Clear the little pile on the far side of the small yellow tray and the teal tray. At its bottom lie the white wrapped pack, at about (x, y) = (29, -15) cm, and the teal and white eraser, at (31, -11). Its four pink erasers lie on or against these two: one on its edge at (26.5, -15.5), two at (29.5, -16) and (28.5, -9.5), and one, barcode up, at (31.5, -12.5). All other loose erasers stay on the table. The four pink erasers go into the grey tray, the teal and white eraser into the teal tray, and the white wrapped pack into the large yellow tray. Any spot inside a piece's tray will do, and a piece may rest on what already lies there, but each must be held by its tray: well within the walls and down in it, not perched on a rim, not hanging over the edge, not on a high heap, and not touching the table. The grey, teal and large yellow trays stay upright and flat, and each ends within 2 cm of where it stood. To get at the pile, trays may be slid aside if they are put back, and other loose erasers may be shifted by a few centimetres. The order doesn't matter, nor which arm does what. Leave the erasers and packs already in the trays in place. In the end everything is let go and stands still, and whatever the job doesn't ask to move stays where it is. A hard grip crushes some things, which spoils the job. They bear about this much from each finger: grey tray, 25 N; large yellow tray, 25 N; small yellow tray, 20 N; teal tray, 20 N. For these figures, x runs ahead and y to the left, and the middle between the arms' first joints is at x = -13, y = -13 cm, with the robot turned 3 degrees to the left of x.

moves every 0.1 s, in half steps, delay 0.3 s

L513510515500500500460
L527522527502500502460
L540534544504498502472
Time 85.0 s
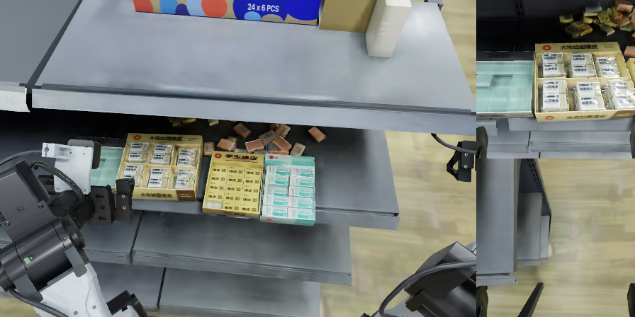C554 R607635345502588548600502490098 L437632336507555583600498493098

L529532555506488502492
L527530571510478502500
L530528582512474503500
L548526586512472501500
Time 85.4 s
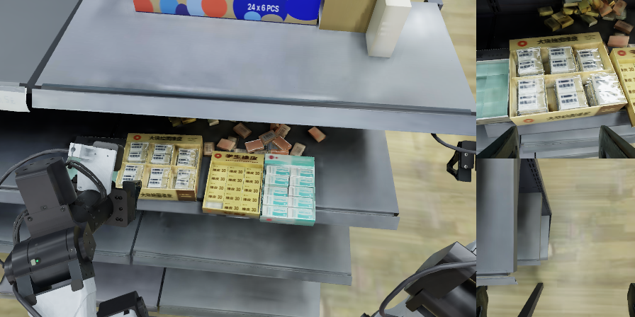C554 R607635345502588548600502490098 L448639340516558580598498482052

L560522589514472501500
L578510582514470499500
L591500574514470497500
L603490567514472495500
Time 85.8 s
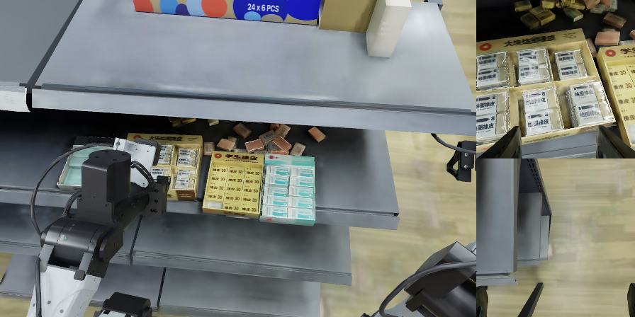C554 R607635345502588548600502490098 L460647349515560579598501480052

L609478563516472491500
L615468562521474487500
L619464560523478485500
L623472558517480487500
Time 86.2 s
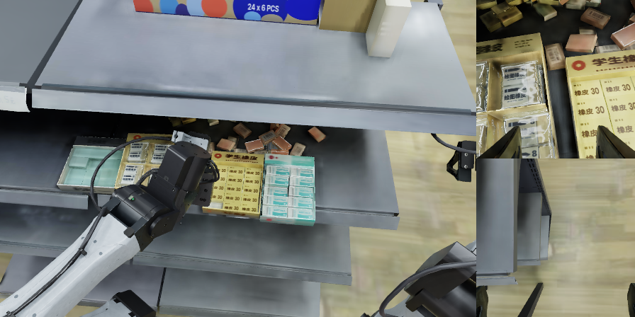C554 R607635345503588548600502490098 L483654359509563578599506484052

L625480556510482490500
L620486552504482490500
L610494545502484492500
L572510539492486498500
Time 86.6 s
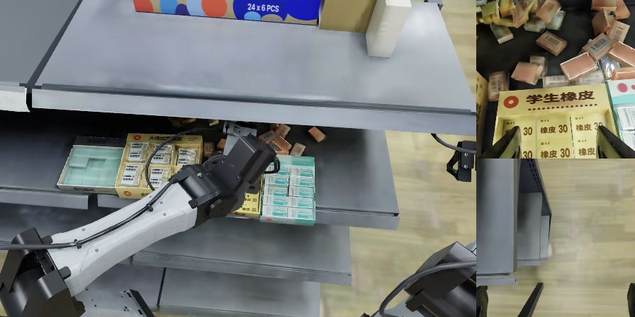C554 R607635345503588548600502490098 L502654366508560580599504487052

L540524534482488501500
L511530527478490503500
L497532520476494503500
L489532512480494503500
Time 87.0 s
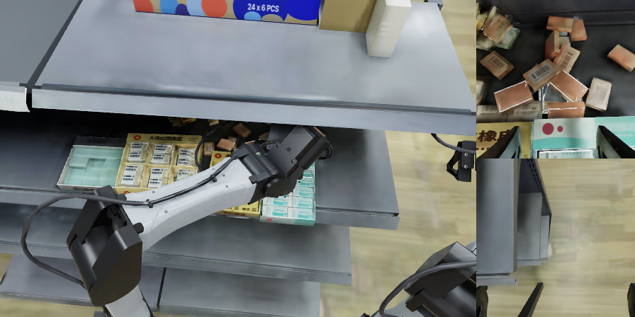C554 R607635345503588548600502490098 L520654373507561579600501491052

L492528508482496503500
L494526506486498503500
L496522508488498503500
L494516508490498504500
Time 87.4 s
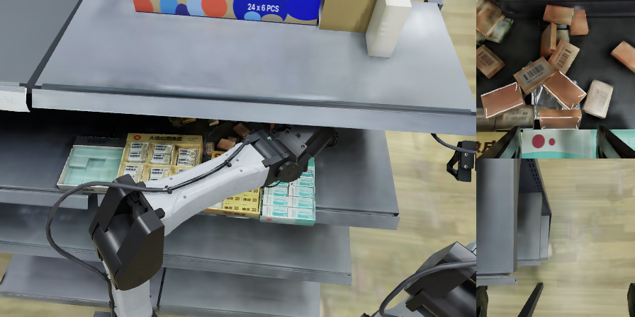C554 R607635345503588548600502490098 L520658375505569572600500492052

L496512506494496502500
L496508504
L496508504
L496508504
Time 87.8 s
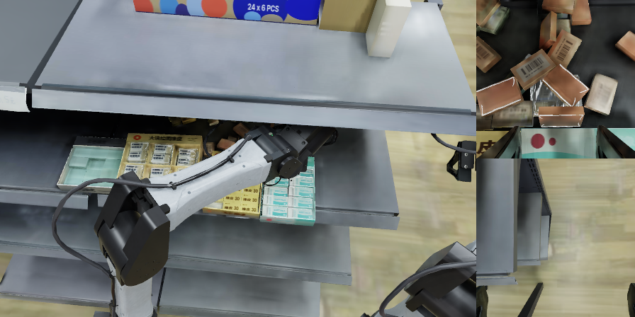C554 R607635345503588548600502490098 L520659376505571570600500492052

L496508506
L496506506
L496508506
L496508506
L496506506
L496506506
L496506506
L496506506
L496506506
L496506506
L496506504
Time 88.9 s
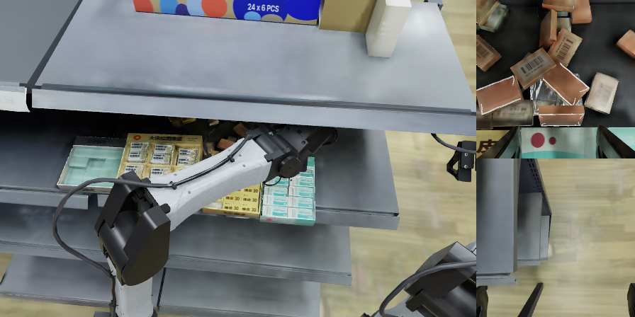C554 R607635345503588548600502490098 L520659375505572570600500492052

L498502502
hold
hold
hold
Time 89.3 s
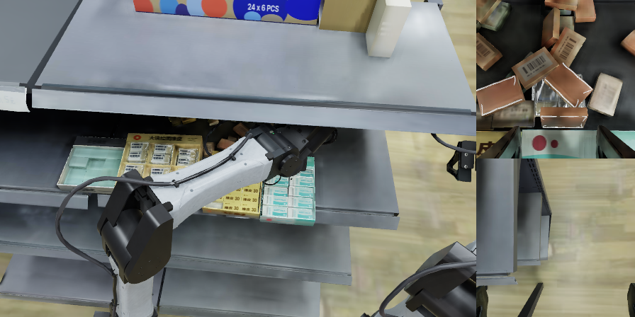C554 R607635345503588548600502490098 L520660376504572569600501494052

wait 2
L504510510494502502500
L507520520488502501500
L509530526484502501500
L507536524480504503500
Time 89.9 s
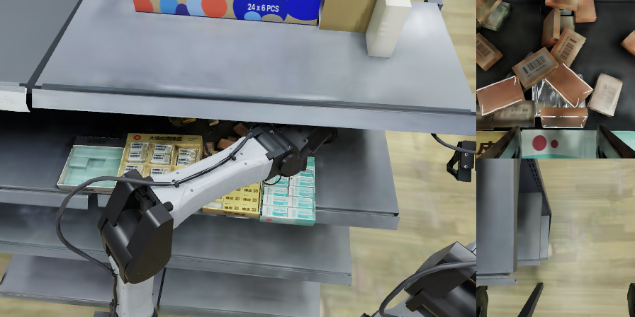C554 R607635345503588548600502490098 L520660376504573569600501494052

L505534512478504503500
L506526504478506503500
L502520496480506503500
L500518494482506503500
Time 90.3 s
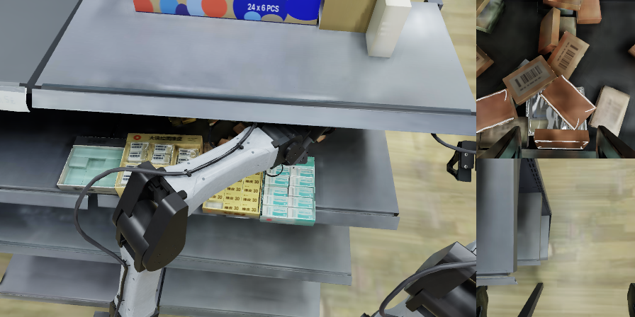C554 R607635345503588548600502490098 L521665382503578562600500496052

L498518492484506503500
L498518494484504503500
L498516494488504503500
L498512494492504504500
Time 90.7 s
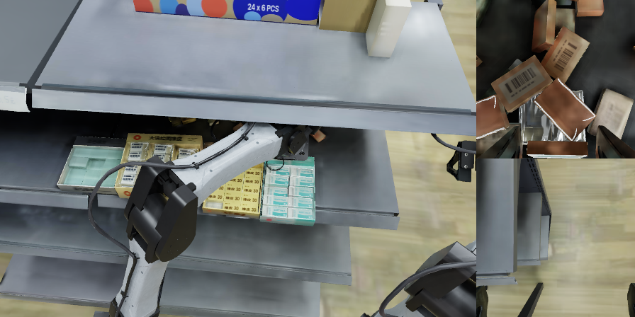C554 R607635345503588548600502490098 L522666383503582557600500495052

L498508492494504502500
L498506494496504502500
L500506496
L500504496
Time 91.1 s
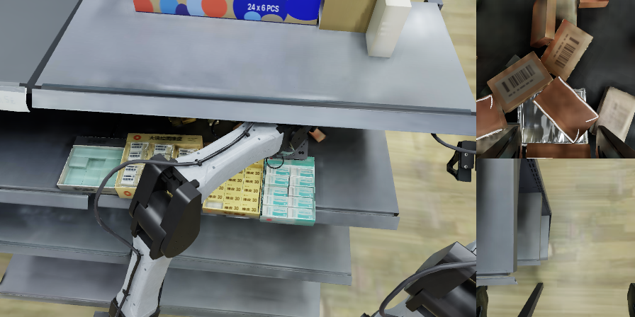C554 R607635345503588548600502490098 L521667383503584553600500495052

L500504496
L500504496
L500504496
L500504496
L500504496
L500504496
L500504496
L500504496
L500504496
L500504498
L498504498
hold
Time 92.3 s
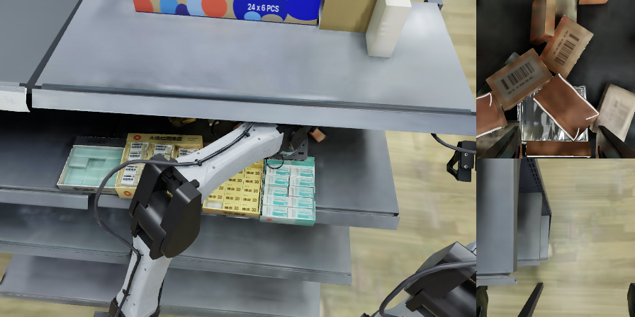C554 R607635345503588548600502490098 L522667382503585553600500494052

hold
hold
hold
hold
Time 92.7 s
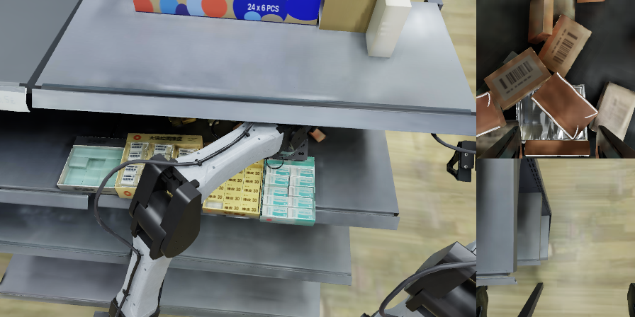C554 R607635345503588548600502490098 L522667382503585553600500493052

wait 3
L500502498500500500495
L500502498500500500495
L500502498500500500492
L500500498500500500492
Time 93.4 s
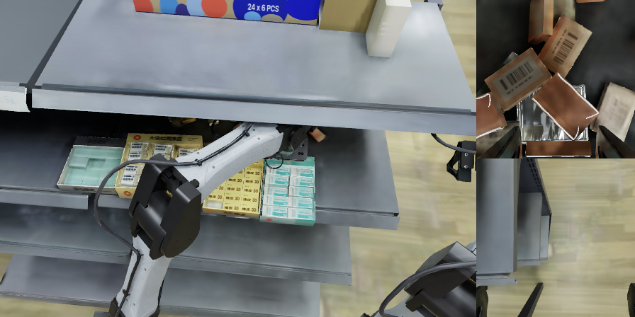C554 R607635345503588548600502490098 L521668382503585552600501493050

L500500500500500500492
L500500500500500500492
L500500500500500500492
L500500498500500500495
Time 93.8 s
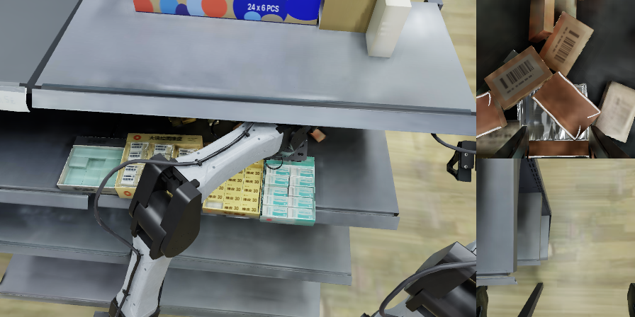C554 R607635345503588548600502490098 L521668382503585552600501493040

L500500498500500500495
L500500498500500500506
hold
L500500500
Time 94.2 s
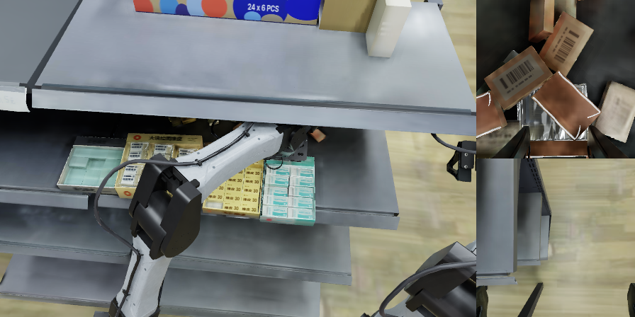C554 R607635345503588548600502490098 L521668382503585552600501493039

L500500500
L500486500504500500500
L500472502508500498500
L502448508528500497500
L501426514546500496500
L499404520564498495500
L505384528576498492500
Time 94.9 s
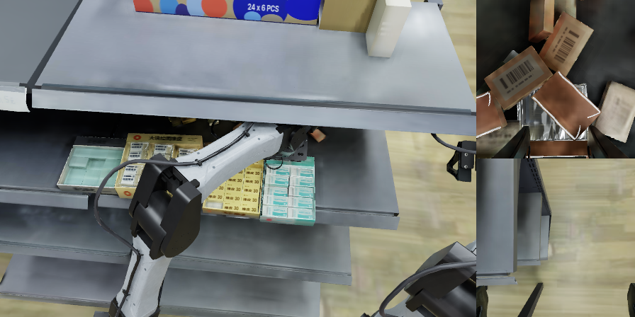C554 R607635345503588548600502490098 L521668382503584555600502493039

L482380543577498488500
L455384554575496486500
L413402564561496487500
L382414573549494486500
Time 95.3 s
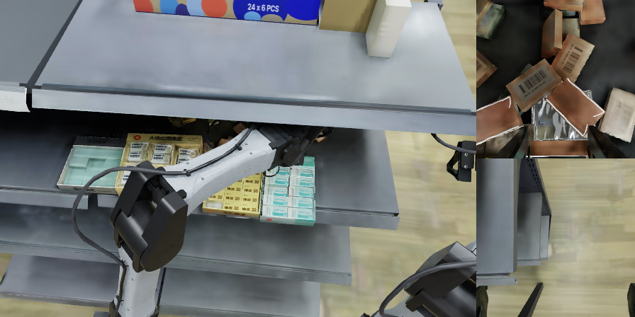C554 R607635345503588548600502490098 L519662383503569572599505491039

L368420572539496488500
L375424564533502488500
L384430549529506489500
L386436539527510489500
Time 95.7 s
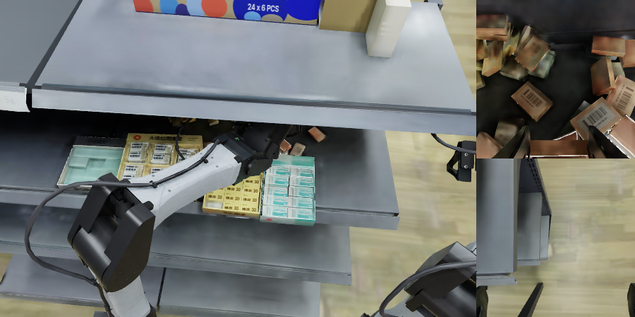C554 R607635345503588548600502490098 L499657391499555583600506497039

L383440520522512491500
L381442508522512491500
L385442487522514493500
L389444473522514495500
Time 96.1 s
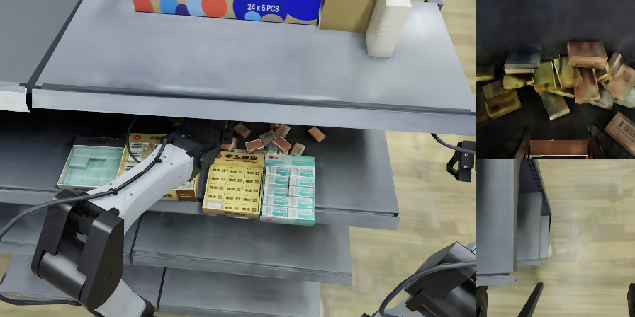C554 R607635345503588548600502490098 L474655397498551586600504501039

L398448453520516495500
L401450443518516497500
L407454430516516497500
L412462422510516498500
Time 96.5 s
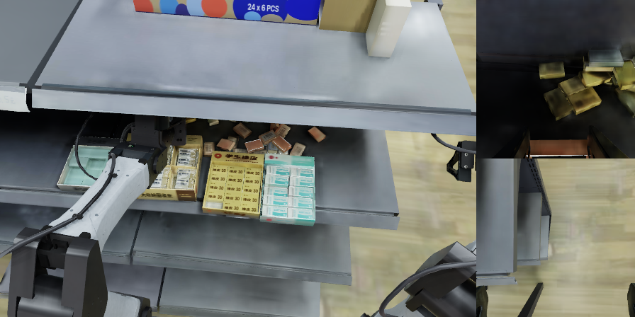C554 R607635345503588548600502490098 L449653392497549587600502503039

L416474414500518500500
L418482412490518500500
L422490410476520499500
L428484412468522500500
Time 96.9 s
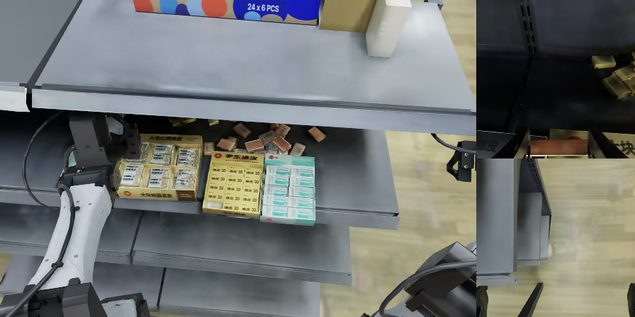C554 R607635345503588548600502490098 L427649380495546589600500505039

L445496431464524500500
L463528444460524498500
L496558468456522496500
L515564485458518496500
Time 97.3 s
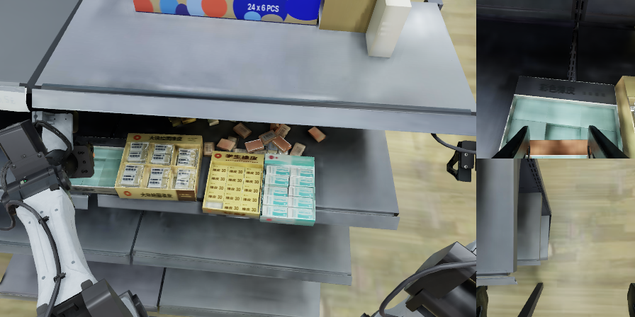C554 R607635345503588548600502490098 L408648366494559580600502507040

L516540499466512502500
L510522504470508507500
L502504508478504507500
L498498506482502507500
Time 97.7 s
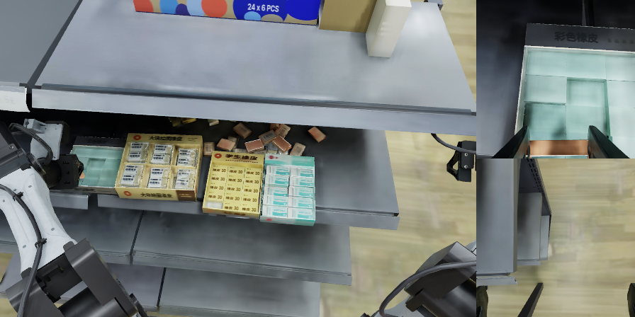C554 R607635345503588548600502490098 L407661361503578563600497499040

L498498504486502505500
L502496506488502505500
L502492508492502504500
L502490506
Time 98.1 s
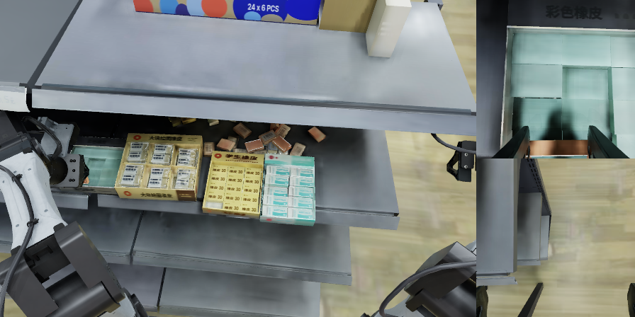C554 R607635345503588548600502490098 L407664362503586551600498498040

L502490506
L502490506
L502490506502500502514
L502490506502500502509
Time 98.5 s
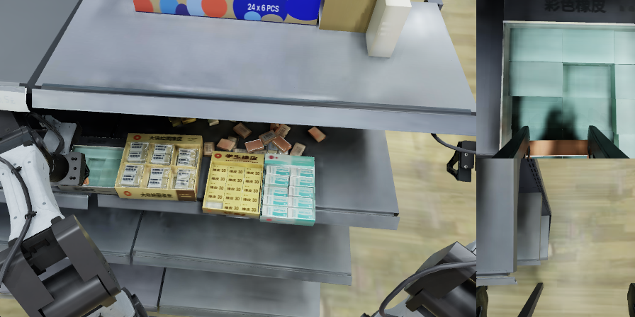C554 R607635345503588548600502490098 L407665362502587549600499497040

L502490506
L502488506
L504488506
L504488506
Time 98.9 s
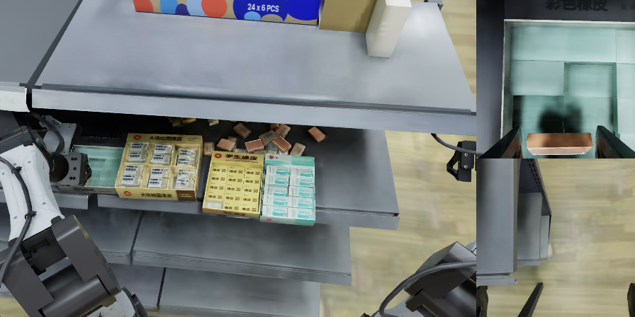C554 R607635345503588548600502490098 L407665362502588548600499498049

L504488508
L502488508
L502488508
L502488508
L502488508
L502488508
L502488508
L500490506
L500494504
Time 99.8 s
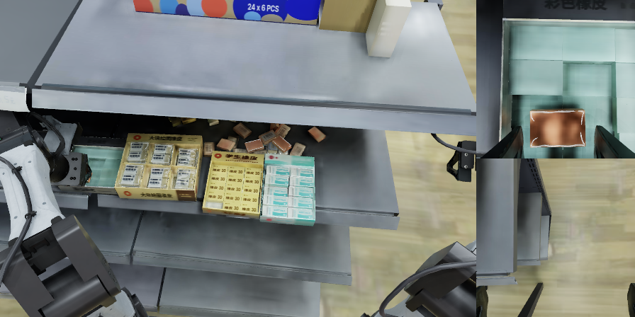C554 R607635345503588548600502490098 L407665362502588548600499497049

L500496502
L500496502
L500496502
L500496502
L500496502
L500496502
L500496502
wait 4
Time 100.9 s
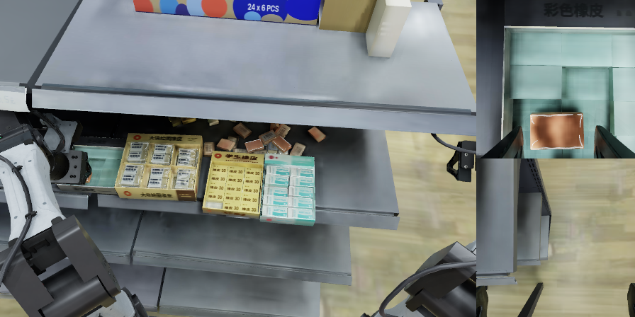C554 R607635345503588548600502490098 L407664362502587549600500497049

L500482502520500501500
L500464502540500500500
L502436500558502499495
L502414498568502497495
L545416516564516495494
L591432528554532495500
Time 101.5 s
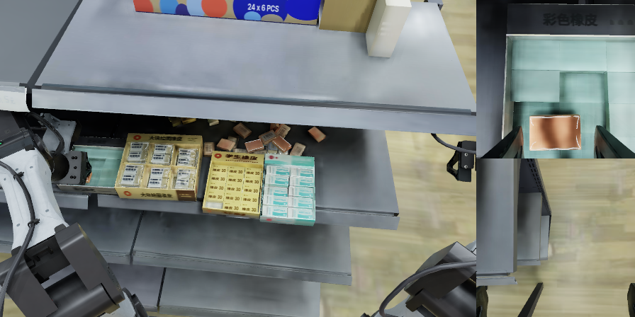C554 R607635345503588548600502490098 L407660361501580559600500498047

L632460540542544492500
L650480543534550492500
L650492541531548489500
L644494541529546487500
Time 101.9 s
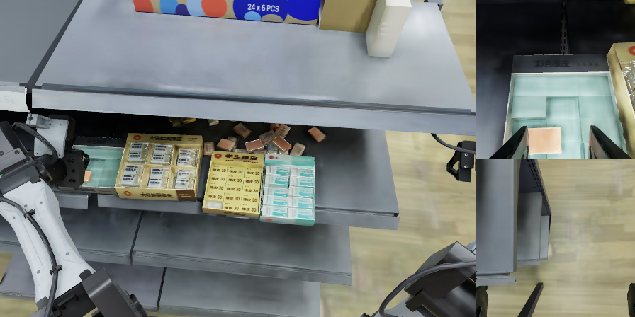C554 R607635345503588548600502490098 L417648363509561579599502488041

L642490541527542489500
L642486543525542489500
L642488541522540491500
L636496544518536493500
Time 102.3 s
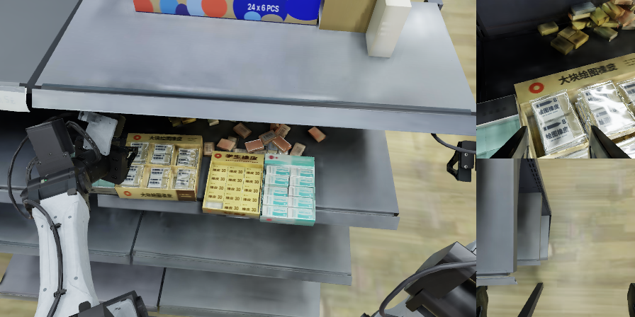C554 R607635345503588548600502490098 L443649369534551579592499461041

L634508544510532496500
L632514546504528500500
L630510546500522506500
L628498550502520510500
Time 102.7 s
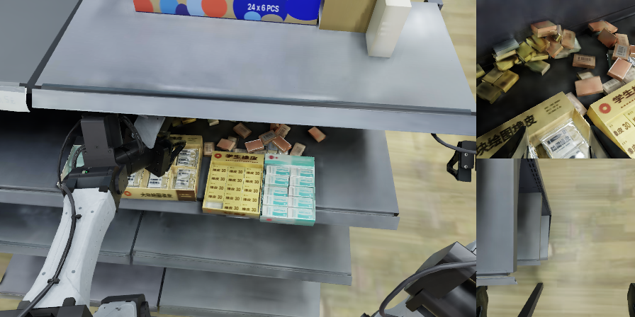C554 R607635345503588548600502490098 L472650374558545568577497436041

L622496550501518512500
L614508549497516514500
L582526542491508520500
L555540533485504523500
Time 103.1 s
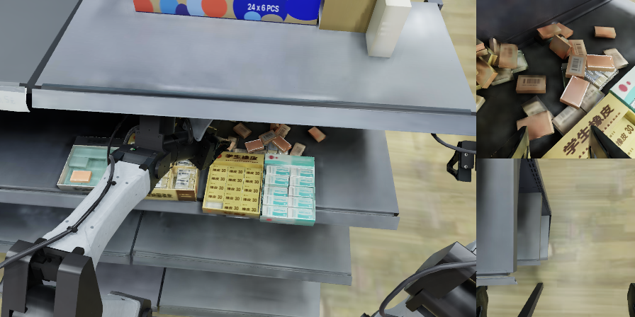C554 R607635345503588548600502490098 L496651380566550556565498424041

L523544523483498525500
L507544516485498525500
L498540510487498523500
L498538506489498520500
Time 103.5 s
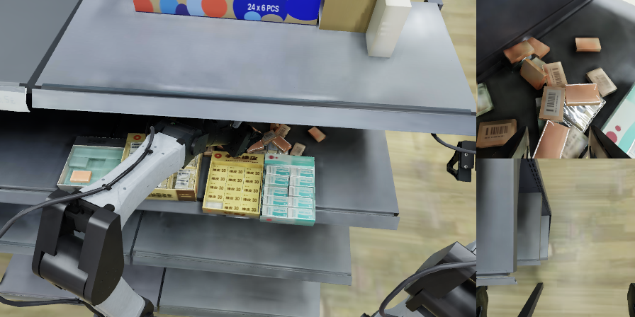C554 R607635345503588548600502490098 L508654385565557550562498421041

L498532504491500516500
L498528504493500514500
L498522504497500512500
L496518504500500508500
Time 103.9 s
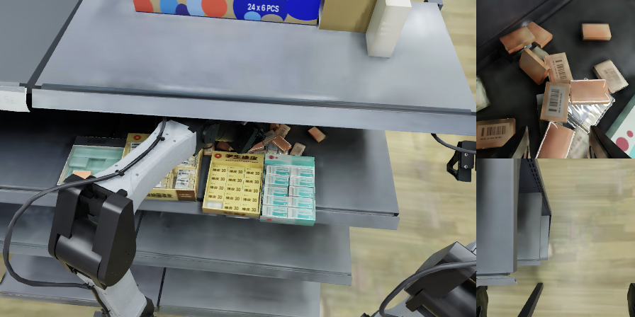C554 R607635345503588548600502490098 L508657386559565547563498422041

L496514504500502506500
L496514506
L496512506
L498512506
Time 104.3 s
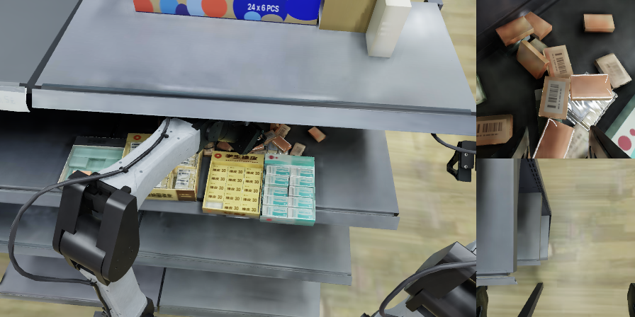C554 R607635345503588548600502490098 L508659386558568546563498423041

L498510506
L498510508
L498510508
L498510508
L498510506
L496510506
L498510506
L498508504
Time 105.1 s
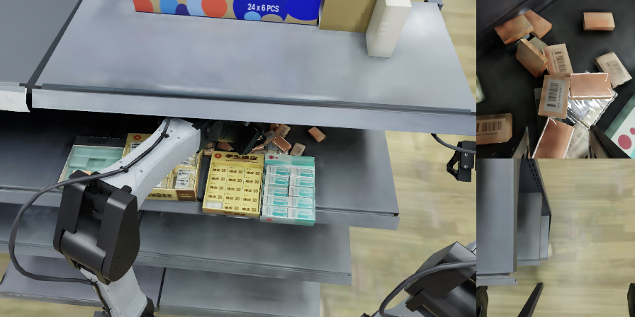C554 R607635345503588548600502490098 L508659386557568545563498422041

L498508504
L498508504
L498508504
L498508504
L498508504
L498506504
L500504502
hold
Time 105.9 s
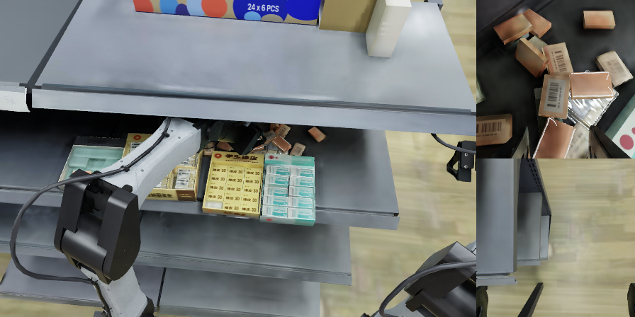C554 R607635345503588548600502490098 L508660386557569545562499422041

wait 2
L508512510500500504500
L515524517498500506500
L521530523494500510500
L525532519491502512500
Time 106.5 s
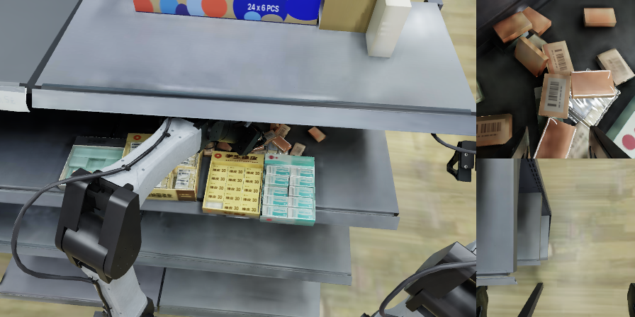C554 R607635345503588548600502490098 L508660387557569545562499422041

L521524513491502514500
L514522507491502514500
L504520500491500512500
L500518496491500512500
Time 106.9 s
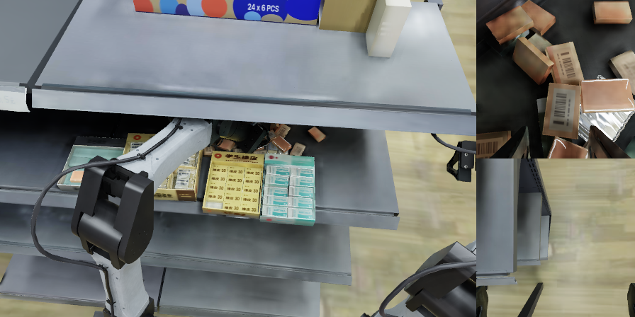C554 R607635345503588548600502490098 L512665391553573542562500421041

L498516494492500510500
L502514496492500510500
L502512494494500506500
L500510494496500504500
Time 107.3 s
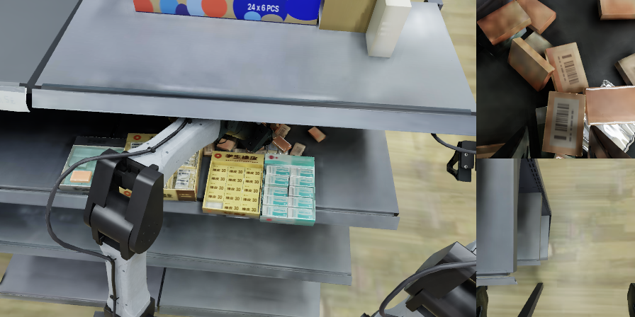C554 R607635345503588548600502490098 L513667392550577540562501421041

L498508492
L498506492
L498506492
L498506492
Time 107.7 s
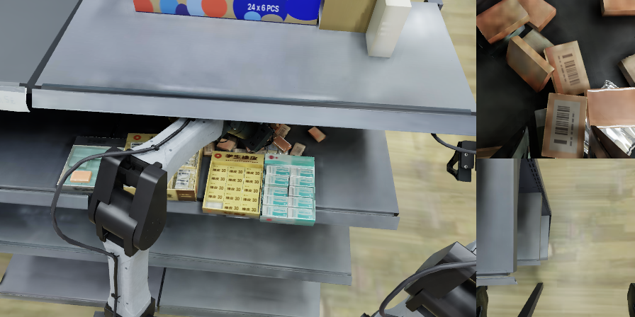C554 R607635345503588548600502490098 L513668392548578539562501421041

L498506492
L498506492
L498506492
L500504494
L500504496
L498504496
L498504498
L500504498
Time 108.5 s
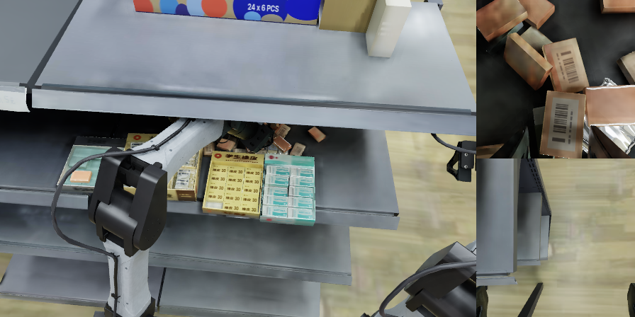C554 R607635345503588548600502490098 L513668392548579538562501421041

L500502498
L498502498
L500502498
L500502498
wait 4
L500502498498500500495
L498502498498500500495
L498502500498500500492
L500502500500500500492
L500500500500500500492
L500500500500500500492
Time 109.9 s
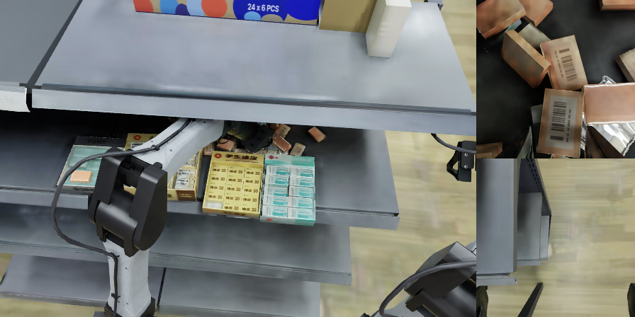C554 R607635345503588548600502490098 L513669391548579538562500421033

L500500500500500500492
L500500500500500500492
L500500500500500500495
L500500502500500500495
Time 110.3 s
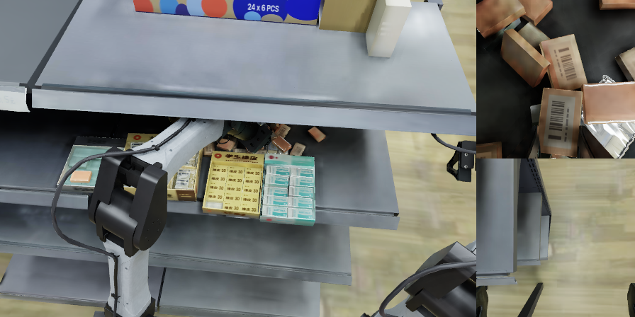C554 R607635345503588548600502490098 L513669391548579538562500421027

L500500500500500500506
hold
hold
hold
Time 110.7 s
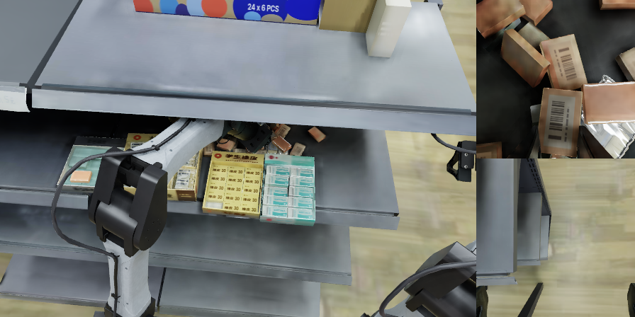C554 R607635345503588548600502490098 L513669391548579538562500421027

L500488502
L500474504502500496500
L506448506513500483500
L512424511523500469500
L515400513534500456500
L517378517543500446500
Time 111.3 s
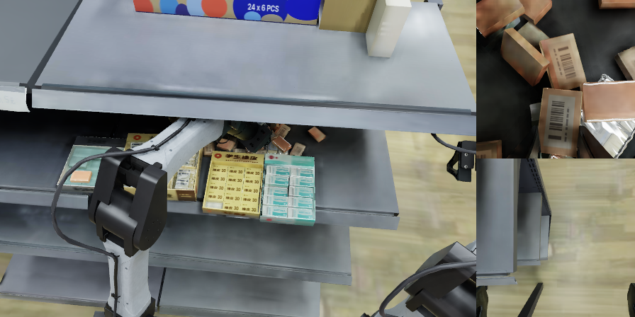C554 R607635345503588548600502490098 L513668391549579538561500421027

L480376533545490446500
L442388543542480450500
L398414547536470462500
L376430546529466471500
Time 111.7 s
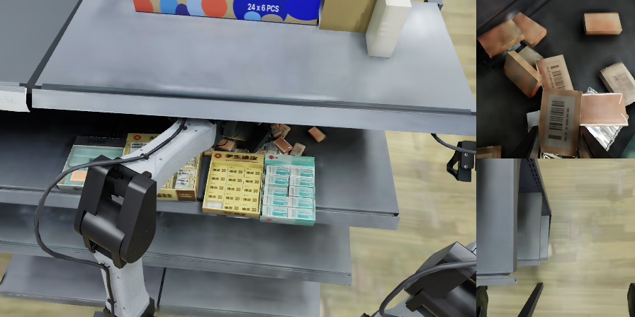C554 R607635345503588548600502490098 L514660391560565547562500421027

L366436542525464479500
L362438536523466483500
L361442517521466485500
L360448503521468489500
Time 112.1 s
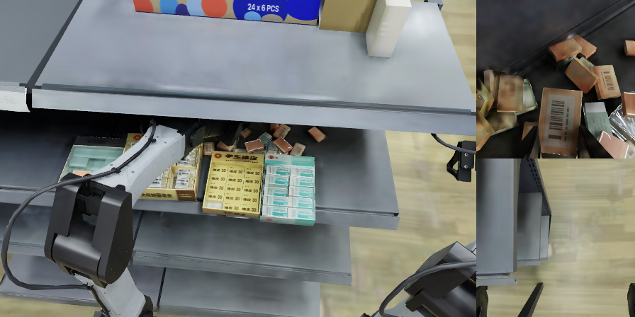C554 R607635345503588548600502490098 L494656397556553564576500434027

L361452481516470491500
L363454469514472493500
L370458450514476493500
L375464436512480495500
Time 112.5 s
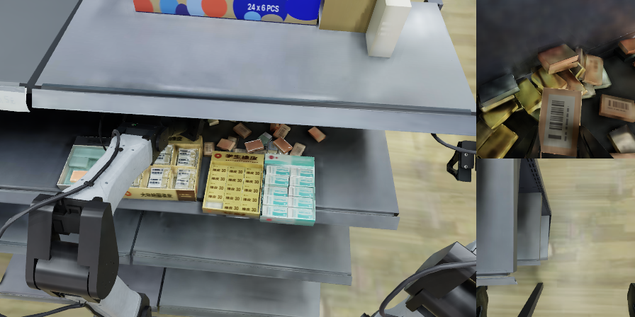C554 R607635345503588548600502490098 L470653399542549576587500451027

L384474420508484496500
L392478413506486498500
L398486405502490500500
L403492399500492500500
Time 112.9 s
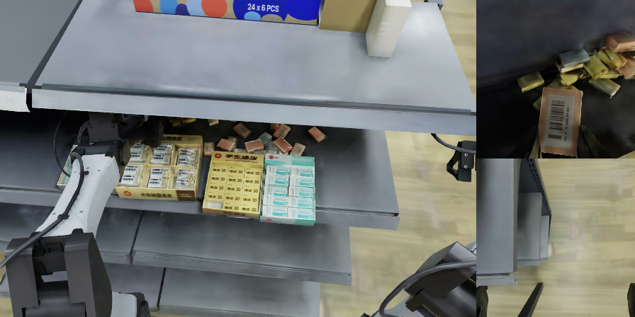C554 R607635345503588548600502490098 L446649390529545585595500468027

L414508408486494503500
L428526414472496505500
L463544444456500508500
L485548469449500510500
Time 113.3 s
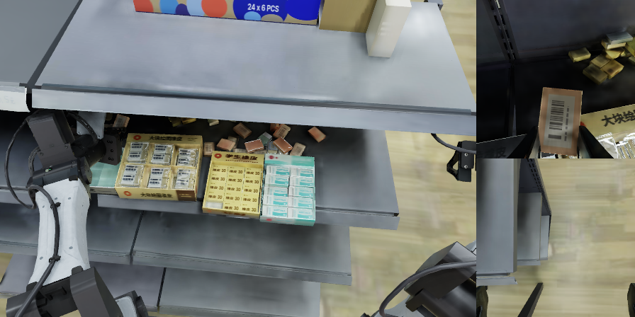C554 R607635345503588548600502490098 L425648376517546587598501480027

L501556486447500510500
L505562488445498509500
L499550488459496510500
L494536492474496509500
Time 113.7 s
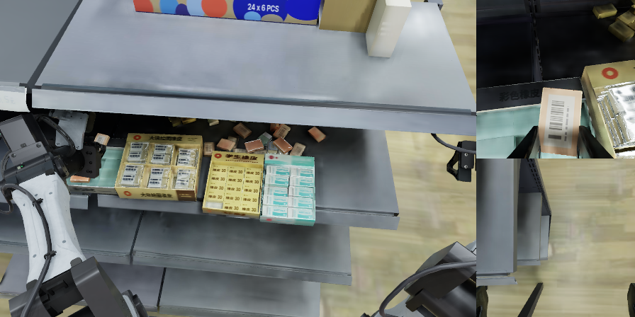C554 R607635345503588548600502490098 L420655371514566574598499482027

L492520494488496507500
L492510500496498504500
L496506502
L498508504
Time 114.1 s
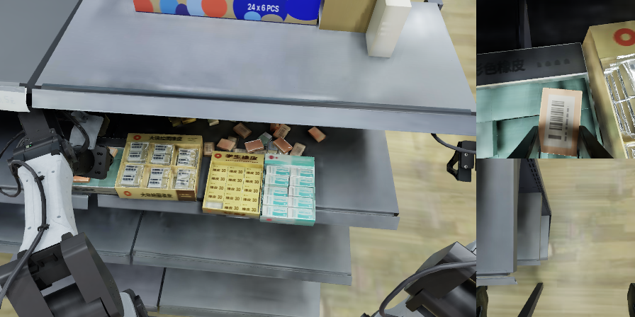C554 R607635345503588548600502490098 L421663370512579561599499483027

L498506504
L498504504
L498502504
L498502504
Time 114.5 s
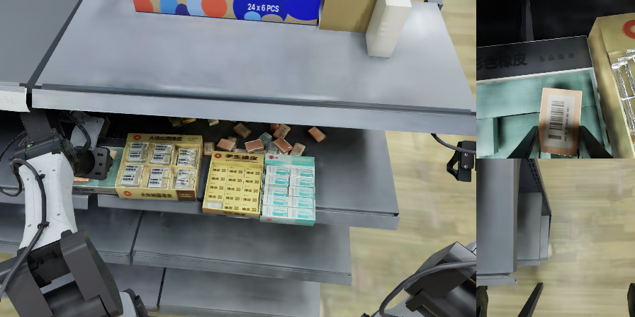C554 R607635345503588548600502490098 L420664370511580560599499483027

L498500504502500502514
L498500504502500502509
L500500504
L500500504
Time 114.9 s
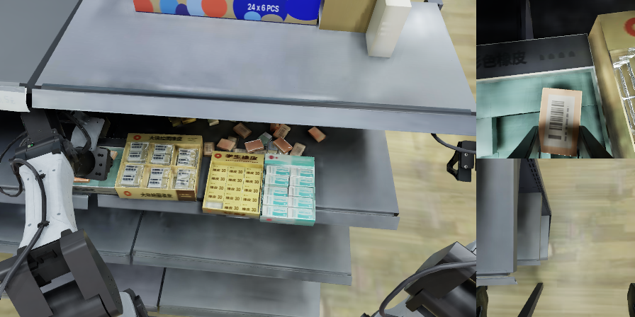C554 R607635345503588548600502490098 L420665370511580560599499483031

L500500504
L498500504
L498500504
hold
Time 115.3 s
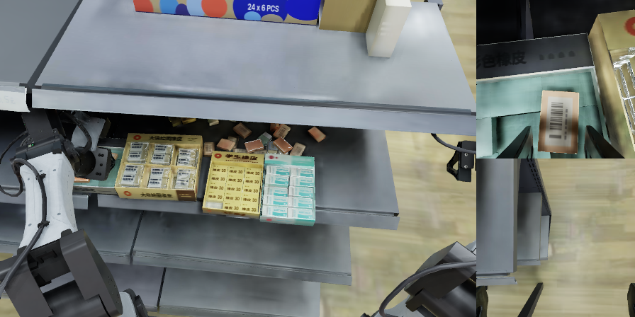C554 R607635345503588548600502490098 L420665370510580559599500483036

hold
hold
hold
hold
hold
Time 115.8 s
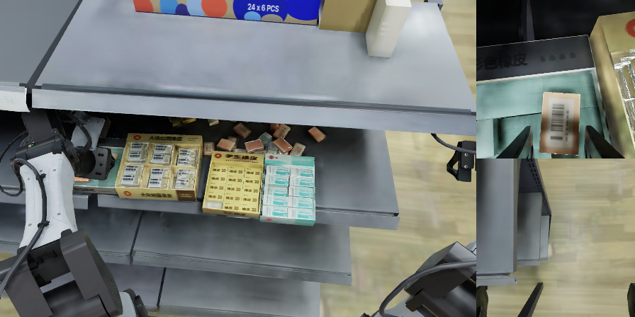C554 R607635345503588548600502490098 L420665370510579560599500483036

hold
L500476500508500498500
L500452500518500497500
L502434500536500492500
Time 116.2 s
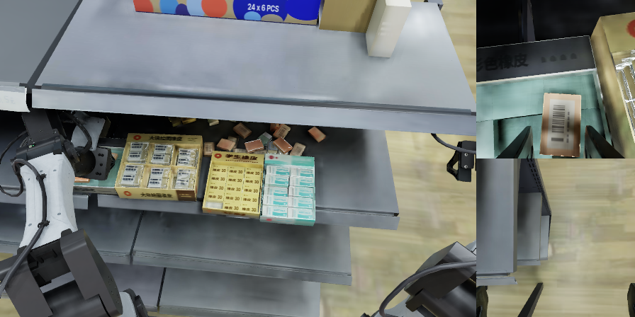C554 R607635345503588548600502490098 L420665370510579560599500483036

L502418498555500491500
L522410499563498489518
L546402506567498489518
L587416518555492491510
L619434524540486492500
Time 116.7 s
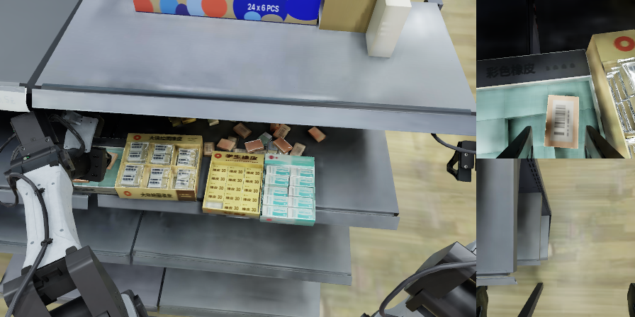C554 R607635345503588548600502490098 L420658368510567573599501485044

L627454526528480493500
L603466523520466495500
L581474522516456495500
L575476522516452495500
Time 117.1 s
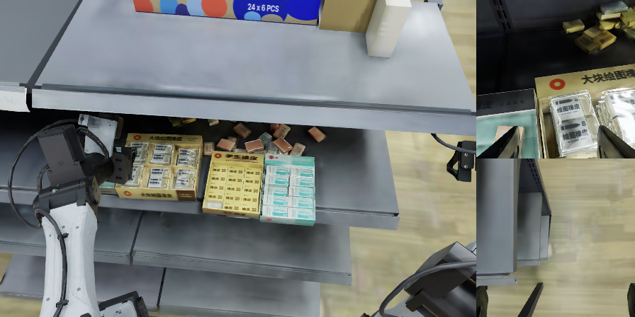C554 R607635345503588548600502490098 L442650370516550585598502480053

L579478524516450495500
L583482524514446495500
L591478526512448495500
L595462529514448493500
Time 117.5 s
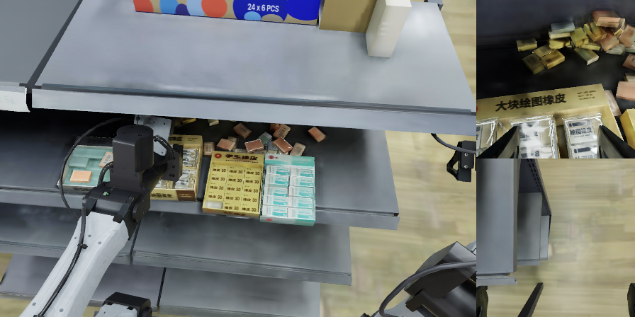C554 R607635345503588548600502490098 L464651371510547587599503487053

L597460529510450490500
L599474521502454492500
L593492514494458494500
L588504510488462495500
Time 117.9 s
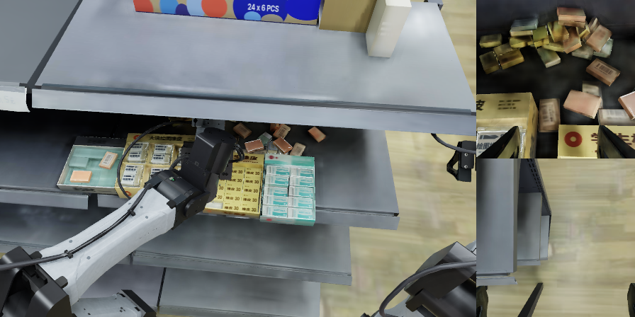C554 R607635345503588548600502490098 L487653375498548588600504500053

L551518512480468497500
L523526515474474497500
L490528510474480499500
L478528509476486499500
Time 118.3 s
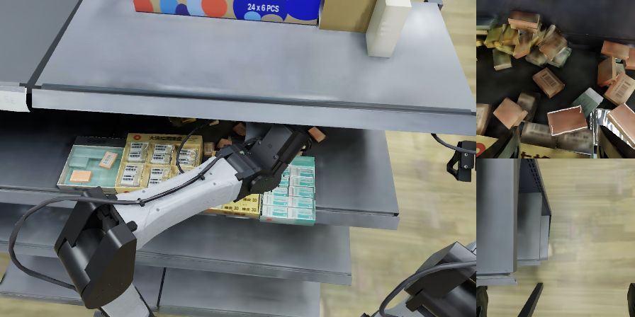C554 R607635345503588548600502490098 L509654379490554584599500511053

L474524507480490499500
L480518505482494499500
L488512505486494499500
L490506506488496499500
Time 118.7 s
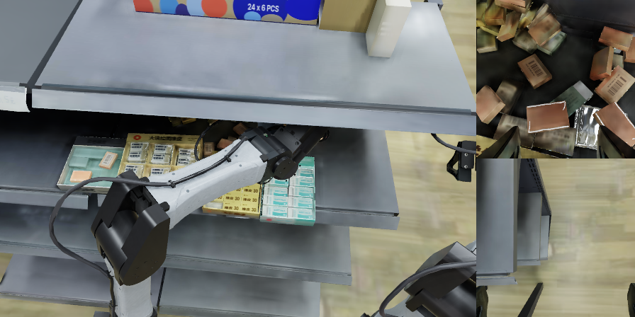C554 R607635345503588548600502490098 L508658381486563576598500518053

L490504506492496500500
L488500503494496502500
L490498504498494502500
L490496504
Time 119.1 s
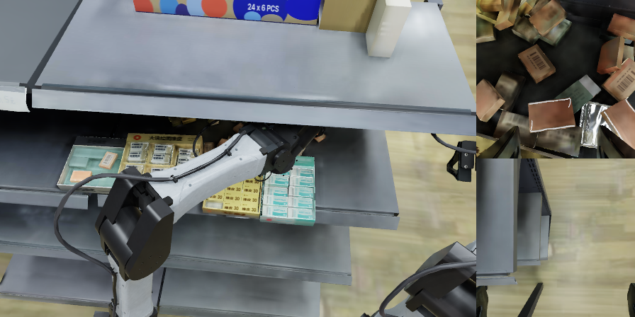C554 R607635345503588548600502490098 L508660381487568572598500518053

L490496504
L490494504
L490494504
L490494504
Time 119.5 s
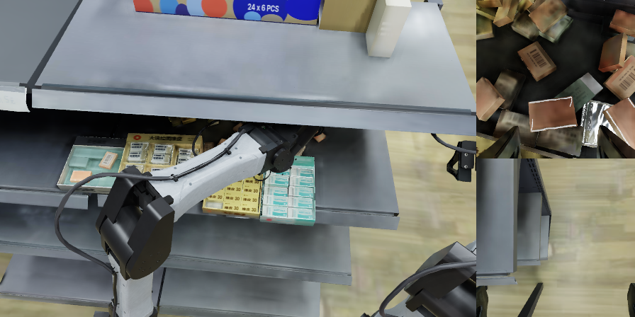C554 R607635345503588548600502490098 L508661381487569572598500518053

L490494504
L492496504
L492496504
L492496504
L492496504
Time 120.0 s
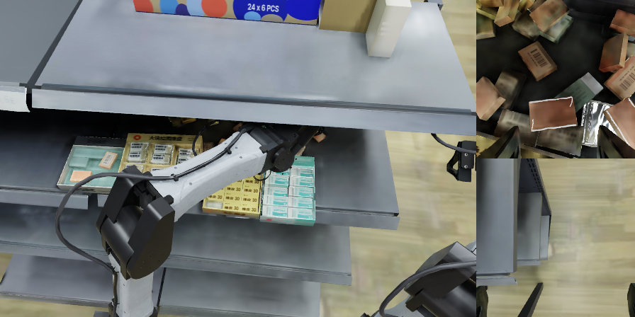C554 R607635345503588548600502490098 L508661381486569571598500518053

L492496504
L492496504
L492496504
L492496504
L492496504
L492496504
L494496504
L496496502
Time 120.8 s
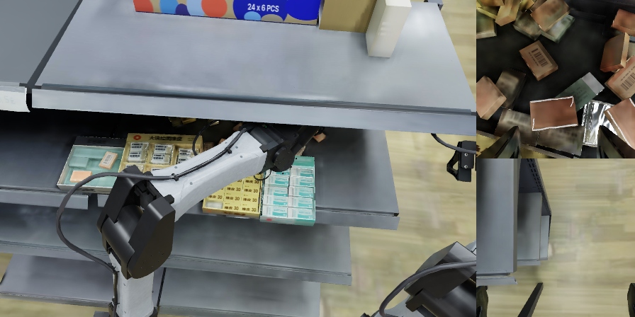C554 R607635345503588548600502490098 L508661381486569571598501519053

L498496502
L498498502
hold
hold
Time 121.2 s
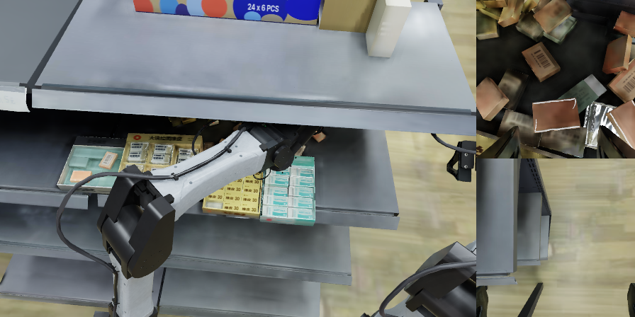C554 R607635345503588548600502490098 L507660382485569571598501520053

hold
L493510512494500500500
L493522522486502497500
L493532528480504497500
L499538526474506495500
L505536514474510495500
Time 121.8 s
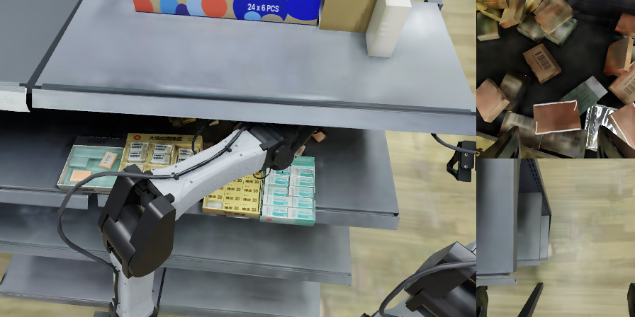C554 R607635345503588548600502490098 L506662385484570569598501522053

L510532506474510495500
L510526496476510495500
L510520494478510495500
L508518490482510497500
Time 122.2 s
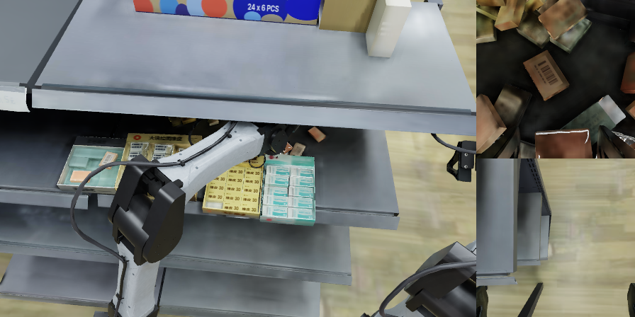C554 R607635345503588548600502490098 L504666389485576563597501523053

L506518490484508497500
L506514490486508497500
L508512492490508498500
L508508494492506498500
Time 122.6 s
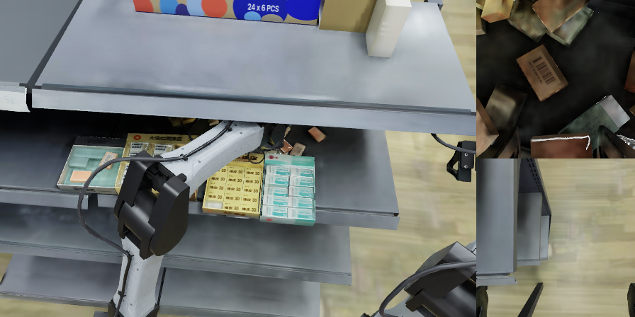C554 R607635345503588548600502490098 L505668389487581557598501522053

L508506494494506500500
L508506494494506500500
L506506494494506500500
L506506492496506498500
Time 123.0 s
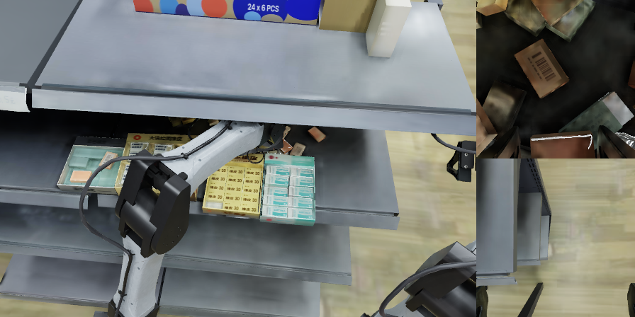C554 R607635345503588548600502490098 L505668389487582556598501521053

L506504494496506498500
L508506494496506498500
L508506494496506498500
L508504494496506498500
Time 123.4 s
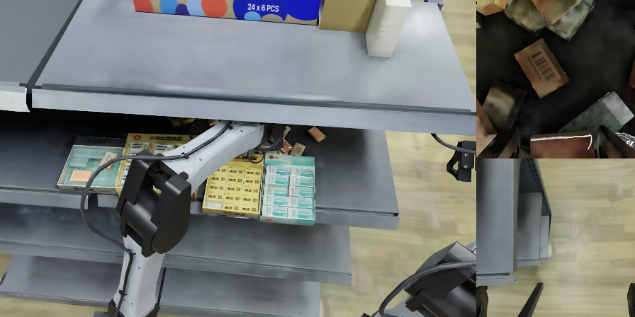C554 R607635345503588548600502490098 L505668389487582556598501521053

L508504494496506498500
L506504494496506498500
L508504494496506498500
L508504494496506498500
L508504494496506498500
L508504494496506498500
L508504494496506498500
L506504494496506498500
L504504496
L502502496
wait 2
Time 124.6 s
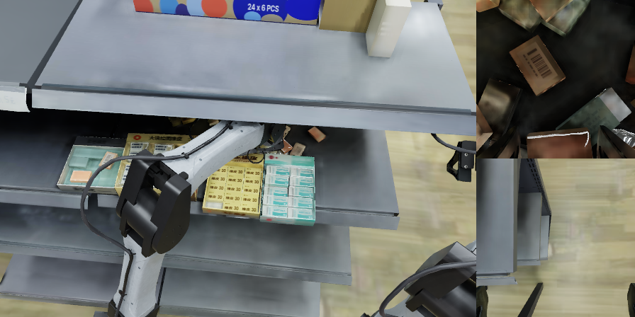C554 R607635345503588548600502490098 L505669389489583554598501519053

hold
L500500498500500500495
L498500498500500500495
L498500500500500500492
L498500500500500500492
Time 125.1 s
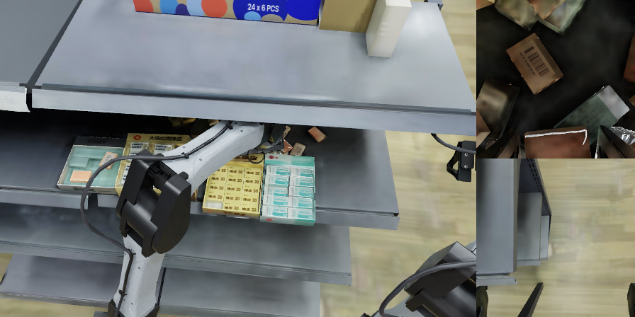C554 R607635345503588548600502490098 L506669388489583554598501519050

L500500498500500500492
L500500498500500500492
L498500500500500500492
L498500500500500500495
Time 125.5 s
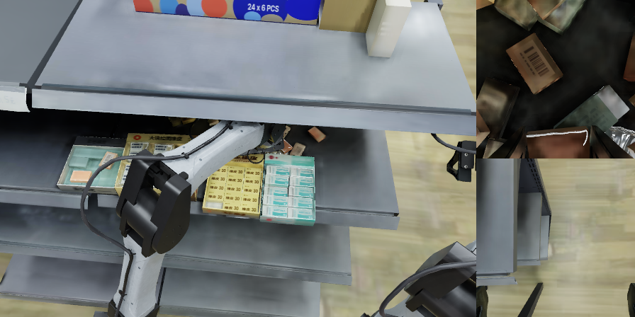C554 R607635345503588548600502490098 L506669388489583554598501518042

L498500500500500500495
L498500498500500500506
L498500498
hold
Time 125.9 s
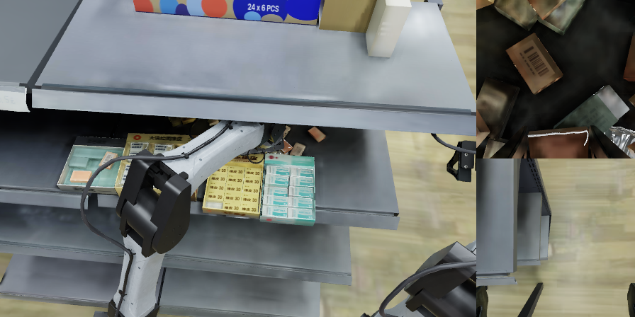C554 R607635345503588548600502490098 L506669388489583554598501518041

hold
L500488500502500500500
L500474502504500500500
L498450506524500505500
L497426512544500508500
L495404518560498511500
L497384524570498509500
L474384537572500507500
L444396545568502505500
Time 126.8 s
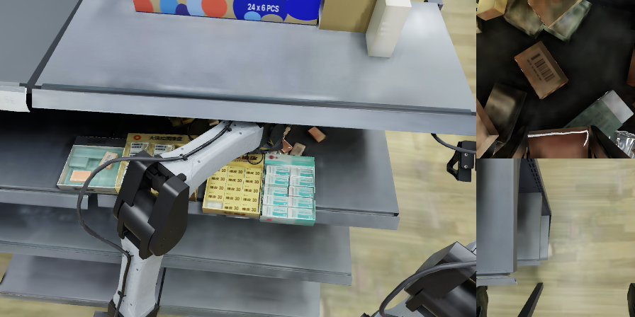C554 R607635345503588548600502490098 L504666389486577562598504518041

L405418554554506505500
L379426564546508500500
L367430564538510498500
L375434552532518496500
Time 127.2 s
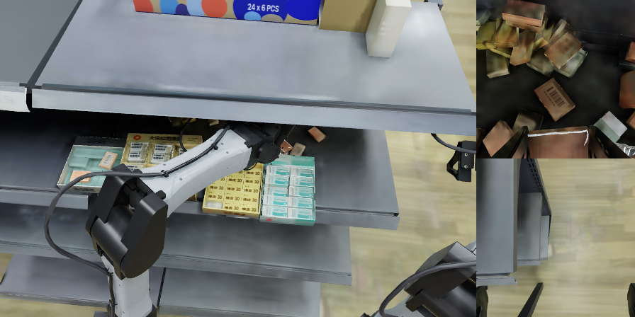C554 R607635345503588548600502490098 L494657392484557581599505515041

L388438533528524493500
L391442517526526493500
L394448497522526495500
L395450485522526497500
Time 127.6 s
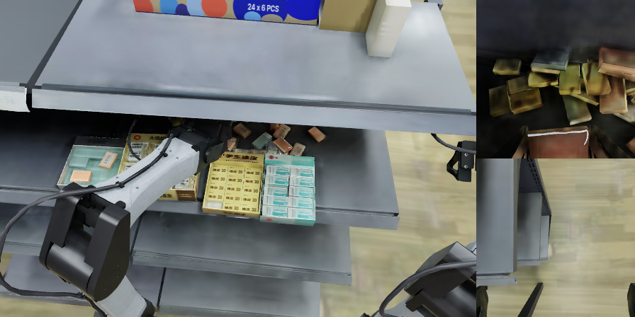C554 R607635345503588548600502490098 L470654399484550585599504516041

L399456469518526497500
L400460459516526497500
L404462453514526499500
L406466448514526499500
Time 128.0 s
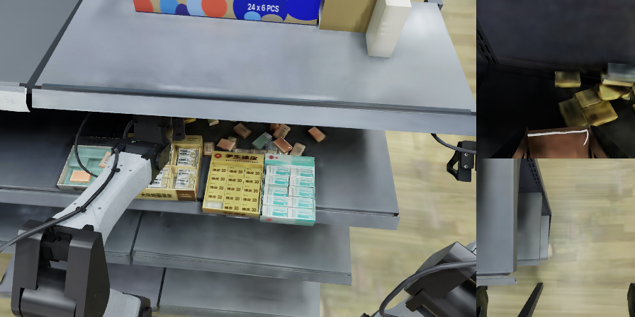C554 R607635345503588548600502490098 L446652395488547588599502512041

L411474444510528500500
L411482440506528500500
L424498448492528500500
L440512455480530499500
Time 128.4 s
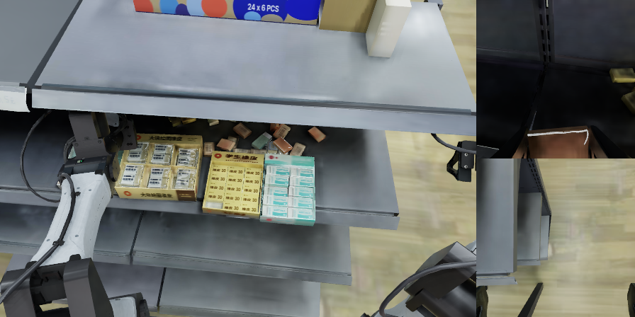C554 R607635345503588548600502490098 L419649384490544589599500511041

L477522479466528498500
L500534496454526500500
L520546501448520500500
L522554501444516499500
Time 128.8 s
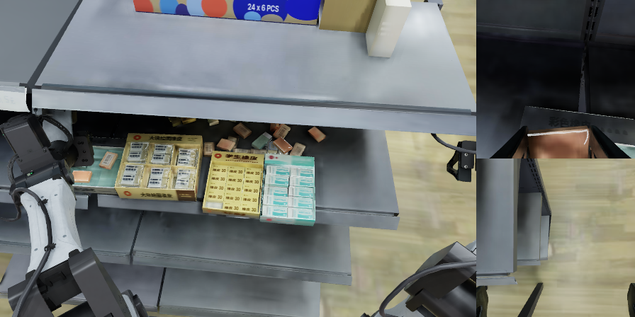C554 R607635345503588548600502490098 L405652377494553585600500507041

L518548497454510500500
L510540494464504502500
L508526494474502503500
L506512500482502503500
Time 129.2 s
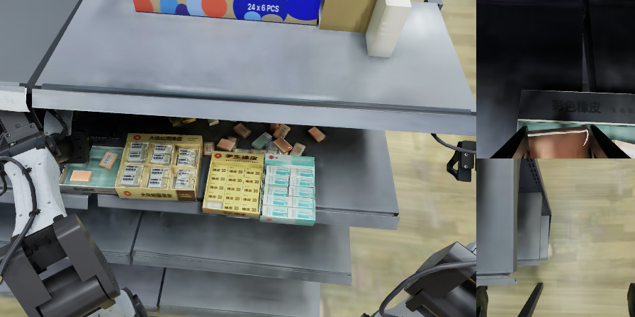C554 R607635345503588548600502490098 L407661379502575566600499498041

L502504506486502503500
L502502508488502501500
L504498508492502502500
L506494508
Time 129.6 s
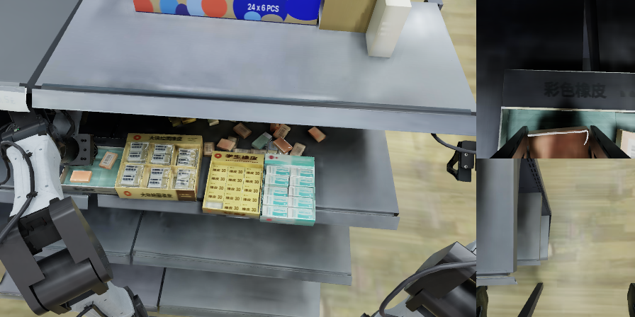C554 R607635345503588548600502490098 L407665377502581558600499498041

L506494508
L506494508
L506494508500502500514
L506494508500502500512
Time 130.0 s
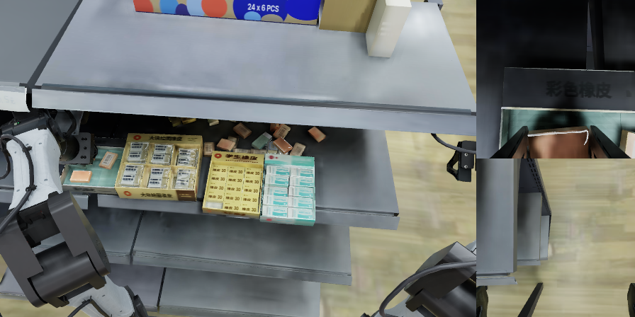C554 R607635345503588548600502490098 L407666377501584555600500498041

L504492508502502500507
L504492510
L504490510
L504490510
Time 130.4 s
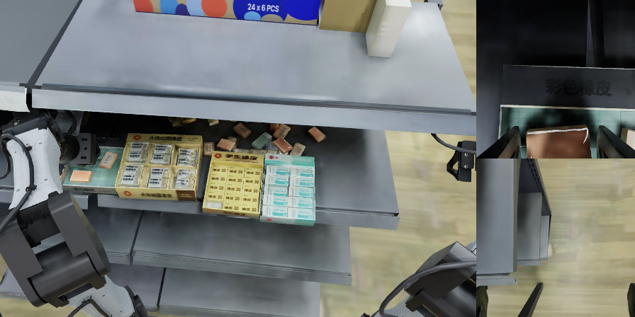C554 R607635345503588548600502490098 L407666377501584554600500499053

L506490510
L504490510
L504490510
L504490510
L504490510
L504490510
L504490510
L504492510
L504498506
L504500504
hold
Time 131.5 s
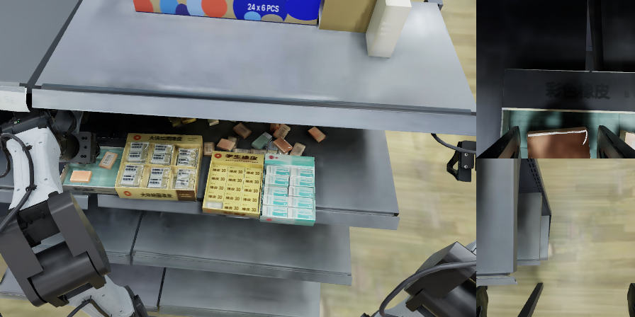C554 R607635345503588548600502490098 L407665378501583555600500498053

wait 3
L500478502520500499500
L500456502540500498500
L502436500558502497500
L498416500570500497500
L506404506578502500500
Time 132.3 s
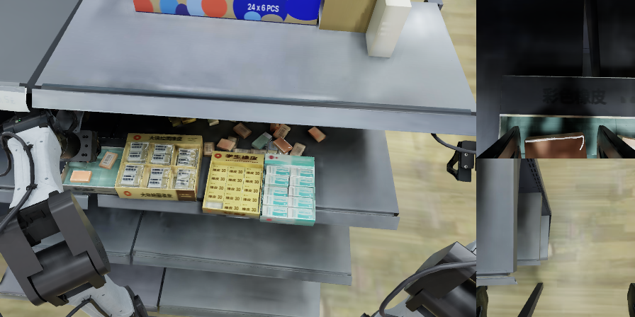C554 R607635345503588548600502490098 L408664378502579561600500496053

L518406511580506498500
L567422513564518497500
L609432515550528496500
L643446515536536498500
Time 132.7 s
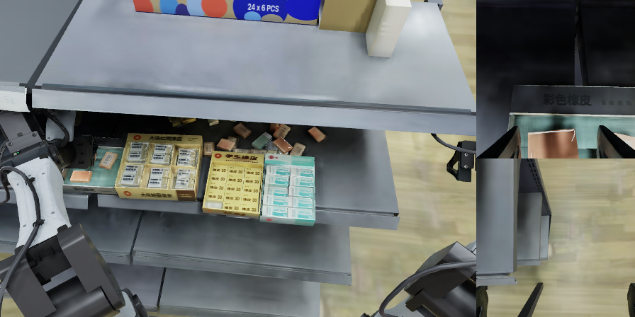C554 R607635345503588548600502490098 L410656377503559581600500497053

L660462512524540497500
L656478505514536497500
L648488503510534496500
L644494501506530496500
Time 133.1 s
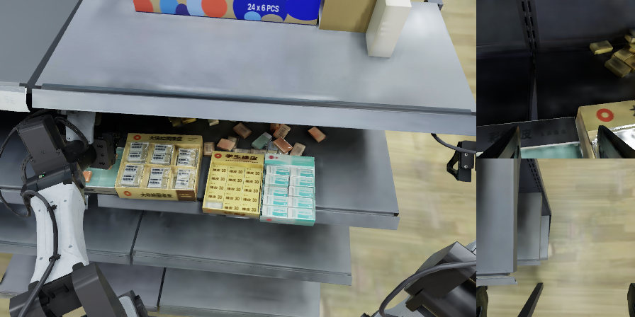C554 R607635345503588548600502490098 L430649379519543588598501478053

L638496501506528496500
L638496503504524498500
L636500506502522500500
L636508510498520502500
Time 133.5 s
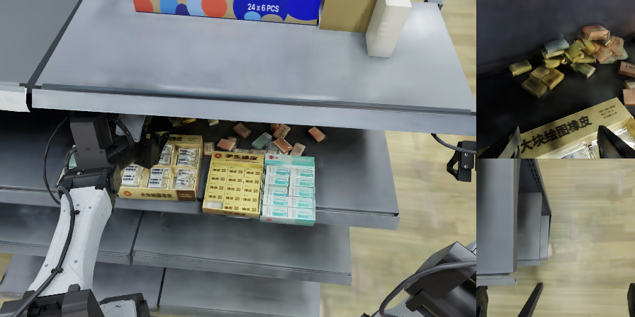C554 R607635345503588548600502490098 L458648379541541581589500455053

L633500516500516504500
L633490520500514504500
L633490520500512506500
L629494522498510508500
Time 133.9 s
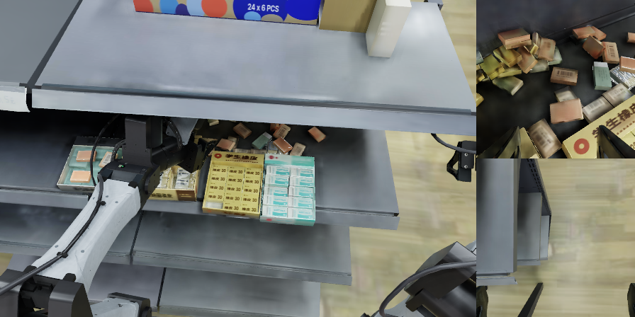C554 R607635345503588548600502490098 L485652378555546569579498438053

L623504518494508510500
L593518520487504515500
L565528521481498519500
L529534521479494521500
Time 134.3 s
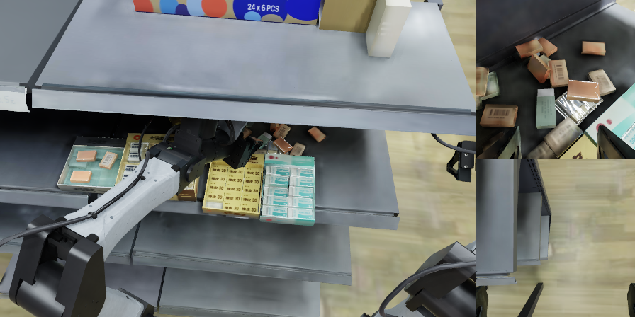C554 R607635345503588548600502490098 L510652379562550560569500428053

L507536518479492523500
L494534510481492519500
L492528506485494517500
L490524504487494513500
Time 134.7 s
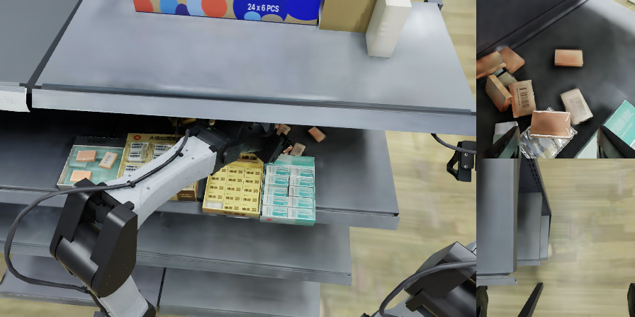C554 R607635345503588548600502490098 L521656383559561553567500426053

L494520504491496512500
L494514504494496508500
L494510502498496506500
L494504502
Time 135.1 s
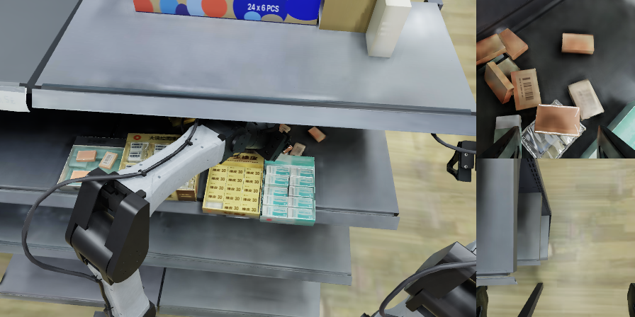C554 R607635345503588548600502490098 L521659384553568550569500427053

L496500504
L496500504
L496498504
L496498504
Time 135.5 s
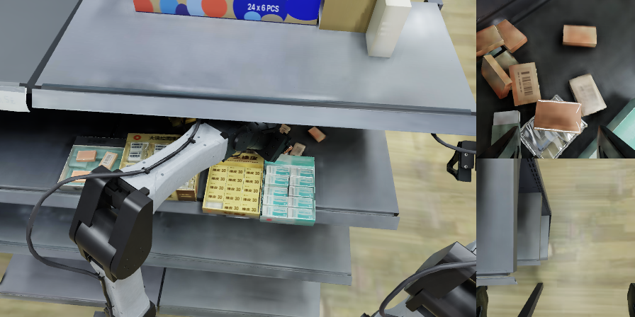C554 R607635345503588548600502490098 L521661383552570549569500427053

L498498504
L498498504
L498498504
L496498506
L496498506
L496498504
L496498504
L498498504
L498498504
L498498504
L498498504
L498498504
L498498504
L498498504
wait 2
L508510508496498504500
L515520517490498510500
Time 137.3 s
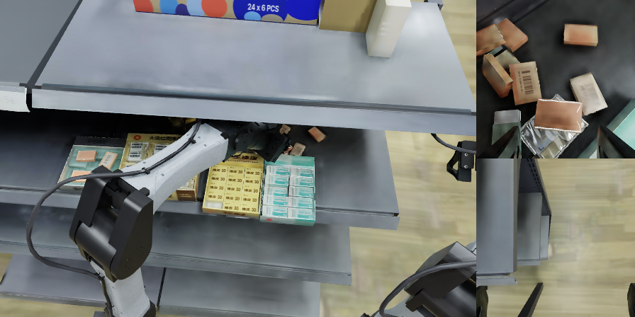C554 R607635345503588548600502490098 L521661384551570549569501428053

L521532519485498513500
L521544513483498515500
L512546503481498517500
L506538498481498517500
L500528496483498515500
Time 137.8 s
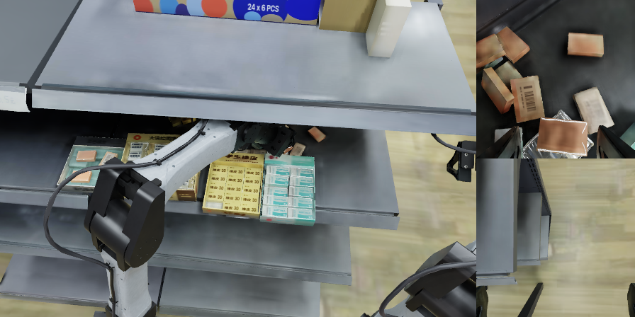C554 R607635345503588548600502490098 L524663388548574547569501428053

L496524494483498513500
L492524492485498513500
L494526490485498513500
L494524490488500509500
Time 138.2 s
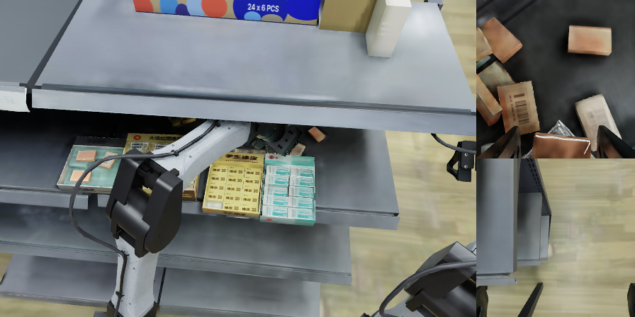C554 R607635345503588548600502490098 L526666389543580543570501428053

L495520488490500508500
L494516490492500506500
L494512492494500504500
L496512494
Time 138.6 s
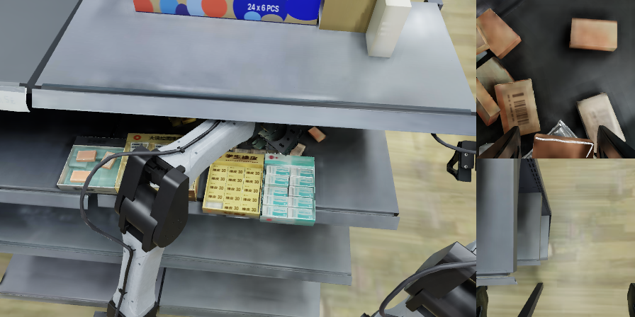C554 R607635345503588548600502490098 L526667389540583540570501428053

L496514494
L496512494
L496512494
L496512494
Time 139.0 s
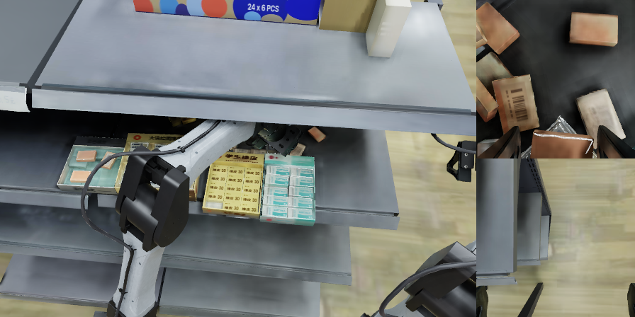C554 R607635345503588548600502490098 L526668389539584538570500428053

L496514494
L496514494
L498512496
L496512496
L498512496
L498510496
L498510496
L498510496
L498510496
L498510496
L498510496
L498510496
L498510496
L498510496
L498508496
L498508498
L498506498
L498506498
L498504498
L498504498
L498504498500500500495
L498504498500500500495
L498504498500500500492
L500502500500500500492
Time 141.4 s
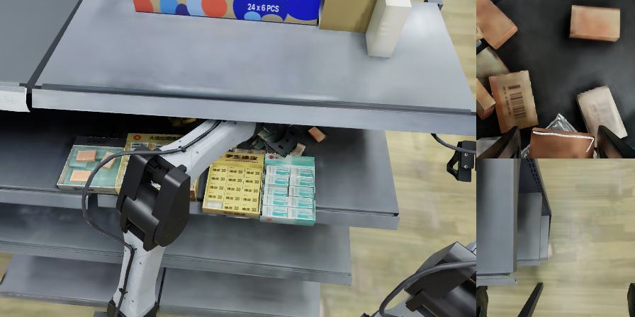C554 R607635345503588548600502490098 L525668389538584538570500429051

L500500500500500500492
L500500500500500500492
L500500500500500500492
L500500500500500500495
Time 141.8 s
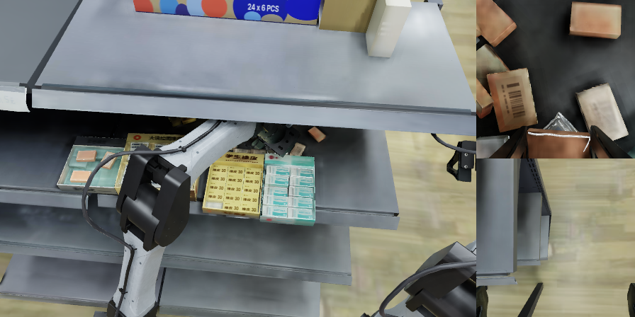C554 R607635345503588548600502490098 L525669388538585537570500428041

L500500500500500500506
hold
hold
hold
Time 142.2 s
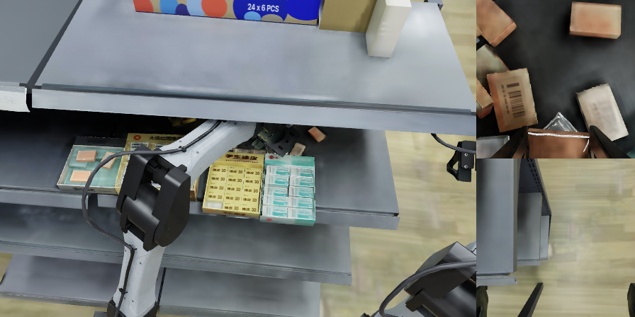C554 R607635345503588548600502490098 L525669388538585537570500428041

hold
L500486502502500498500
L500474502
L504450506517500483500
L508428510531500469500
L511406515544500456500
L519384517553500446500
L506370532559496443500
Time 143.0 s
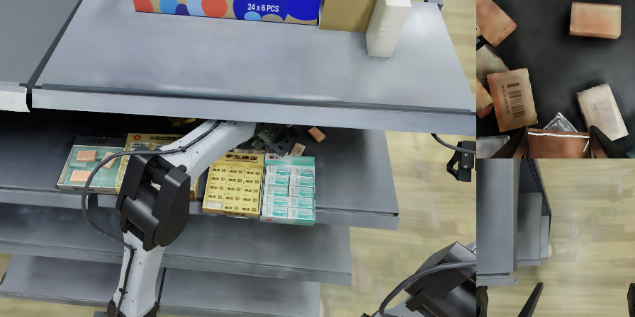C554 R607635345503588548600502490098 L525669388540582540570501429041

L486366543561492441500
L436382551552482452500
L395400557542474466500
L369412554533470476500
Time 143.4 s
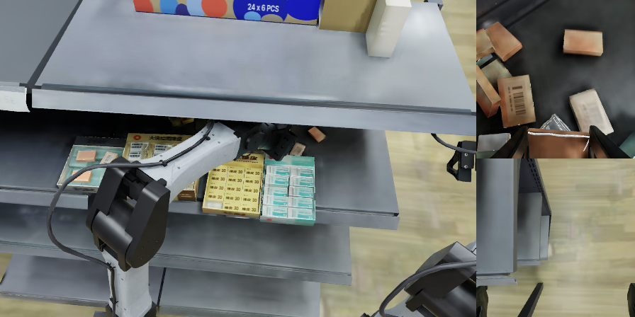C554 R607635345503588548600502490098 L524663388553565554571500430041

L362420547529470481500
L358428537525472483500
L358434529523474487500
L357440515521474489500
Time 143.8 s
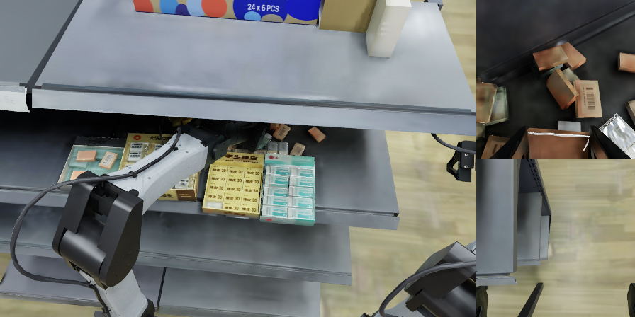C554 R607635345503588548600502490098 L504657396548553570582500443041

L358442503518474493500
L361446481518476495500
L363448469516478497500
L368454448516480497500
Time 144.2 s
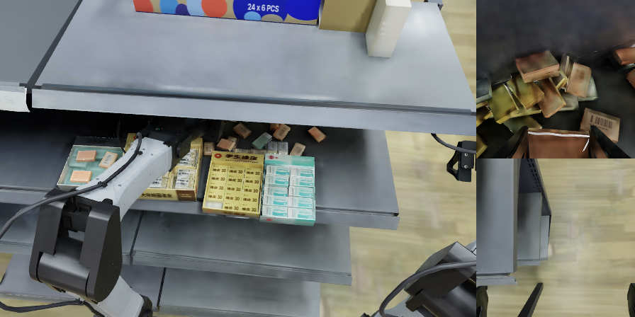C554 R607635345503588548600502490098 L478654399535549580592499460041

L373460436514484499500
L382468416512486501500
L390472405508490502500
L401478397500492504500
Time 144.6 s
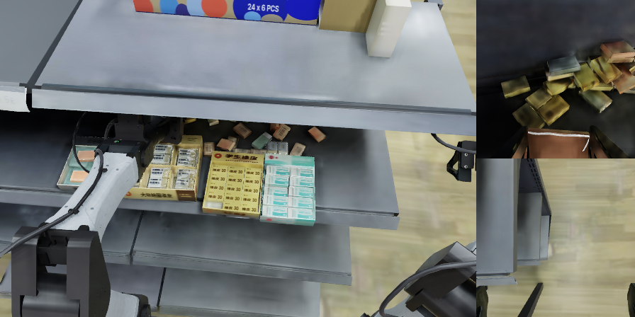C554 R607635345503588548600502490098 L451651392520545587598498478041

L405482393492494506500
L411494394480496507500
L415506392468496506500
L444524417462500504500
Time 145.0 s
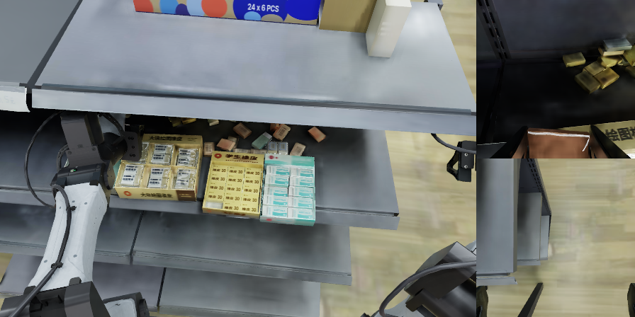C554 R607635345503588548600502490098 L433648379510545589599499489041

L469542440458502504500
L496564468452504502500
L503570482448502504500
L502546492460502508500
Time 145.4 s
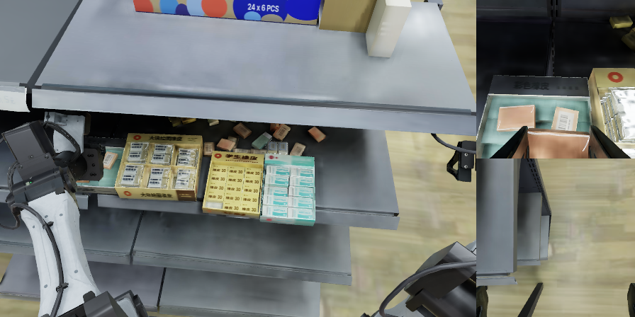C554 R607635345503588548600502490098 L418652366502561579600499498041

L500526496472502509500
L494508496484500509500
L494500498490500508500
L496494502492502508500
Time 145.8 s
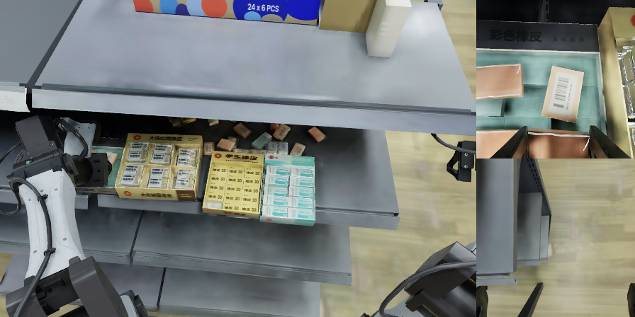C554 R607635345503588548600502490098 L419665364504581559600497498041

L496492504494502506500
L498488504498502506500
L498488502
L498488500
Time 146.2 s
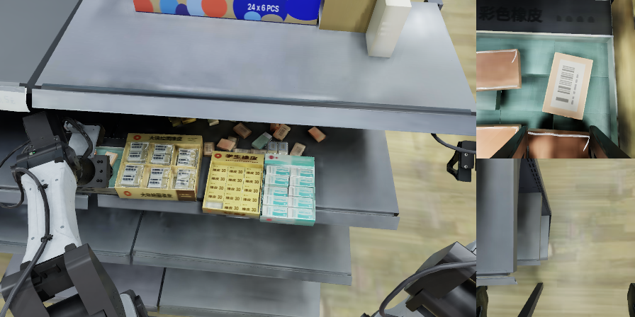C554 R607635345503588548600502490098 L419667364503584554600498498041

L498488500
L498488500502502502514
L498488500502502502509
L500488500
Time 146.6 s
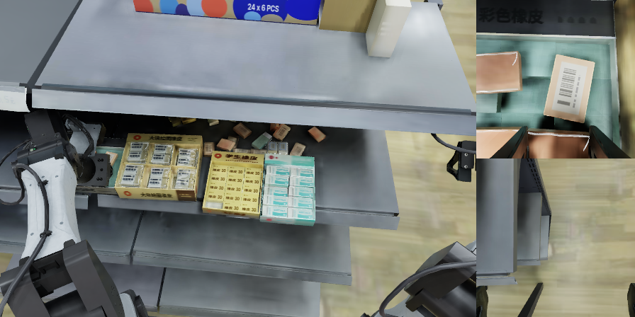C554 R607635345503588548600502490098 L419667364502585553600499498041

L500486502
L500486502
L500486502
L498486502
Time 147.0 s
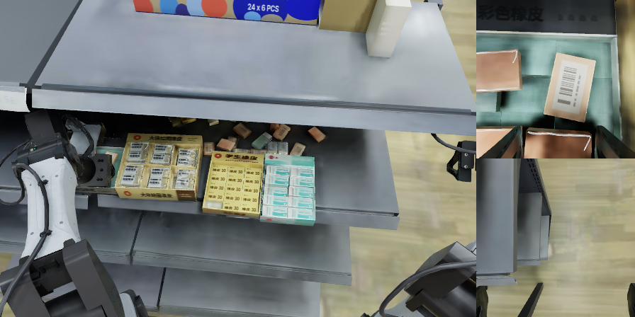C554 R607635345503588548600502490098 L419667364502585553600499498050

L500486502
L500486502
L500486502
L498486502
L500486502
L500486502
L500488502
L498488502
L498488502
L498488502
L500488502
L500488502
L500488502
L500490502
L500490502
L500490502
L500490502
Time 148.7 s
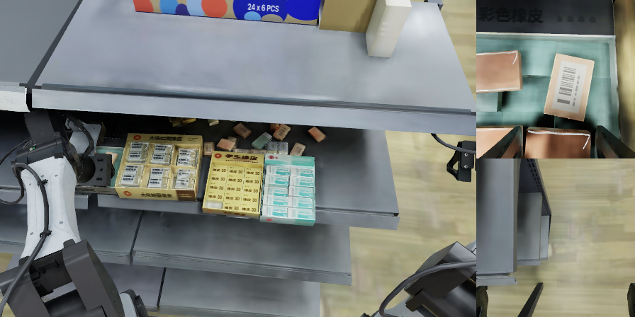C554 R607635345503588548600502490098 L419666364502585553600499498050

L500490502
L500492502
L500492502
L500492500
L500492500
L500492500
L500492502
L500492502
L500468502520500501500
L500446502538500500500
L504422500556502501495
L502416500564502497495
L535422514560512495492
L569428525554522493495
L610452537542534492500
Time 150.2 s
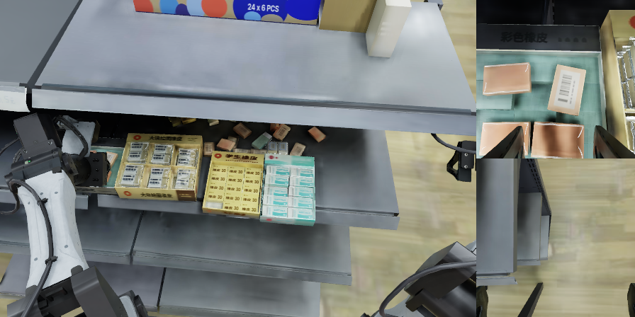C554 R607635345503588548600502490098 L418656362500572569600502498046

L640470543533542490500
L650486543527544489500
L646492543523542489500
L642492543523538489500
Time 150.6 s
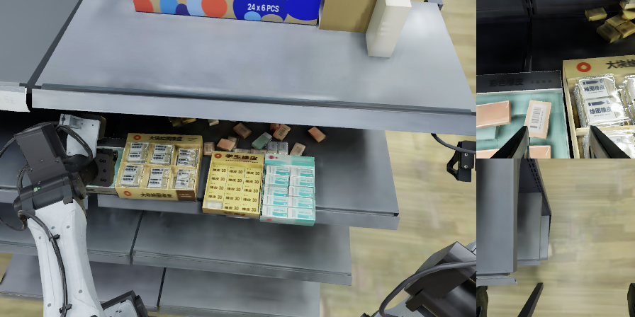C554 R607635345503588548600502490098 L433648366513555582599502483041

L638490545521534489500
L636498546514530493500
L634502548510526494500
L634506548504522498500
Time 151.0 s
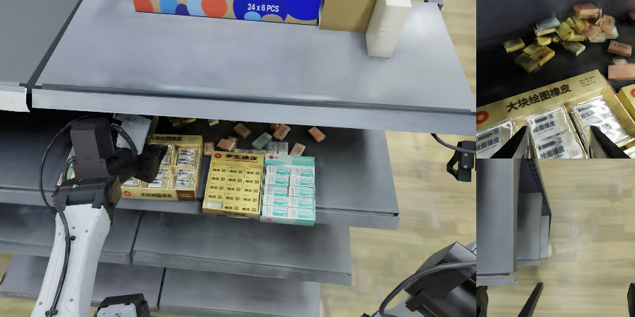C554 R607635345503588548600502490098 L463649371540548578589500454041

L632498550502518500500
L626490552502516504500
L618492550498514506500
L586506544489508512500
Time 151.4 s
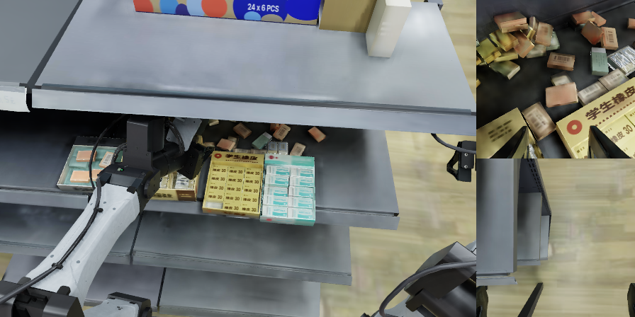C554 R607635345503588548600502490098 L484654375552551568580499440041

L560522537481502517500
L529534525477496519500
L511540517477494521500
L500540508479494517500
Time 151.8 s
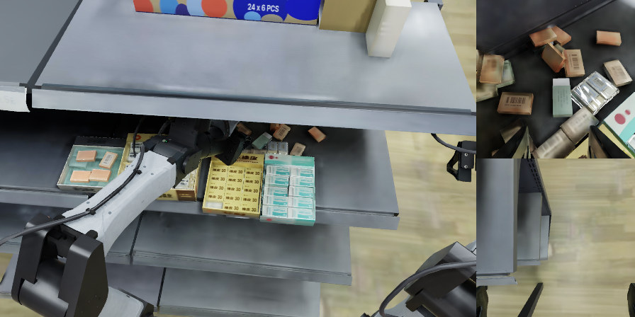C554 R607635345503588548600502490098 L502653382556556561573501432041

L500534504483496515500
L500528502487498511500
L502522502490498510500
L502516502492498508500
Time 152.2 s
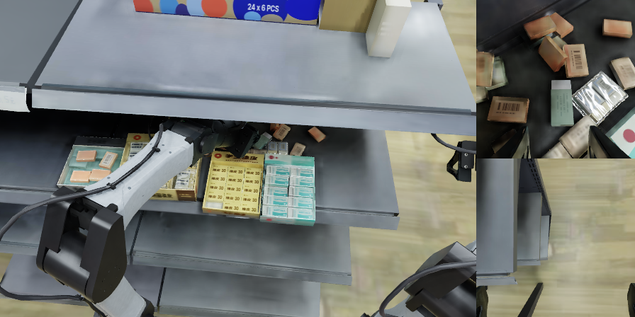C554 R607635345503588548600502490098 L504657385550567556574500433041

L502512502496498506500
L502510502
L502510502
L502508504
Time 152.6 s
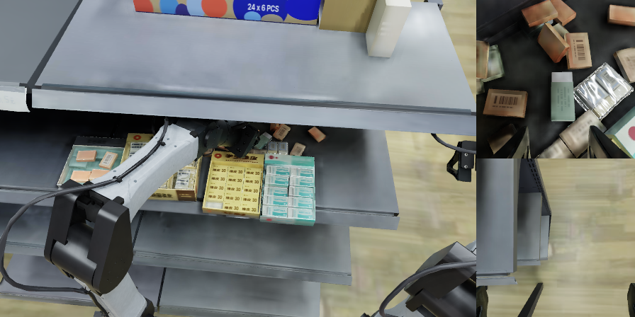C554 R607635345503588548600502490098 L504659385547571553575500434041

L502508504
L502508504
L502508504
L502508504
L502506504
L502506504
L502504504
L502502502
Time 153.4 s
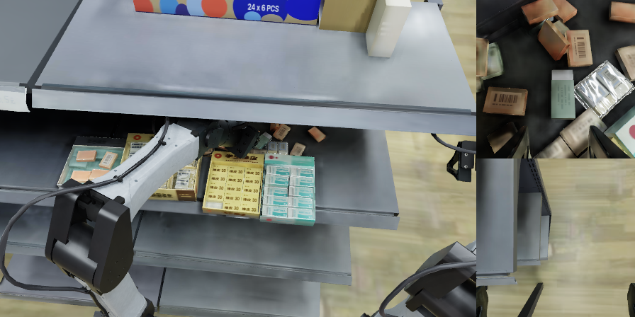C554 R607635345503588548600502490098 L504660385546571553575501434041

L502502502
hold
L502502502
L504502502
L502502502
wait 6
L508512508496500502500
L513524513492500506500
L519532517488500509500
L517536513485500513500
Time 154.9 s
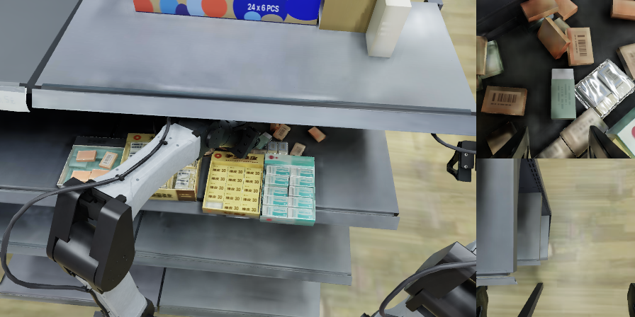C554 R607635345503588548600502490098 L504661385546572552575501434041

L514534509483500513500
L510532504483500515500
L504530500483500513500
L502526496483500513500
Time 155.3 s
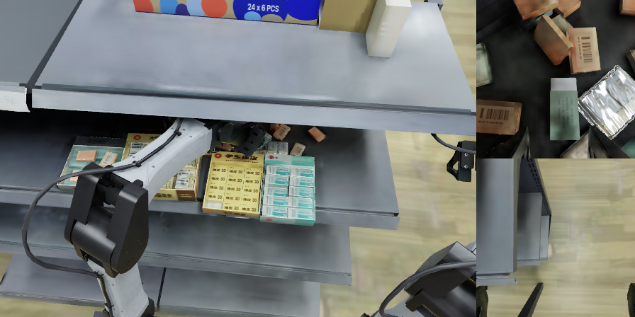C554 R607635345503588548600502490098 L508666390542577548575501433041

L496522492485500511500
L496516492488500509500
L494514490490500510500
L496514490490500510500
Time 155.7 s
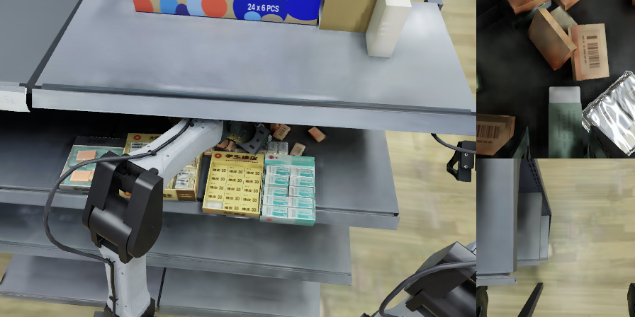C554 R607635345503588548600502490098 L509670392538581544575501433041

L496512490492500508500
L496510490492500506500
L496508490494500504500
L496508490494500504500
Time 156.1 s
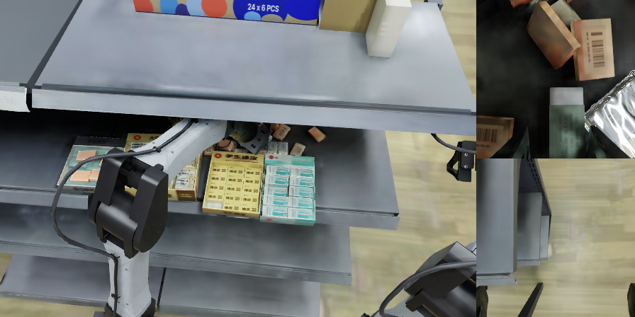C554 R607635345503588548600502490098 L510671392536584542575501434041

L496508490494500504500
L496508490494500504500
L496508490494500504500
L496508490494500504500
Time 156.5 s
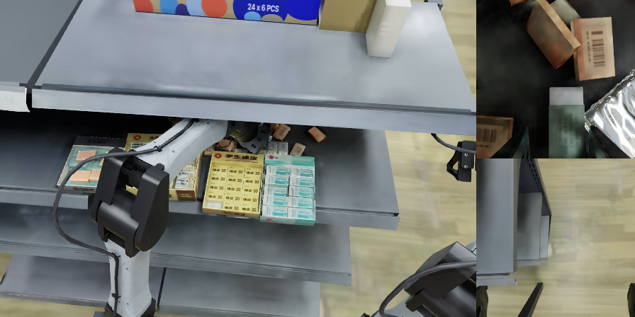C554 R607635345503588548600502490098 L509671391535584541575501434041

L496508490494500504500
L498508492
L498506492
L498506492
L498506492
L498506492
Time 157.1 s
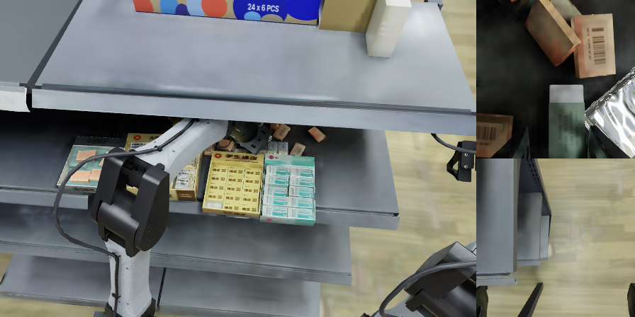C554 R607635345503588548600502490098 L509671391535585541575501434041

L498506492
L498506492
L498506494
L500504496
L500502496
L500502498
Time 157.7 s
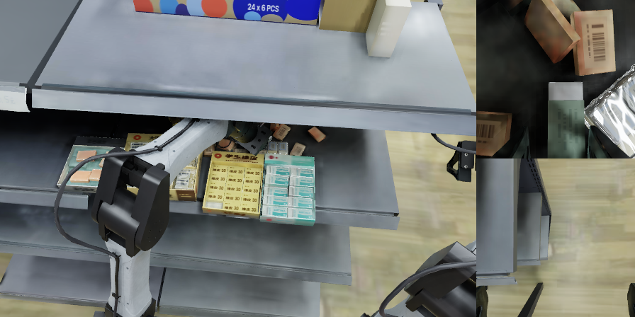C554 R607635345503588548600502490098 L509671391534585540575501434041

hold
L500502498
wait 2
L500502498
L500502498500500500495
L500502498500500500495
L500502498500500500492
L500502500500500500492
L500502500500500498492
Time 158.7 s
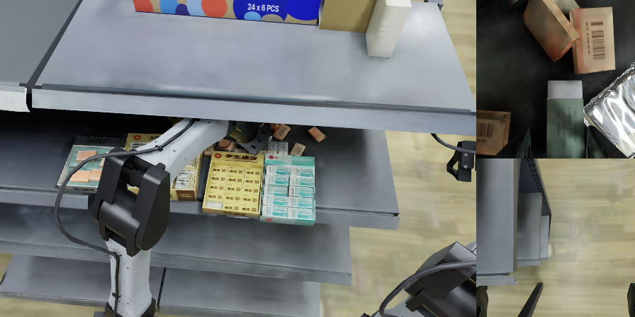C554 R607635345503588548600502490098 L509671390534586539575501434035

L498502500500500498492
L498502500500500498492
L498502500500500498492
L498502500500500498492
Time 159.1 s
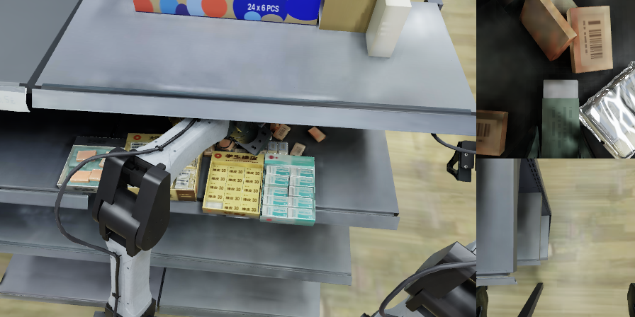C554 R607635345503588548600502490098 L509671390534586539575501433025

L498502500500500498495
L500502500500500498495
L500502500500500500506
hold
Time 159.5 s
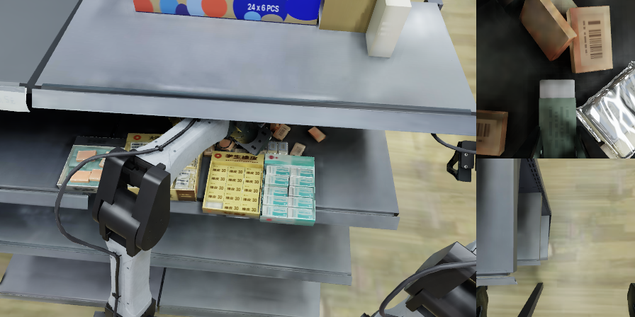C554 R607635345503588548600502490098 L509671390534586539575501433023

hold
hold
L500488510502500498500
L501476522504500496500
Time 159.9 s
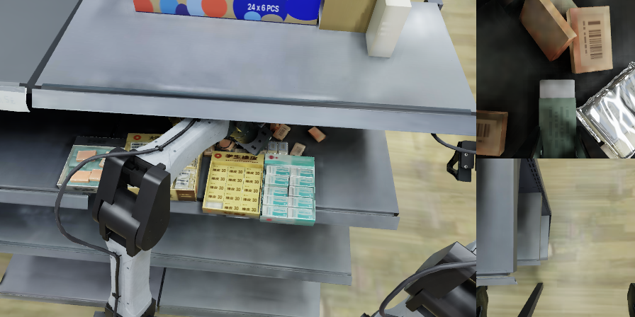C554 R607635345503588548600502490098 L509671390534586539575501433023

L507450524517500485500
L511426525529500473500
L509408524544500462500
L511382525554500453500
L521360519563498447500
L531352514565496445500
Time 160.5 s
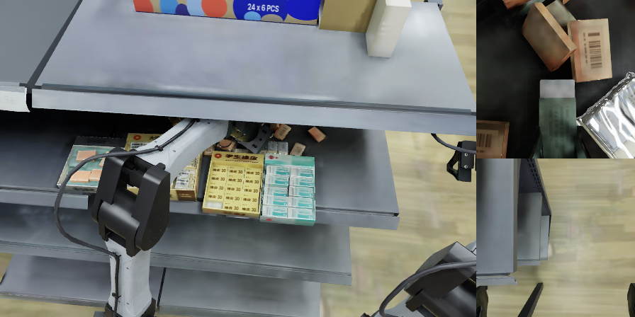C554 R607635345503588548600502490098 L510671391539582543574500433024

L544378464554490457500
L554402422542486466500
L561416387533482476500
L552420384527476477500
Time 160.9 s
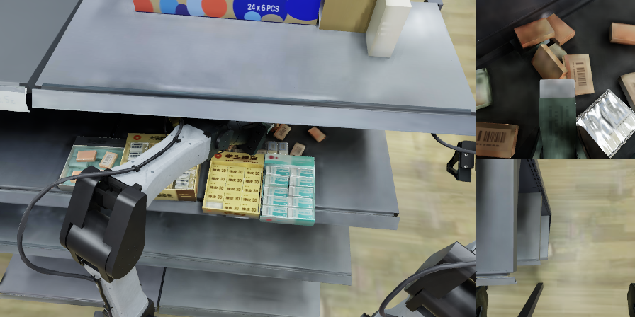C554 R607635345503588548600502490098 L511660389552561560576500434024

L535430394515468487500
L525442401502464496500
L511476426486464509500
L498506450471466521500
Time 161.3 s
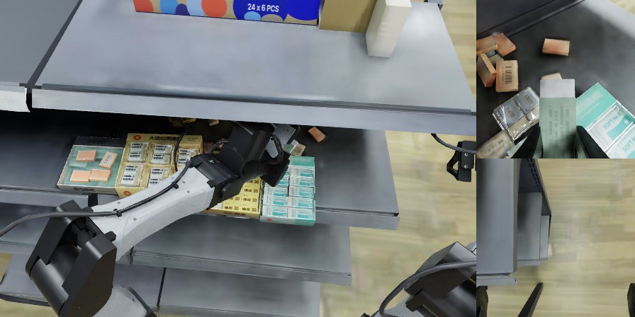C554 R607635345503588548600502490098 L524654365556552565575501434024

L485530487465470524500
L478558505461476530500
L476560507461484530500
L478542507465488526500
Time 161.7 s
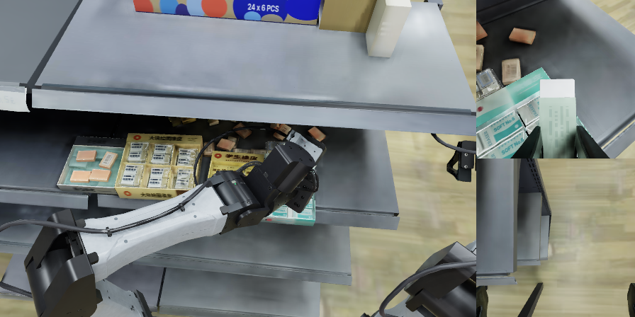C554 R607635345503588548600502490098 L531654354545564562581500442024

L484518505473492517500
L488506501479494511500
L488504499484496507500
L490502502486496507500
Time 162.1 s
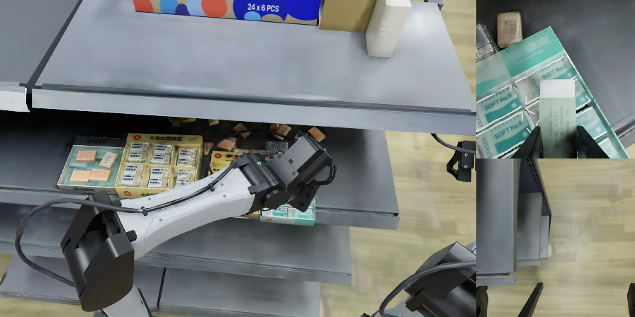C554 R607635345503588548600502490098 L529663355532580551584501445024

L492498506492496504500
L496492506496496502500
L496488506
L496484508
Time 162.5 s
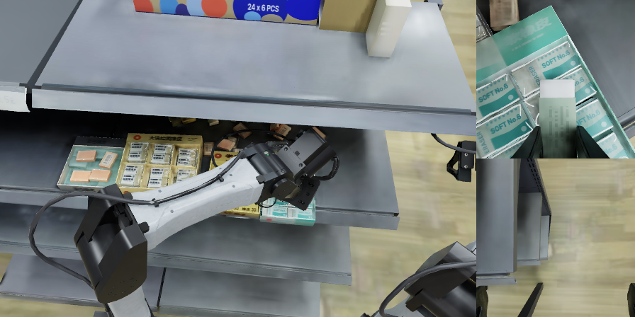C554 R607635345503588548600502490098 L528665354529585545584501445024

L498484510502494498514
L498484510502494498509
L498484510502494498500
L498484510502496498500
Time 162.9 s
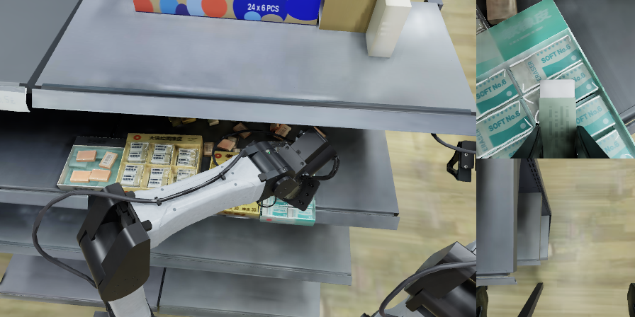C554 R607635345503588548600502490098 L528666353528585544584501445028

L498484510502496498500
L498484510502496498500
L498484510504496498500
L497484512504496498500
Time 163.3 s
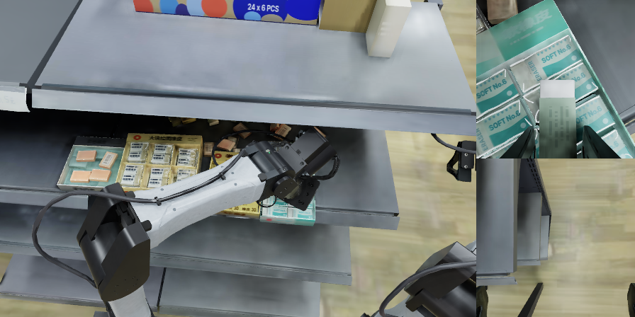C554 R607635345503588548600502490098 L528665353528585544584501445033

L497484512502496498500
L497484512504496498500
L498484510504496498500
L497484512504496498500
L497484512504496498500
L497484512504496498500
L498484510504496498500
L497484512504496498500
L498486510
L498486510
L498486510
L498486510
L498486510
L498486510
L498490508
L496494506
L496498502
L496498502
L496498502
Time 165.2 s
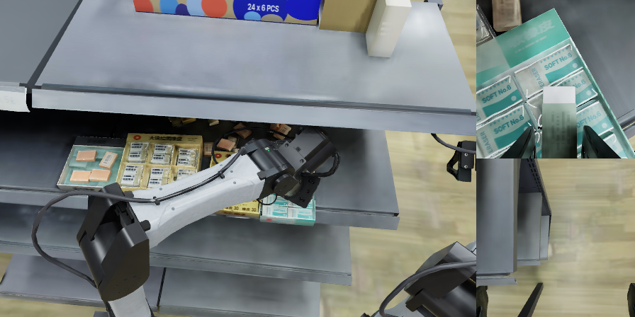C554 R607635345503588548600502490098 L528664354529584545584500446033

hold
L496498502
hold
L496498502
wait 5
L500480500514500491500
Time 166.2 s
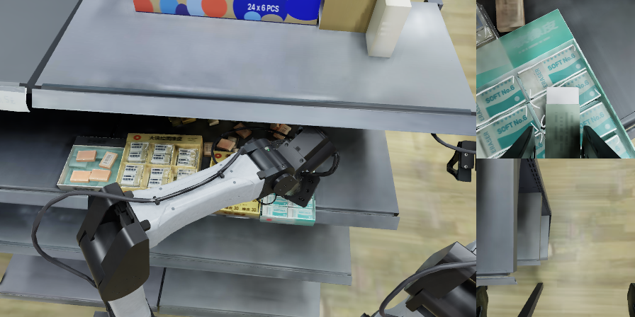C554 R607635345503588548600502490098 L528664355528584546585501447033

L502462500531500479500
L500444500545498472533
L502428502554498465533
L506430534550482468518
L499446564543466476500
L492466590531452485500
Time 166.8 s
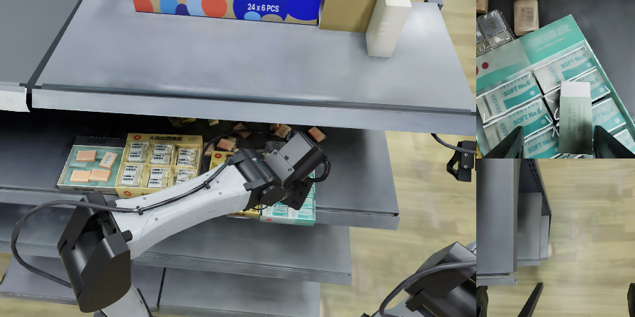C554 R607635345503588548600502490098 L525660354533574558586502449065

L483488597518444493500
L479500603508442496500
L475504601502442496500
L476518575492456500500
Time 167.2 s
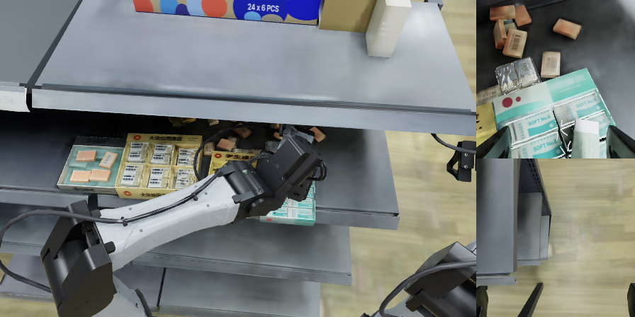C554 R607635345503588548600502490098 L524654364526561575594502466065

L479532553484470503500
L485542527480484505500
L491544514478492507500
L498540504480498505500
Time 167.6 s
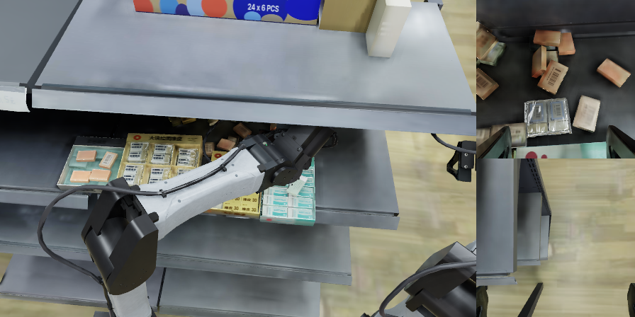C554 R607635345503588548600502490098 L522653379508561579600499490065

L504536500482502503500
L504534498484504503500
L506532498484504501500
L508528498488504501500
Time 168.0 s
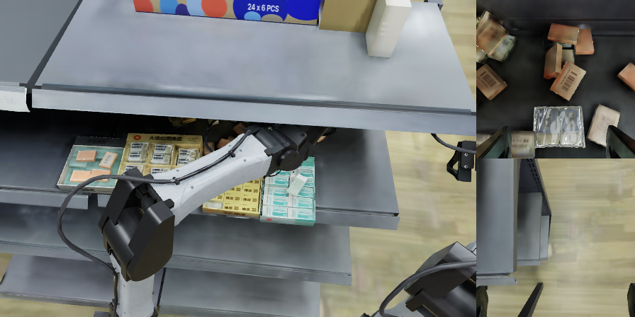C554 R607635345503588548600502490098 L520656382503567574600501495065

L508526496490504502500
L508524496492504502500
L508520496494504502500
L508520498494502502500
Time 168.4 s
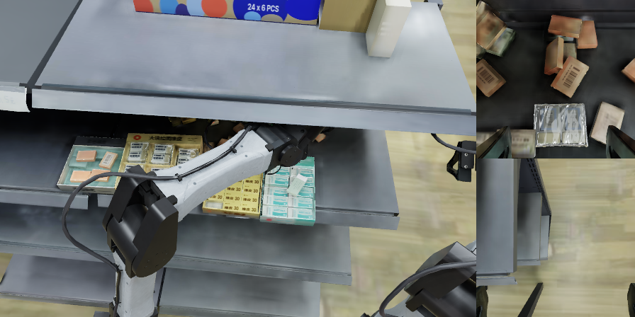C554 R607635345503588548600502490098 L520658383503569572600501495065

L508518498494502502500
L508518498494502502500
L506520496494502502500
L506520496
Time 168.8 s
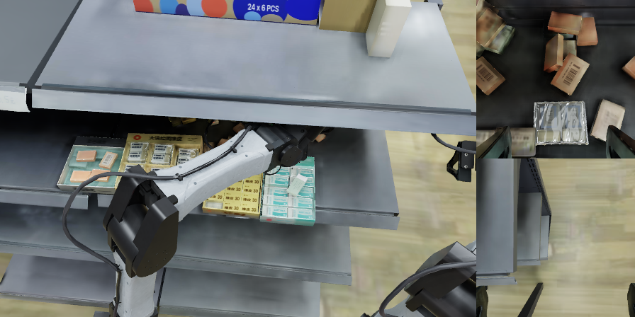C554 R607635345503588548600502490098 L520658382503570572600501495065

L506520498
L508520498
L508518498
L508518498
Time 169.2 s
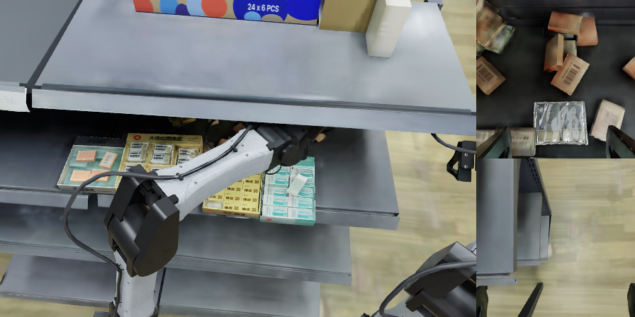C554 R607635345503588548600502490098 L520658382503570571600501495065

L508518498
L508518498
L508520498
L506518498
L504510496
L502506496
L502504498
L502504498
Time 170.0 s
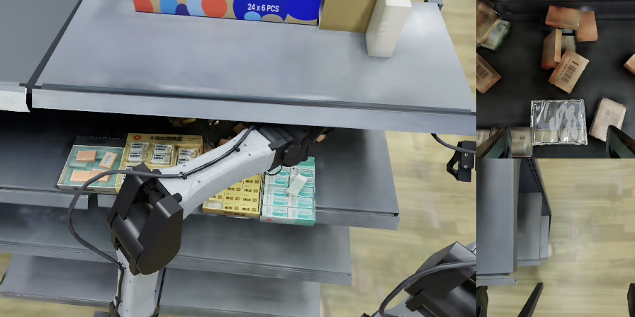C554 R607635345503588548600502490098 L520660382503571570600502495065

L502504498
L502504498
L502504498
L502504498
L502516506494500500500
L499528514490500500500
L499538520484498501500
L497542522480498501500
L499538520480498501500
L499536514478500501500
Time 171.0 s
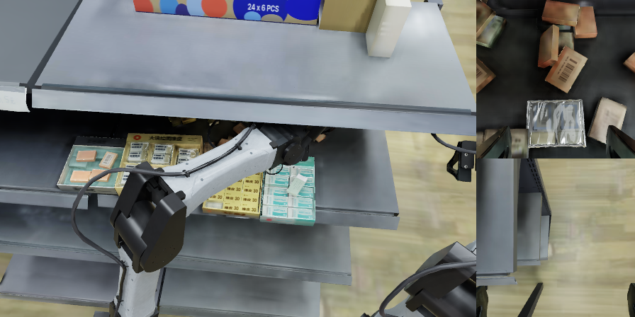C554 R607635345503588548600502490098 L521663384503574567600501495065

L498530508480500501500
L498526504482500501500
L498520500486500501500
L498516498488500501500
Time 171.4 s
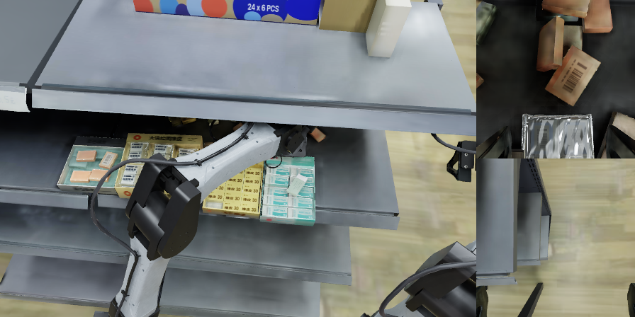C554 R607635345503588548600502490098 L521668388502580560600501496065

L498514498488500501500
L496514498490500502500
L496512498492500502500
L496510496
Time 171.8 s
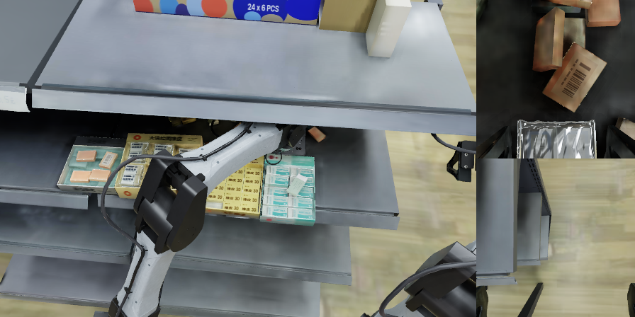C554 R607635345503588548600502490098 L521670389502583555600501496065

L498506498
L498504500
L498504500
L498506500
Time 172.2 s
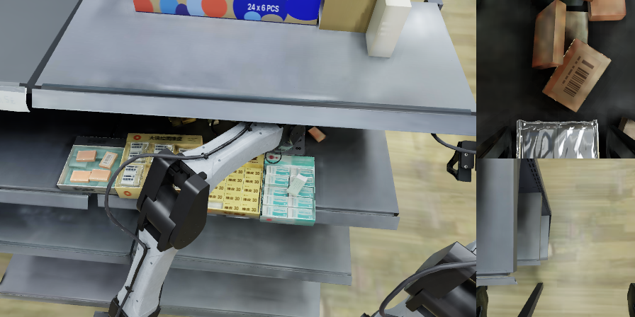C554 R607635345503588548600502490098 L521671389502585553600501496065

L498506500
L498506500
L498504500
L498504500
L498504500
L498504500
L498504500
L498504500
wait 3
L500502498500500500495
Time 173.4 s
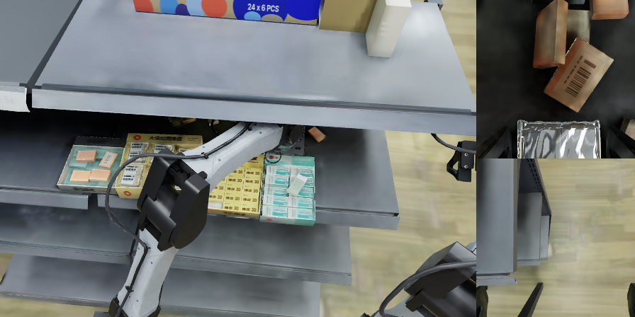C554 R607635345503588548600502490098 L521672389501585552600501496065

L500502498500500500495
L500502498500500500492
L500502498500500500492
L500502498500500500492
L500502500500500500492
L500502498500500500492
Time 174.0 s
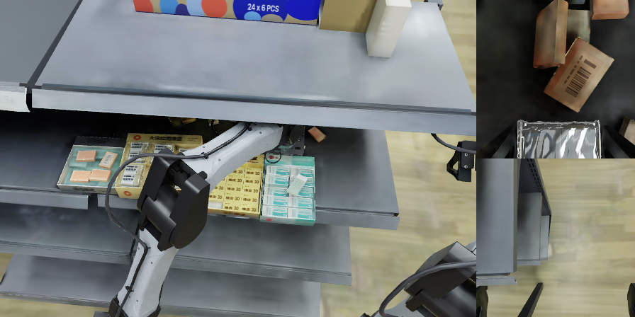C554 R607635345503588548600502490098 L521672389501585552600501496055

L498502500500500500492
L498502500500500500495
L498502500500500500495
L498502498500500500506
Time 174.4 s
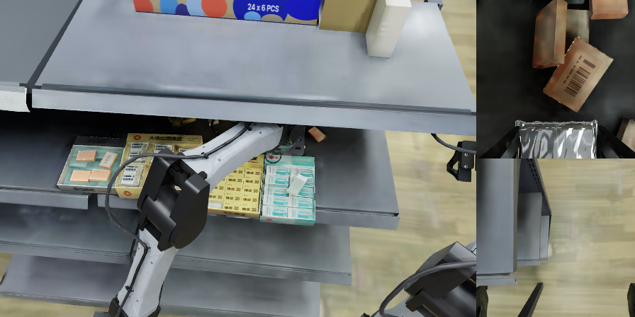C554 R607635345503588548600502490098 L521672389502585552600501496050

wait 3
L500488504502500500500
L500476508504500500500
L499454512524500499500
L499432516544500498500
L501408520558500497500
L499382528566500497500
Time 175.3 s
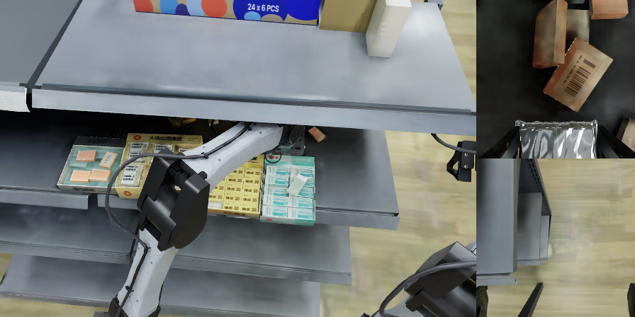C554 R607635345503588548600502490098 L521671389502584554600501496050

L496362532574500496500
L489352527578500494500
L446370505572498493500
L408384488564498491500
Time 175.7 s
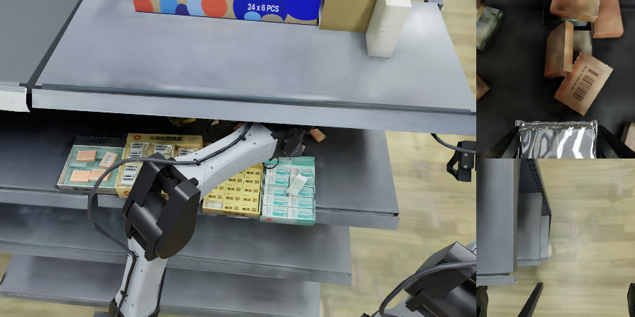C554 R607635345503588548600502490098 L519666390501572570600503496050

L381400472550498492500
L369402474543496490500
L367410474535496490500
L369428466524500491500
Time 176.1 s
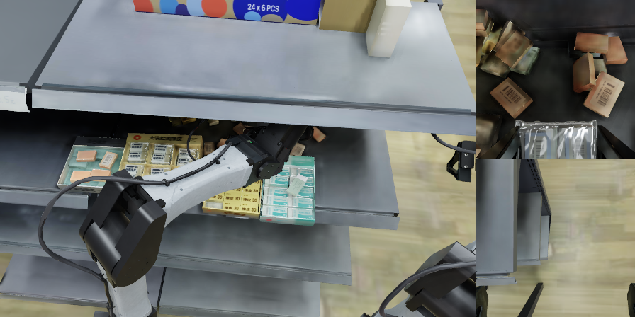C554 R607635345503588548600502490098 L503658384501553585600505495050

L380446462514504495500
L388456461510506496500
L416470466504510498500
L437486471498512500500
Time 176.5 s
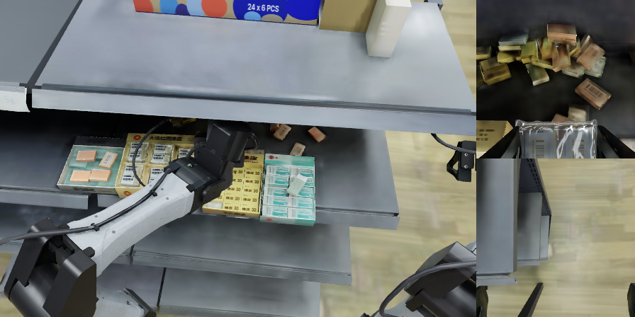C554 R607635345503588548600502490098 L481652379498546589600502501050

L471500485492512502500
L488510493488512501500
L502510500488512501500
L506504504490508502500
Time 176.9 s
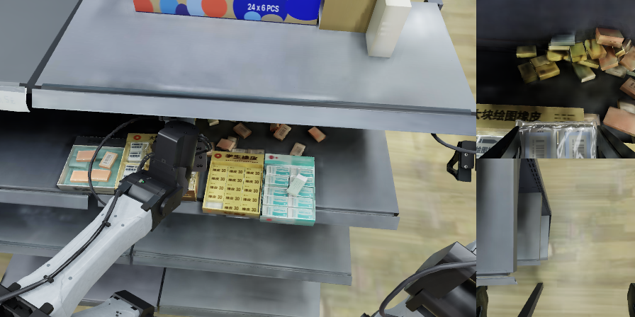C554 R607635345503588548600502490098 L466650375499547588600500502050

L510494508492508500500
L510480510494506500500
L508468510
L508464508506504498500
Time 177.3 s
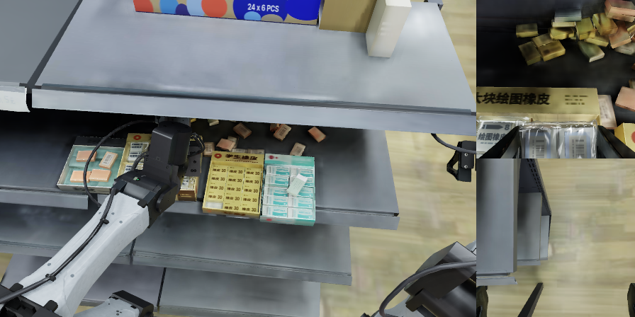C554 R607635345503588548600502490098 L465656374500556583600502499050

L506468506508504498500
L506466506508502498500
L506466508508502498500
L506466508508502498500
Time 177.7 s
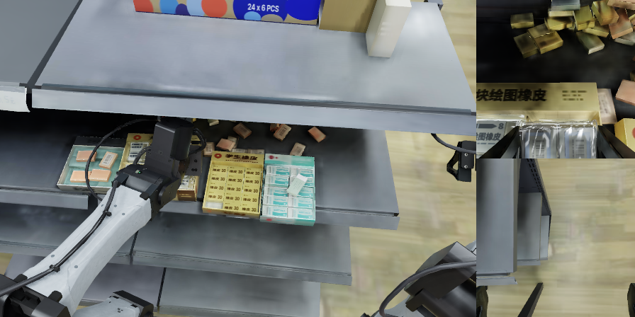C554 R607635345503588548600502490098 L465657375501558581600502498050

L506464510510502496500
L506462510510502496500
L506462510510502496500
L506462510510502496500
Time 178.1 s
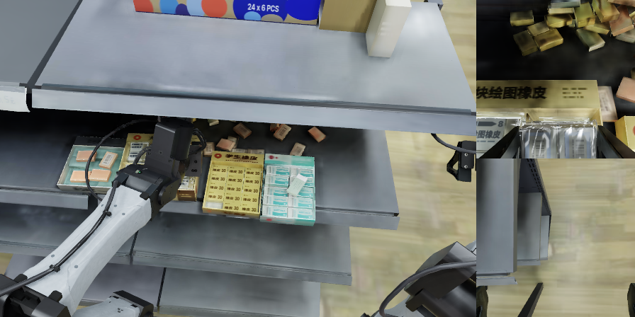C554 R607635345503588548600502490098 L465657374500559581600502498050

L506462510510502496500
L506462510510502496500
L504466508510502498500
L504476506508502498500
L502486502
L502488502
L500488502
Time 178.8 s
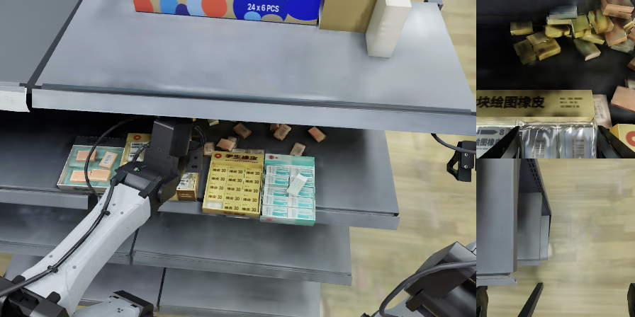C554 R607635345503588548600502490098 L466654375501557582600501498050

L500488502
L500488502
L502488502
L502488502
L502488502
L500488502
L502488502
L502490502
L500492502
L500492500
L500492500
L500500500498500500500
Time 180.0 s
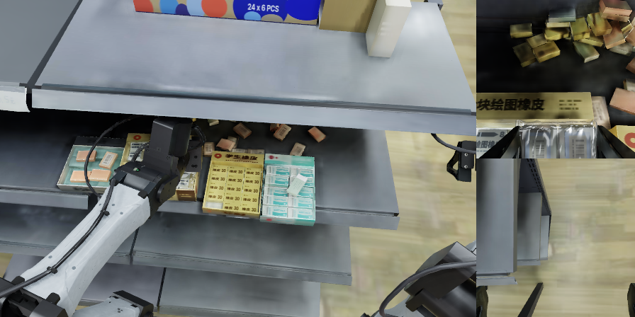C554 R607635345503588548600502490098 L466653375502556583600500497050

L502508500492500500500
L502514500484500501500
L502522500478500501500
L500526498480500501500
L498532492474500501500
L498534490470500501500
L500526494474500501500
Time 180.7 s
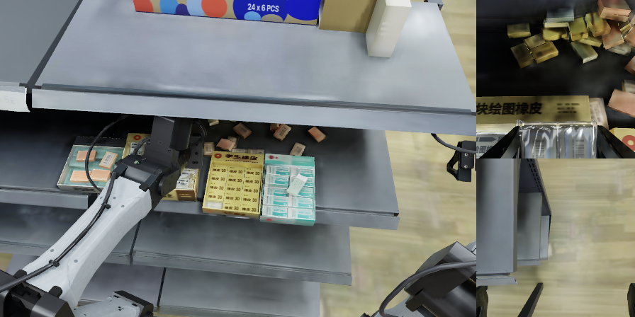C554 R607635345503588548600502490098 L466653377502560580600501496050

L500530490470500501500
L499536486466500500500
L499532488470498501500
L499530486476498501500
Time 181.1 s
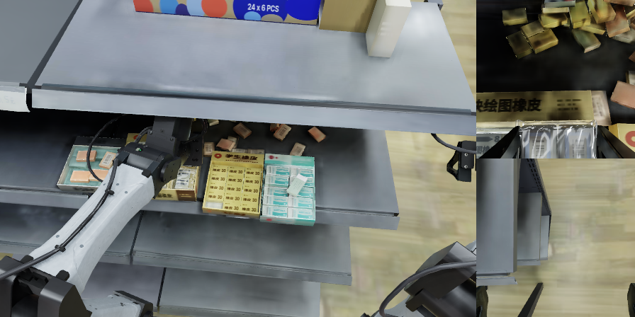C554 R607635345503588548600502490098 L467655377503569572600501495050

L499524484484498499500
L499518488488498499500
L498514492492498500500
L498512494492496500500
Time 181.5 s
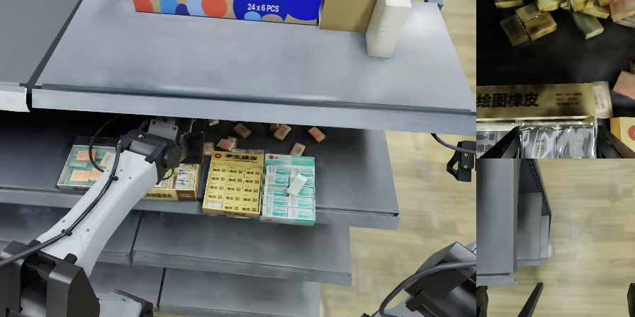C554 R607635345503588548600502490098 L467658376503575566600501495050

L496512494494496500500
L496512494494496500500
L498512494494498500500
L498512494494498500500
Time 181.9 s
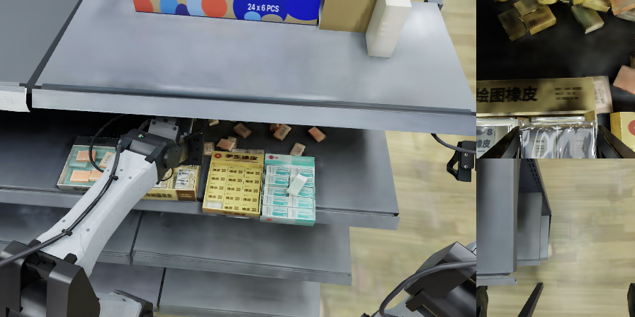C554 R607635345503588548600502490098 L467658376503575566600501495050

L498512494494498500500
L496512494494496500500
L496512494494496500500
L496512496494498500500
L498512496494498500500
L498512496494498502500
L498512496494498502500
L498510496
L500510496
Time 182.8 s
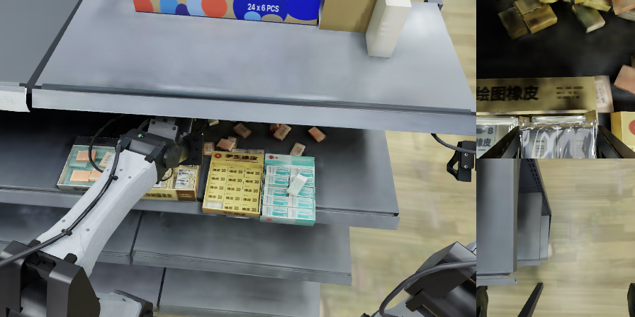C554 R607635345503588548600502490098 L466658376503576565600500495050

L500508496
L500508498
L500508498
L500508498
L500508496
L500506496
L500506498
L500504498
L500504498
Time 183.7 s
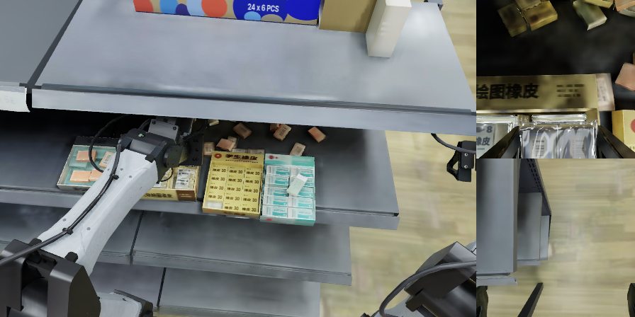C554 R607635345503588548600502490098 L466659376503576564600500496050

L500504498
L500504498
L500504498498498500514
L500504498498500500511
L500504498498500500506
L500504498
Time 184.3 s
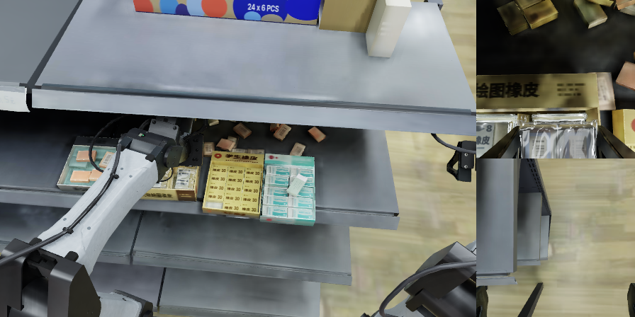C554 R607635345503588548600502490098 L466659376502577564600500496055

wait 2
L500490500518500501500
L500478500538500500500
L494460496554500499500
L492440496564500499500
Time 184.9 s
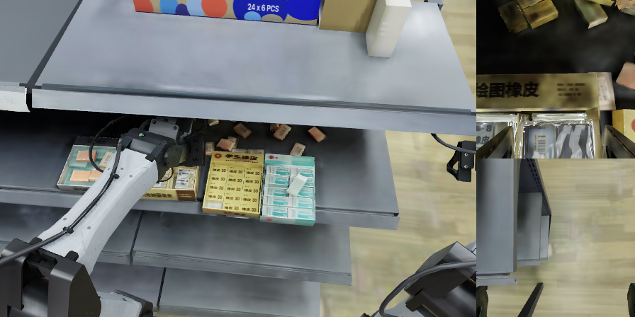C554 R607635345503588548600502490098 L466659376502576564600500496062

L467428472550498500500
L445430445534498502500
L432440423518500503500
L426464410506500504500
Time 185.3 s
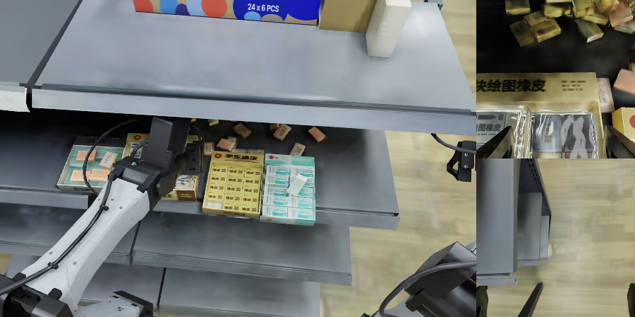C554 R607635345503588548600502490098 L465654372503560580600499496062

L446500421494504506500
L463522434486508507500
L480530451484510507500
L488528463486510505500
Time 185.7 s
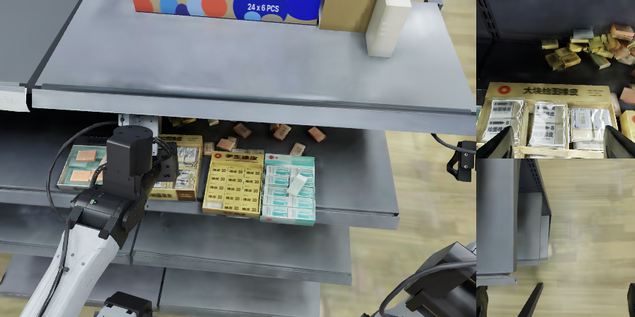C554 R607635345503588548600502490098 L452640360500547588600498501062

L495520472492510504500
L497510478496508504500
L499508484498508504500
L499506486498506502500
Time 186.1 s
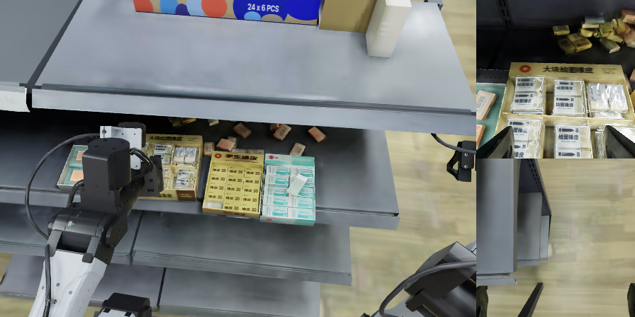C554 R607635345503588548600502490098 L448642354500552586600499500062

L498506490
L502504492
L504502496
L502502496
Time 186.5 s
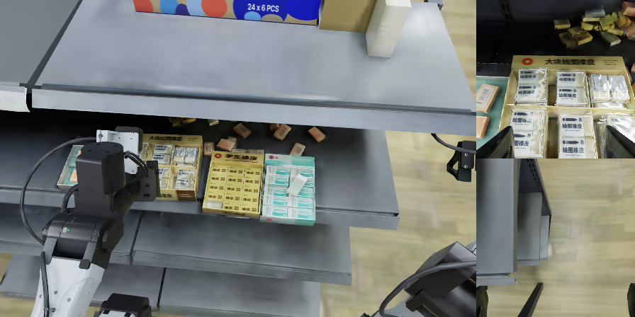C554 R607635345503588548600502490098 L447642352501553585600499499062

L502502496
L502502496
hold
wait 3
L502504500
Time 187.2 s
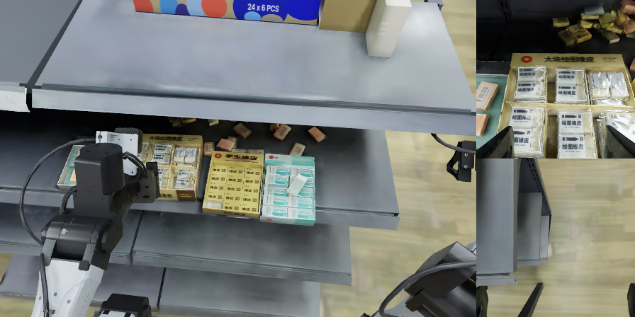C554 R607635345503588548600502490098 L448642352502553585600499498062

L502506500
L500506502
L500506502
L500506502
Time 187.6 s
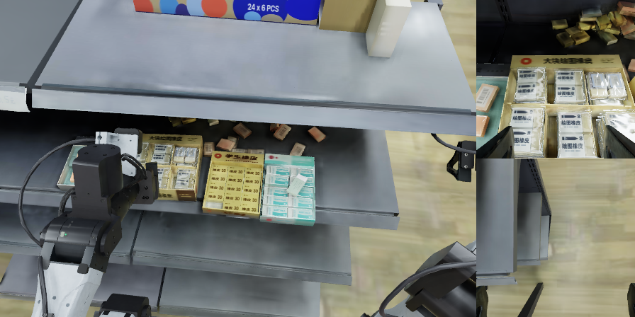C554 R607635345503588548600502490098 L448642352502552585600500497062

L500506502
L500506502
L500506502
L500504502
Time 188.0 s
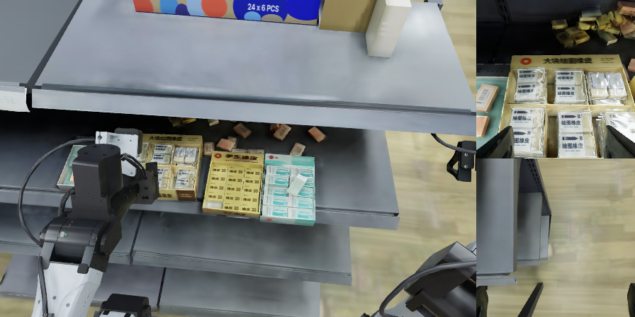C554 R607635345503588548600502490098 L448642352502552585600500497062

hold
hold
hold
hold
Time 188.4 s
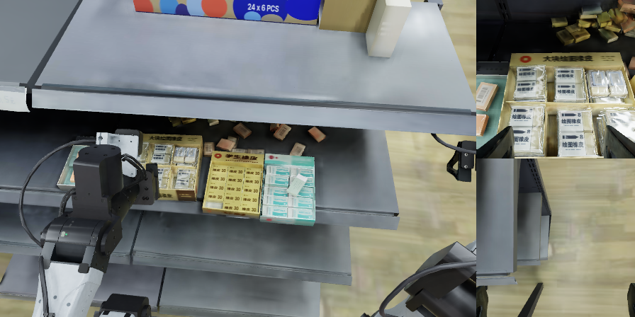C554 R607635345503588548600502490098 L448643352502553585600500497062

hold
hold
hold
hold
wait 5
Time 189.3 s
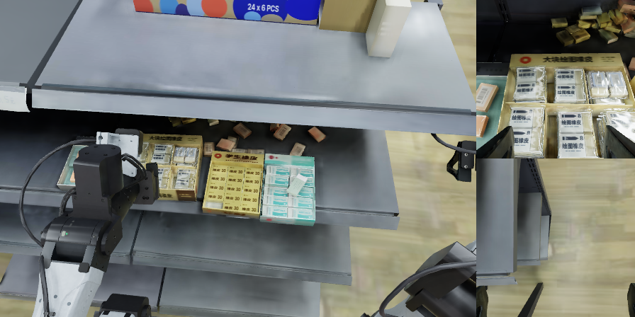C554 R607635345503588548600502490098 L448643352502553585600500497062

done
